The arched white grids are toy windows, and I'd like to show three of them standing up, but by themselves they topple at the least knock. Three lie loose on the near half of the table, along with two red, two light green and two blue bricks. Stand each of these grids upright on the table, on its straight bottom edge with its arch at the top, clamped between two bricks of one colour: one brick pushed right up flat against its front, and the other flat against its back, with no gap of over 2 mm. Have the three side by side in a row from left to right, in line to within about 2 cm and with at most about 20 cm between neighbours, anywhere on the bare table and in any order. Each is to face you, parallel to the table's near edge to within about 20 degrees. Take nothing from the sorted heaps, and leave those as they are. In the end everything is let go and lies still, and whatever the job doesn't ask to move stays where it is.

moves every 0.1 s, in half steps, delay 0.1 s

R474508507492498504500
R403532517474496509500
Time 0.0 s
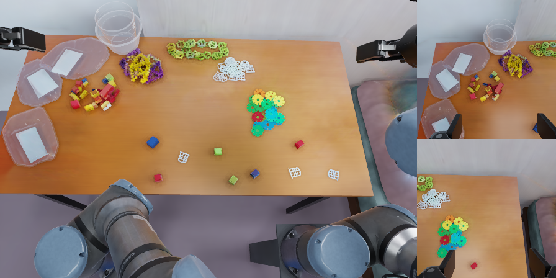C568 R594622345502588547600498500087 L414616345501586550600500498087

R307562523448494515500
R216590510424496514500
R252578501432496510500
R223586472424500502500
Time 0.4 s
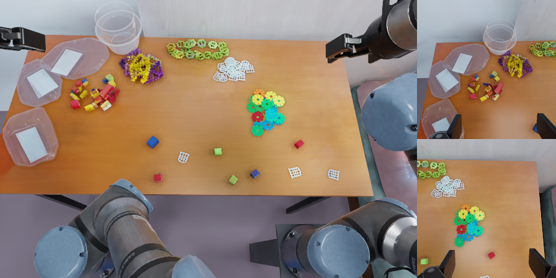C568 R576628348496595531600503502087 L414616345501586550600500498087

R297562468444500498500
R291564448442502490500
R325552447450504489500
R371538457464502489500
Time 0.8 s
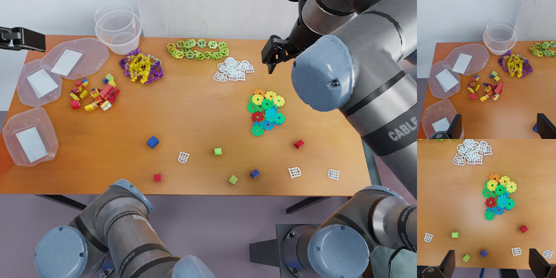C568 R548637344496600504600504502087 L414616345501586550600500498087

R417524470476502491500
R454512483488502496500
R476506491494500498500
R488502496
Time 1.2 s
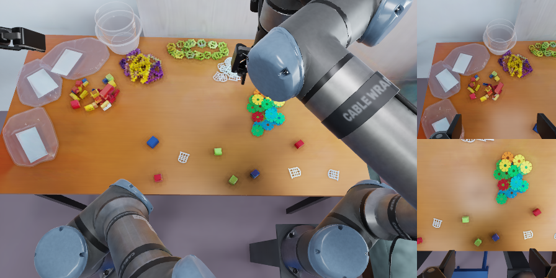C568 R536640340500600492600500500087 L414616345501586550600500498087

R494500498
hold
hold
hold
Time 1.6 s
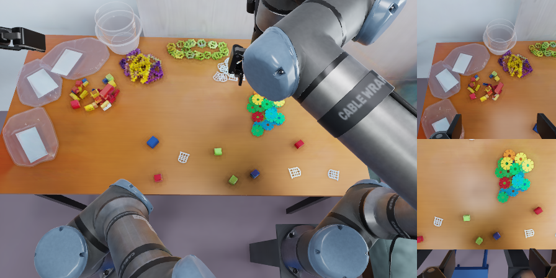C568 R535641340500600491600500501087 L414616345501586550600500498087

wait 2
R488510506500496500500
R451534521502486500500
R395574537504470502500
R329624549506450502500
R271676550506432502500
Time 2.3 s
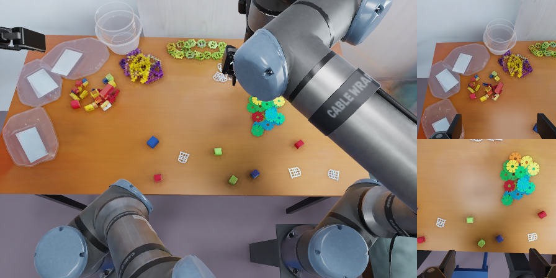C568 R529644342500600492600500506087 L414616345501586550600500498087

R305652537506442502500
R275686520506432502500
R336642508504450502500
R306678489506440502500
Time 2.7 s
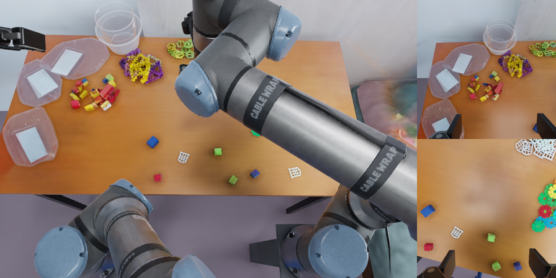C568 R504663347501600495595501531087 L414616345501586550600500498087

R356638486504454500500
R327676465506442502500
R315700447506436502500
R351666450504446502500
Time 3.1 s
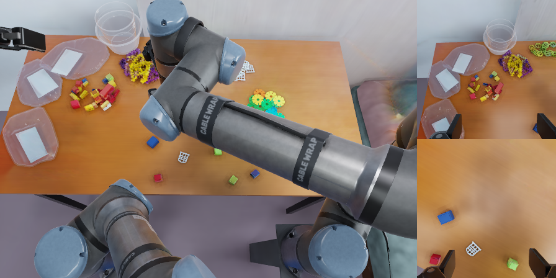C568 R483681346501600497586501551087 L414616345501586550600500498087

R354676438504444502500
R376662435504450500500
R402636441504458500500
R433598456502470500500
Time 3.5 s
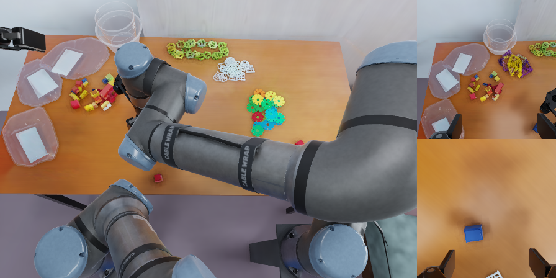C568 R465702339500600499572501570087 L414616345501586550600500498087

R461562471502482500500
R482534484502490500500
R492518492
R498510496
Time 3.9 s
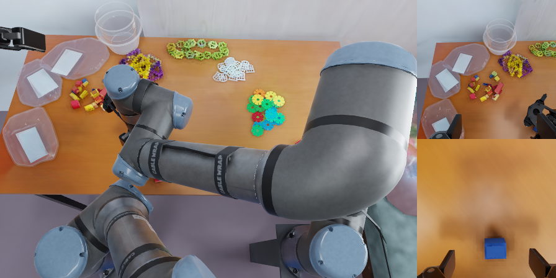C568 R458711335500600500565500576087 L414616345501586550600500498087

R500508498
R502506498
hold
hold
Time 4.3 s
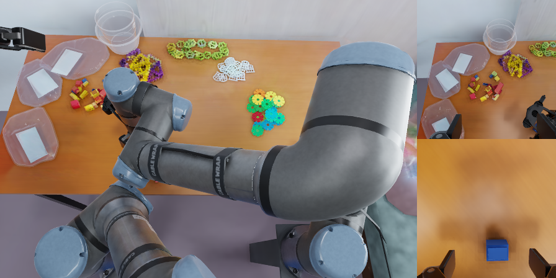C568 R458712335500600500564500577087 L414616345501586550600500498087

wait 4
R506514500
R520544501500498500500
R526558501
R524554501
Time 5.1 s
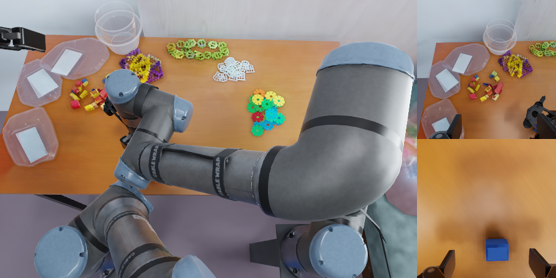C568 R459714335500600500564500577087 L414616345501586550600500498087

R518538502
R510522502
R506512502
R504506502
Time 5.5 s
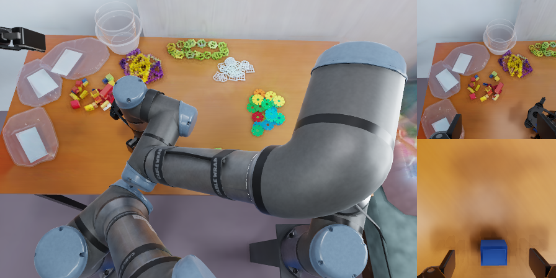C568 R461719335500600500563500578087 L414616345501586550600500498087

R502504502
hold
hold
hold
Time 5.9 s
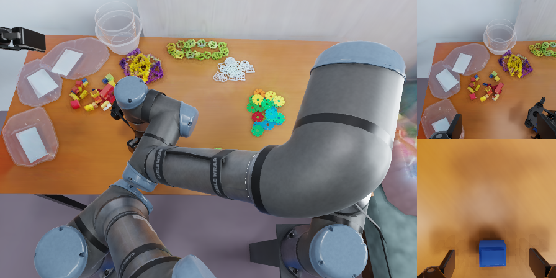C568 R462720335500600500563500578087 L414616345501586550600500498087

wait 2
R500498498500500500460
R500498498500500500460
R500498498500500500460
R500498498
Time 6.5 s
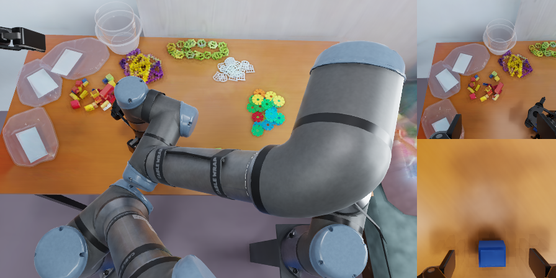C568 R462720335500600500563500578080 L414616345501586550600500498087

R500498500500500500460
R500498500500500500460
R498498500500500500460
R498500500500498500460
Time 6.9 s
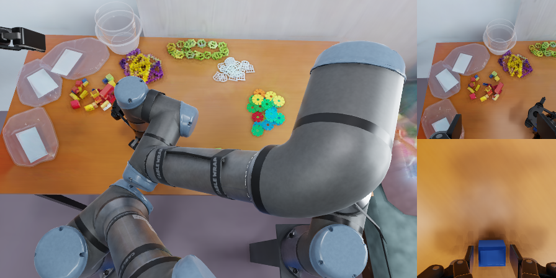C568 R462720335500600500563500578047 L414616345501586550600500498087

R498488500500498500466
R498476500500498500469
R498464500500500500469
R498456502500500502469
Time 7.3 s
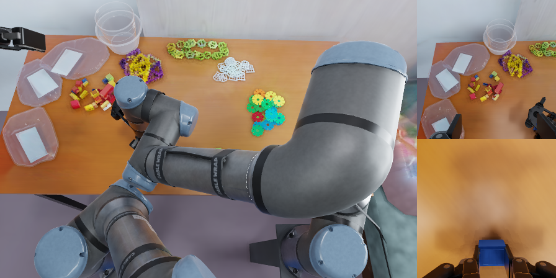C568 R462719335500600500563500578031 L414616345501586550600500498087

R498462502
R498472502
R498482502
R498490502
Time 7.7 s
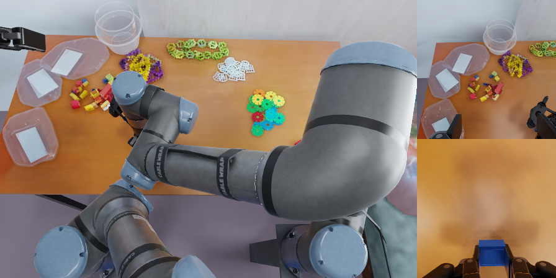C568 R462715335500600500563500578031 L414616345501586550600500498087

R500494502
hold
hold
hold
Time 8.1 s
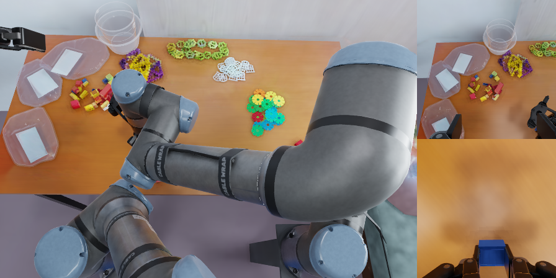C568 R462713335500600500563500578031 L414616345501586550600500498087

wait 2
R524502517500512500490
R591502554500540500490
R683504597500580500490
R779508626500618498490
R745506605500602498490
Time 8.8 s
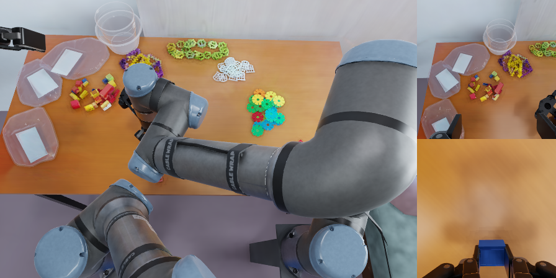C568 R471713341499600500573500568031 L414616345501586550600500498087

R784510594500618500490
R708508560500586500490
R719510546500590500490
R685508531500576500490
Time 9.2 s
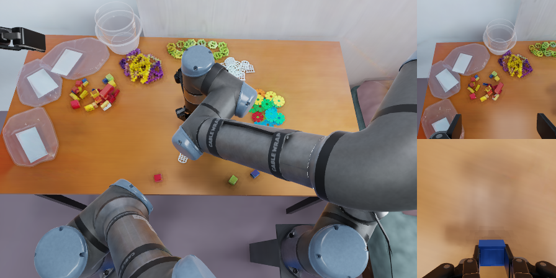C568 R502714353500600501596500529031 L414616345501586550600500498087

R640508518500556500490
R592506508500538500490
R552504503500520500490
R526504501498510500490
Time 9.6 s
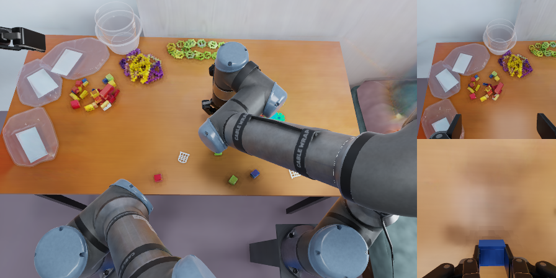C568 R520714356500600501600500504031 L414616345501586550600500498087

R512502498
R506502498
R504502498
hold
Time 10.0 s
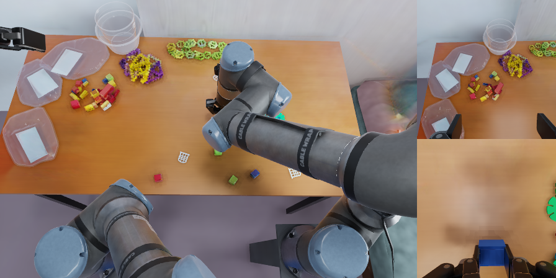C568 R522715356500600500600500500031 L414616345501586550600500498087

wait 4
R498510500
R498528500
R498536500
R498532500
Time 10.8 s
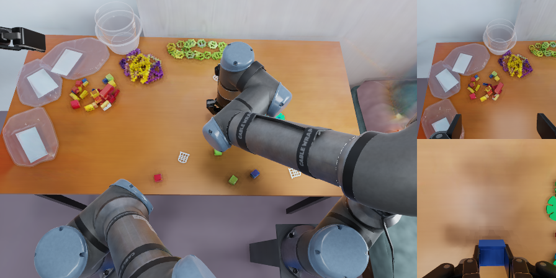C568 R522716356500600500600500500031 L414616345501586550600500498087

R498524500
R498514500
R500508500
R500504500
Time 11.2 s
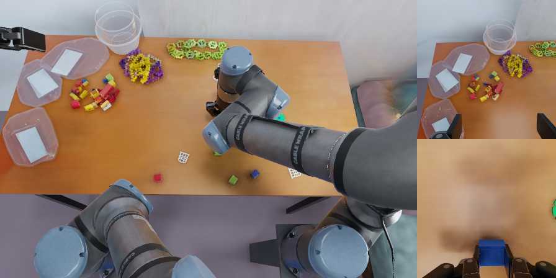C568 R522719356500600500600500500031 L414616345501586550600500498087

hold
hold
hold
R500500500502500500515
R500500500502502500515
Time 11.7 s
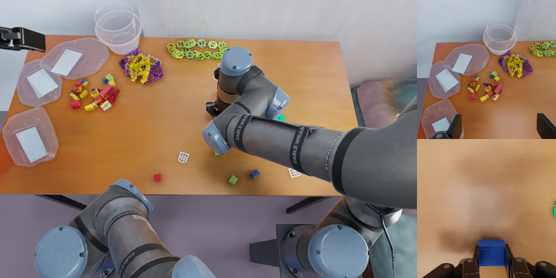C568 R522719356500600500600500500031 L414616345501586550600500498087

R500500500500500500515
R500498500500500500515
R498486498484500500510
R498474496468500499500
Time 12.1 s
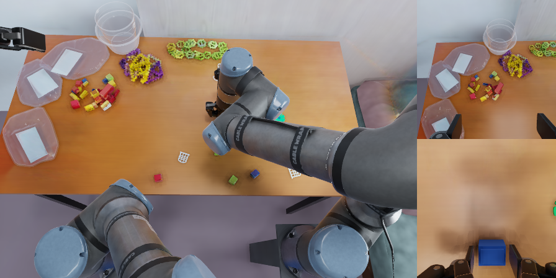C568 R522720356500600500600500500046 L414616345501586550600500498087

R498472498468500499500
R500466498458500499500
R500462498452500501500
R500468500460500501500
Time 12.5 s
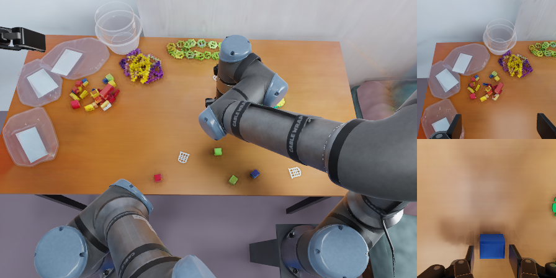C568 R522717355500599487600500501045 L414616345501586550600500498087

R500464498454500501500
R500460498448502501500
R500466498458502501500
R500474500468502501500
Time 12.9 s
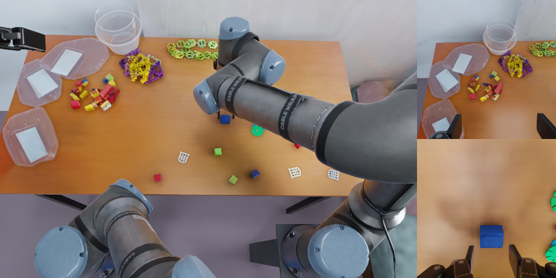C568 R522713355501595468600500501045 L414616345501586550600500498087

R500484500482500502500
R500492502490500500500
R500496502
hold
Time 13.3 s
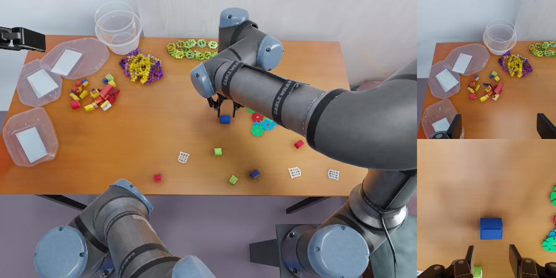C568 R522710355500591459600500500045 L414616345501586550600500498087

hold
hold
hold
hold
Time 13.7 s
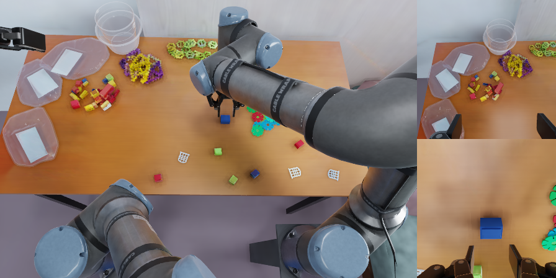C568 R522710355500591458600500500045 L414616345501586550600500498087

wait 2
R514500496500506502500
R552498487498524502500
R607496469494550504500
R664494442490578508500
R709494410486606512500
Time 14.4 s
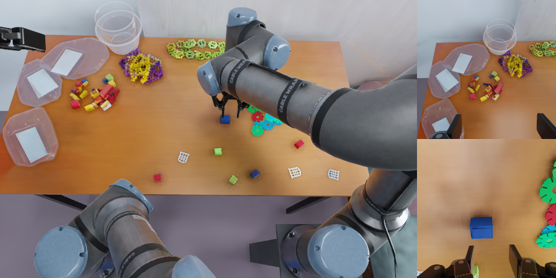C568 R528710354496590457600501492045 L414616345501586550600500498087

R734496372482628514500
R683498389486604512500
R676500365484612514500
R658504344482616518500
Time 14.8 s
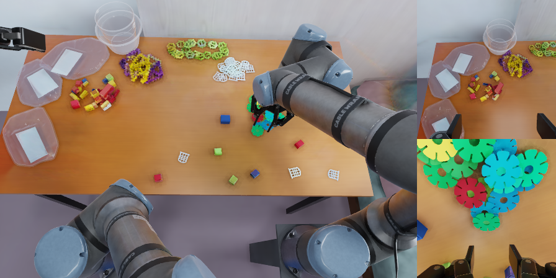C568 R553709342472587459586503448045 L414616345501586550600500498087

R647506326479624519500
R623508321479622521500
R592508336481608520500
R559508372486584518500
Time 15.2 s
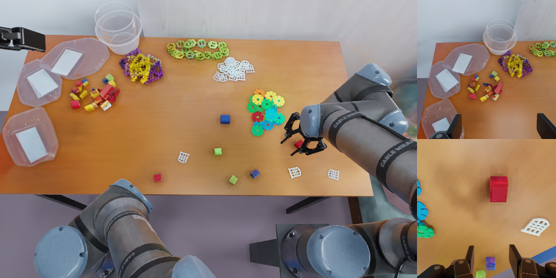C568 R571710323449581472551503414045 L414616345501586550600500498087

R534506413490556512500
R517504448494532508500
R507502472496516504500
R502500486498508502500
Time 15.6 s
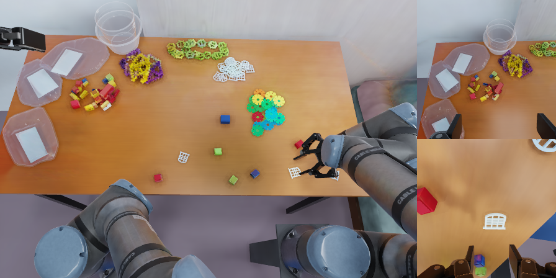C568 R577711311438577484525500403045 L414616345501586550600500498087

R500500494
hold
hold
hold
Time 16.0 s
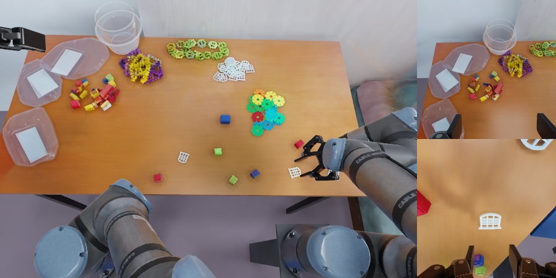C568 R577711310437577485523500403045 L414616345501586550600500498087

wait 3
R500520502
R502556502
R502576502
R502568500
R502548498
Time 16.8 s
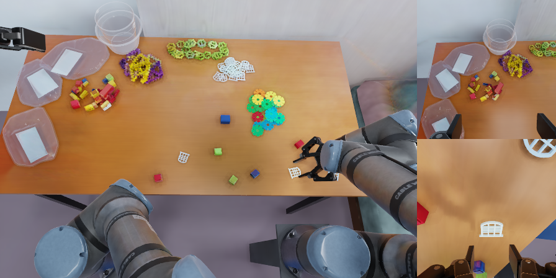C568 R577714310437577485523500403045 L414616345501586550600500498087

R500528498
R500514498
R500508498
R500504498
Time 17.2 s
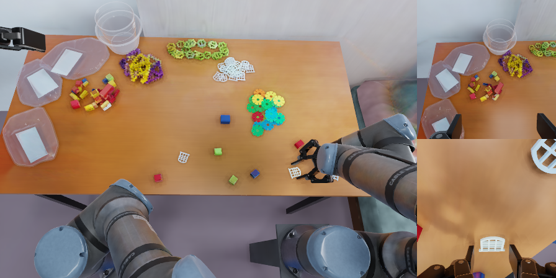C568 R577720310437577485523500403045 L414616345501586550600500498087

hold
hold
hold
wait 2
R500500500500498500460
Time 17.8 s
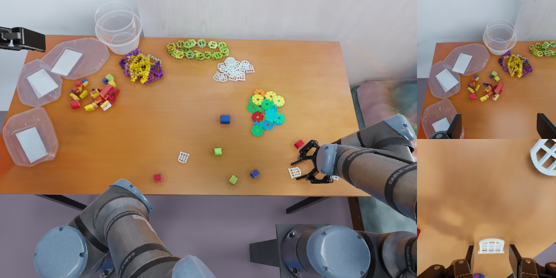C568 R577720310437577485523500403045 L414616345501586550600500498087

R500500500500500500460
R500500502500500500460
hold
R500500502500500500469
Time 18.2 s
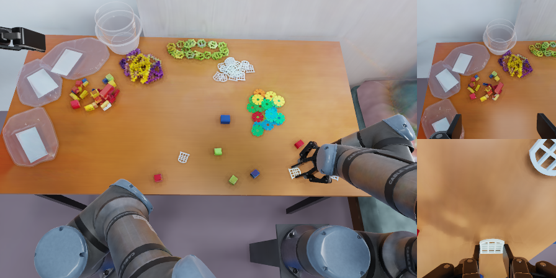C568 R577720310437577485523500403030 L414616345501586550600500498087

R500500502500500500470
R502492502504500484470
R502486502509500468470
R504478502511500452490
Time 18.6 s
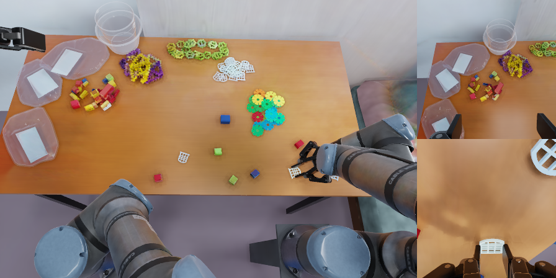C568 R577720310439578485523500403029 L414616345501586550600500498087

R504476500514500442490
R506472500516500436490
R506472500518500434490
R506470500518500434490
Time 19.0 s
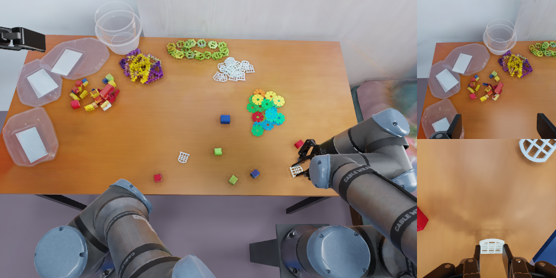C568 R577717310458590489524499403029 L414616345501586550600500498087

R508470500518500434490
R508470500518500434490
R508470500518500434490
R508470500518500432490
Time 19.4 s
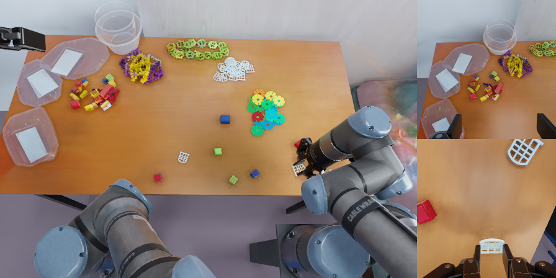C568 R578714310484599495524499403029 L414616345501586550600500498087

R508468502518500432490
R508468502520500433490
R506464506520500435490
R506464506520500435490
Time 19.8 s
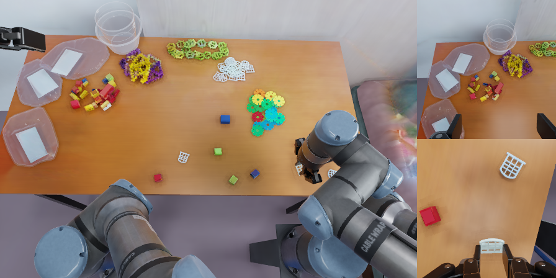C568 R579710310512599501523498403029 L414616345501586550600500498087

R506462506520498435490
R504470504515498450490
R504480504511498464490
R502488502507500480490
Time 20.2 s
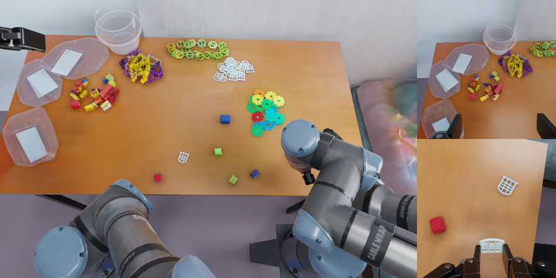C568 R580707310537593508523499403029 L414616345501586550600500498087

R502494502504500490490
hold
hold
hold
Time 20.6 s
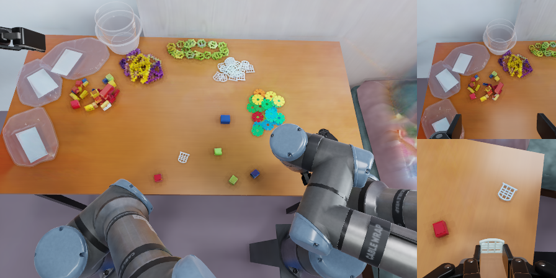C568 R580705311543590510523500403029 L414616345501586550600500498087

hold
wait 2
R496502502500498500490
R488504512500492500490
R473508525502482502490
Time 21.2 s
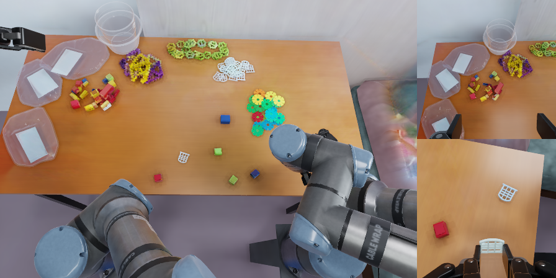C568 R580705311543590511523500403029 L414616345501586550600500498087

R457514543504470502490
R438518558506458502490
R422524572508446502490
R406526583510436500490
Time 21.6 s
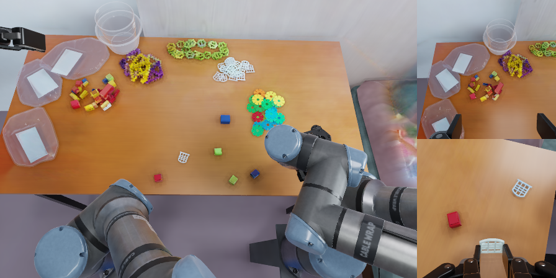C568 R575706315541590517534502406029 L414616345501586550600500498087

R391526591512428498490
R379524595516420496490
R371522595518416492490
R367518592520414491490
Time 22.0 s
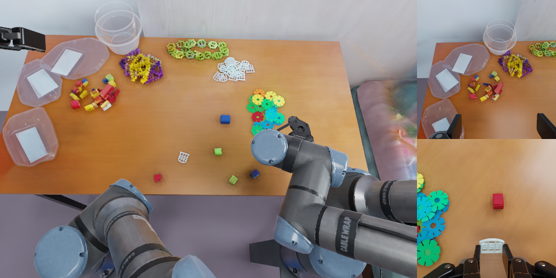C568 R562709326534589532559507420029 L414616345501586550600500498087

R366514586524414489490
R368508580526414485490
R372504571528418483490
R380498561529422481490
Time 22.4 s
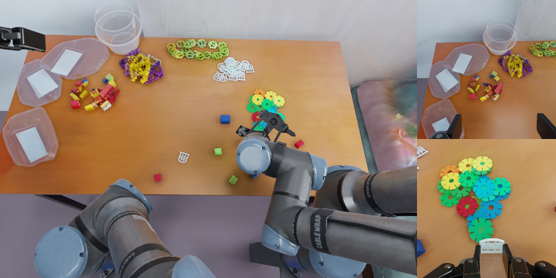C568 R546711337522583550584510446029 L414616345501586550600500498087

R391494551529426481490
R401490543529434481490
R413486536529440481490
R427484528527448481490
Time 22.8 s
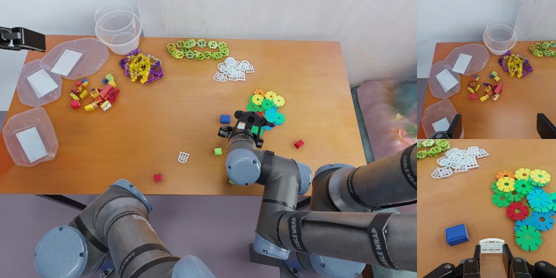C568 R533711343511576564596508473029 L414616345501586550600500498087

R441486520522458483490
R456488515518466486490
R468490509514476488490
R480494505508486492490
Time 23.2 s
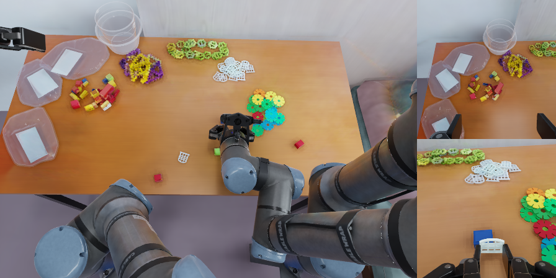C568 R524708347502568573600503495029 L414616345501586550600500498087

R490498502506492496490
hold
hold
hold
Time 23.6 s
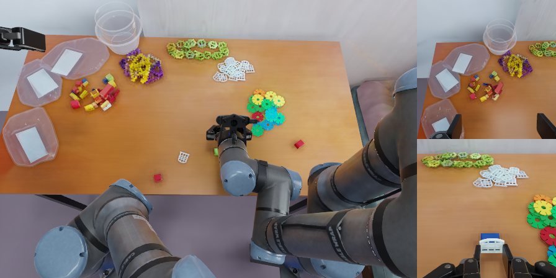C568 R522708348500566575600501500029 L414616345501586550600500498087

hold
hold
hold
hold
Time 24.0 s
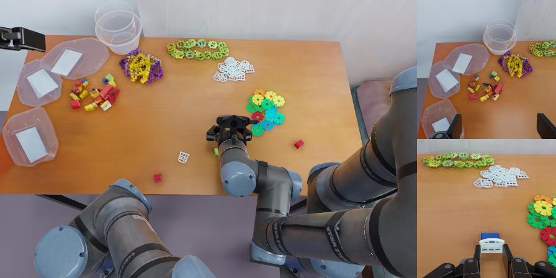C568 R522708347500565576600500500029 L414616345501586550600500498087

hold
R498504504
R498518510
R496538518
R497554526
R499564530
R501558526
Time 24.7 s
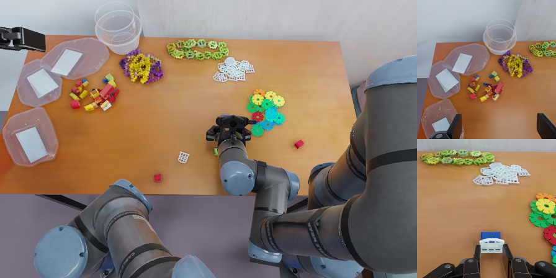C568 R522711349500565576600500500029 L414616345501586550600500498087

R501542520
R502526512
R500514506
R500506504
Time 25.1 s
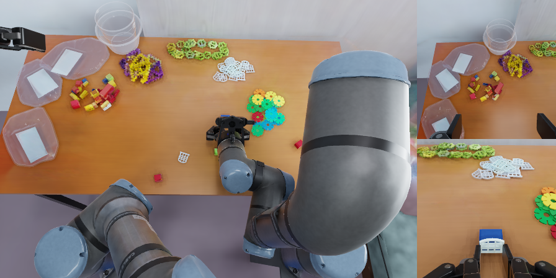C568 R522717351500565576600500500029 L414616345501586550600500498087

hold
hold
hold
hold
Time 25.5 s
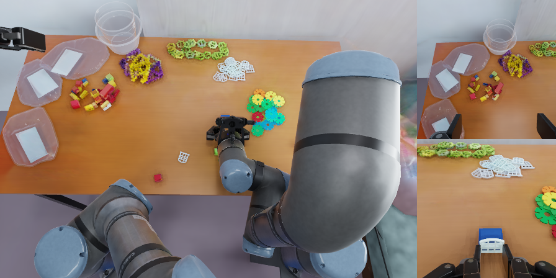C568 R522718352500565576600500500029 L414616345501586550600500498087

R498500500500500500516
R500500500500500500516
R500500500500500500516
R500500500500500500516
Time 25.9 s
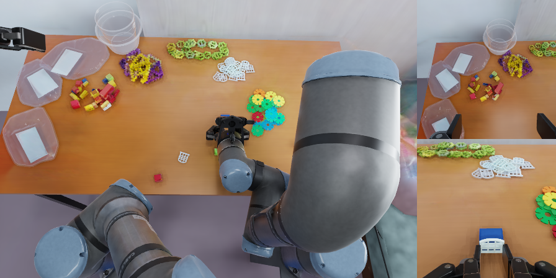C568 R522718352500565576600501500032 L414616345501586550600500498087

R500488498482500500511
R500478498466500499500
R500478498468500499500
R500468496458500501500
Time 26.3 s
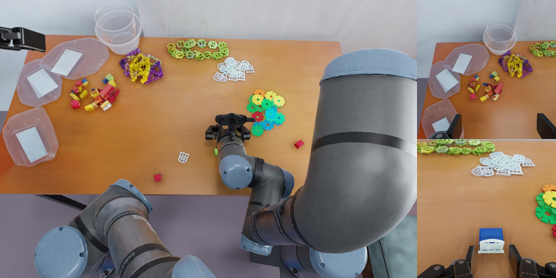C568 R522718352500568573600500500045 L414616345501586550600500498087

R500462496452500501500
R500458496444500500500
R500452496438500500500
R502460496450500501500
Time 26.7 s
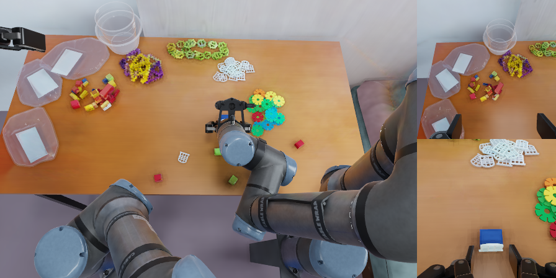C568 R522715352500580559600500500045 L414616345501586550600500498087

R502470496466500501500
R502480498480500501500
R500488498490500502500
R500492500
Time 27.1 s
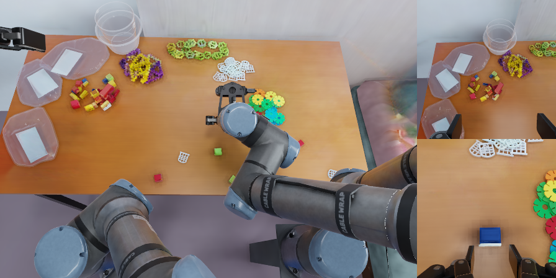C568 R522710351500591542600500500045 L414616345501586550600500498087

R500496500
hold
hold
hold
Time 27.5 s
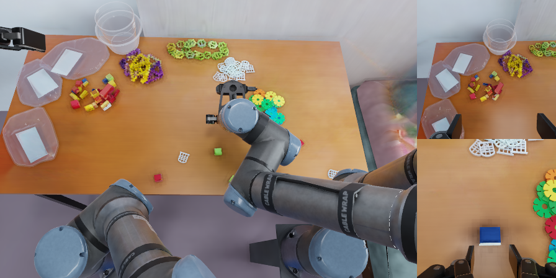C568 R522710351500591540600500500045 L414616345501586550600500498087

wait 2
R504500490498494498500
R517502464490484494500
R536506427480466487500
R559510382468448481500
R580514344459432479500
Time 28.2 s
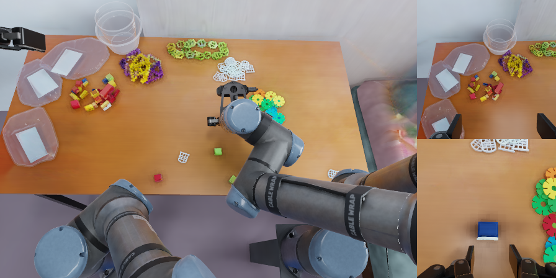C568 R523710349499592539600499504045 L414616345501586550600500498087

R597518315451420479500
R607520301447414481500
R607522303446416485500
R597522323452426489500
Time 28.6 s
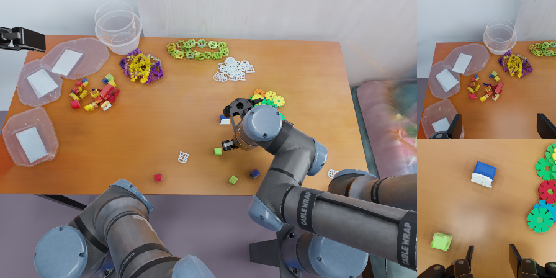C568 R534711328499598519593494537045 L414616345501586550600500498087

R576518362462444493500
R551514407474462495500
R532510445484478498500
R517506470492488500500
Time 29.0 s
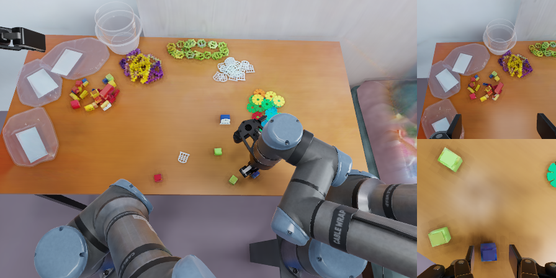C568 R544713310500600503580499560045 L414616345501586550600500498087

R508504484496494500500
R504502492
R504502494
R502502496
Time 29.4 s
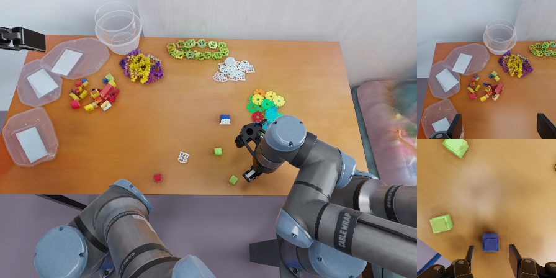C568 R545714308500600500578500563045 L414616345501586550600500498087

hold
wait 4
R498514502
R498538502
R500552500
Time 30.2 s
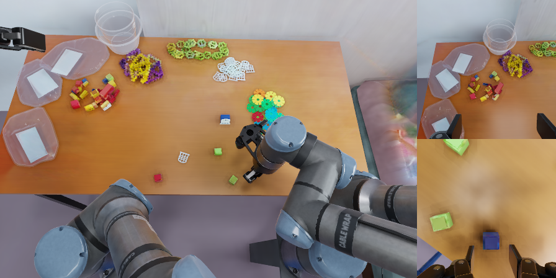C568 R545714307500600500578500563045 L414616345501586550600500498087

R500546500
R502532500
R502518500
R502510500
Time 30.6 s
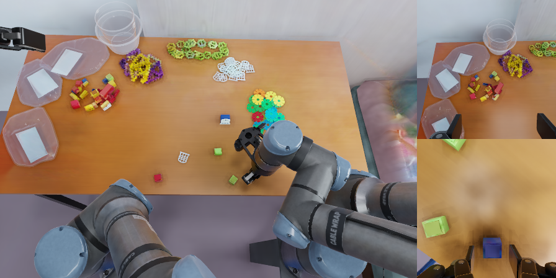C568 R545719307500600500578500563045 L414616345501586550600500498087

R500504500
hold
hold
hold
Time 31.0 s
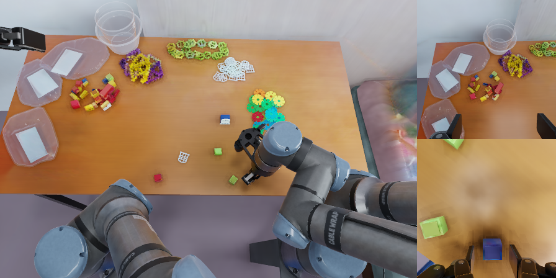C568 R545720307500600500578500563045 L414616345501586550600500498087

hold
R500500500500500500460
R500500500500500500460
R500500500500500500460
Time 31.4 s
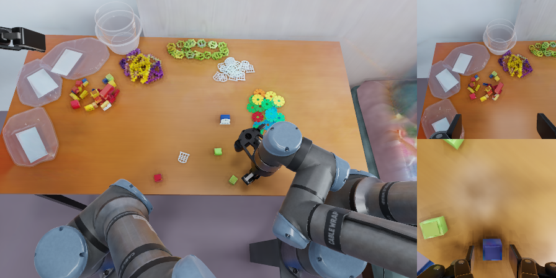C568 R545720307500600500578500563045 L414616345501586550600500498087

hold
R500488500500500500469
R500476500500500500478
R500464500500500500478
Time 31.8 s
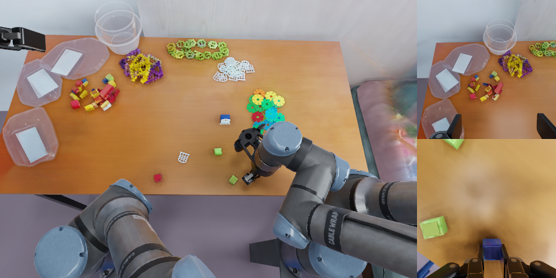C568 R546720307500600500578500563022 L414616345501586550600500498087

R498454502500500500478
R498460502
R498470502
R498480502
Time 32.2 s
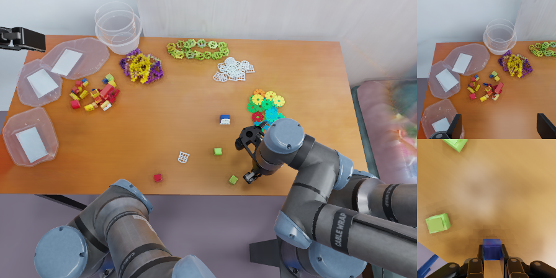C568 R546716307500600500578500563022 L414616345501586550600500498087

R498488502
R498494502
R498496502
hold
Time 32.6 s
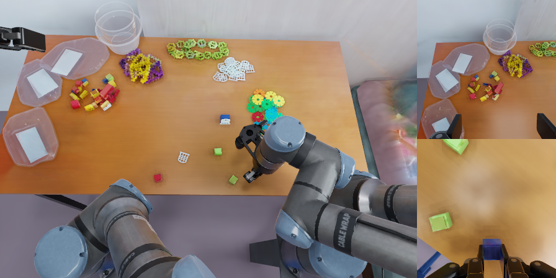C568 R546714307500600500578500563022 L414616345501586550600500498087

hold
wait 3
R494498508500506500490
R473490531500520500490
R446482567500540500490
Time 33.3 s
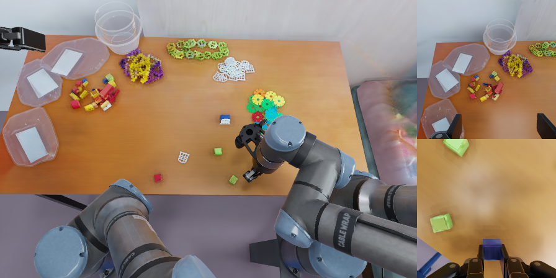C568 R545714307500600500578500563021 L414616345501586550600500498087

R415480610500562500490
R394486651500580500490
R385504683500590500490
R389524697500594500490
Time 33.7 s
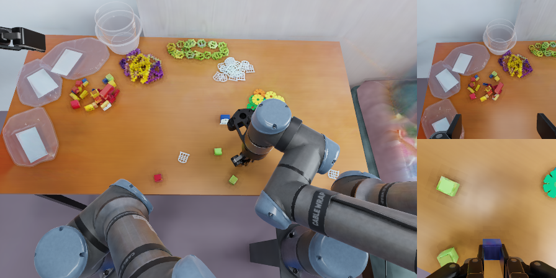C568 R538712316500600500588500548021 L414616345501586550600500498087

R405538687500586500490
R430542654500568500490
R455534605500546500490
R476524563500528500490
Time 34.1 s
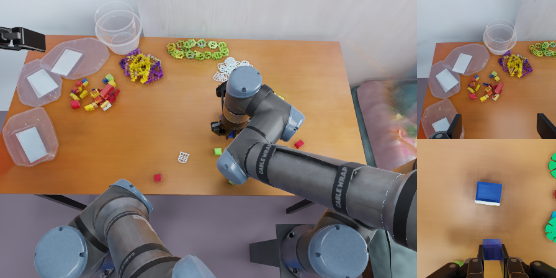C568 R525714339500600500599500513021 L414616345501586550600500498087

R487514534500514500490
R494506516500506500490
R498502506
hold
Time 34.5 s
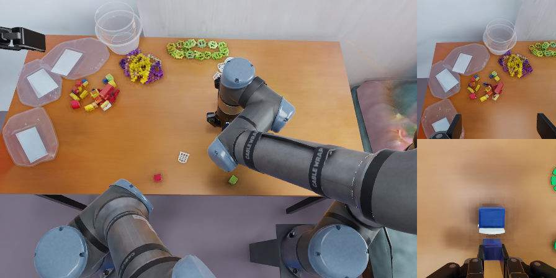C568 R522717346500600500600500502021 L414616345501586550600500498087

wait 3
R500504502
R500508502
R500512504
R500512506
R500512506
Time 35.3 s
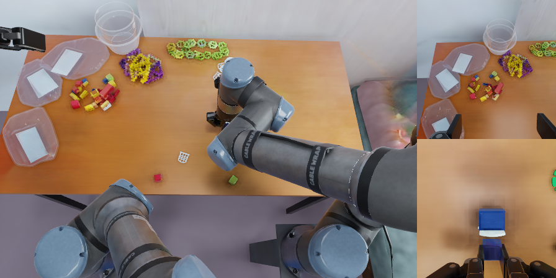C568 R522717347500600500600500501021 L414616345501586550600500498087

R500512506
R500510506
R500508506
R500506506
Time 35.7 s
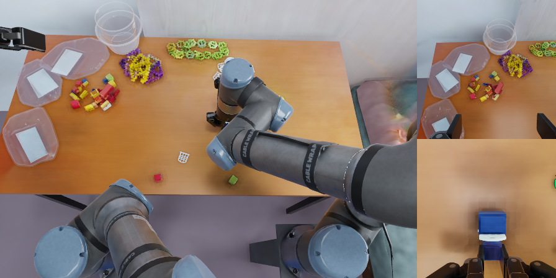C568 R522719347500600500600500501021 L414616345501586550600500498087

R500506506
R500506506
R500506506
R500504506
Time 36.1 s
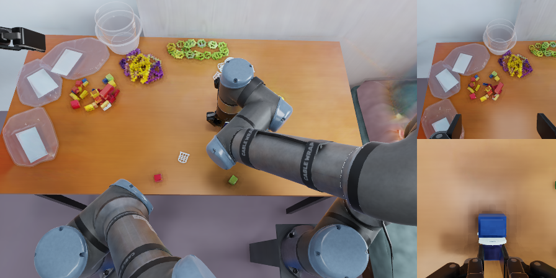C568 R522720348500600500600500501021 L414616345501586550600500498087

R500502506
R500502508
R500500508
R500500508
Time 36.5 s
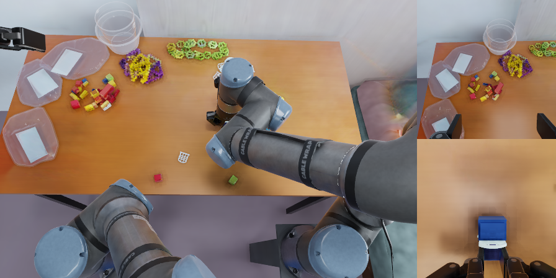C568 R522720349500600500600500501021 L414616345501586550600500498087

R500500508
R500500508
R500500506
hold
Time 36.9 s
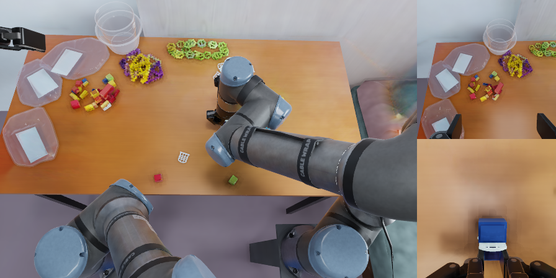C568 R522720350500600500600500501021 L414616345501586550600500498087

hold
hold
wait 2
R500500498500502500524
R500500498500502500524
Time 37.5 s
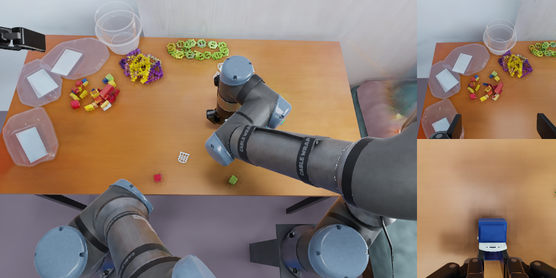C568 R522720350500600500600500501021 L414616345501586550600500498087

R500500498500502500524
R500500498500500500524
R500488500500500500516
R500476500
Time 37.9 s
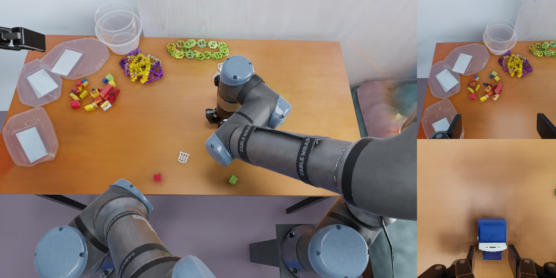C568 R522720350500600500600500501044 L414616345501586550600500498087

R500466500
R498456500
R498452502
R498448502
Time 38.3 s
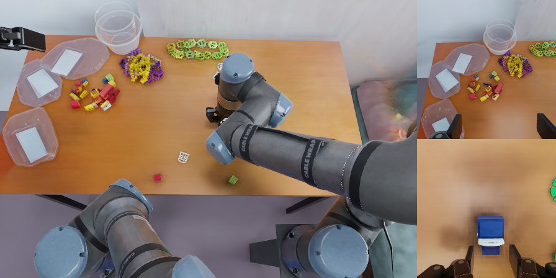C568 R523717350500600500600500501046 L414616345501586550600500498087

R498460502
R498470502
R498482502
R498490502
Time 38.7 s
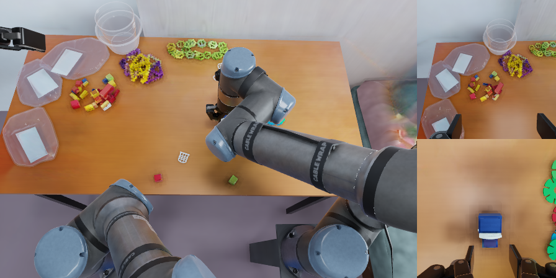C568 R522712350500600500600500501046 L414616345501586550600500498087

R498494502
R498496502
hold
hold
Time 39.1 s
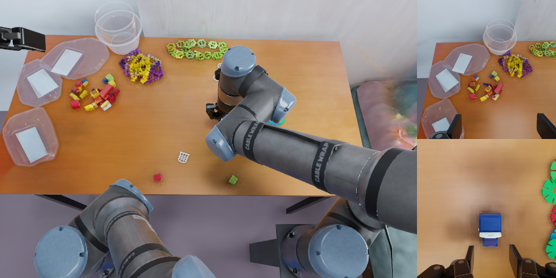C568 R522711350500600500600500501046 L414616345501586550600500498087

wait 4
R520500501500508500500
R570498500500528500500
R642496494500558500500
R717496478500590500500
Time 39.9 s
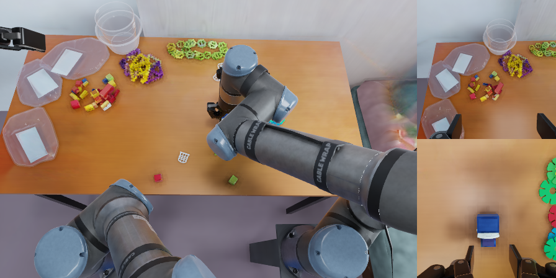C568 R525711351500600500600500497046 L414616345501586550600500498087

R775498455500616500500
R727500456500598500500
R738506434498606500500
R728512416498606500500
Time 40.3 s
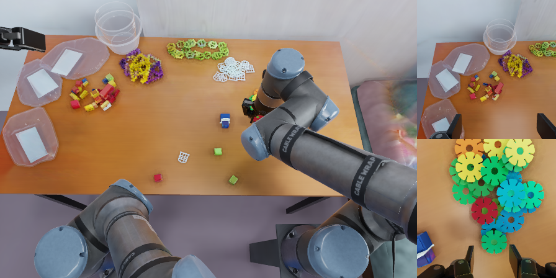C568 R552710348500600501591501459046 L414616345501586550600500498087

R715516406498604500500
R676516411498588500500
R620514433500562500500
R571510456500538500500
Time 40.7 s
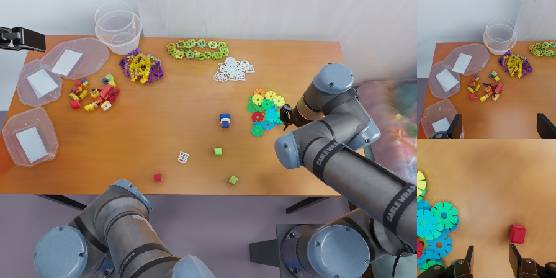C568 R577711338500600500567500426046 L414616345501586550600500498087

R537506475500520500500
R518504486500510500500
R510502492
R506502494
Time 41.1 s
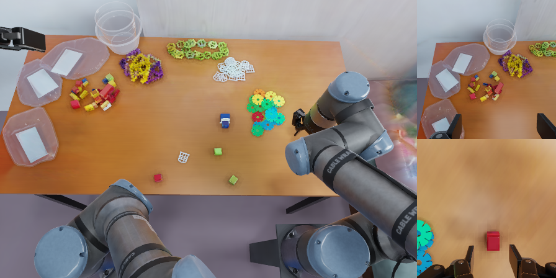C568 R583712334500600500558501418046 L414616345501586550600500498087

R504502496
hold
hold
hold
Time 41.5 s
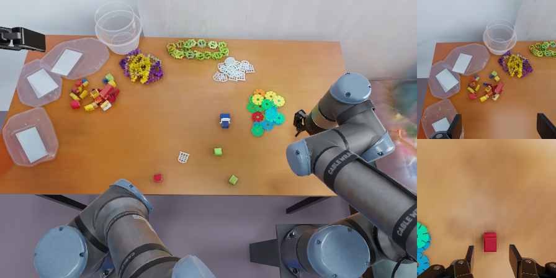C568 R584712334500600500557500418046 L414616345501586550600500498087

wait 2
R498518502
R498550502
R498566500
R498558500
R498542498
R500524498
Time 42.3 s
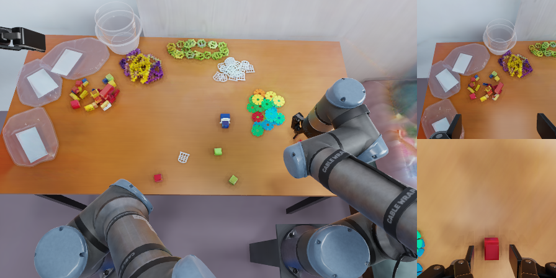C568 R584717334500600500557501418046 L414616345501586550600500498087

R500512498
R500506500
hold
hold
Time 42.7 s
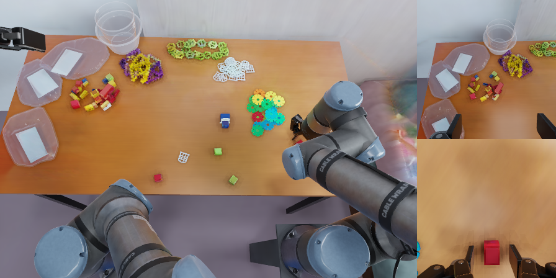C568 R584720334500600500557501418046 L414616345501586550600500498087

hold
hold
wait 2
R500500500500500500460
R500500500500500500460
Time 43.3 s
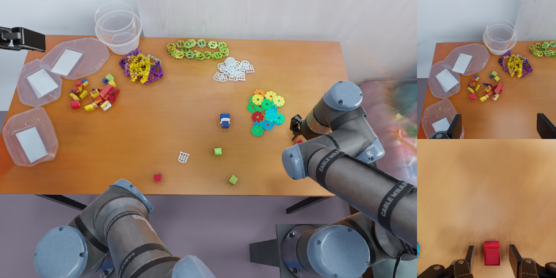C568 R584720334500600500557500418046 L414616345501586550600500498087

R500500500500500500460
hold
R500488500500500500469
R500476500500500500482
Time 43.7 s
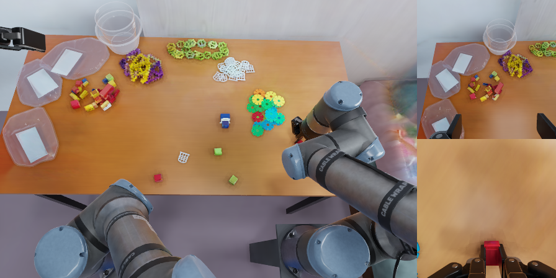C568 R584720334500600500557500418018 L414616345501586550600500498087

R500464500500500500482
R498454502500500500482
R498450502
R498448502
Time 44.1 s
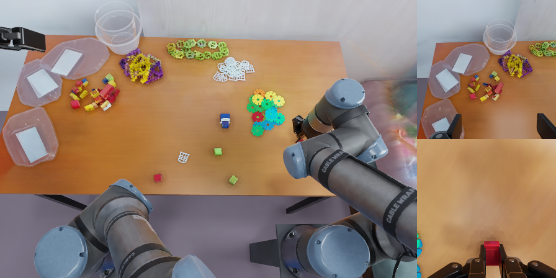C568 R584717333500600500557500418018 L414616345501586550600500498087

R498458502
R500470502
R500480502
R500488502
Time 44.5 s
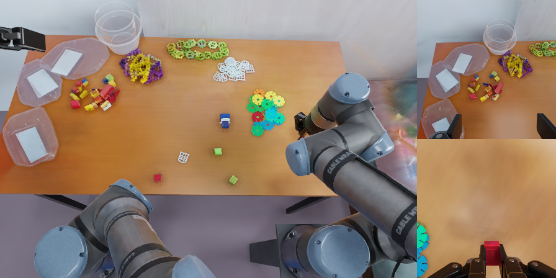C568 R584712333500600500557500418018 L414616345501586550600500498087

R500494502
R500496502
hold
hold
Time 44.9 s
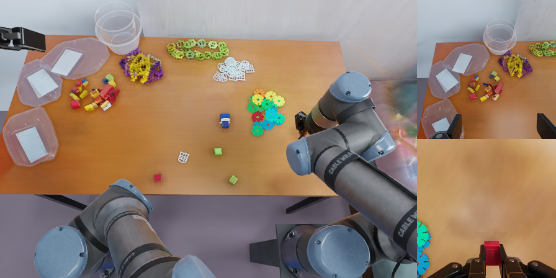C568 R584711334500600500557500418018 L414616345501586550600500498087

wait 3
R482498514500492500490
R433490544500472500490
R356484582500442500490
R263478614500412500490
R287484596500422500490
R221486593500404500490
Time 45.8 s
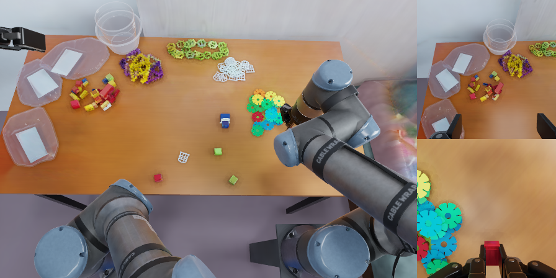C568 R570709342500600500572500430018 L414616345501586550600500498087

R286494560500428500490
R229498549500412500490
R289502530500434498490
R245508515500422498490
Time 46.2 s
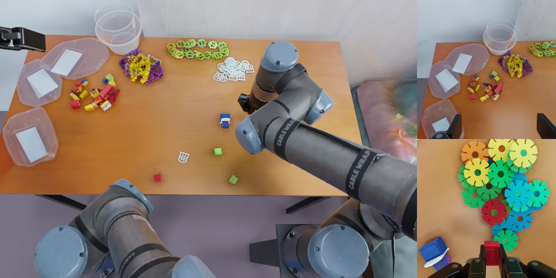C568 R541708352500600500591501459018 L414616345501586550600500498087

R236512497500420498490
R290512490498436500490
R324512483498448500490
R386510485498466500490
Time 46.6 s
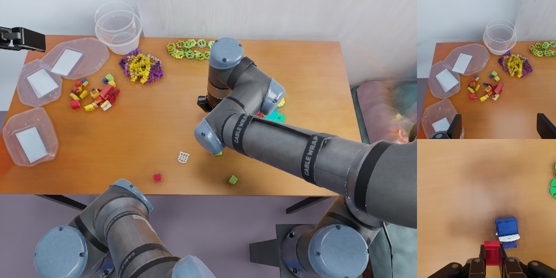C568 R512708353500600500599500488018 L414616345501586550600500498087

R432508488500480500490
R462506491500488500490
R482504494500494500490
R490502498
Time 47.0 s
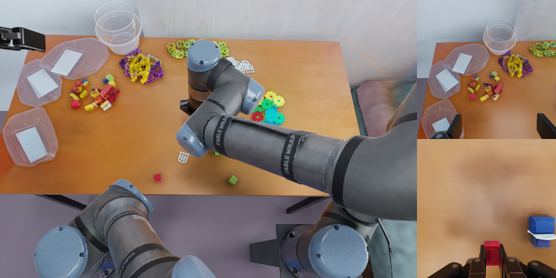C568 R502709352500600500600500499018 L414616345501586550600500498087

R494502498
hold
hold
hold
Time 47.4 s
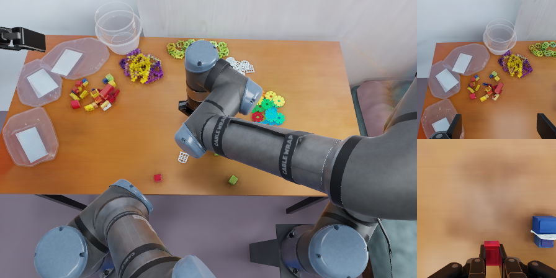C568 R501709352500600500600500500018 L414616345501586550600500498087

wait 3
R502522502
R502564502
R502586500
R504578498
R504556498
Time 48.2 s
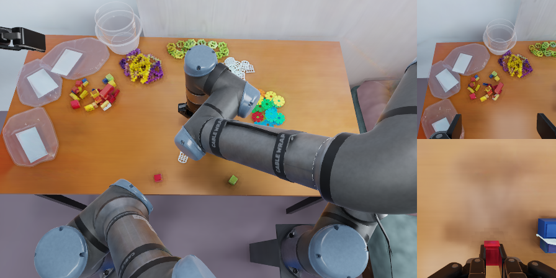C568 R500715352499600500600501500018 L414616345501586550600500498087

R504534498
R504518498
R504508498
hold
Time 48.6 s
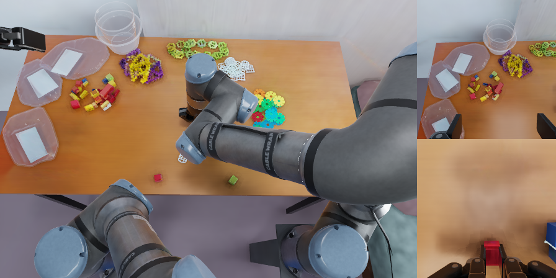C568 R501720352499600500600501500018 L414616345501586550600500498087

R504498500
R504498498
R504498498
R504498498
R504496498
R504496498
R504496498
R504496498
R504496498
R504496498498500498528
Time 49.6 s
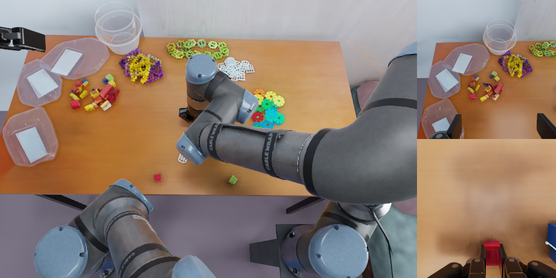C568 R500720352499600501600501500018 L414616345501586550600500498087

R504496498498500498528
R504496498498500498528
R504496498498500498528
R500482500484500500519
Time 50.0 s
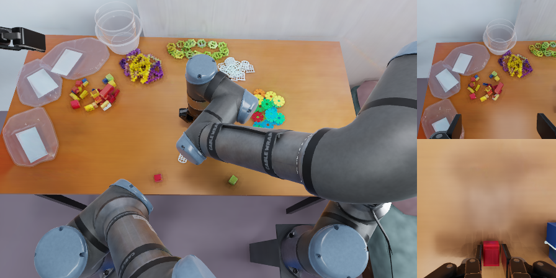C568 R501721351500600500600500500033 L414616345501586550600500498087

R500468498468500499505
R498468500468500499500
R498460498458500501500
R498454498452500501500
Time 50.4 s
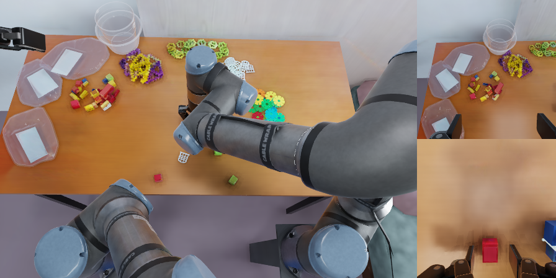C568 R501720351500600492600500500045 L414616345501586550600500498087

R498460498460500501500
R498456498454500501500
R498452498450500501500
R498460498460500501500
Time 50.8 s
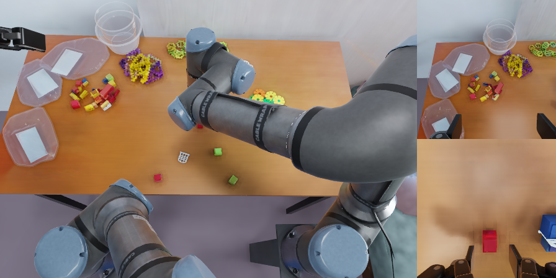C568 R501715351500596472600500500045 L414616345501586550600500498087

R498454498454500501500
R498452498450500501500
R498458498458500501500
R498468500470500501500
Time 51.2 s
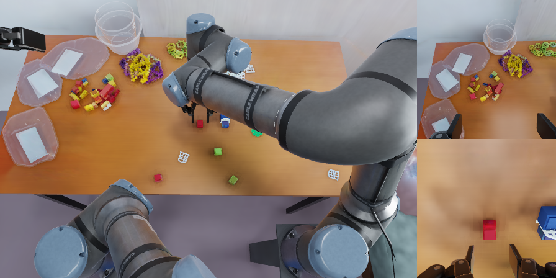C568 R501711350501589454600500500045 L414616345501586550600500498087

R498476500482500502500
R500484502492500500500
R500488502
R500490502
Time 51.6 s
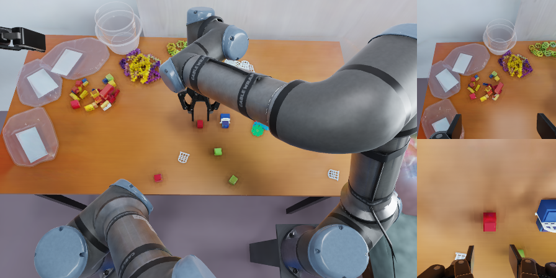C568 R501709350500584446600500500045 L414616345501586550600500498087

R500492500
R498494500
hold
hold
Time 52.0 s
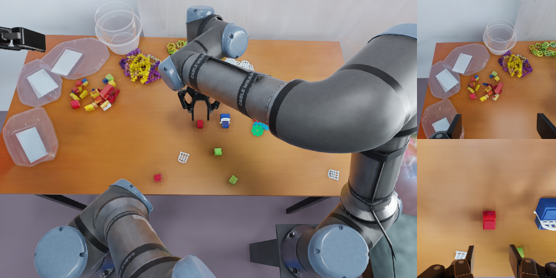C568 R501708350501584445600499500045 L414616345501586550600500498087

hold
hold
hold
hold
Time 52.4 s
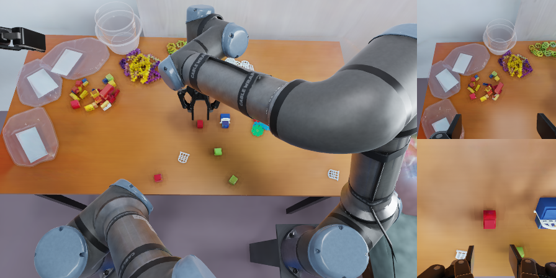C568 R501707350500584445600500500045 L414616345501586550600500498087

hold
hold
R502502498
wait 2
R510502498
R532502491502492500500
R567502480504480500500
R609502467508466502500
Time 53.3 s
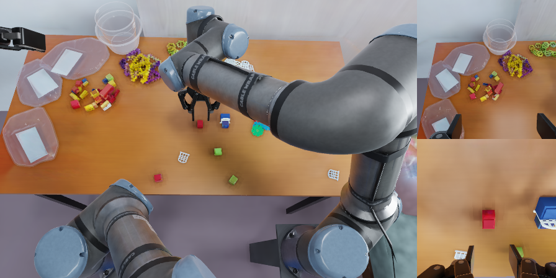C568 R502708350501584446600499501045 L414616345501586550600500498087

R653504452510450500500
R694506437512438500500
R730508422510426498500
R761510409508416496500
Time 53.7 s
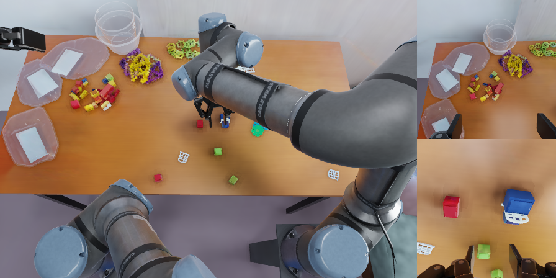C568 R518708344511586450598499520045 L414616345501586550600500498087

R706508428506432496500
R720512420502426494500
R732514414498422492500
R757518403494414490500
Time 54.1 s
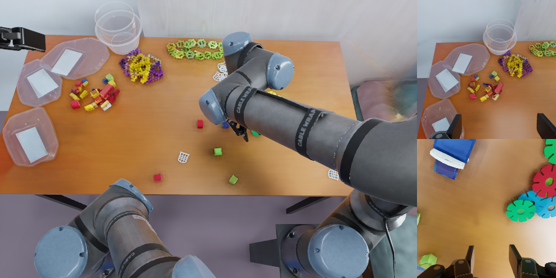C568 R546709334527587458587497549045 L414616345501586550600500498087

R706514422494432492500
R710518418490428490500
R708520416488428488500
R715522410484426486500
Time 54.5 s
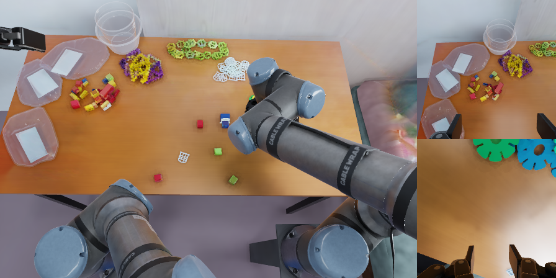C568 R573711324542585467567495574045 L414616345501586550600500498087

R711524410484428484500
R690522417482434484500
R658520432484446486500
R615516449488460490500
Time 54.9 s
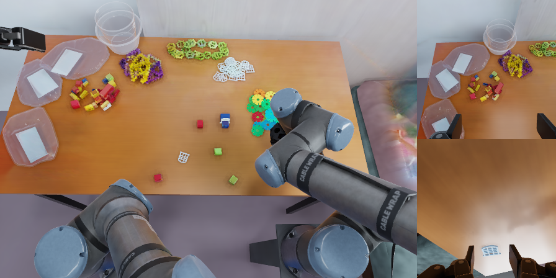C568 R595714315554580476545497589045 L414616345501586550600500498087

R575510468492474494500
R543506481494484496500
R522504491498492498500
R510502496
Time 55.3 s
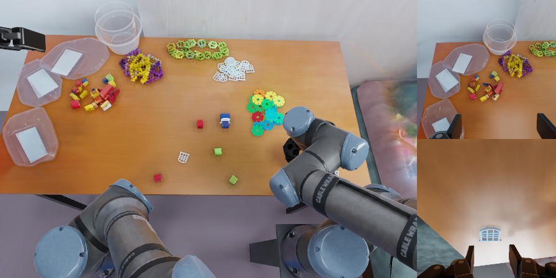C568 R609715309561577481530500596045 L414616345501586550600500498087

R504500498
hold
hold
hold
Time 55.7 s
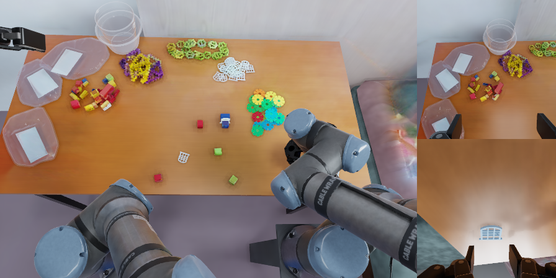C568 R610716308562577482528500596045 L414616345501586550600500498087

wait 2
R500510502
R500530500
R500540500
R500536500
R500526500
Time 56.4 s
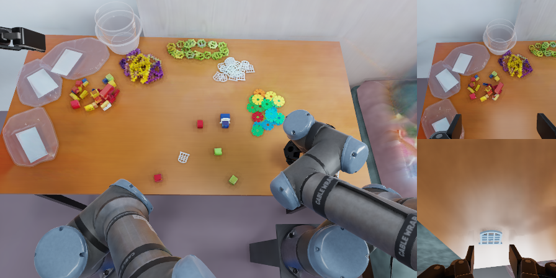C568 R610717308562577482528499596045 L414616345501586550600500498087

R500514500
R500508500
R502504498
hold
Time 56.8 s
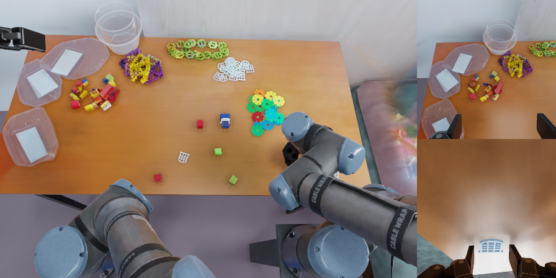C568 R610720308562577482528499596045 L414616345501586550600500498087

hold
hold
hold
hold
R500498500500500500460
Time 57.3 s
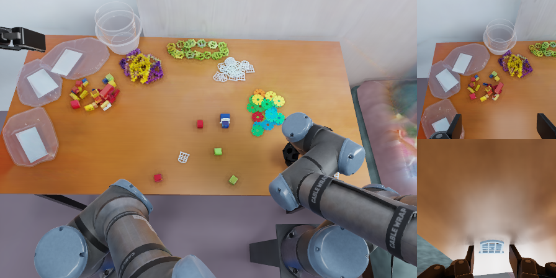C568 R610721308562577482528500596045 L414616345501586550600500498087

R500500500500500500460
R498500502500500500460
hold
R498500502500500500469
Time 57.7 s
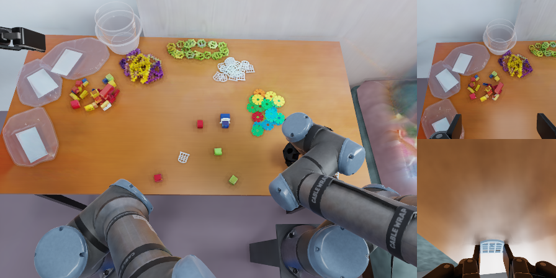C568 R610721308562577482528500596029 L414616345501586550600500498087

R498500502500500500471
R498490502504500516471
R496480502509500532471
R496472502513500548490
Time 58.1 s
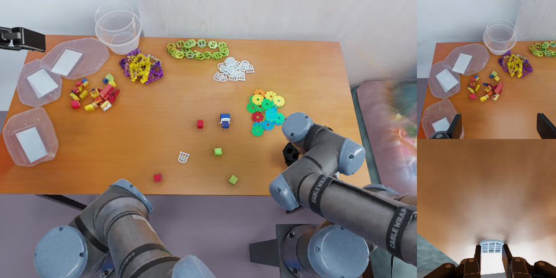C568 R610720308561578482528500596028 L414616345501586550600500498087

R496466500516500556490
R498462500518500563490
R496460500520500565490
R496460500520498565490
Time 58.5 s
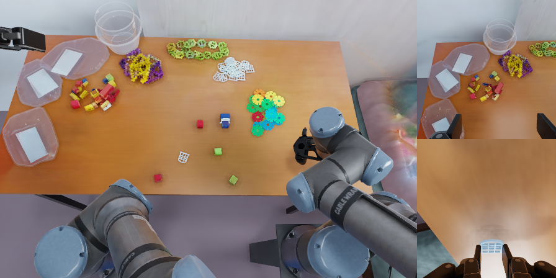C568 R609717309542590487529501596028 L414616345501586550600500498087

R496458500522498565490
R496458502522498565490
R496456502522500565490
R496454504522500567490
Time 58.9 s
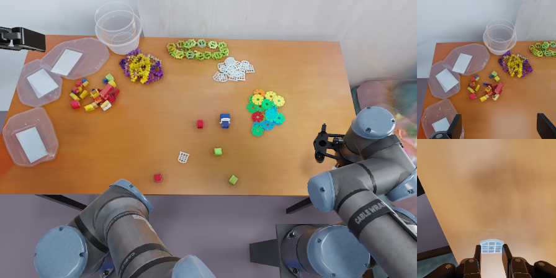C568 R609713308519598493528501596028 L414616345501586550600500498087

R496454504522500567490
R498464504517500550490
R498474504513500534490
R500484504508500518490
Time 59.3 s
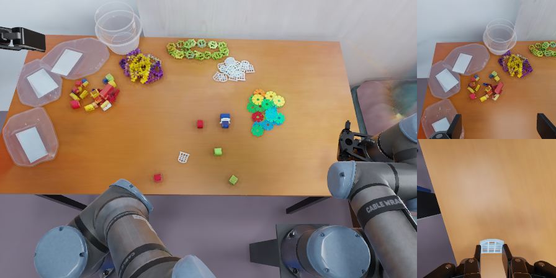C568 R608707308490599502528501596028 L414616345501586550600500498087

R500492502506500508490
R500496502
hold
hold
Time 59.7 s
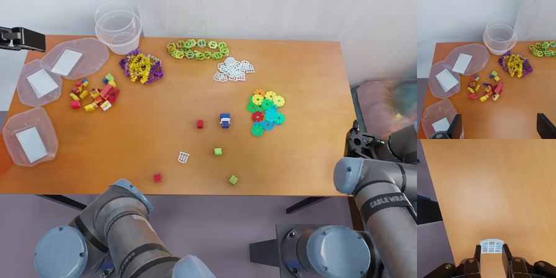C568 R608706309484599505528500596028 L414616345501586550600500498087

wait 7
R496498506498496502490
R485490522496486504490
R469478547492468506490
R444464583488448510490
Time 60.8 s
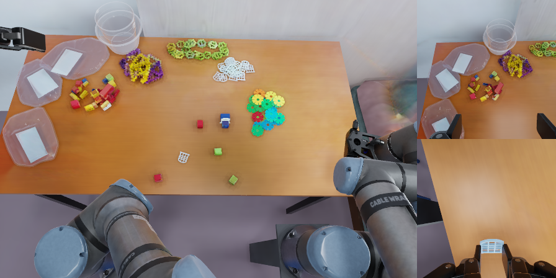C568 R607706309484599504527500596028 L414616345501586550600500498087

R415454614482428514490
R384448641477410519490
R350450664473394523490
R315458677469380529490
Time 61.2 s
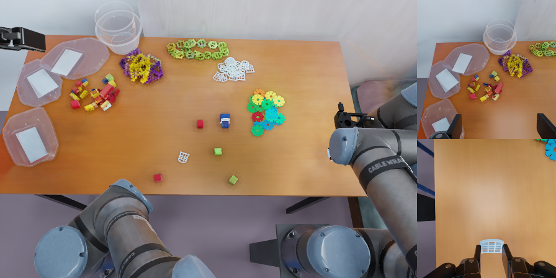C568 R599701321479597492500508600028 L414616345501586550600500498087

R346470640475406523490
R320484641473400527490
R292498636471396531490
R329502607477418527490
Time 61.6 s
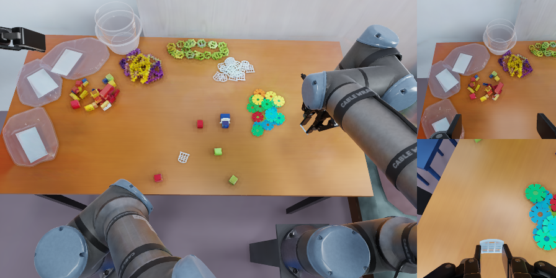C568 R579697340477593471456517588028 L414616345501586550600500498087

R297516607473408531490
R271532596469404535490
R312528573475424529490
R286544562471418531490
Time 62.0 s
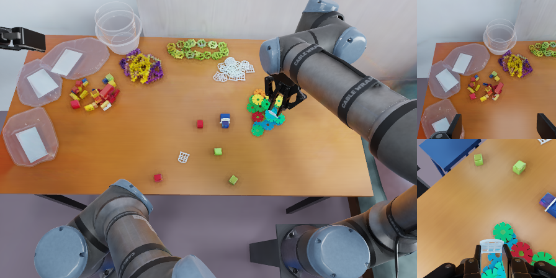C568 R558697352480587455428518567028 L414616345501586550600500498087

R275556546469418533490
R257570531467416535490
R307558519473434529490
R314562505473438527490
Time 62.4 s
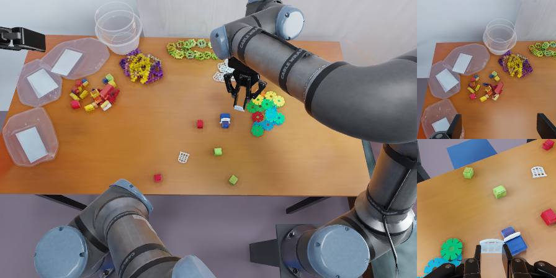C568 R533703359488578439408514536028 L414616345501586550600500498087

R334562496475446525490
R352558490477454523490
R382548489482464518490
R420534490488476514490
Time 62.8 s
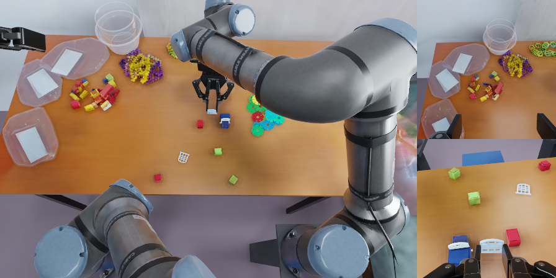C568 R511710359497570429401505510028 L414616345501586550600500498087

R452522495492486508490
R474512497496492504490
R488506500
R494504502
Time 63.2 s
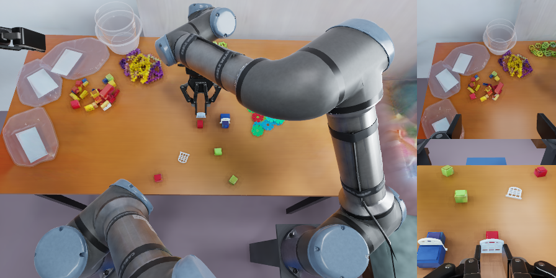C568 R501714358501566425400501500028 L414616345501586550600500498087

R496502502
hold
hold
hold
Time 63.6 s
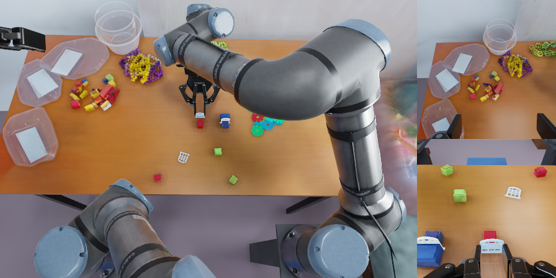C568 R501714358501566425400501499028 L414616345501586550600500498087

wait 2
R502508494
R502524486
R503532480
R503528480
R500520486
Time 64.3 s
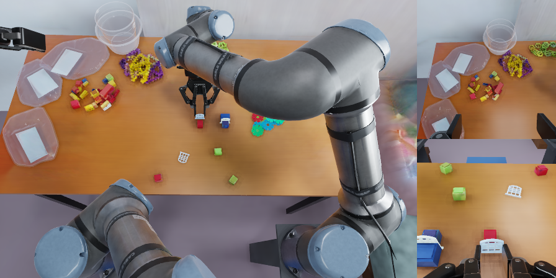C568 R501716357501566425400500499028 L414616345501586550600500498087

R500512490
R500506494
R500504496
R502502496
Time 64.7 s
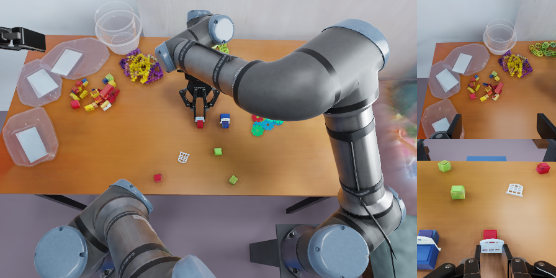C568 R500718356501566425400500499028 L414616345501586550600500498087

hold
hold
hold
hold
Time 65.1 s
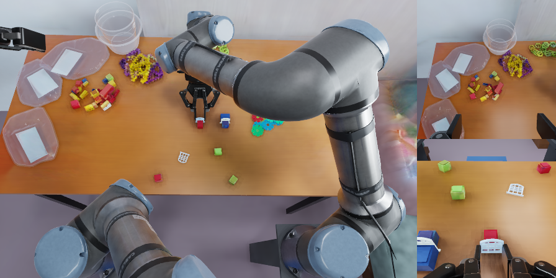C568 R501719356501566425400500499028 L414616345501586550600500498087

hold
R500498502500500500517
R500498502500500500517
R500498502500500500517
R500498502500500500517
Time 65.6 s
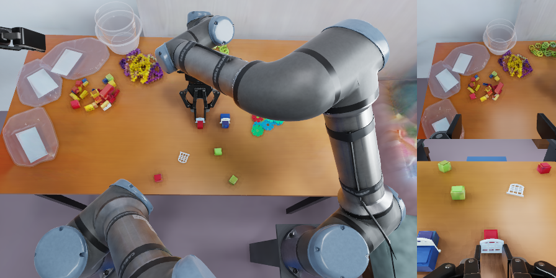C568 R501719355501565424400501499031 L414616345501586550600500498087

R498488502506500502512
R498476504512500502500
R498466504518500500500
R500470500516500500500
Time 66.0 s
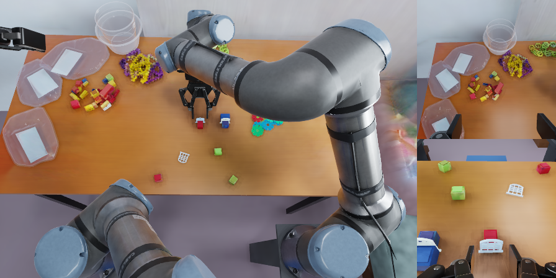C568 R501717356501567426400500499045 L414616345501586550600500498087

R500466500518500500500
R500464500518500500500
R500460500520500501500
R500468498516500500500
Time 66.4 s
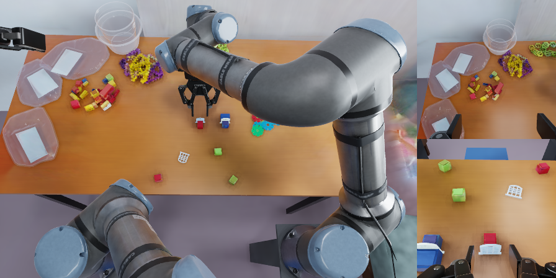C568 R501713356501572431400500499045 L414616345501586550600500498087

R500478498512500500500
R500488498508500500500
R500494498
hold
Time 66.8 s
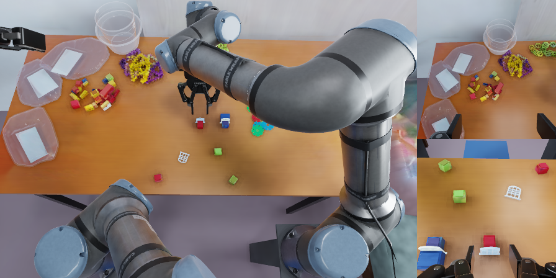C568 R501710356501576435400500499045 L414616345501586550600500498087

hold
hold
hold
hold
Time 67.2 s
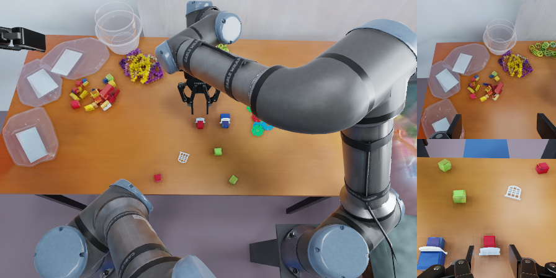C568 R501709356501577436400500499045 L414616345501586550600500498087

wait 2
R520494505498504500500
R574476514498516500500
R652450520498532500500
R732424516500550500500
R704434510500544500500
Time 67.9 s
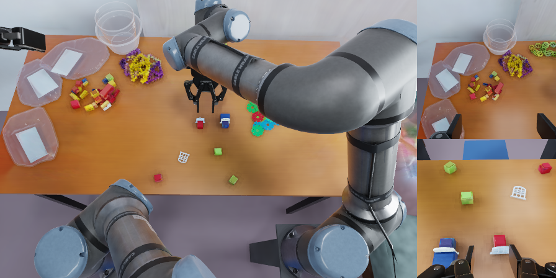C568 R508707357497576436400500505045 L414616345501586550600500498087

R746424491500554500500
R765424463500560500500
R715440464500548500500
R720440444500552500500
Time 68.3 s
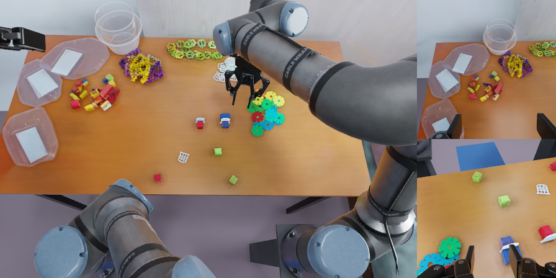C568 R537698357483577438403500526045 L414616345501586550600500498087

R698448433500548500500
R664458436500542500500
R617472449500530500500
R571484466500518500500
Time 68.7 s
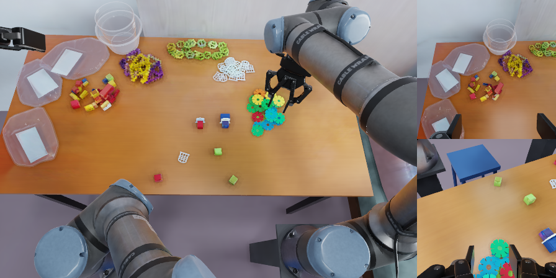C568 R561692351472577442410500544045 L414616345501586550600500498087

R537492481500510500500
R518496490
R508498496
R504498498
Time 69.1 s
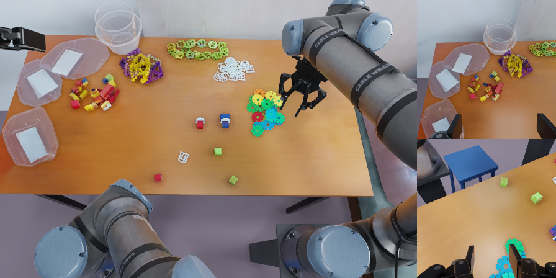C568 R567690347468577444413500549045 L414616345501586550600500498087

hold
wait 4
L504510502498504500500
L518540506494514502500
L542586513488528506500
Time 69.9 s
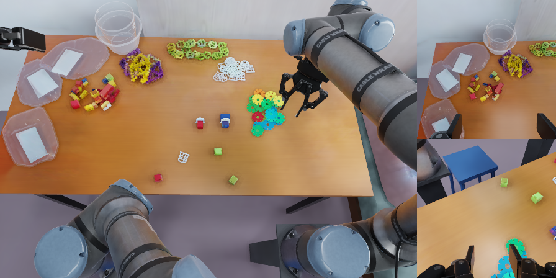C568 R568690347468577444413500550045 L414617345501587550600500498087

L572642516482548510500
L606698511474566513500
L640748496467584519500
L618706489474570515500
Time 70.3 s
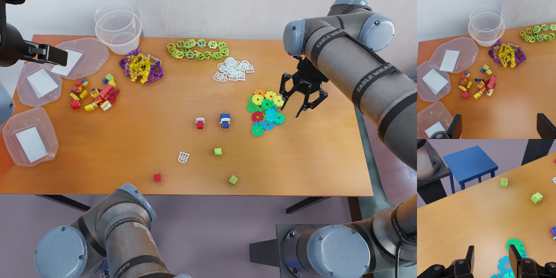C568 R568690347468577444413500550045 L421631347506590543598503481087

L641730466471580519500
L605670467480560513500
L628702439476572517500
L645730404471586521500
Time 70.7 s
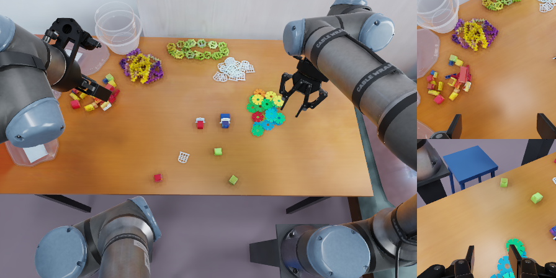C568 R567690347468577444413500550045 L435654345511594531589505454087

L618690415477572519500
L627710381475582523500
L620712353475588525500
L593666376479570519500
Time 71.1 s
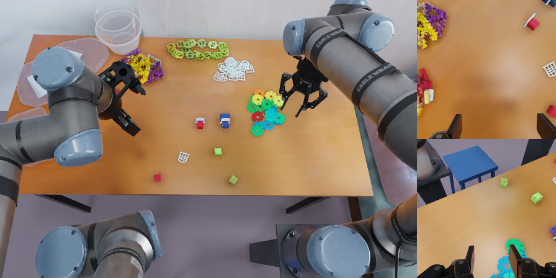C568 R567690347468577444413500550045 L452682334510598517567505426087

L584666356479574519500
L568652352481570520500
L554638355483566520500
L537610379488552516500
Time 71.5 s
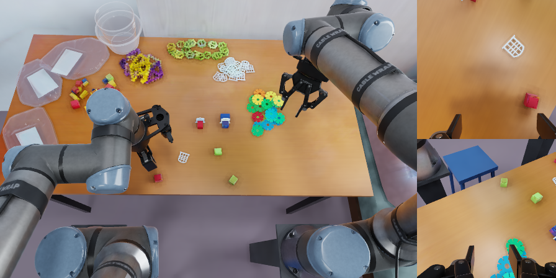C568 R567690347468577444413500550045 L462700320506600506543503410087

L522574415492536512500
L511542448494522506500
L505522472496512504500
L502510486498506502500
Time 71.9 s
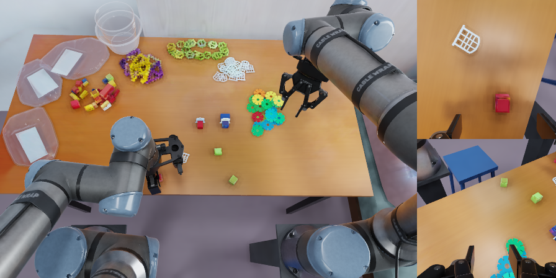C568 R567690347468577444413500550045 L467713306501600501523500403087

L502506492
L500504496
hold
hold
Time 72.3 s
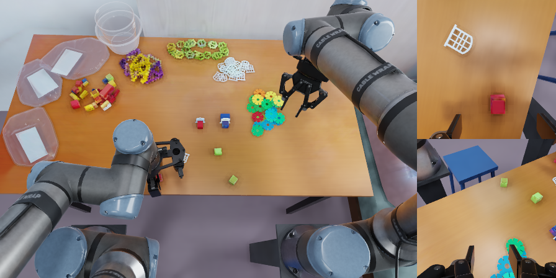C568 R567690347468577444413500550045 L467714304500600500521500402087

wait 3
L500512502
L502538502
L502550500
L502546500
L502532498
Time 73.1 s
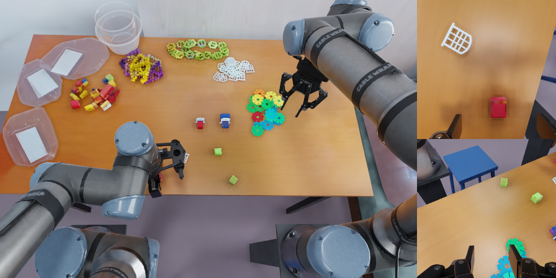C568 R567690347468577444413500550045 L467717305500600500521500402087

L502518498
L502510498
L500504500
hold
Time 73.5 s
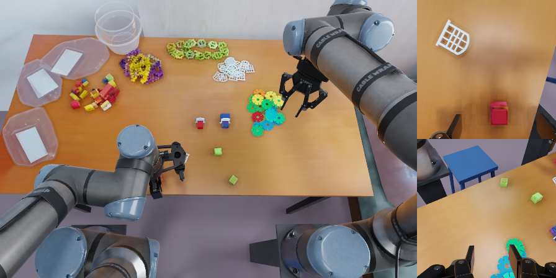C568 R567690347468577444413500550045 L467720304500600500521500402087

hold
hold
hold
L500500500500500498460
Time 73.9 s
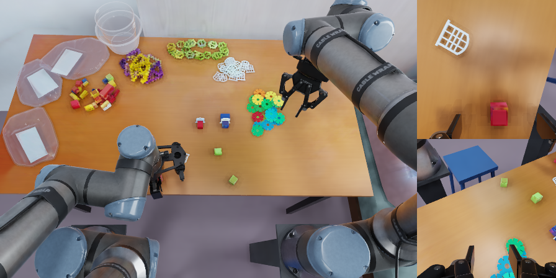C568 R567690347468577444413500550045 L467720304500600500521500402087

L500500500500500498460
L500500500500500500460
hold
L500500500500500500460
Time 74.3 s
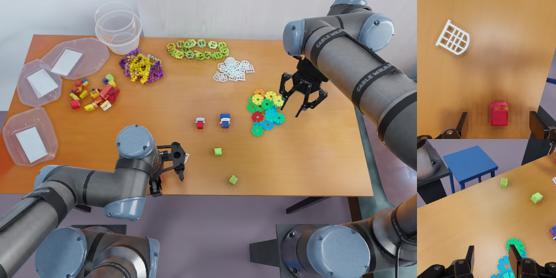C568 R567690347468577444413500550045 L467720304500600500522500402066

L500500500500500500460
L500500500500500500460
L500500500500500500460
L500488500500500500464
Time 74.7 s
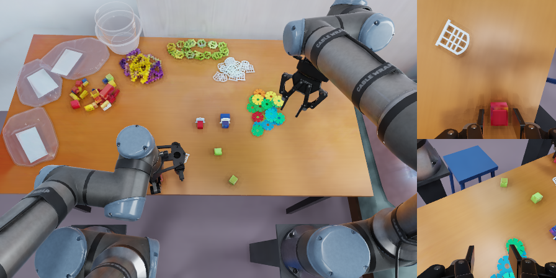C568 R567690347468577444413500550045 L467720304500600500521500402030

L500476500500500500478
L500464500500500500481
L500456502500500500481
L500462502500500500481
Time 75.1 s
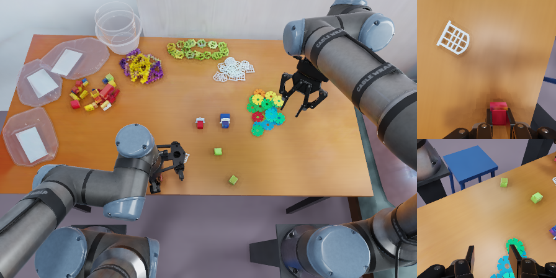C568 R567690347468577444413500550045 L467718304500600500521500402019

L500472502
L500482502
L502490502
L502494502
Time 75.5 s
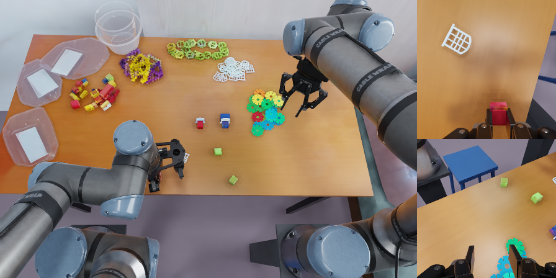C568 R567690347468577444413500550045 L467715304500600500521499402019

hold
hold
hold
hold
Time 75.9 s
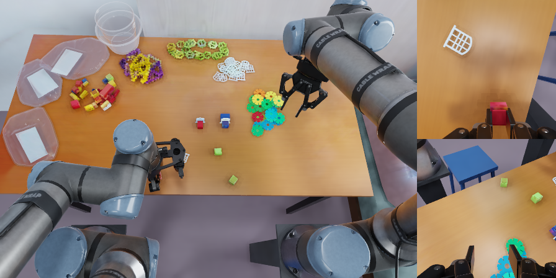C568 R567690347468577444413500550045 L467714304500600500521500402019

hold
L500500502
L502498508500508500490
L506492518500518500490
L511486532500530500490
L517480546500542500490
L524474563500554500490
L530472575500564500490
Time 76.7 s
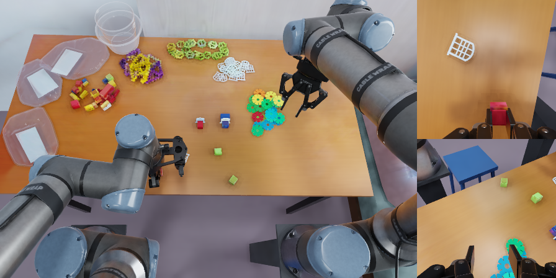C568 R567690347468577444413500550045 L469713308500600500511500401019

L536470587500574500490
L541470597500584500490
L549472605500590500490
L555476614500596500490
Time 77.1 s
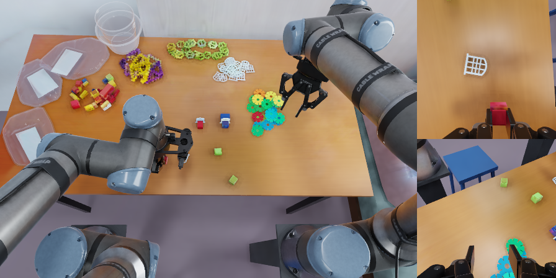C568 R567690347468577444413500550045 L473709318500600500482500402019

L559480618500600500490
L565486620500604500490
L569492622500604500490
L571498620500604500490
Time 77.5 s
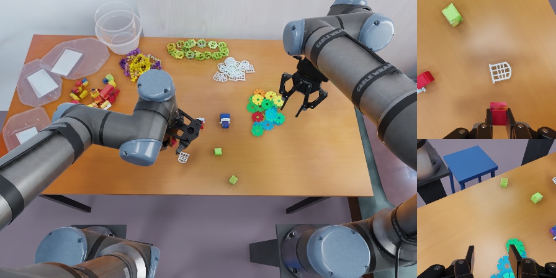C568 R567690347468577444413500550045 L479706332500600500444500417019

L573504616500602500490
L573510612502600500490
L573514604502594500490
L569518596500588500490
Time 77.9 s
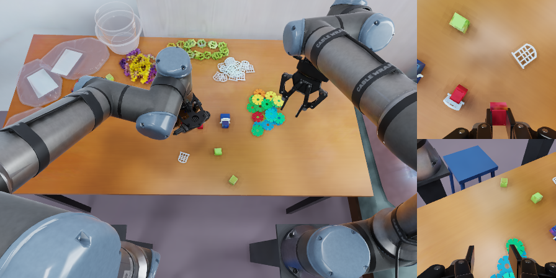C568 R567690347468577444413500550045 L488707346500600500415500448019

L566518586500580500490
L560520576500572500490
L552518563500562500490
L543516549500550500490
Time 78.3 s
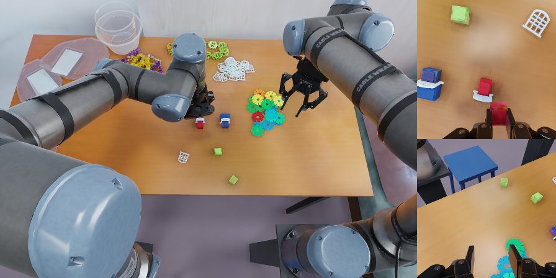C568 R567690347468577444413500550045 L496709356500600500402500479019

L531512535500536500490
L519508523500524500490
L512506512500514500490
L506502506500506500490
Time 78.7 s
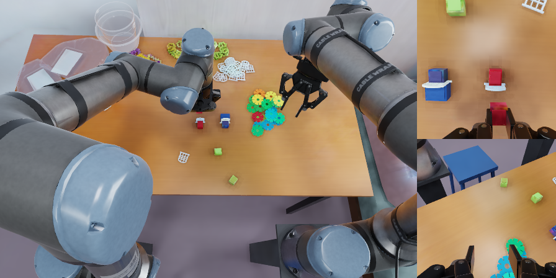C568 R567690347468577444413500550045 L500710361500600500400500496019

L504502504
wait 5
L498508496
L498518494
L498524492
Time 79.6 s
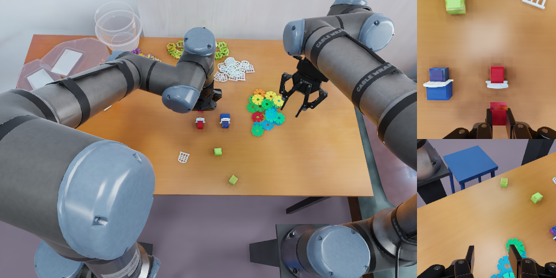C568 R567690347468577444413500550045 L501711362500600500400500498019

L498530490
L498530490
L500528492
L500526492
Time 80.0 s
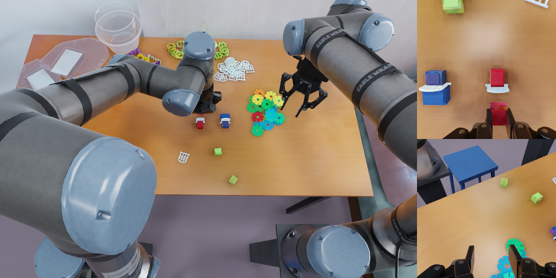C568 R567690347468577444413500550045 L501714361500600500400500498019

L500524492
L500522492
L498520494
L498518494
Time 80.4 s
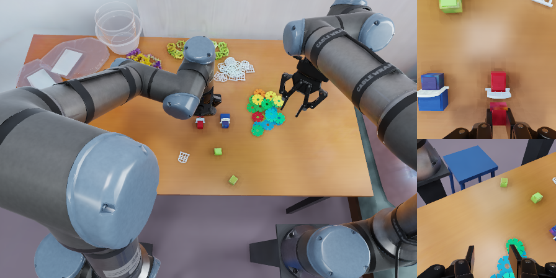C568 R567690347468577444413500550045 L501716361500600500400500498019

L498516494
L498516494
L500514494
L500512494
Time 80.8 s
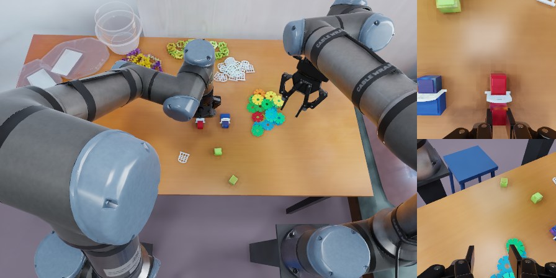C568 R567690347468577444413500550045 L501718360500600500400500498019

L500510494
L500508492
L498508492
L498506492
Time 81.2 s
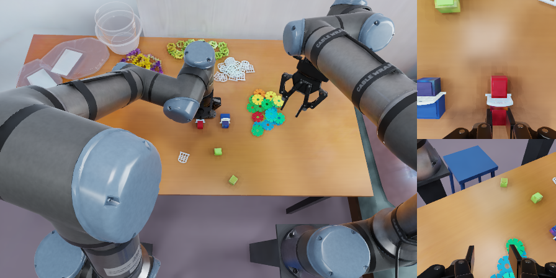C568 R567690347468577444413500550045 L501719360500600500400500498019

L498506492
L498504492
L500504490
L500502490
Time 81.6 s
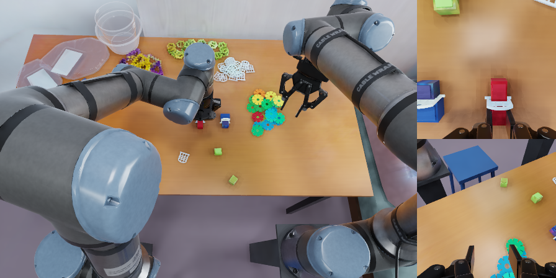C568 R567690347468577444413500550045 L501720359500600500400500498019

L500502490
L500500490
L498500490
L498498492
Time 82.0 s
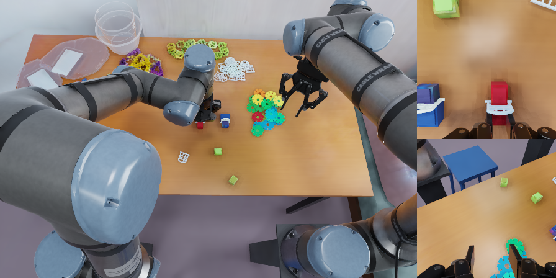C568 R567690347468577444413500550045 L501720358500600500400500498019

L498498494
L500498496
hold
hold
L500500498500500500527
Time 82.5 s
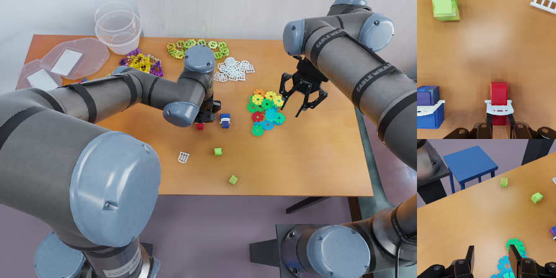C568 R567690347468577444413500550045 L501720357500600500400500498019

L500500500500500500527
L500500500500500500527
L500500500500500500527
L500488500500500500521
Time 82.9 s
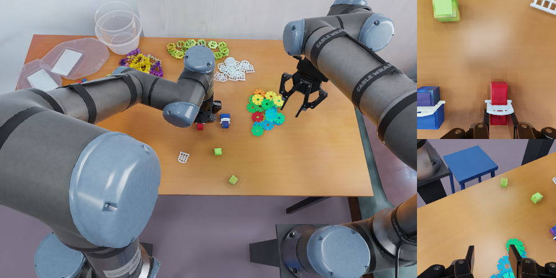C568 R567690347468577444413500550045 L501720357500600500400500498034

L500476500
L500466500
L500456502
L500452502
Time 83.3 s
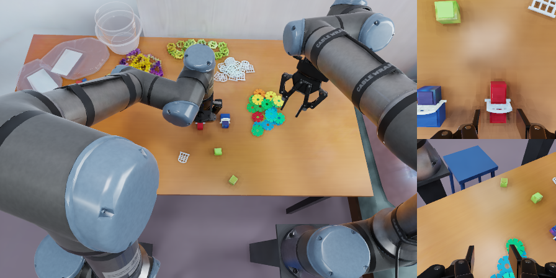C568 R567690347468577444413500550045 L501719357500600500400500498046

L500450502
L500462502
L500472502
L500484502
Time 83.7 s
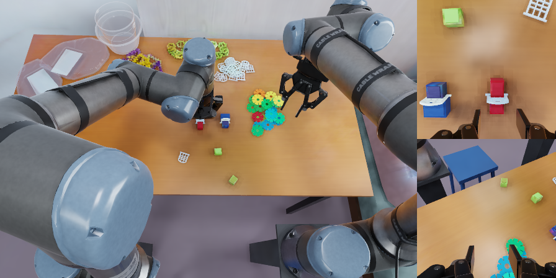C568 R567690347468577444413500550045 L501713357500600500400500498046

L500492502
L500496502
L500498502
hold
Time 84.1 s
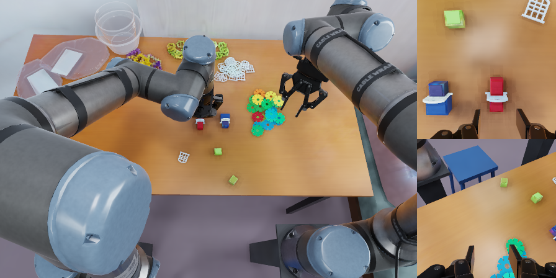C568 R567690347468577444413500550045 L501712357500600500400500498046

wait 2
L523502465
L569510382500494500500
L604518297498490500500
L593518310498492500500
L581518312498492500500
L550514369
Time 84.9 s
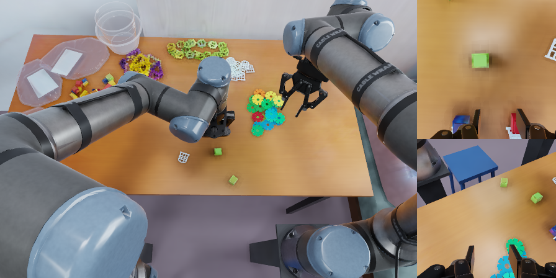C568 R567690347468577444413500550045 L510713340500600500400500495046

L530510415
L515506452
L507504474
L502504488
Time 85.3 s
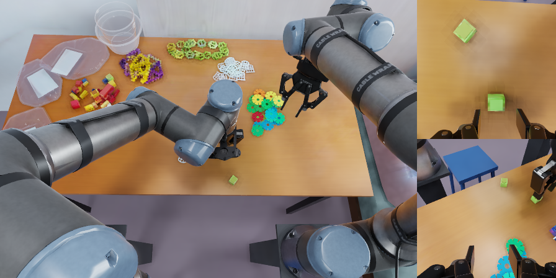C568 R567690347468577444413500550045 L515714328500600499400500494046

L500502492
L500502496
hold
hold
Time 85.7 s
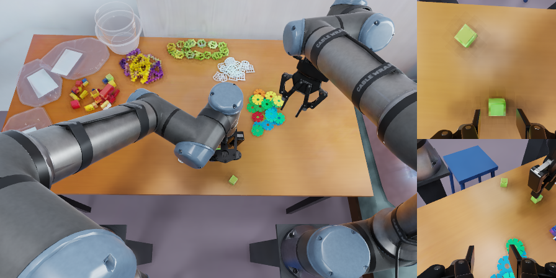C568 R567690347468577444413500550045 L515714327500600499400500494046

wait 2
L500514502
L500540502
L500554500
L500550500
L500536500
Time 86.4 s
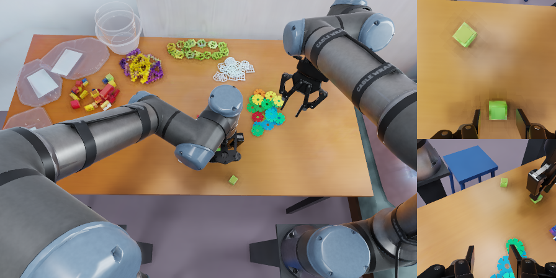C568 R567690347468577444413500550045 L516717327500600500400500493046

L500522500
L498512500
L498506500
hold
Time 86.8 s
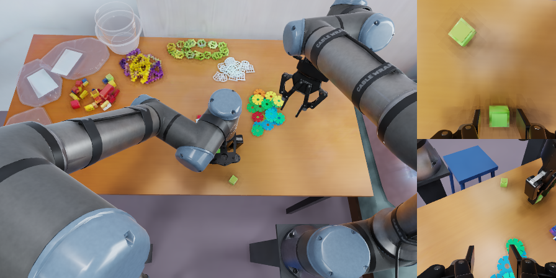C568 R567690347468577444413500550045 L516720327500600500400500493046

hold
hold
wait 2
L500500500500500500460
L500500500500500500460
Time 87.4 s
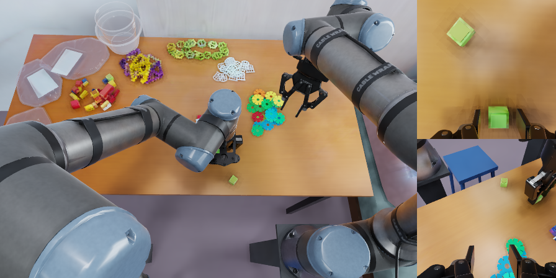C568 R567690347468577444413500550045 L515721327500600499400500494046

L500500500500500500460
hold
L500488500500500500468
L500476500500500500478
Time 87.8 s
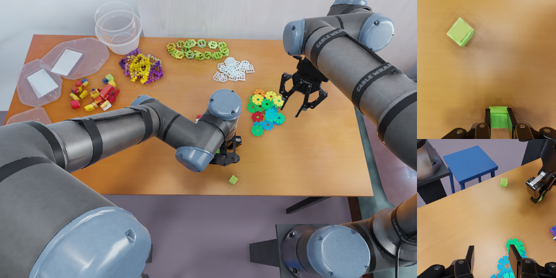C568 R567690347468577444413500550045 L515721327500600499400500494022

L500464500500500500478
L502454502502500500478
L502460502
L502470502
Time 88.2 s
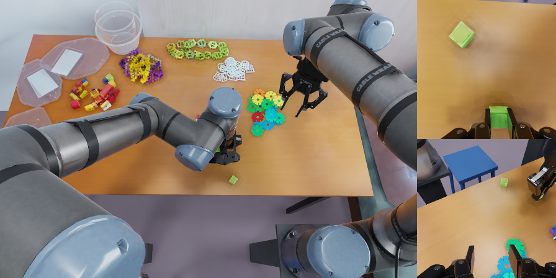C568 R567690347468577444413500550045 L515718326500600499400500494022

L502480502
L502488500
L502492500
L502496500
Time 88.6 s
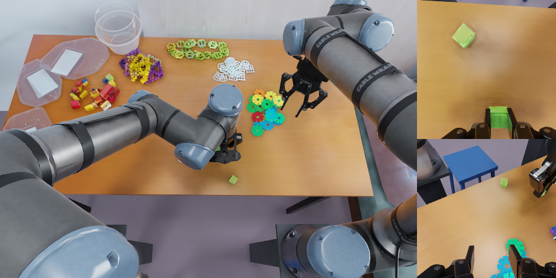C568 R567690347468577444413500550045 L515715327500600500400500494022

hold
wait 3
L488502516
L449504549500502500490
L395506593498506500490
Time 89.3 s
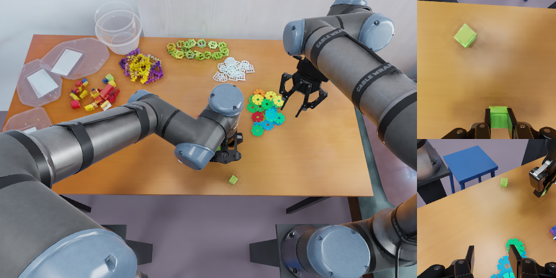C568 R567690347468577444413500550045 L515714327500600500400500494022

L340508630498508500490
L300510645498510500490
L333508614498508500490
L335508600500508500490
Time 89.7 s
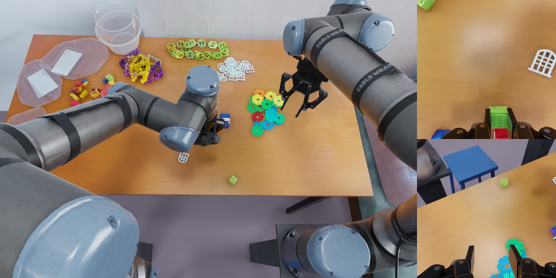C568 R567690347468577444413500550045 L500715341500600500400500496022

L366506572500506500490
L405504547
L437502528
L466502513
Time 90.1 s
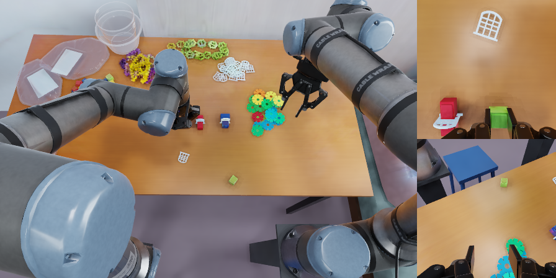C568 R567690347468577444413500550045 L483716351500600500400500499022

L482502506
L490502502
L496502500
hold
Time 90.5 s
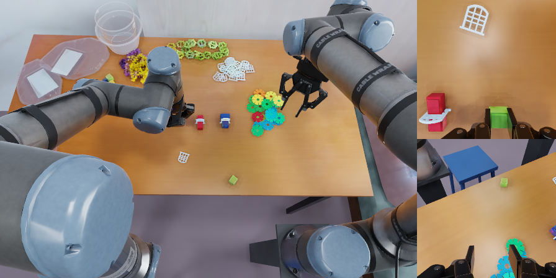C568 R567690347468577444413500550045 L480716352500600500400500500022

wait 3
L502510498
L502526500
L502536500
L500532500
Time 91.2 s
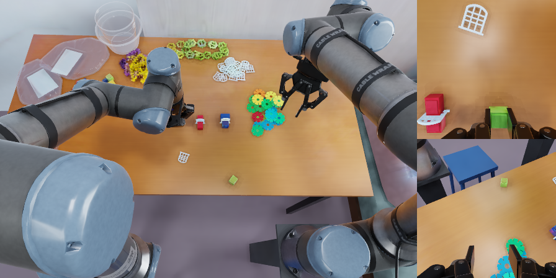C568 R567690347468577444413500550045 L480717352500600500400500500022

L500524500
L500514498
L500508500
L500504500
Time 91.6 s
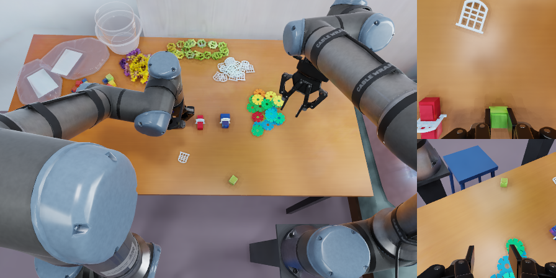C568 R567690347468577444413500550045 L480720352500600500400500499022

hold
hold
hold
hold
L500498500500500500524
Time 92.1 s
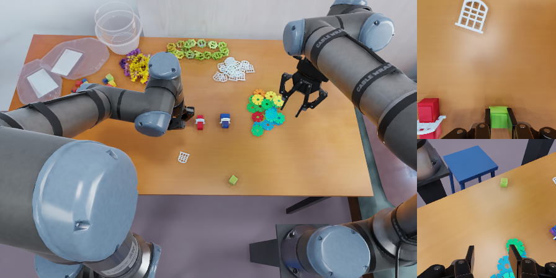C568 R567690347468577444413500550045 L480721352500600500400500499022

L500498500500502500524
L500498500500500500524
L500498500500500500524
L500490502516500500520
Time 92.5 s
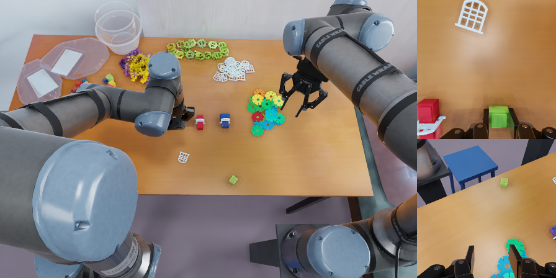C568 R567690347468577444413500550045 L480721352500600499400500500035

L500482504534500499500
L500476504548500499500
L500470504560500500500
L500466504564500500500
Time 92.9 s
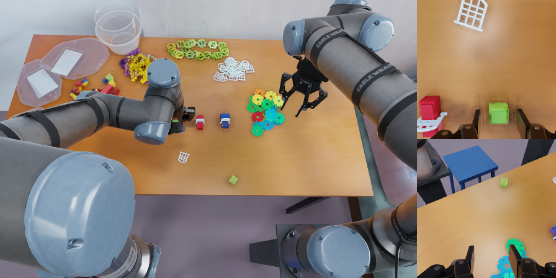C568 R567690347468577444413500550045 L480719352500599510400500500046

L500464504568500500500
L500470502552500499500
L500478500536500499500
L500486498520500501500
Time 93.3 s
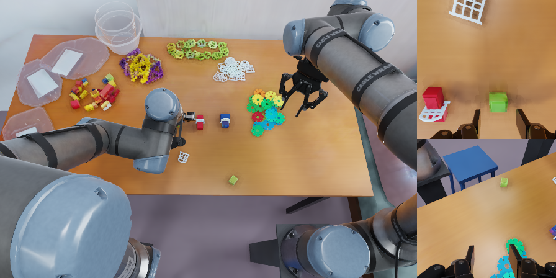C568 R567690347468577444413500550045 L480716353500594533400500500046

L500494498510500500500
hold
hold
hold
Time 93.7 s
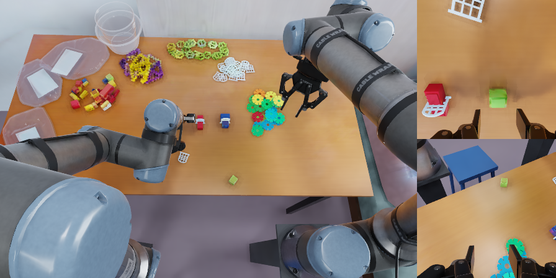C568 R567690347468577444413500550045 L480714353500591541400500500046

hold
hold
hold
hold
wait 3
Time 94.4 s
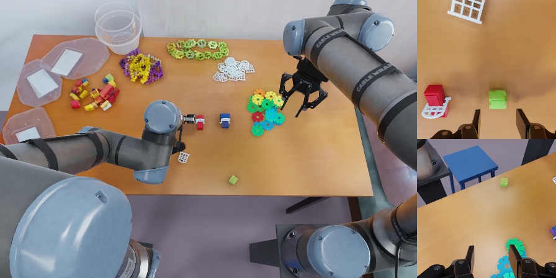C568 R567690347468577444413500550045 L480714353500591542400500500046

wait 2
L504500484502504500500
L520506441506518498500
L535512383510536498500
L547516329514552496500
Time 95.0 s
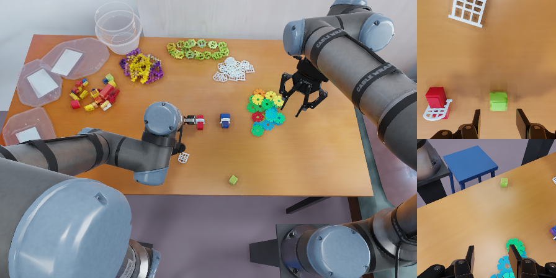C568 R567690347468577444413500550045 L480714352500591542400500501046

L545514303516560496500
L537508321516554498500
L524504369512538498500
L514502416508524500500
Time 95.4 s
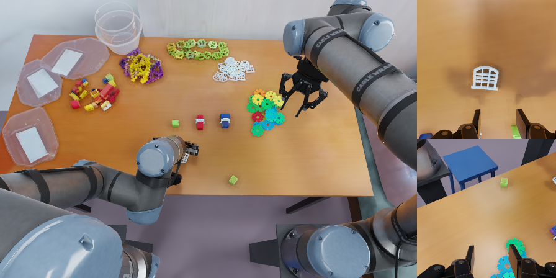C568 R567690347468577444413500550045 L485716333511588546402501522046

L507500454504512500500
L503500478502506500500
L502500488
L500500494
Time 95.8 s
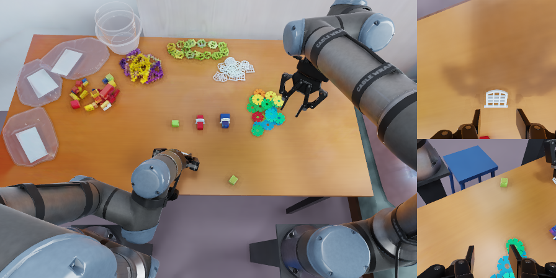C568 R567690347468577444413500550045 L487716323515587547405500531046

hold
hold
hold
hold
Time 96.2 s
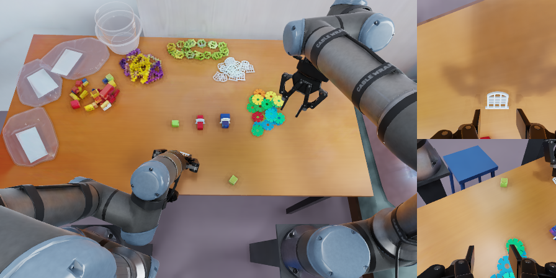C568 R567690347468577444413500550045 L487716322516587547405500532046

hold
L500510502
L500528502
L500538502
L500534500
L500524500
L500514498
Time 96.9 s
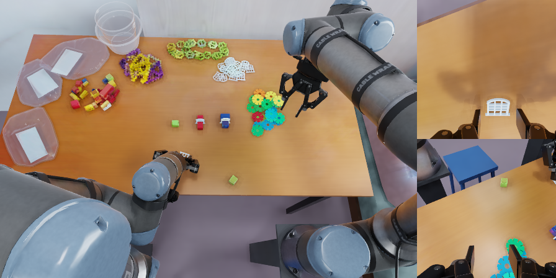C568 R567690347468577444413500550045 L487720322516587547405500532046

L500508498
L500504498
hold
hold
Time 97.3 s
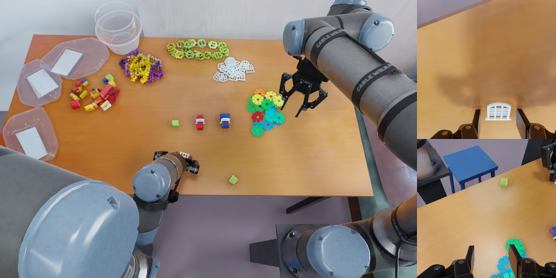C568 R567690347468577444413500550045 L487721322516587547405500532046

hold
hold
L500500500500500500460
L500500502500502500460
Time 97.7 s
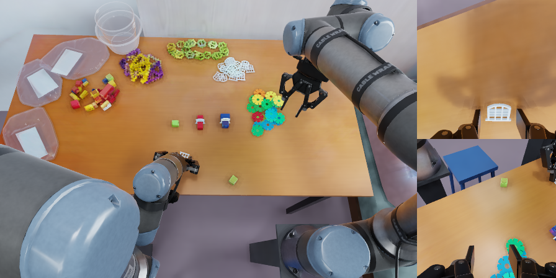C568 R567690347468577444413500550045 L487721322516587547405500531046

L500500502500500500460
hold
L498500500500500500468
L498500500500500500473
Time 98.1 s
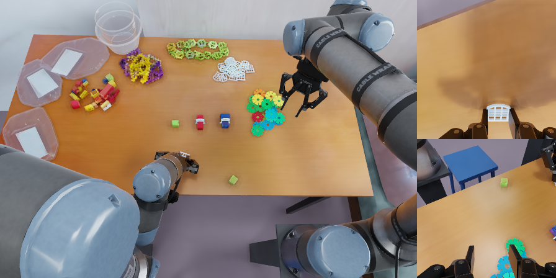C568 R567690347468577444413500550045 L487721322516587547405500532028

L498488500486500506473
L498476498470500509473
L500476498470500509490
L500466496460500513490
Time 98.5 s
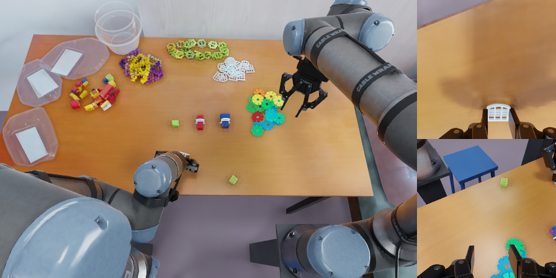C568 R567690347468577444413500550045 L487720322514589543405500532028

L500460494454500515490
L498466496462500513490
L498462494458500515490
L498458494454500517490
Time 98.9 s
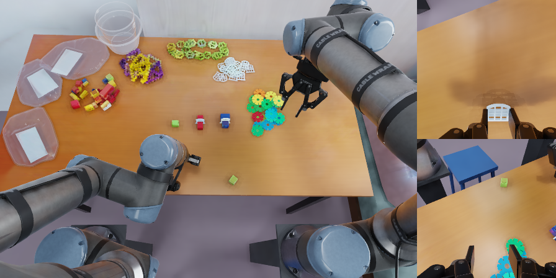C568 R567690347468577444413500550045 L487717322509596527405500532028

L498466496462500513490
L498462496456500515490
L498458496452500517490
L500466496462500513490
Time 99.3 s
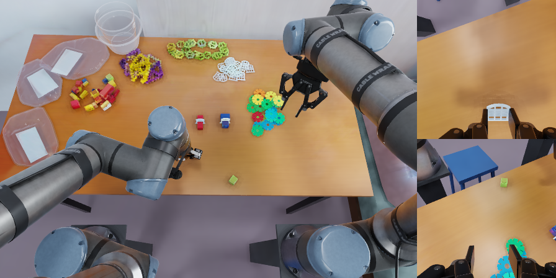C568 R567690347468577444413500550045 L487713321503600509405500532028

L500462496456500515490
L500458494452500517490
L500466496462500513490
L500474498472500509490
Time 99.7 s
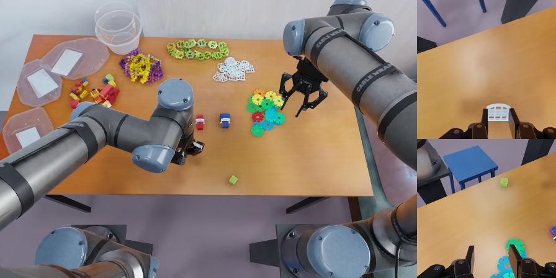C568 R567690347468577444413500550045 L487709321497600491405500532028

L500484498484500506490
L500492500492500502490
L500496500
hold
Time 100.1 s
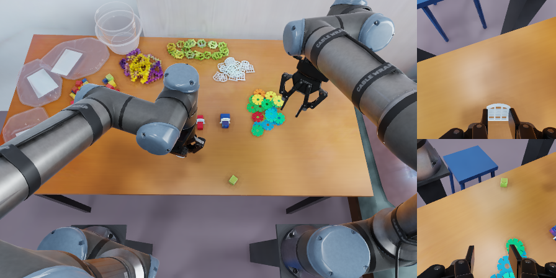C568 R567690347468577444413500550045 L487706321494598482405500532028

hold
hold
hold
hold
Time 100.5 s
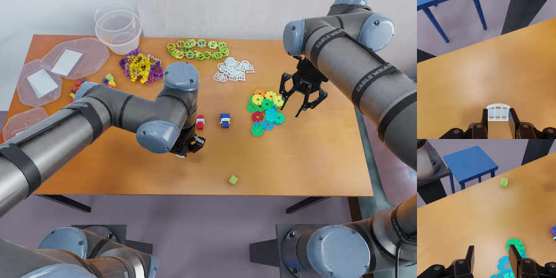C568 R567690347468577444413500550045 L487706321494598481405500532028

L500500504498500502490
L502500516492496502490
L501500534482494506490
L500500556468488507490
L498502578456484511490
L495504596446480513490
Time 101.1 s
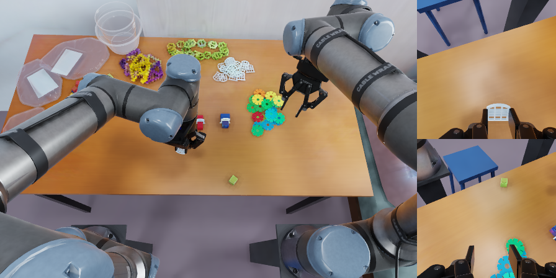C568 R567690347468577444413500550045 L487706324493596474404501529028

L491508610436476512490
L485514618430474512490
L481520620426472512490
L475524617426472512490
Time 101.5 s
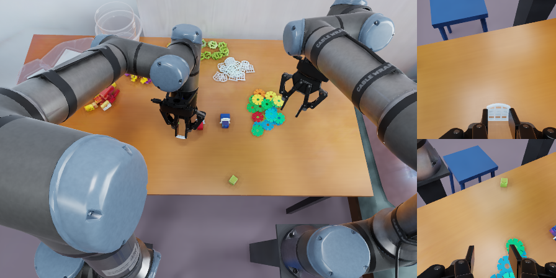C568 R567690347468577444413500550045 L486707337492586450402502520028

L471528611428472512490
L469530601432474510490
L470528587440476508490
L472526569448480507490
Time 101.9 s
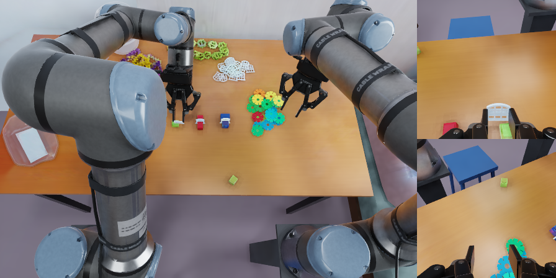C568 R567690347468577444413500550045 L483710350495567426400502508028

L479520549462486505490
L485514532474490503490
L492508518486494502490
L496504510492496502490
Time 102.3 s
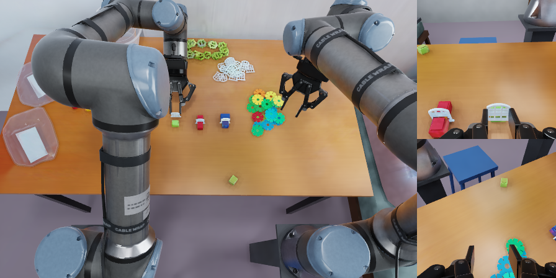C568 R567690347468577444413500550045 L480712357499553415400501501028

L498502504
hold
hold
hold
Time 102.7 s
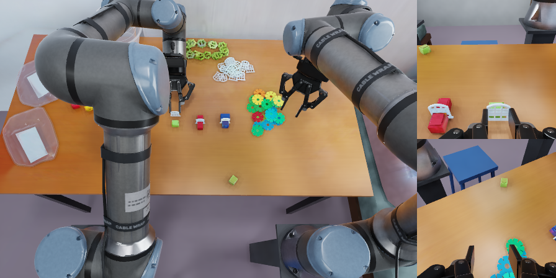C568 R567690347468577444413500550045 L480713358500551414400500500028

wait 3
L500512494
L500532482
L501542476
L501538476
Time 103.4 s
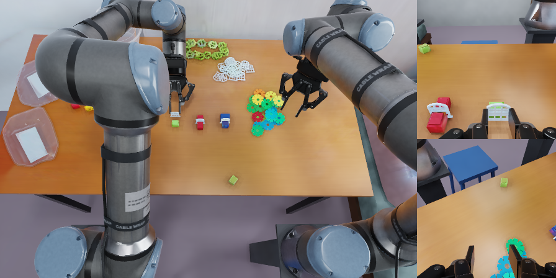C568 R567690347468577444413500550045 L480713358500551414400500500028

L500528482
L500516488
L502508494
L502504496
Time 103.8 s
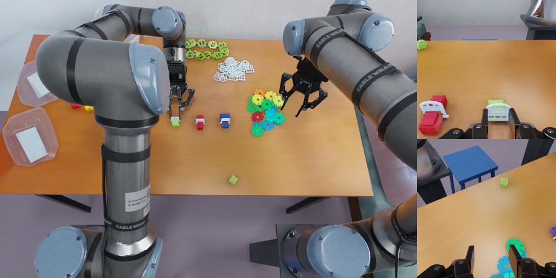C568 R567690347468577444413500550045 L480718355500551414400500500028

hold
hold
hold
hold
L500498500500502500519
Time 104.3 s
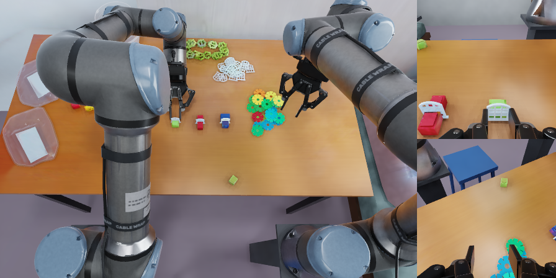C568 R567690347468577444413500550045 L480718355500551414400500500028

L498498500500502498519
L498498502500502500519
L498500502500500500519
L500488502518500500516
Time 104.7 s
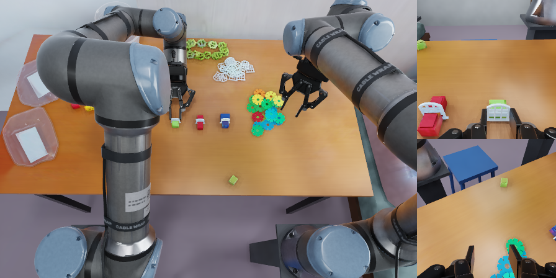C568 R567690347468577444413500550045 L480718355500551414400500501038

L500478504534500499500
L500478502534500501500
L500470502544500499500
L500466502550500499500
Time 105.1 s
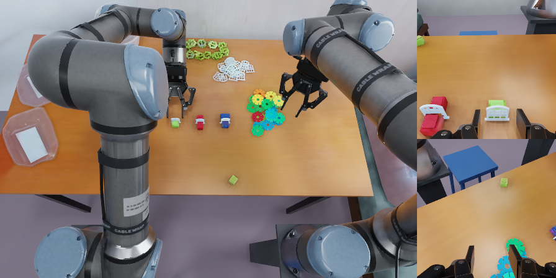C568 R567690347468577444413500550045 L480716355499559419400500501046

L500462502556500500500
L500456504562498500500
L500466502550498499500
L500464502552498499500
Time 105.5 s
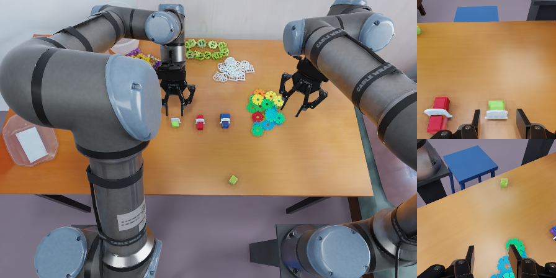C568 R567690347468577444413500550045 L480713355499573432400500501046

L500462502554500499500
L500470502542500501500
L500478502532500501500
L500486500518500500500
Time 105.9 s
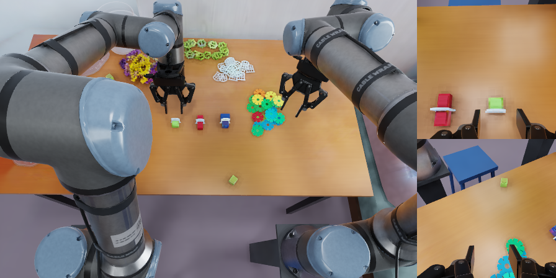C568 R567690347468577444413500550045 L480709356500586449400500501046

L500492500510500500500
hold
hold
hold
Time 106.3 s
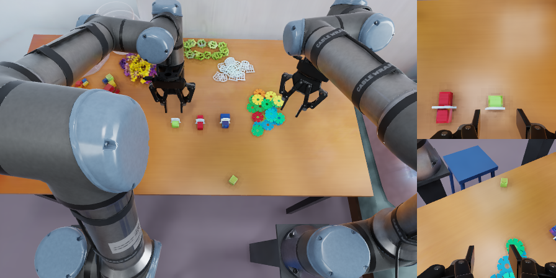C568 R567690347468577444413500550045 L480707356499590456400500501046

hold
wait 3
L516504492502504500500
L553512469510516498500
L606524433522532497500
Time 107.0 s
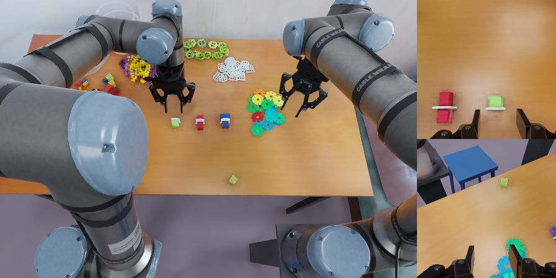C568 R567690347468577444413500550045 L480707356499590457400500501046

L661532388534552495500
L702538337544568491500
L666530360538558491500
L673528327542564487500
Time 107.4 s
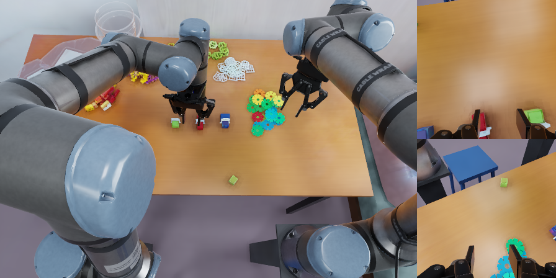C568 R567690347468577444413500550045 L497710345494595468402500519046

L665522302542568483500
L626516337534554485500
L619512323534556483500
L597510333530550483500
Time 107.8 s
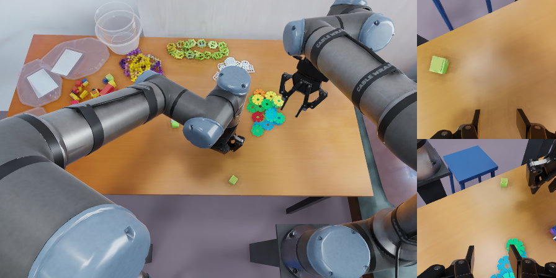C568 R567690347468577444413500550045 L516713324494599486410500544046

L576506356524542485500
L551504395518530488500
L530502435510520492500
L515500464506510496500
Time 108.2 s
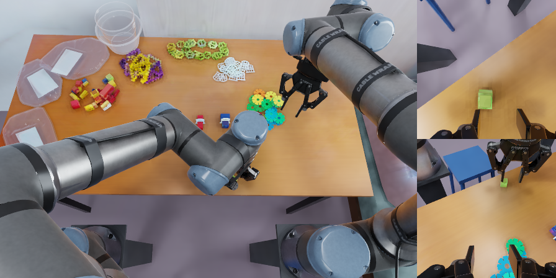C568 R567690347468577444413500550045 L526714308498600497419500558046

L508500484502506498500
L504500492
hold
hold
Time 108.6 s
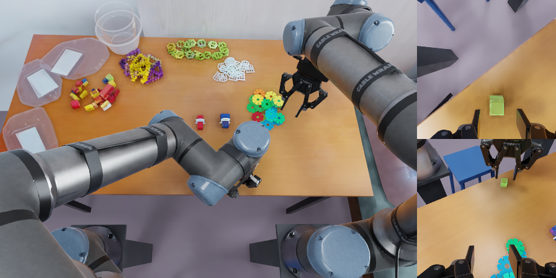C568 R567690347468577444413500550045 L528714303500600499421500562046

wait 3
L500514502
L500538502
L498552502
L498548500
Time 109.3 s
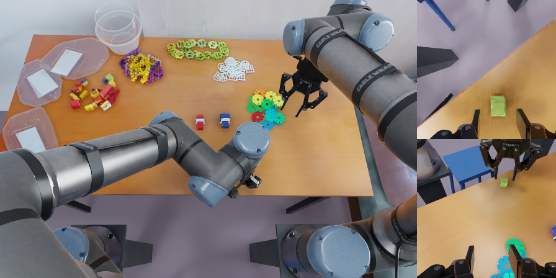C568 R567690347468577444413500550045 L528716303500600500422500562046

L498534500
L498520500
L498512500
L498506500
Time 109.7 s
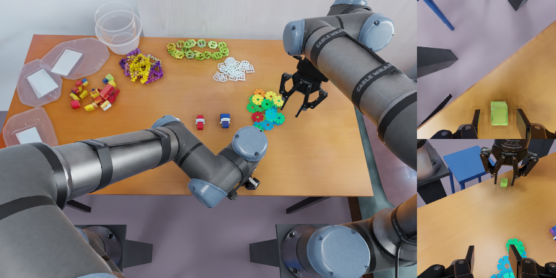C568 R567690347468577444413500550045 L528720303500600500422500562046

L500504500
hold
hold
hold
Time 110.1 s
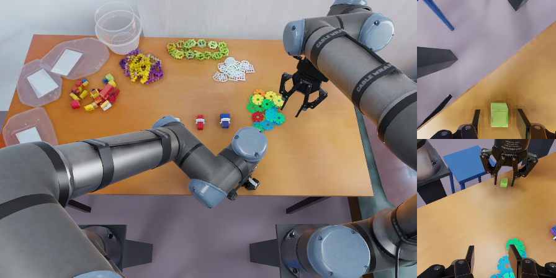C568 R567690347468577444413500550045 L528721303500600499422500562046

hold
hold
L500498502502500500460
L500498502502500500460
L500498502502500500460
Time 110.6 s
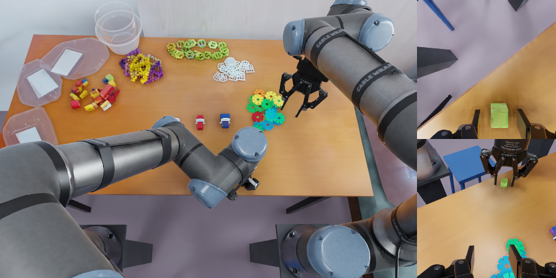C568 R567690347468577444413500550045 L528721303500600499422500562046

hold
L500488500500500500468
L500476498500500500482
L500464498500500500482
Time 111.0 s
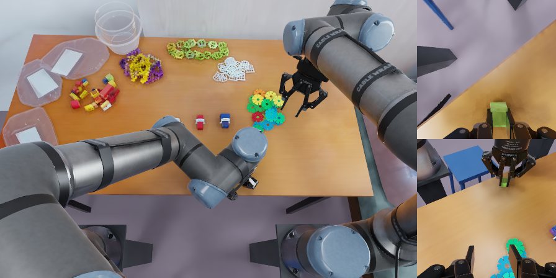C568 R567690347468577444413500550045 L528720304500600500422500562018

L500456500500500500482
L500462500
L500474500
L500484500
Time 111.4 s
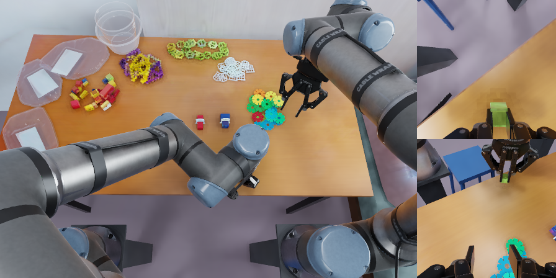C568 R567690347468577444413500550045 L528716303500600500422500562018

L500492500
hold
hold
hold
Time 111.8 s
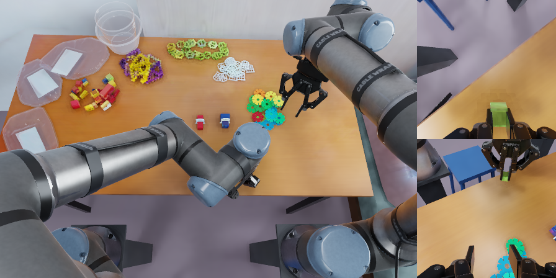C568 R567690347468577444413500550045 L528715303500600500422500562018

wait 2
L494500514498496500490
L476496557498484500490
L447488617500468500490
L409482680500450500490
L364476732500432500490
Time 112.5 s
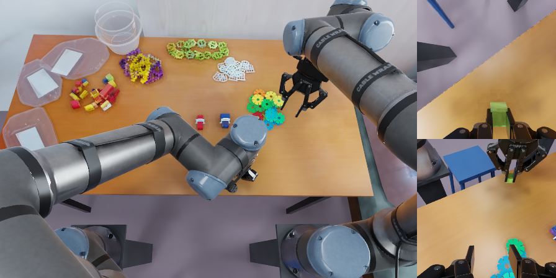C568 R567690347468577444413500550045 L525714309500600500418500557018

L381480693500444500490
L346478708500436500490
L318476707498432500490
L350482662498446500490
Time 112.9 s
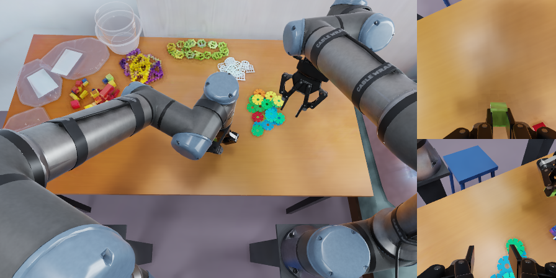C568 R567690347468577444413500550045 L510711335500600500406500535018

L332480658498444500490
L336482636500448500490
L357486610500458500490
L394490575500470500490
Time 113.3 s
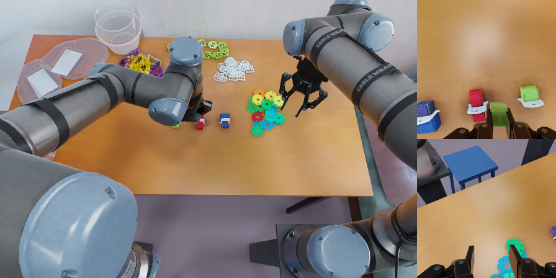C568 R567690347468577444413500550045 L491708354500600499401500512018

L433496546500480500490
L463498523500490500490
L482500512
L492502506
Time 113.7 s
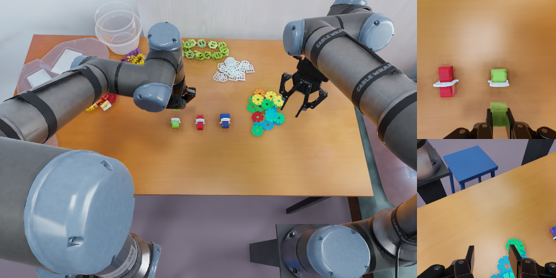C568 R567690347468577444413500550045 L481707362500600500400500502018

L496502502
hold
hold
hold
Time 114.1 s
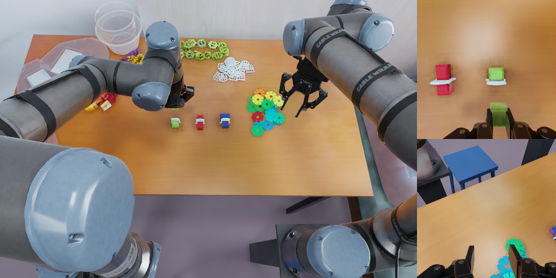C568 R567690347468577444413500550045 L480707362500600500400500501018

hold
L502512496
L502524494
L502532492
L500538490
L500538490
L500536490
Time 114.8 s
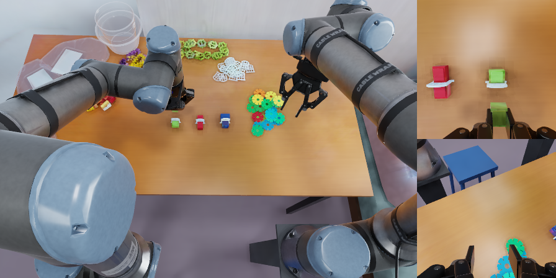C568 R567690347468577444413500550045 L480710362500600500400500502018

L500532490
L500530492
L502528492
L502524492
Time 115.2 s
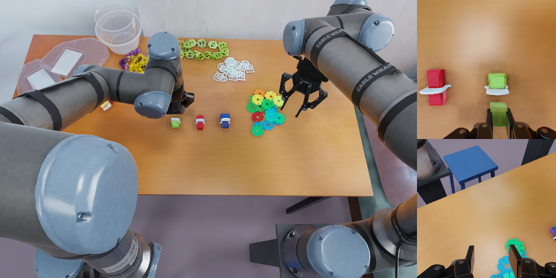C568 R567690347468577444413500550045 L480714361500600500400500502018

L502522492
L500520494
L500518494
L500516494
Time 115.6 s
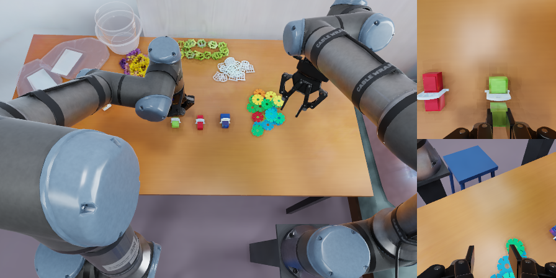C568 R567690347468577444413500550045 L480717360500600500400500502018

L500516494
L500514496
L500512494
L500510494
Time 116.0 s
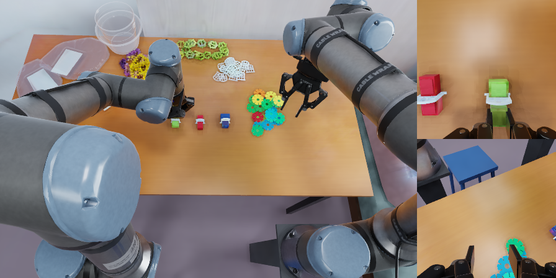C568 R567690347468577444413500550045 L480719360500600500400500502018

L500508492
L502508492
L502506492
L502504492
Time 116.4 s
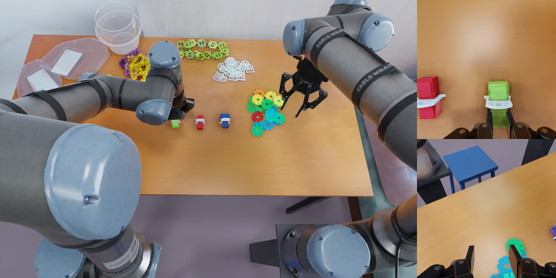C568 R567690347468577444413500550045 L480720359500600500400500502018

L500504492
L500502490
L500502490
L500500490
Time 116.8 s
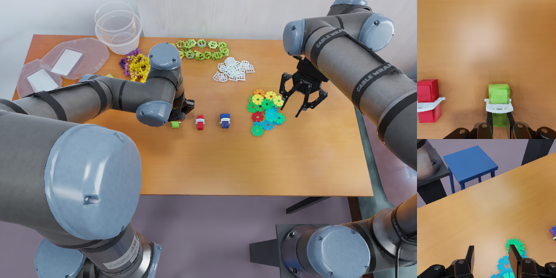C568 R567690347468577444413500550045 L480721358500600499400500502018

L502498490
L502498490
L502498492
L500498494
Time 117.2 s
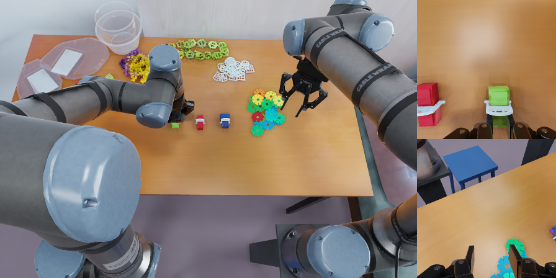C568 R567690347468577444413500550045 L480721357500600499400500502018

L500498496
L500500498
hold
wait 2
L500500500500500500528
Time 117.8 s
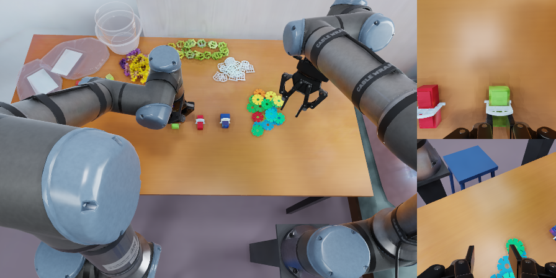C568 R567690347468577444413500550045 L480721357500600499400500502018

L500500500500500500528
L500500500500500500528
L500500500500500500528
L500488500500500500522
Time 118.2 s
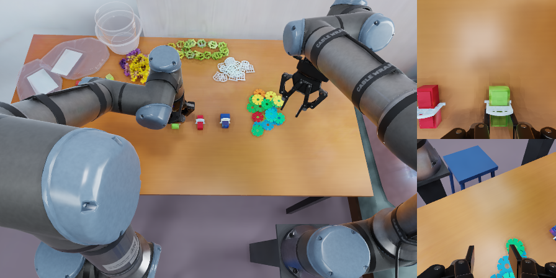C568 R567690347468577444413500550045 L480721357500600500400500502033

L500476500500500500505
L500464500
L500456502
L500452502
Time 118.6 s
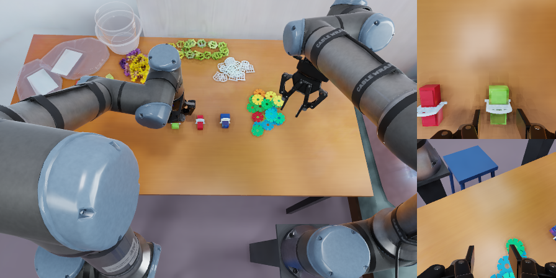C568 R567690347468577444413500550045 L480718356500600499400500502046

L500450502
L500460502
L500472502
L500484502
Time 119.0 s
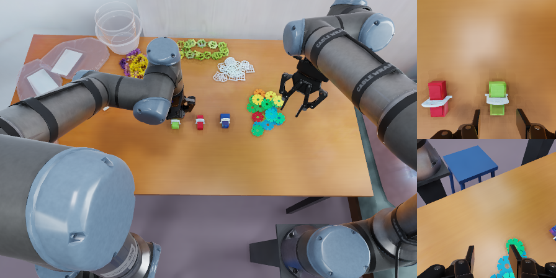C568 R567690347468577444413500550045 L480714356500600499400500502046

L500492502
L500496502
hold
hold
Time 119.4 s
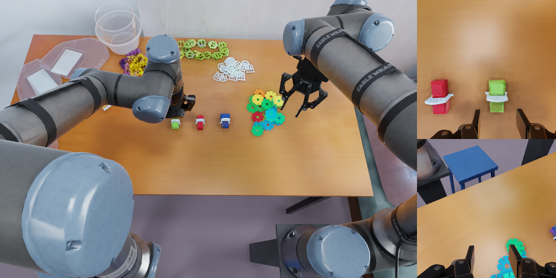C568 R567690347468577444413500550045 L480712357500600499400500502046

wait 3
L526484507
L584446518500498500500
L641406522
L656396518
L628414511
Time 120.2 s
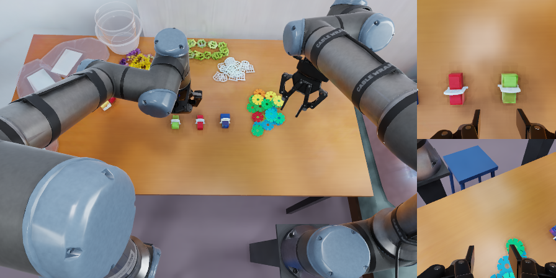C568 R567690347468577444413500550045 L485708358500600500400500501046

L586442502
L548468499
L524486499
L512494498
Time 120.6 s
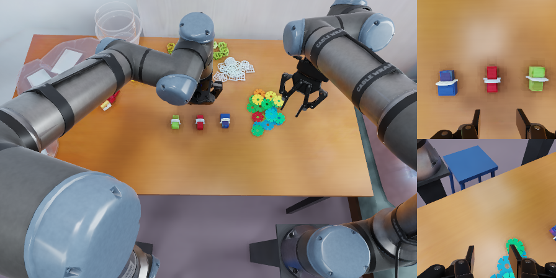C568 R567690347468577444413500550045 L500698360500600500400500501046

L506498498
hold
hold
hold
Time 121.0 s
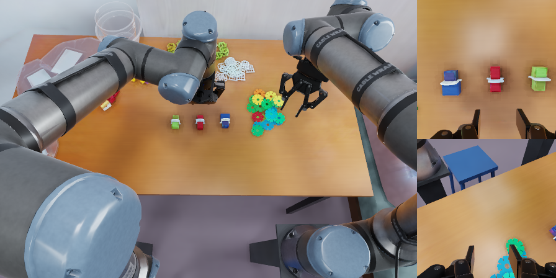C568 R567690347468577444413500550045 L501697360500600500400500501046

hold
hold
hold
hold
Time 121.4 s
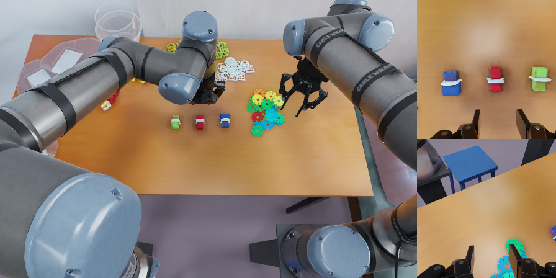C568 R567690347468577444413500550045 L501697360500600500400500501046

hold
hold
hold
hold
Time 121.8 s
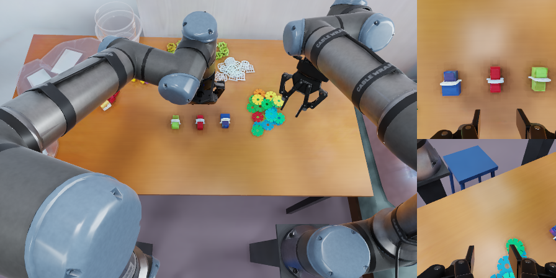C568 R567690347468577444413500550045 L501697360500600500400500501046

hold
hold
hold
hold
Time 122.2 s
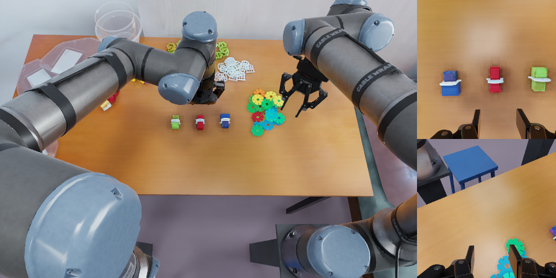C568 R567690347468577444413500550045 L501697360500600500400500501046

done
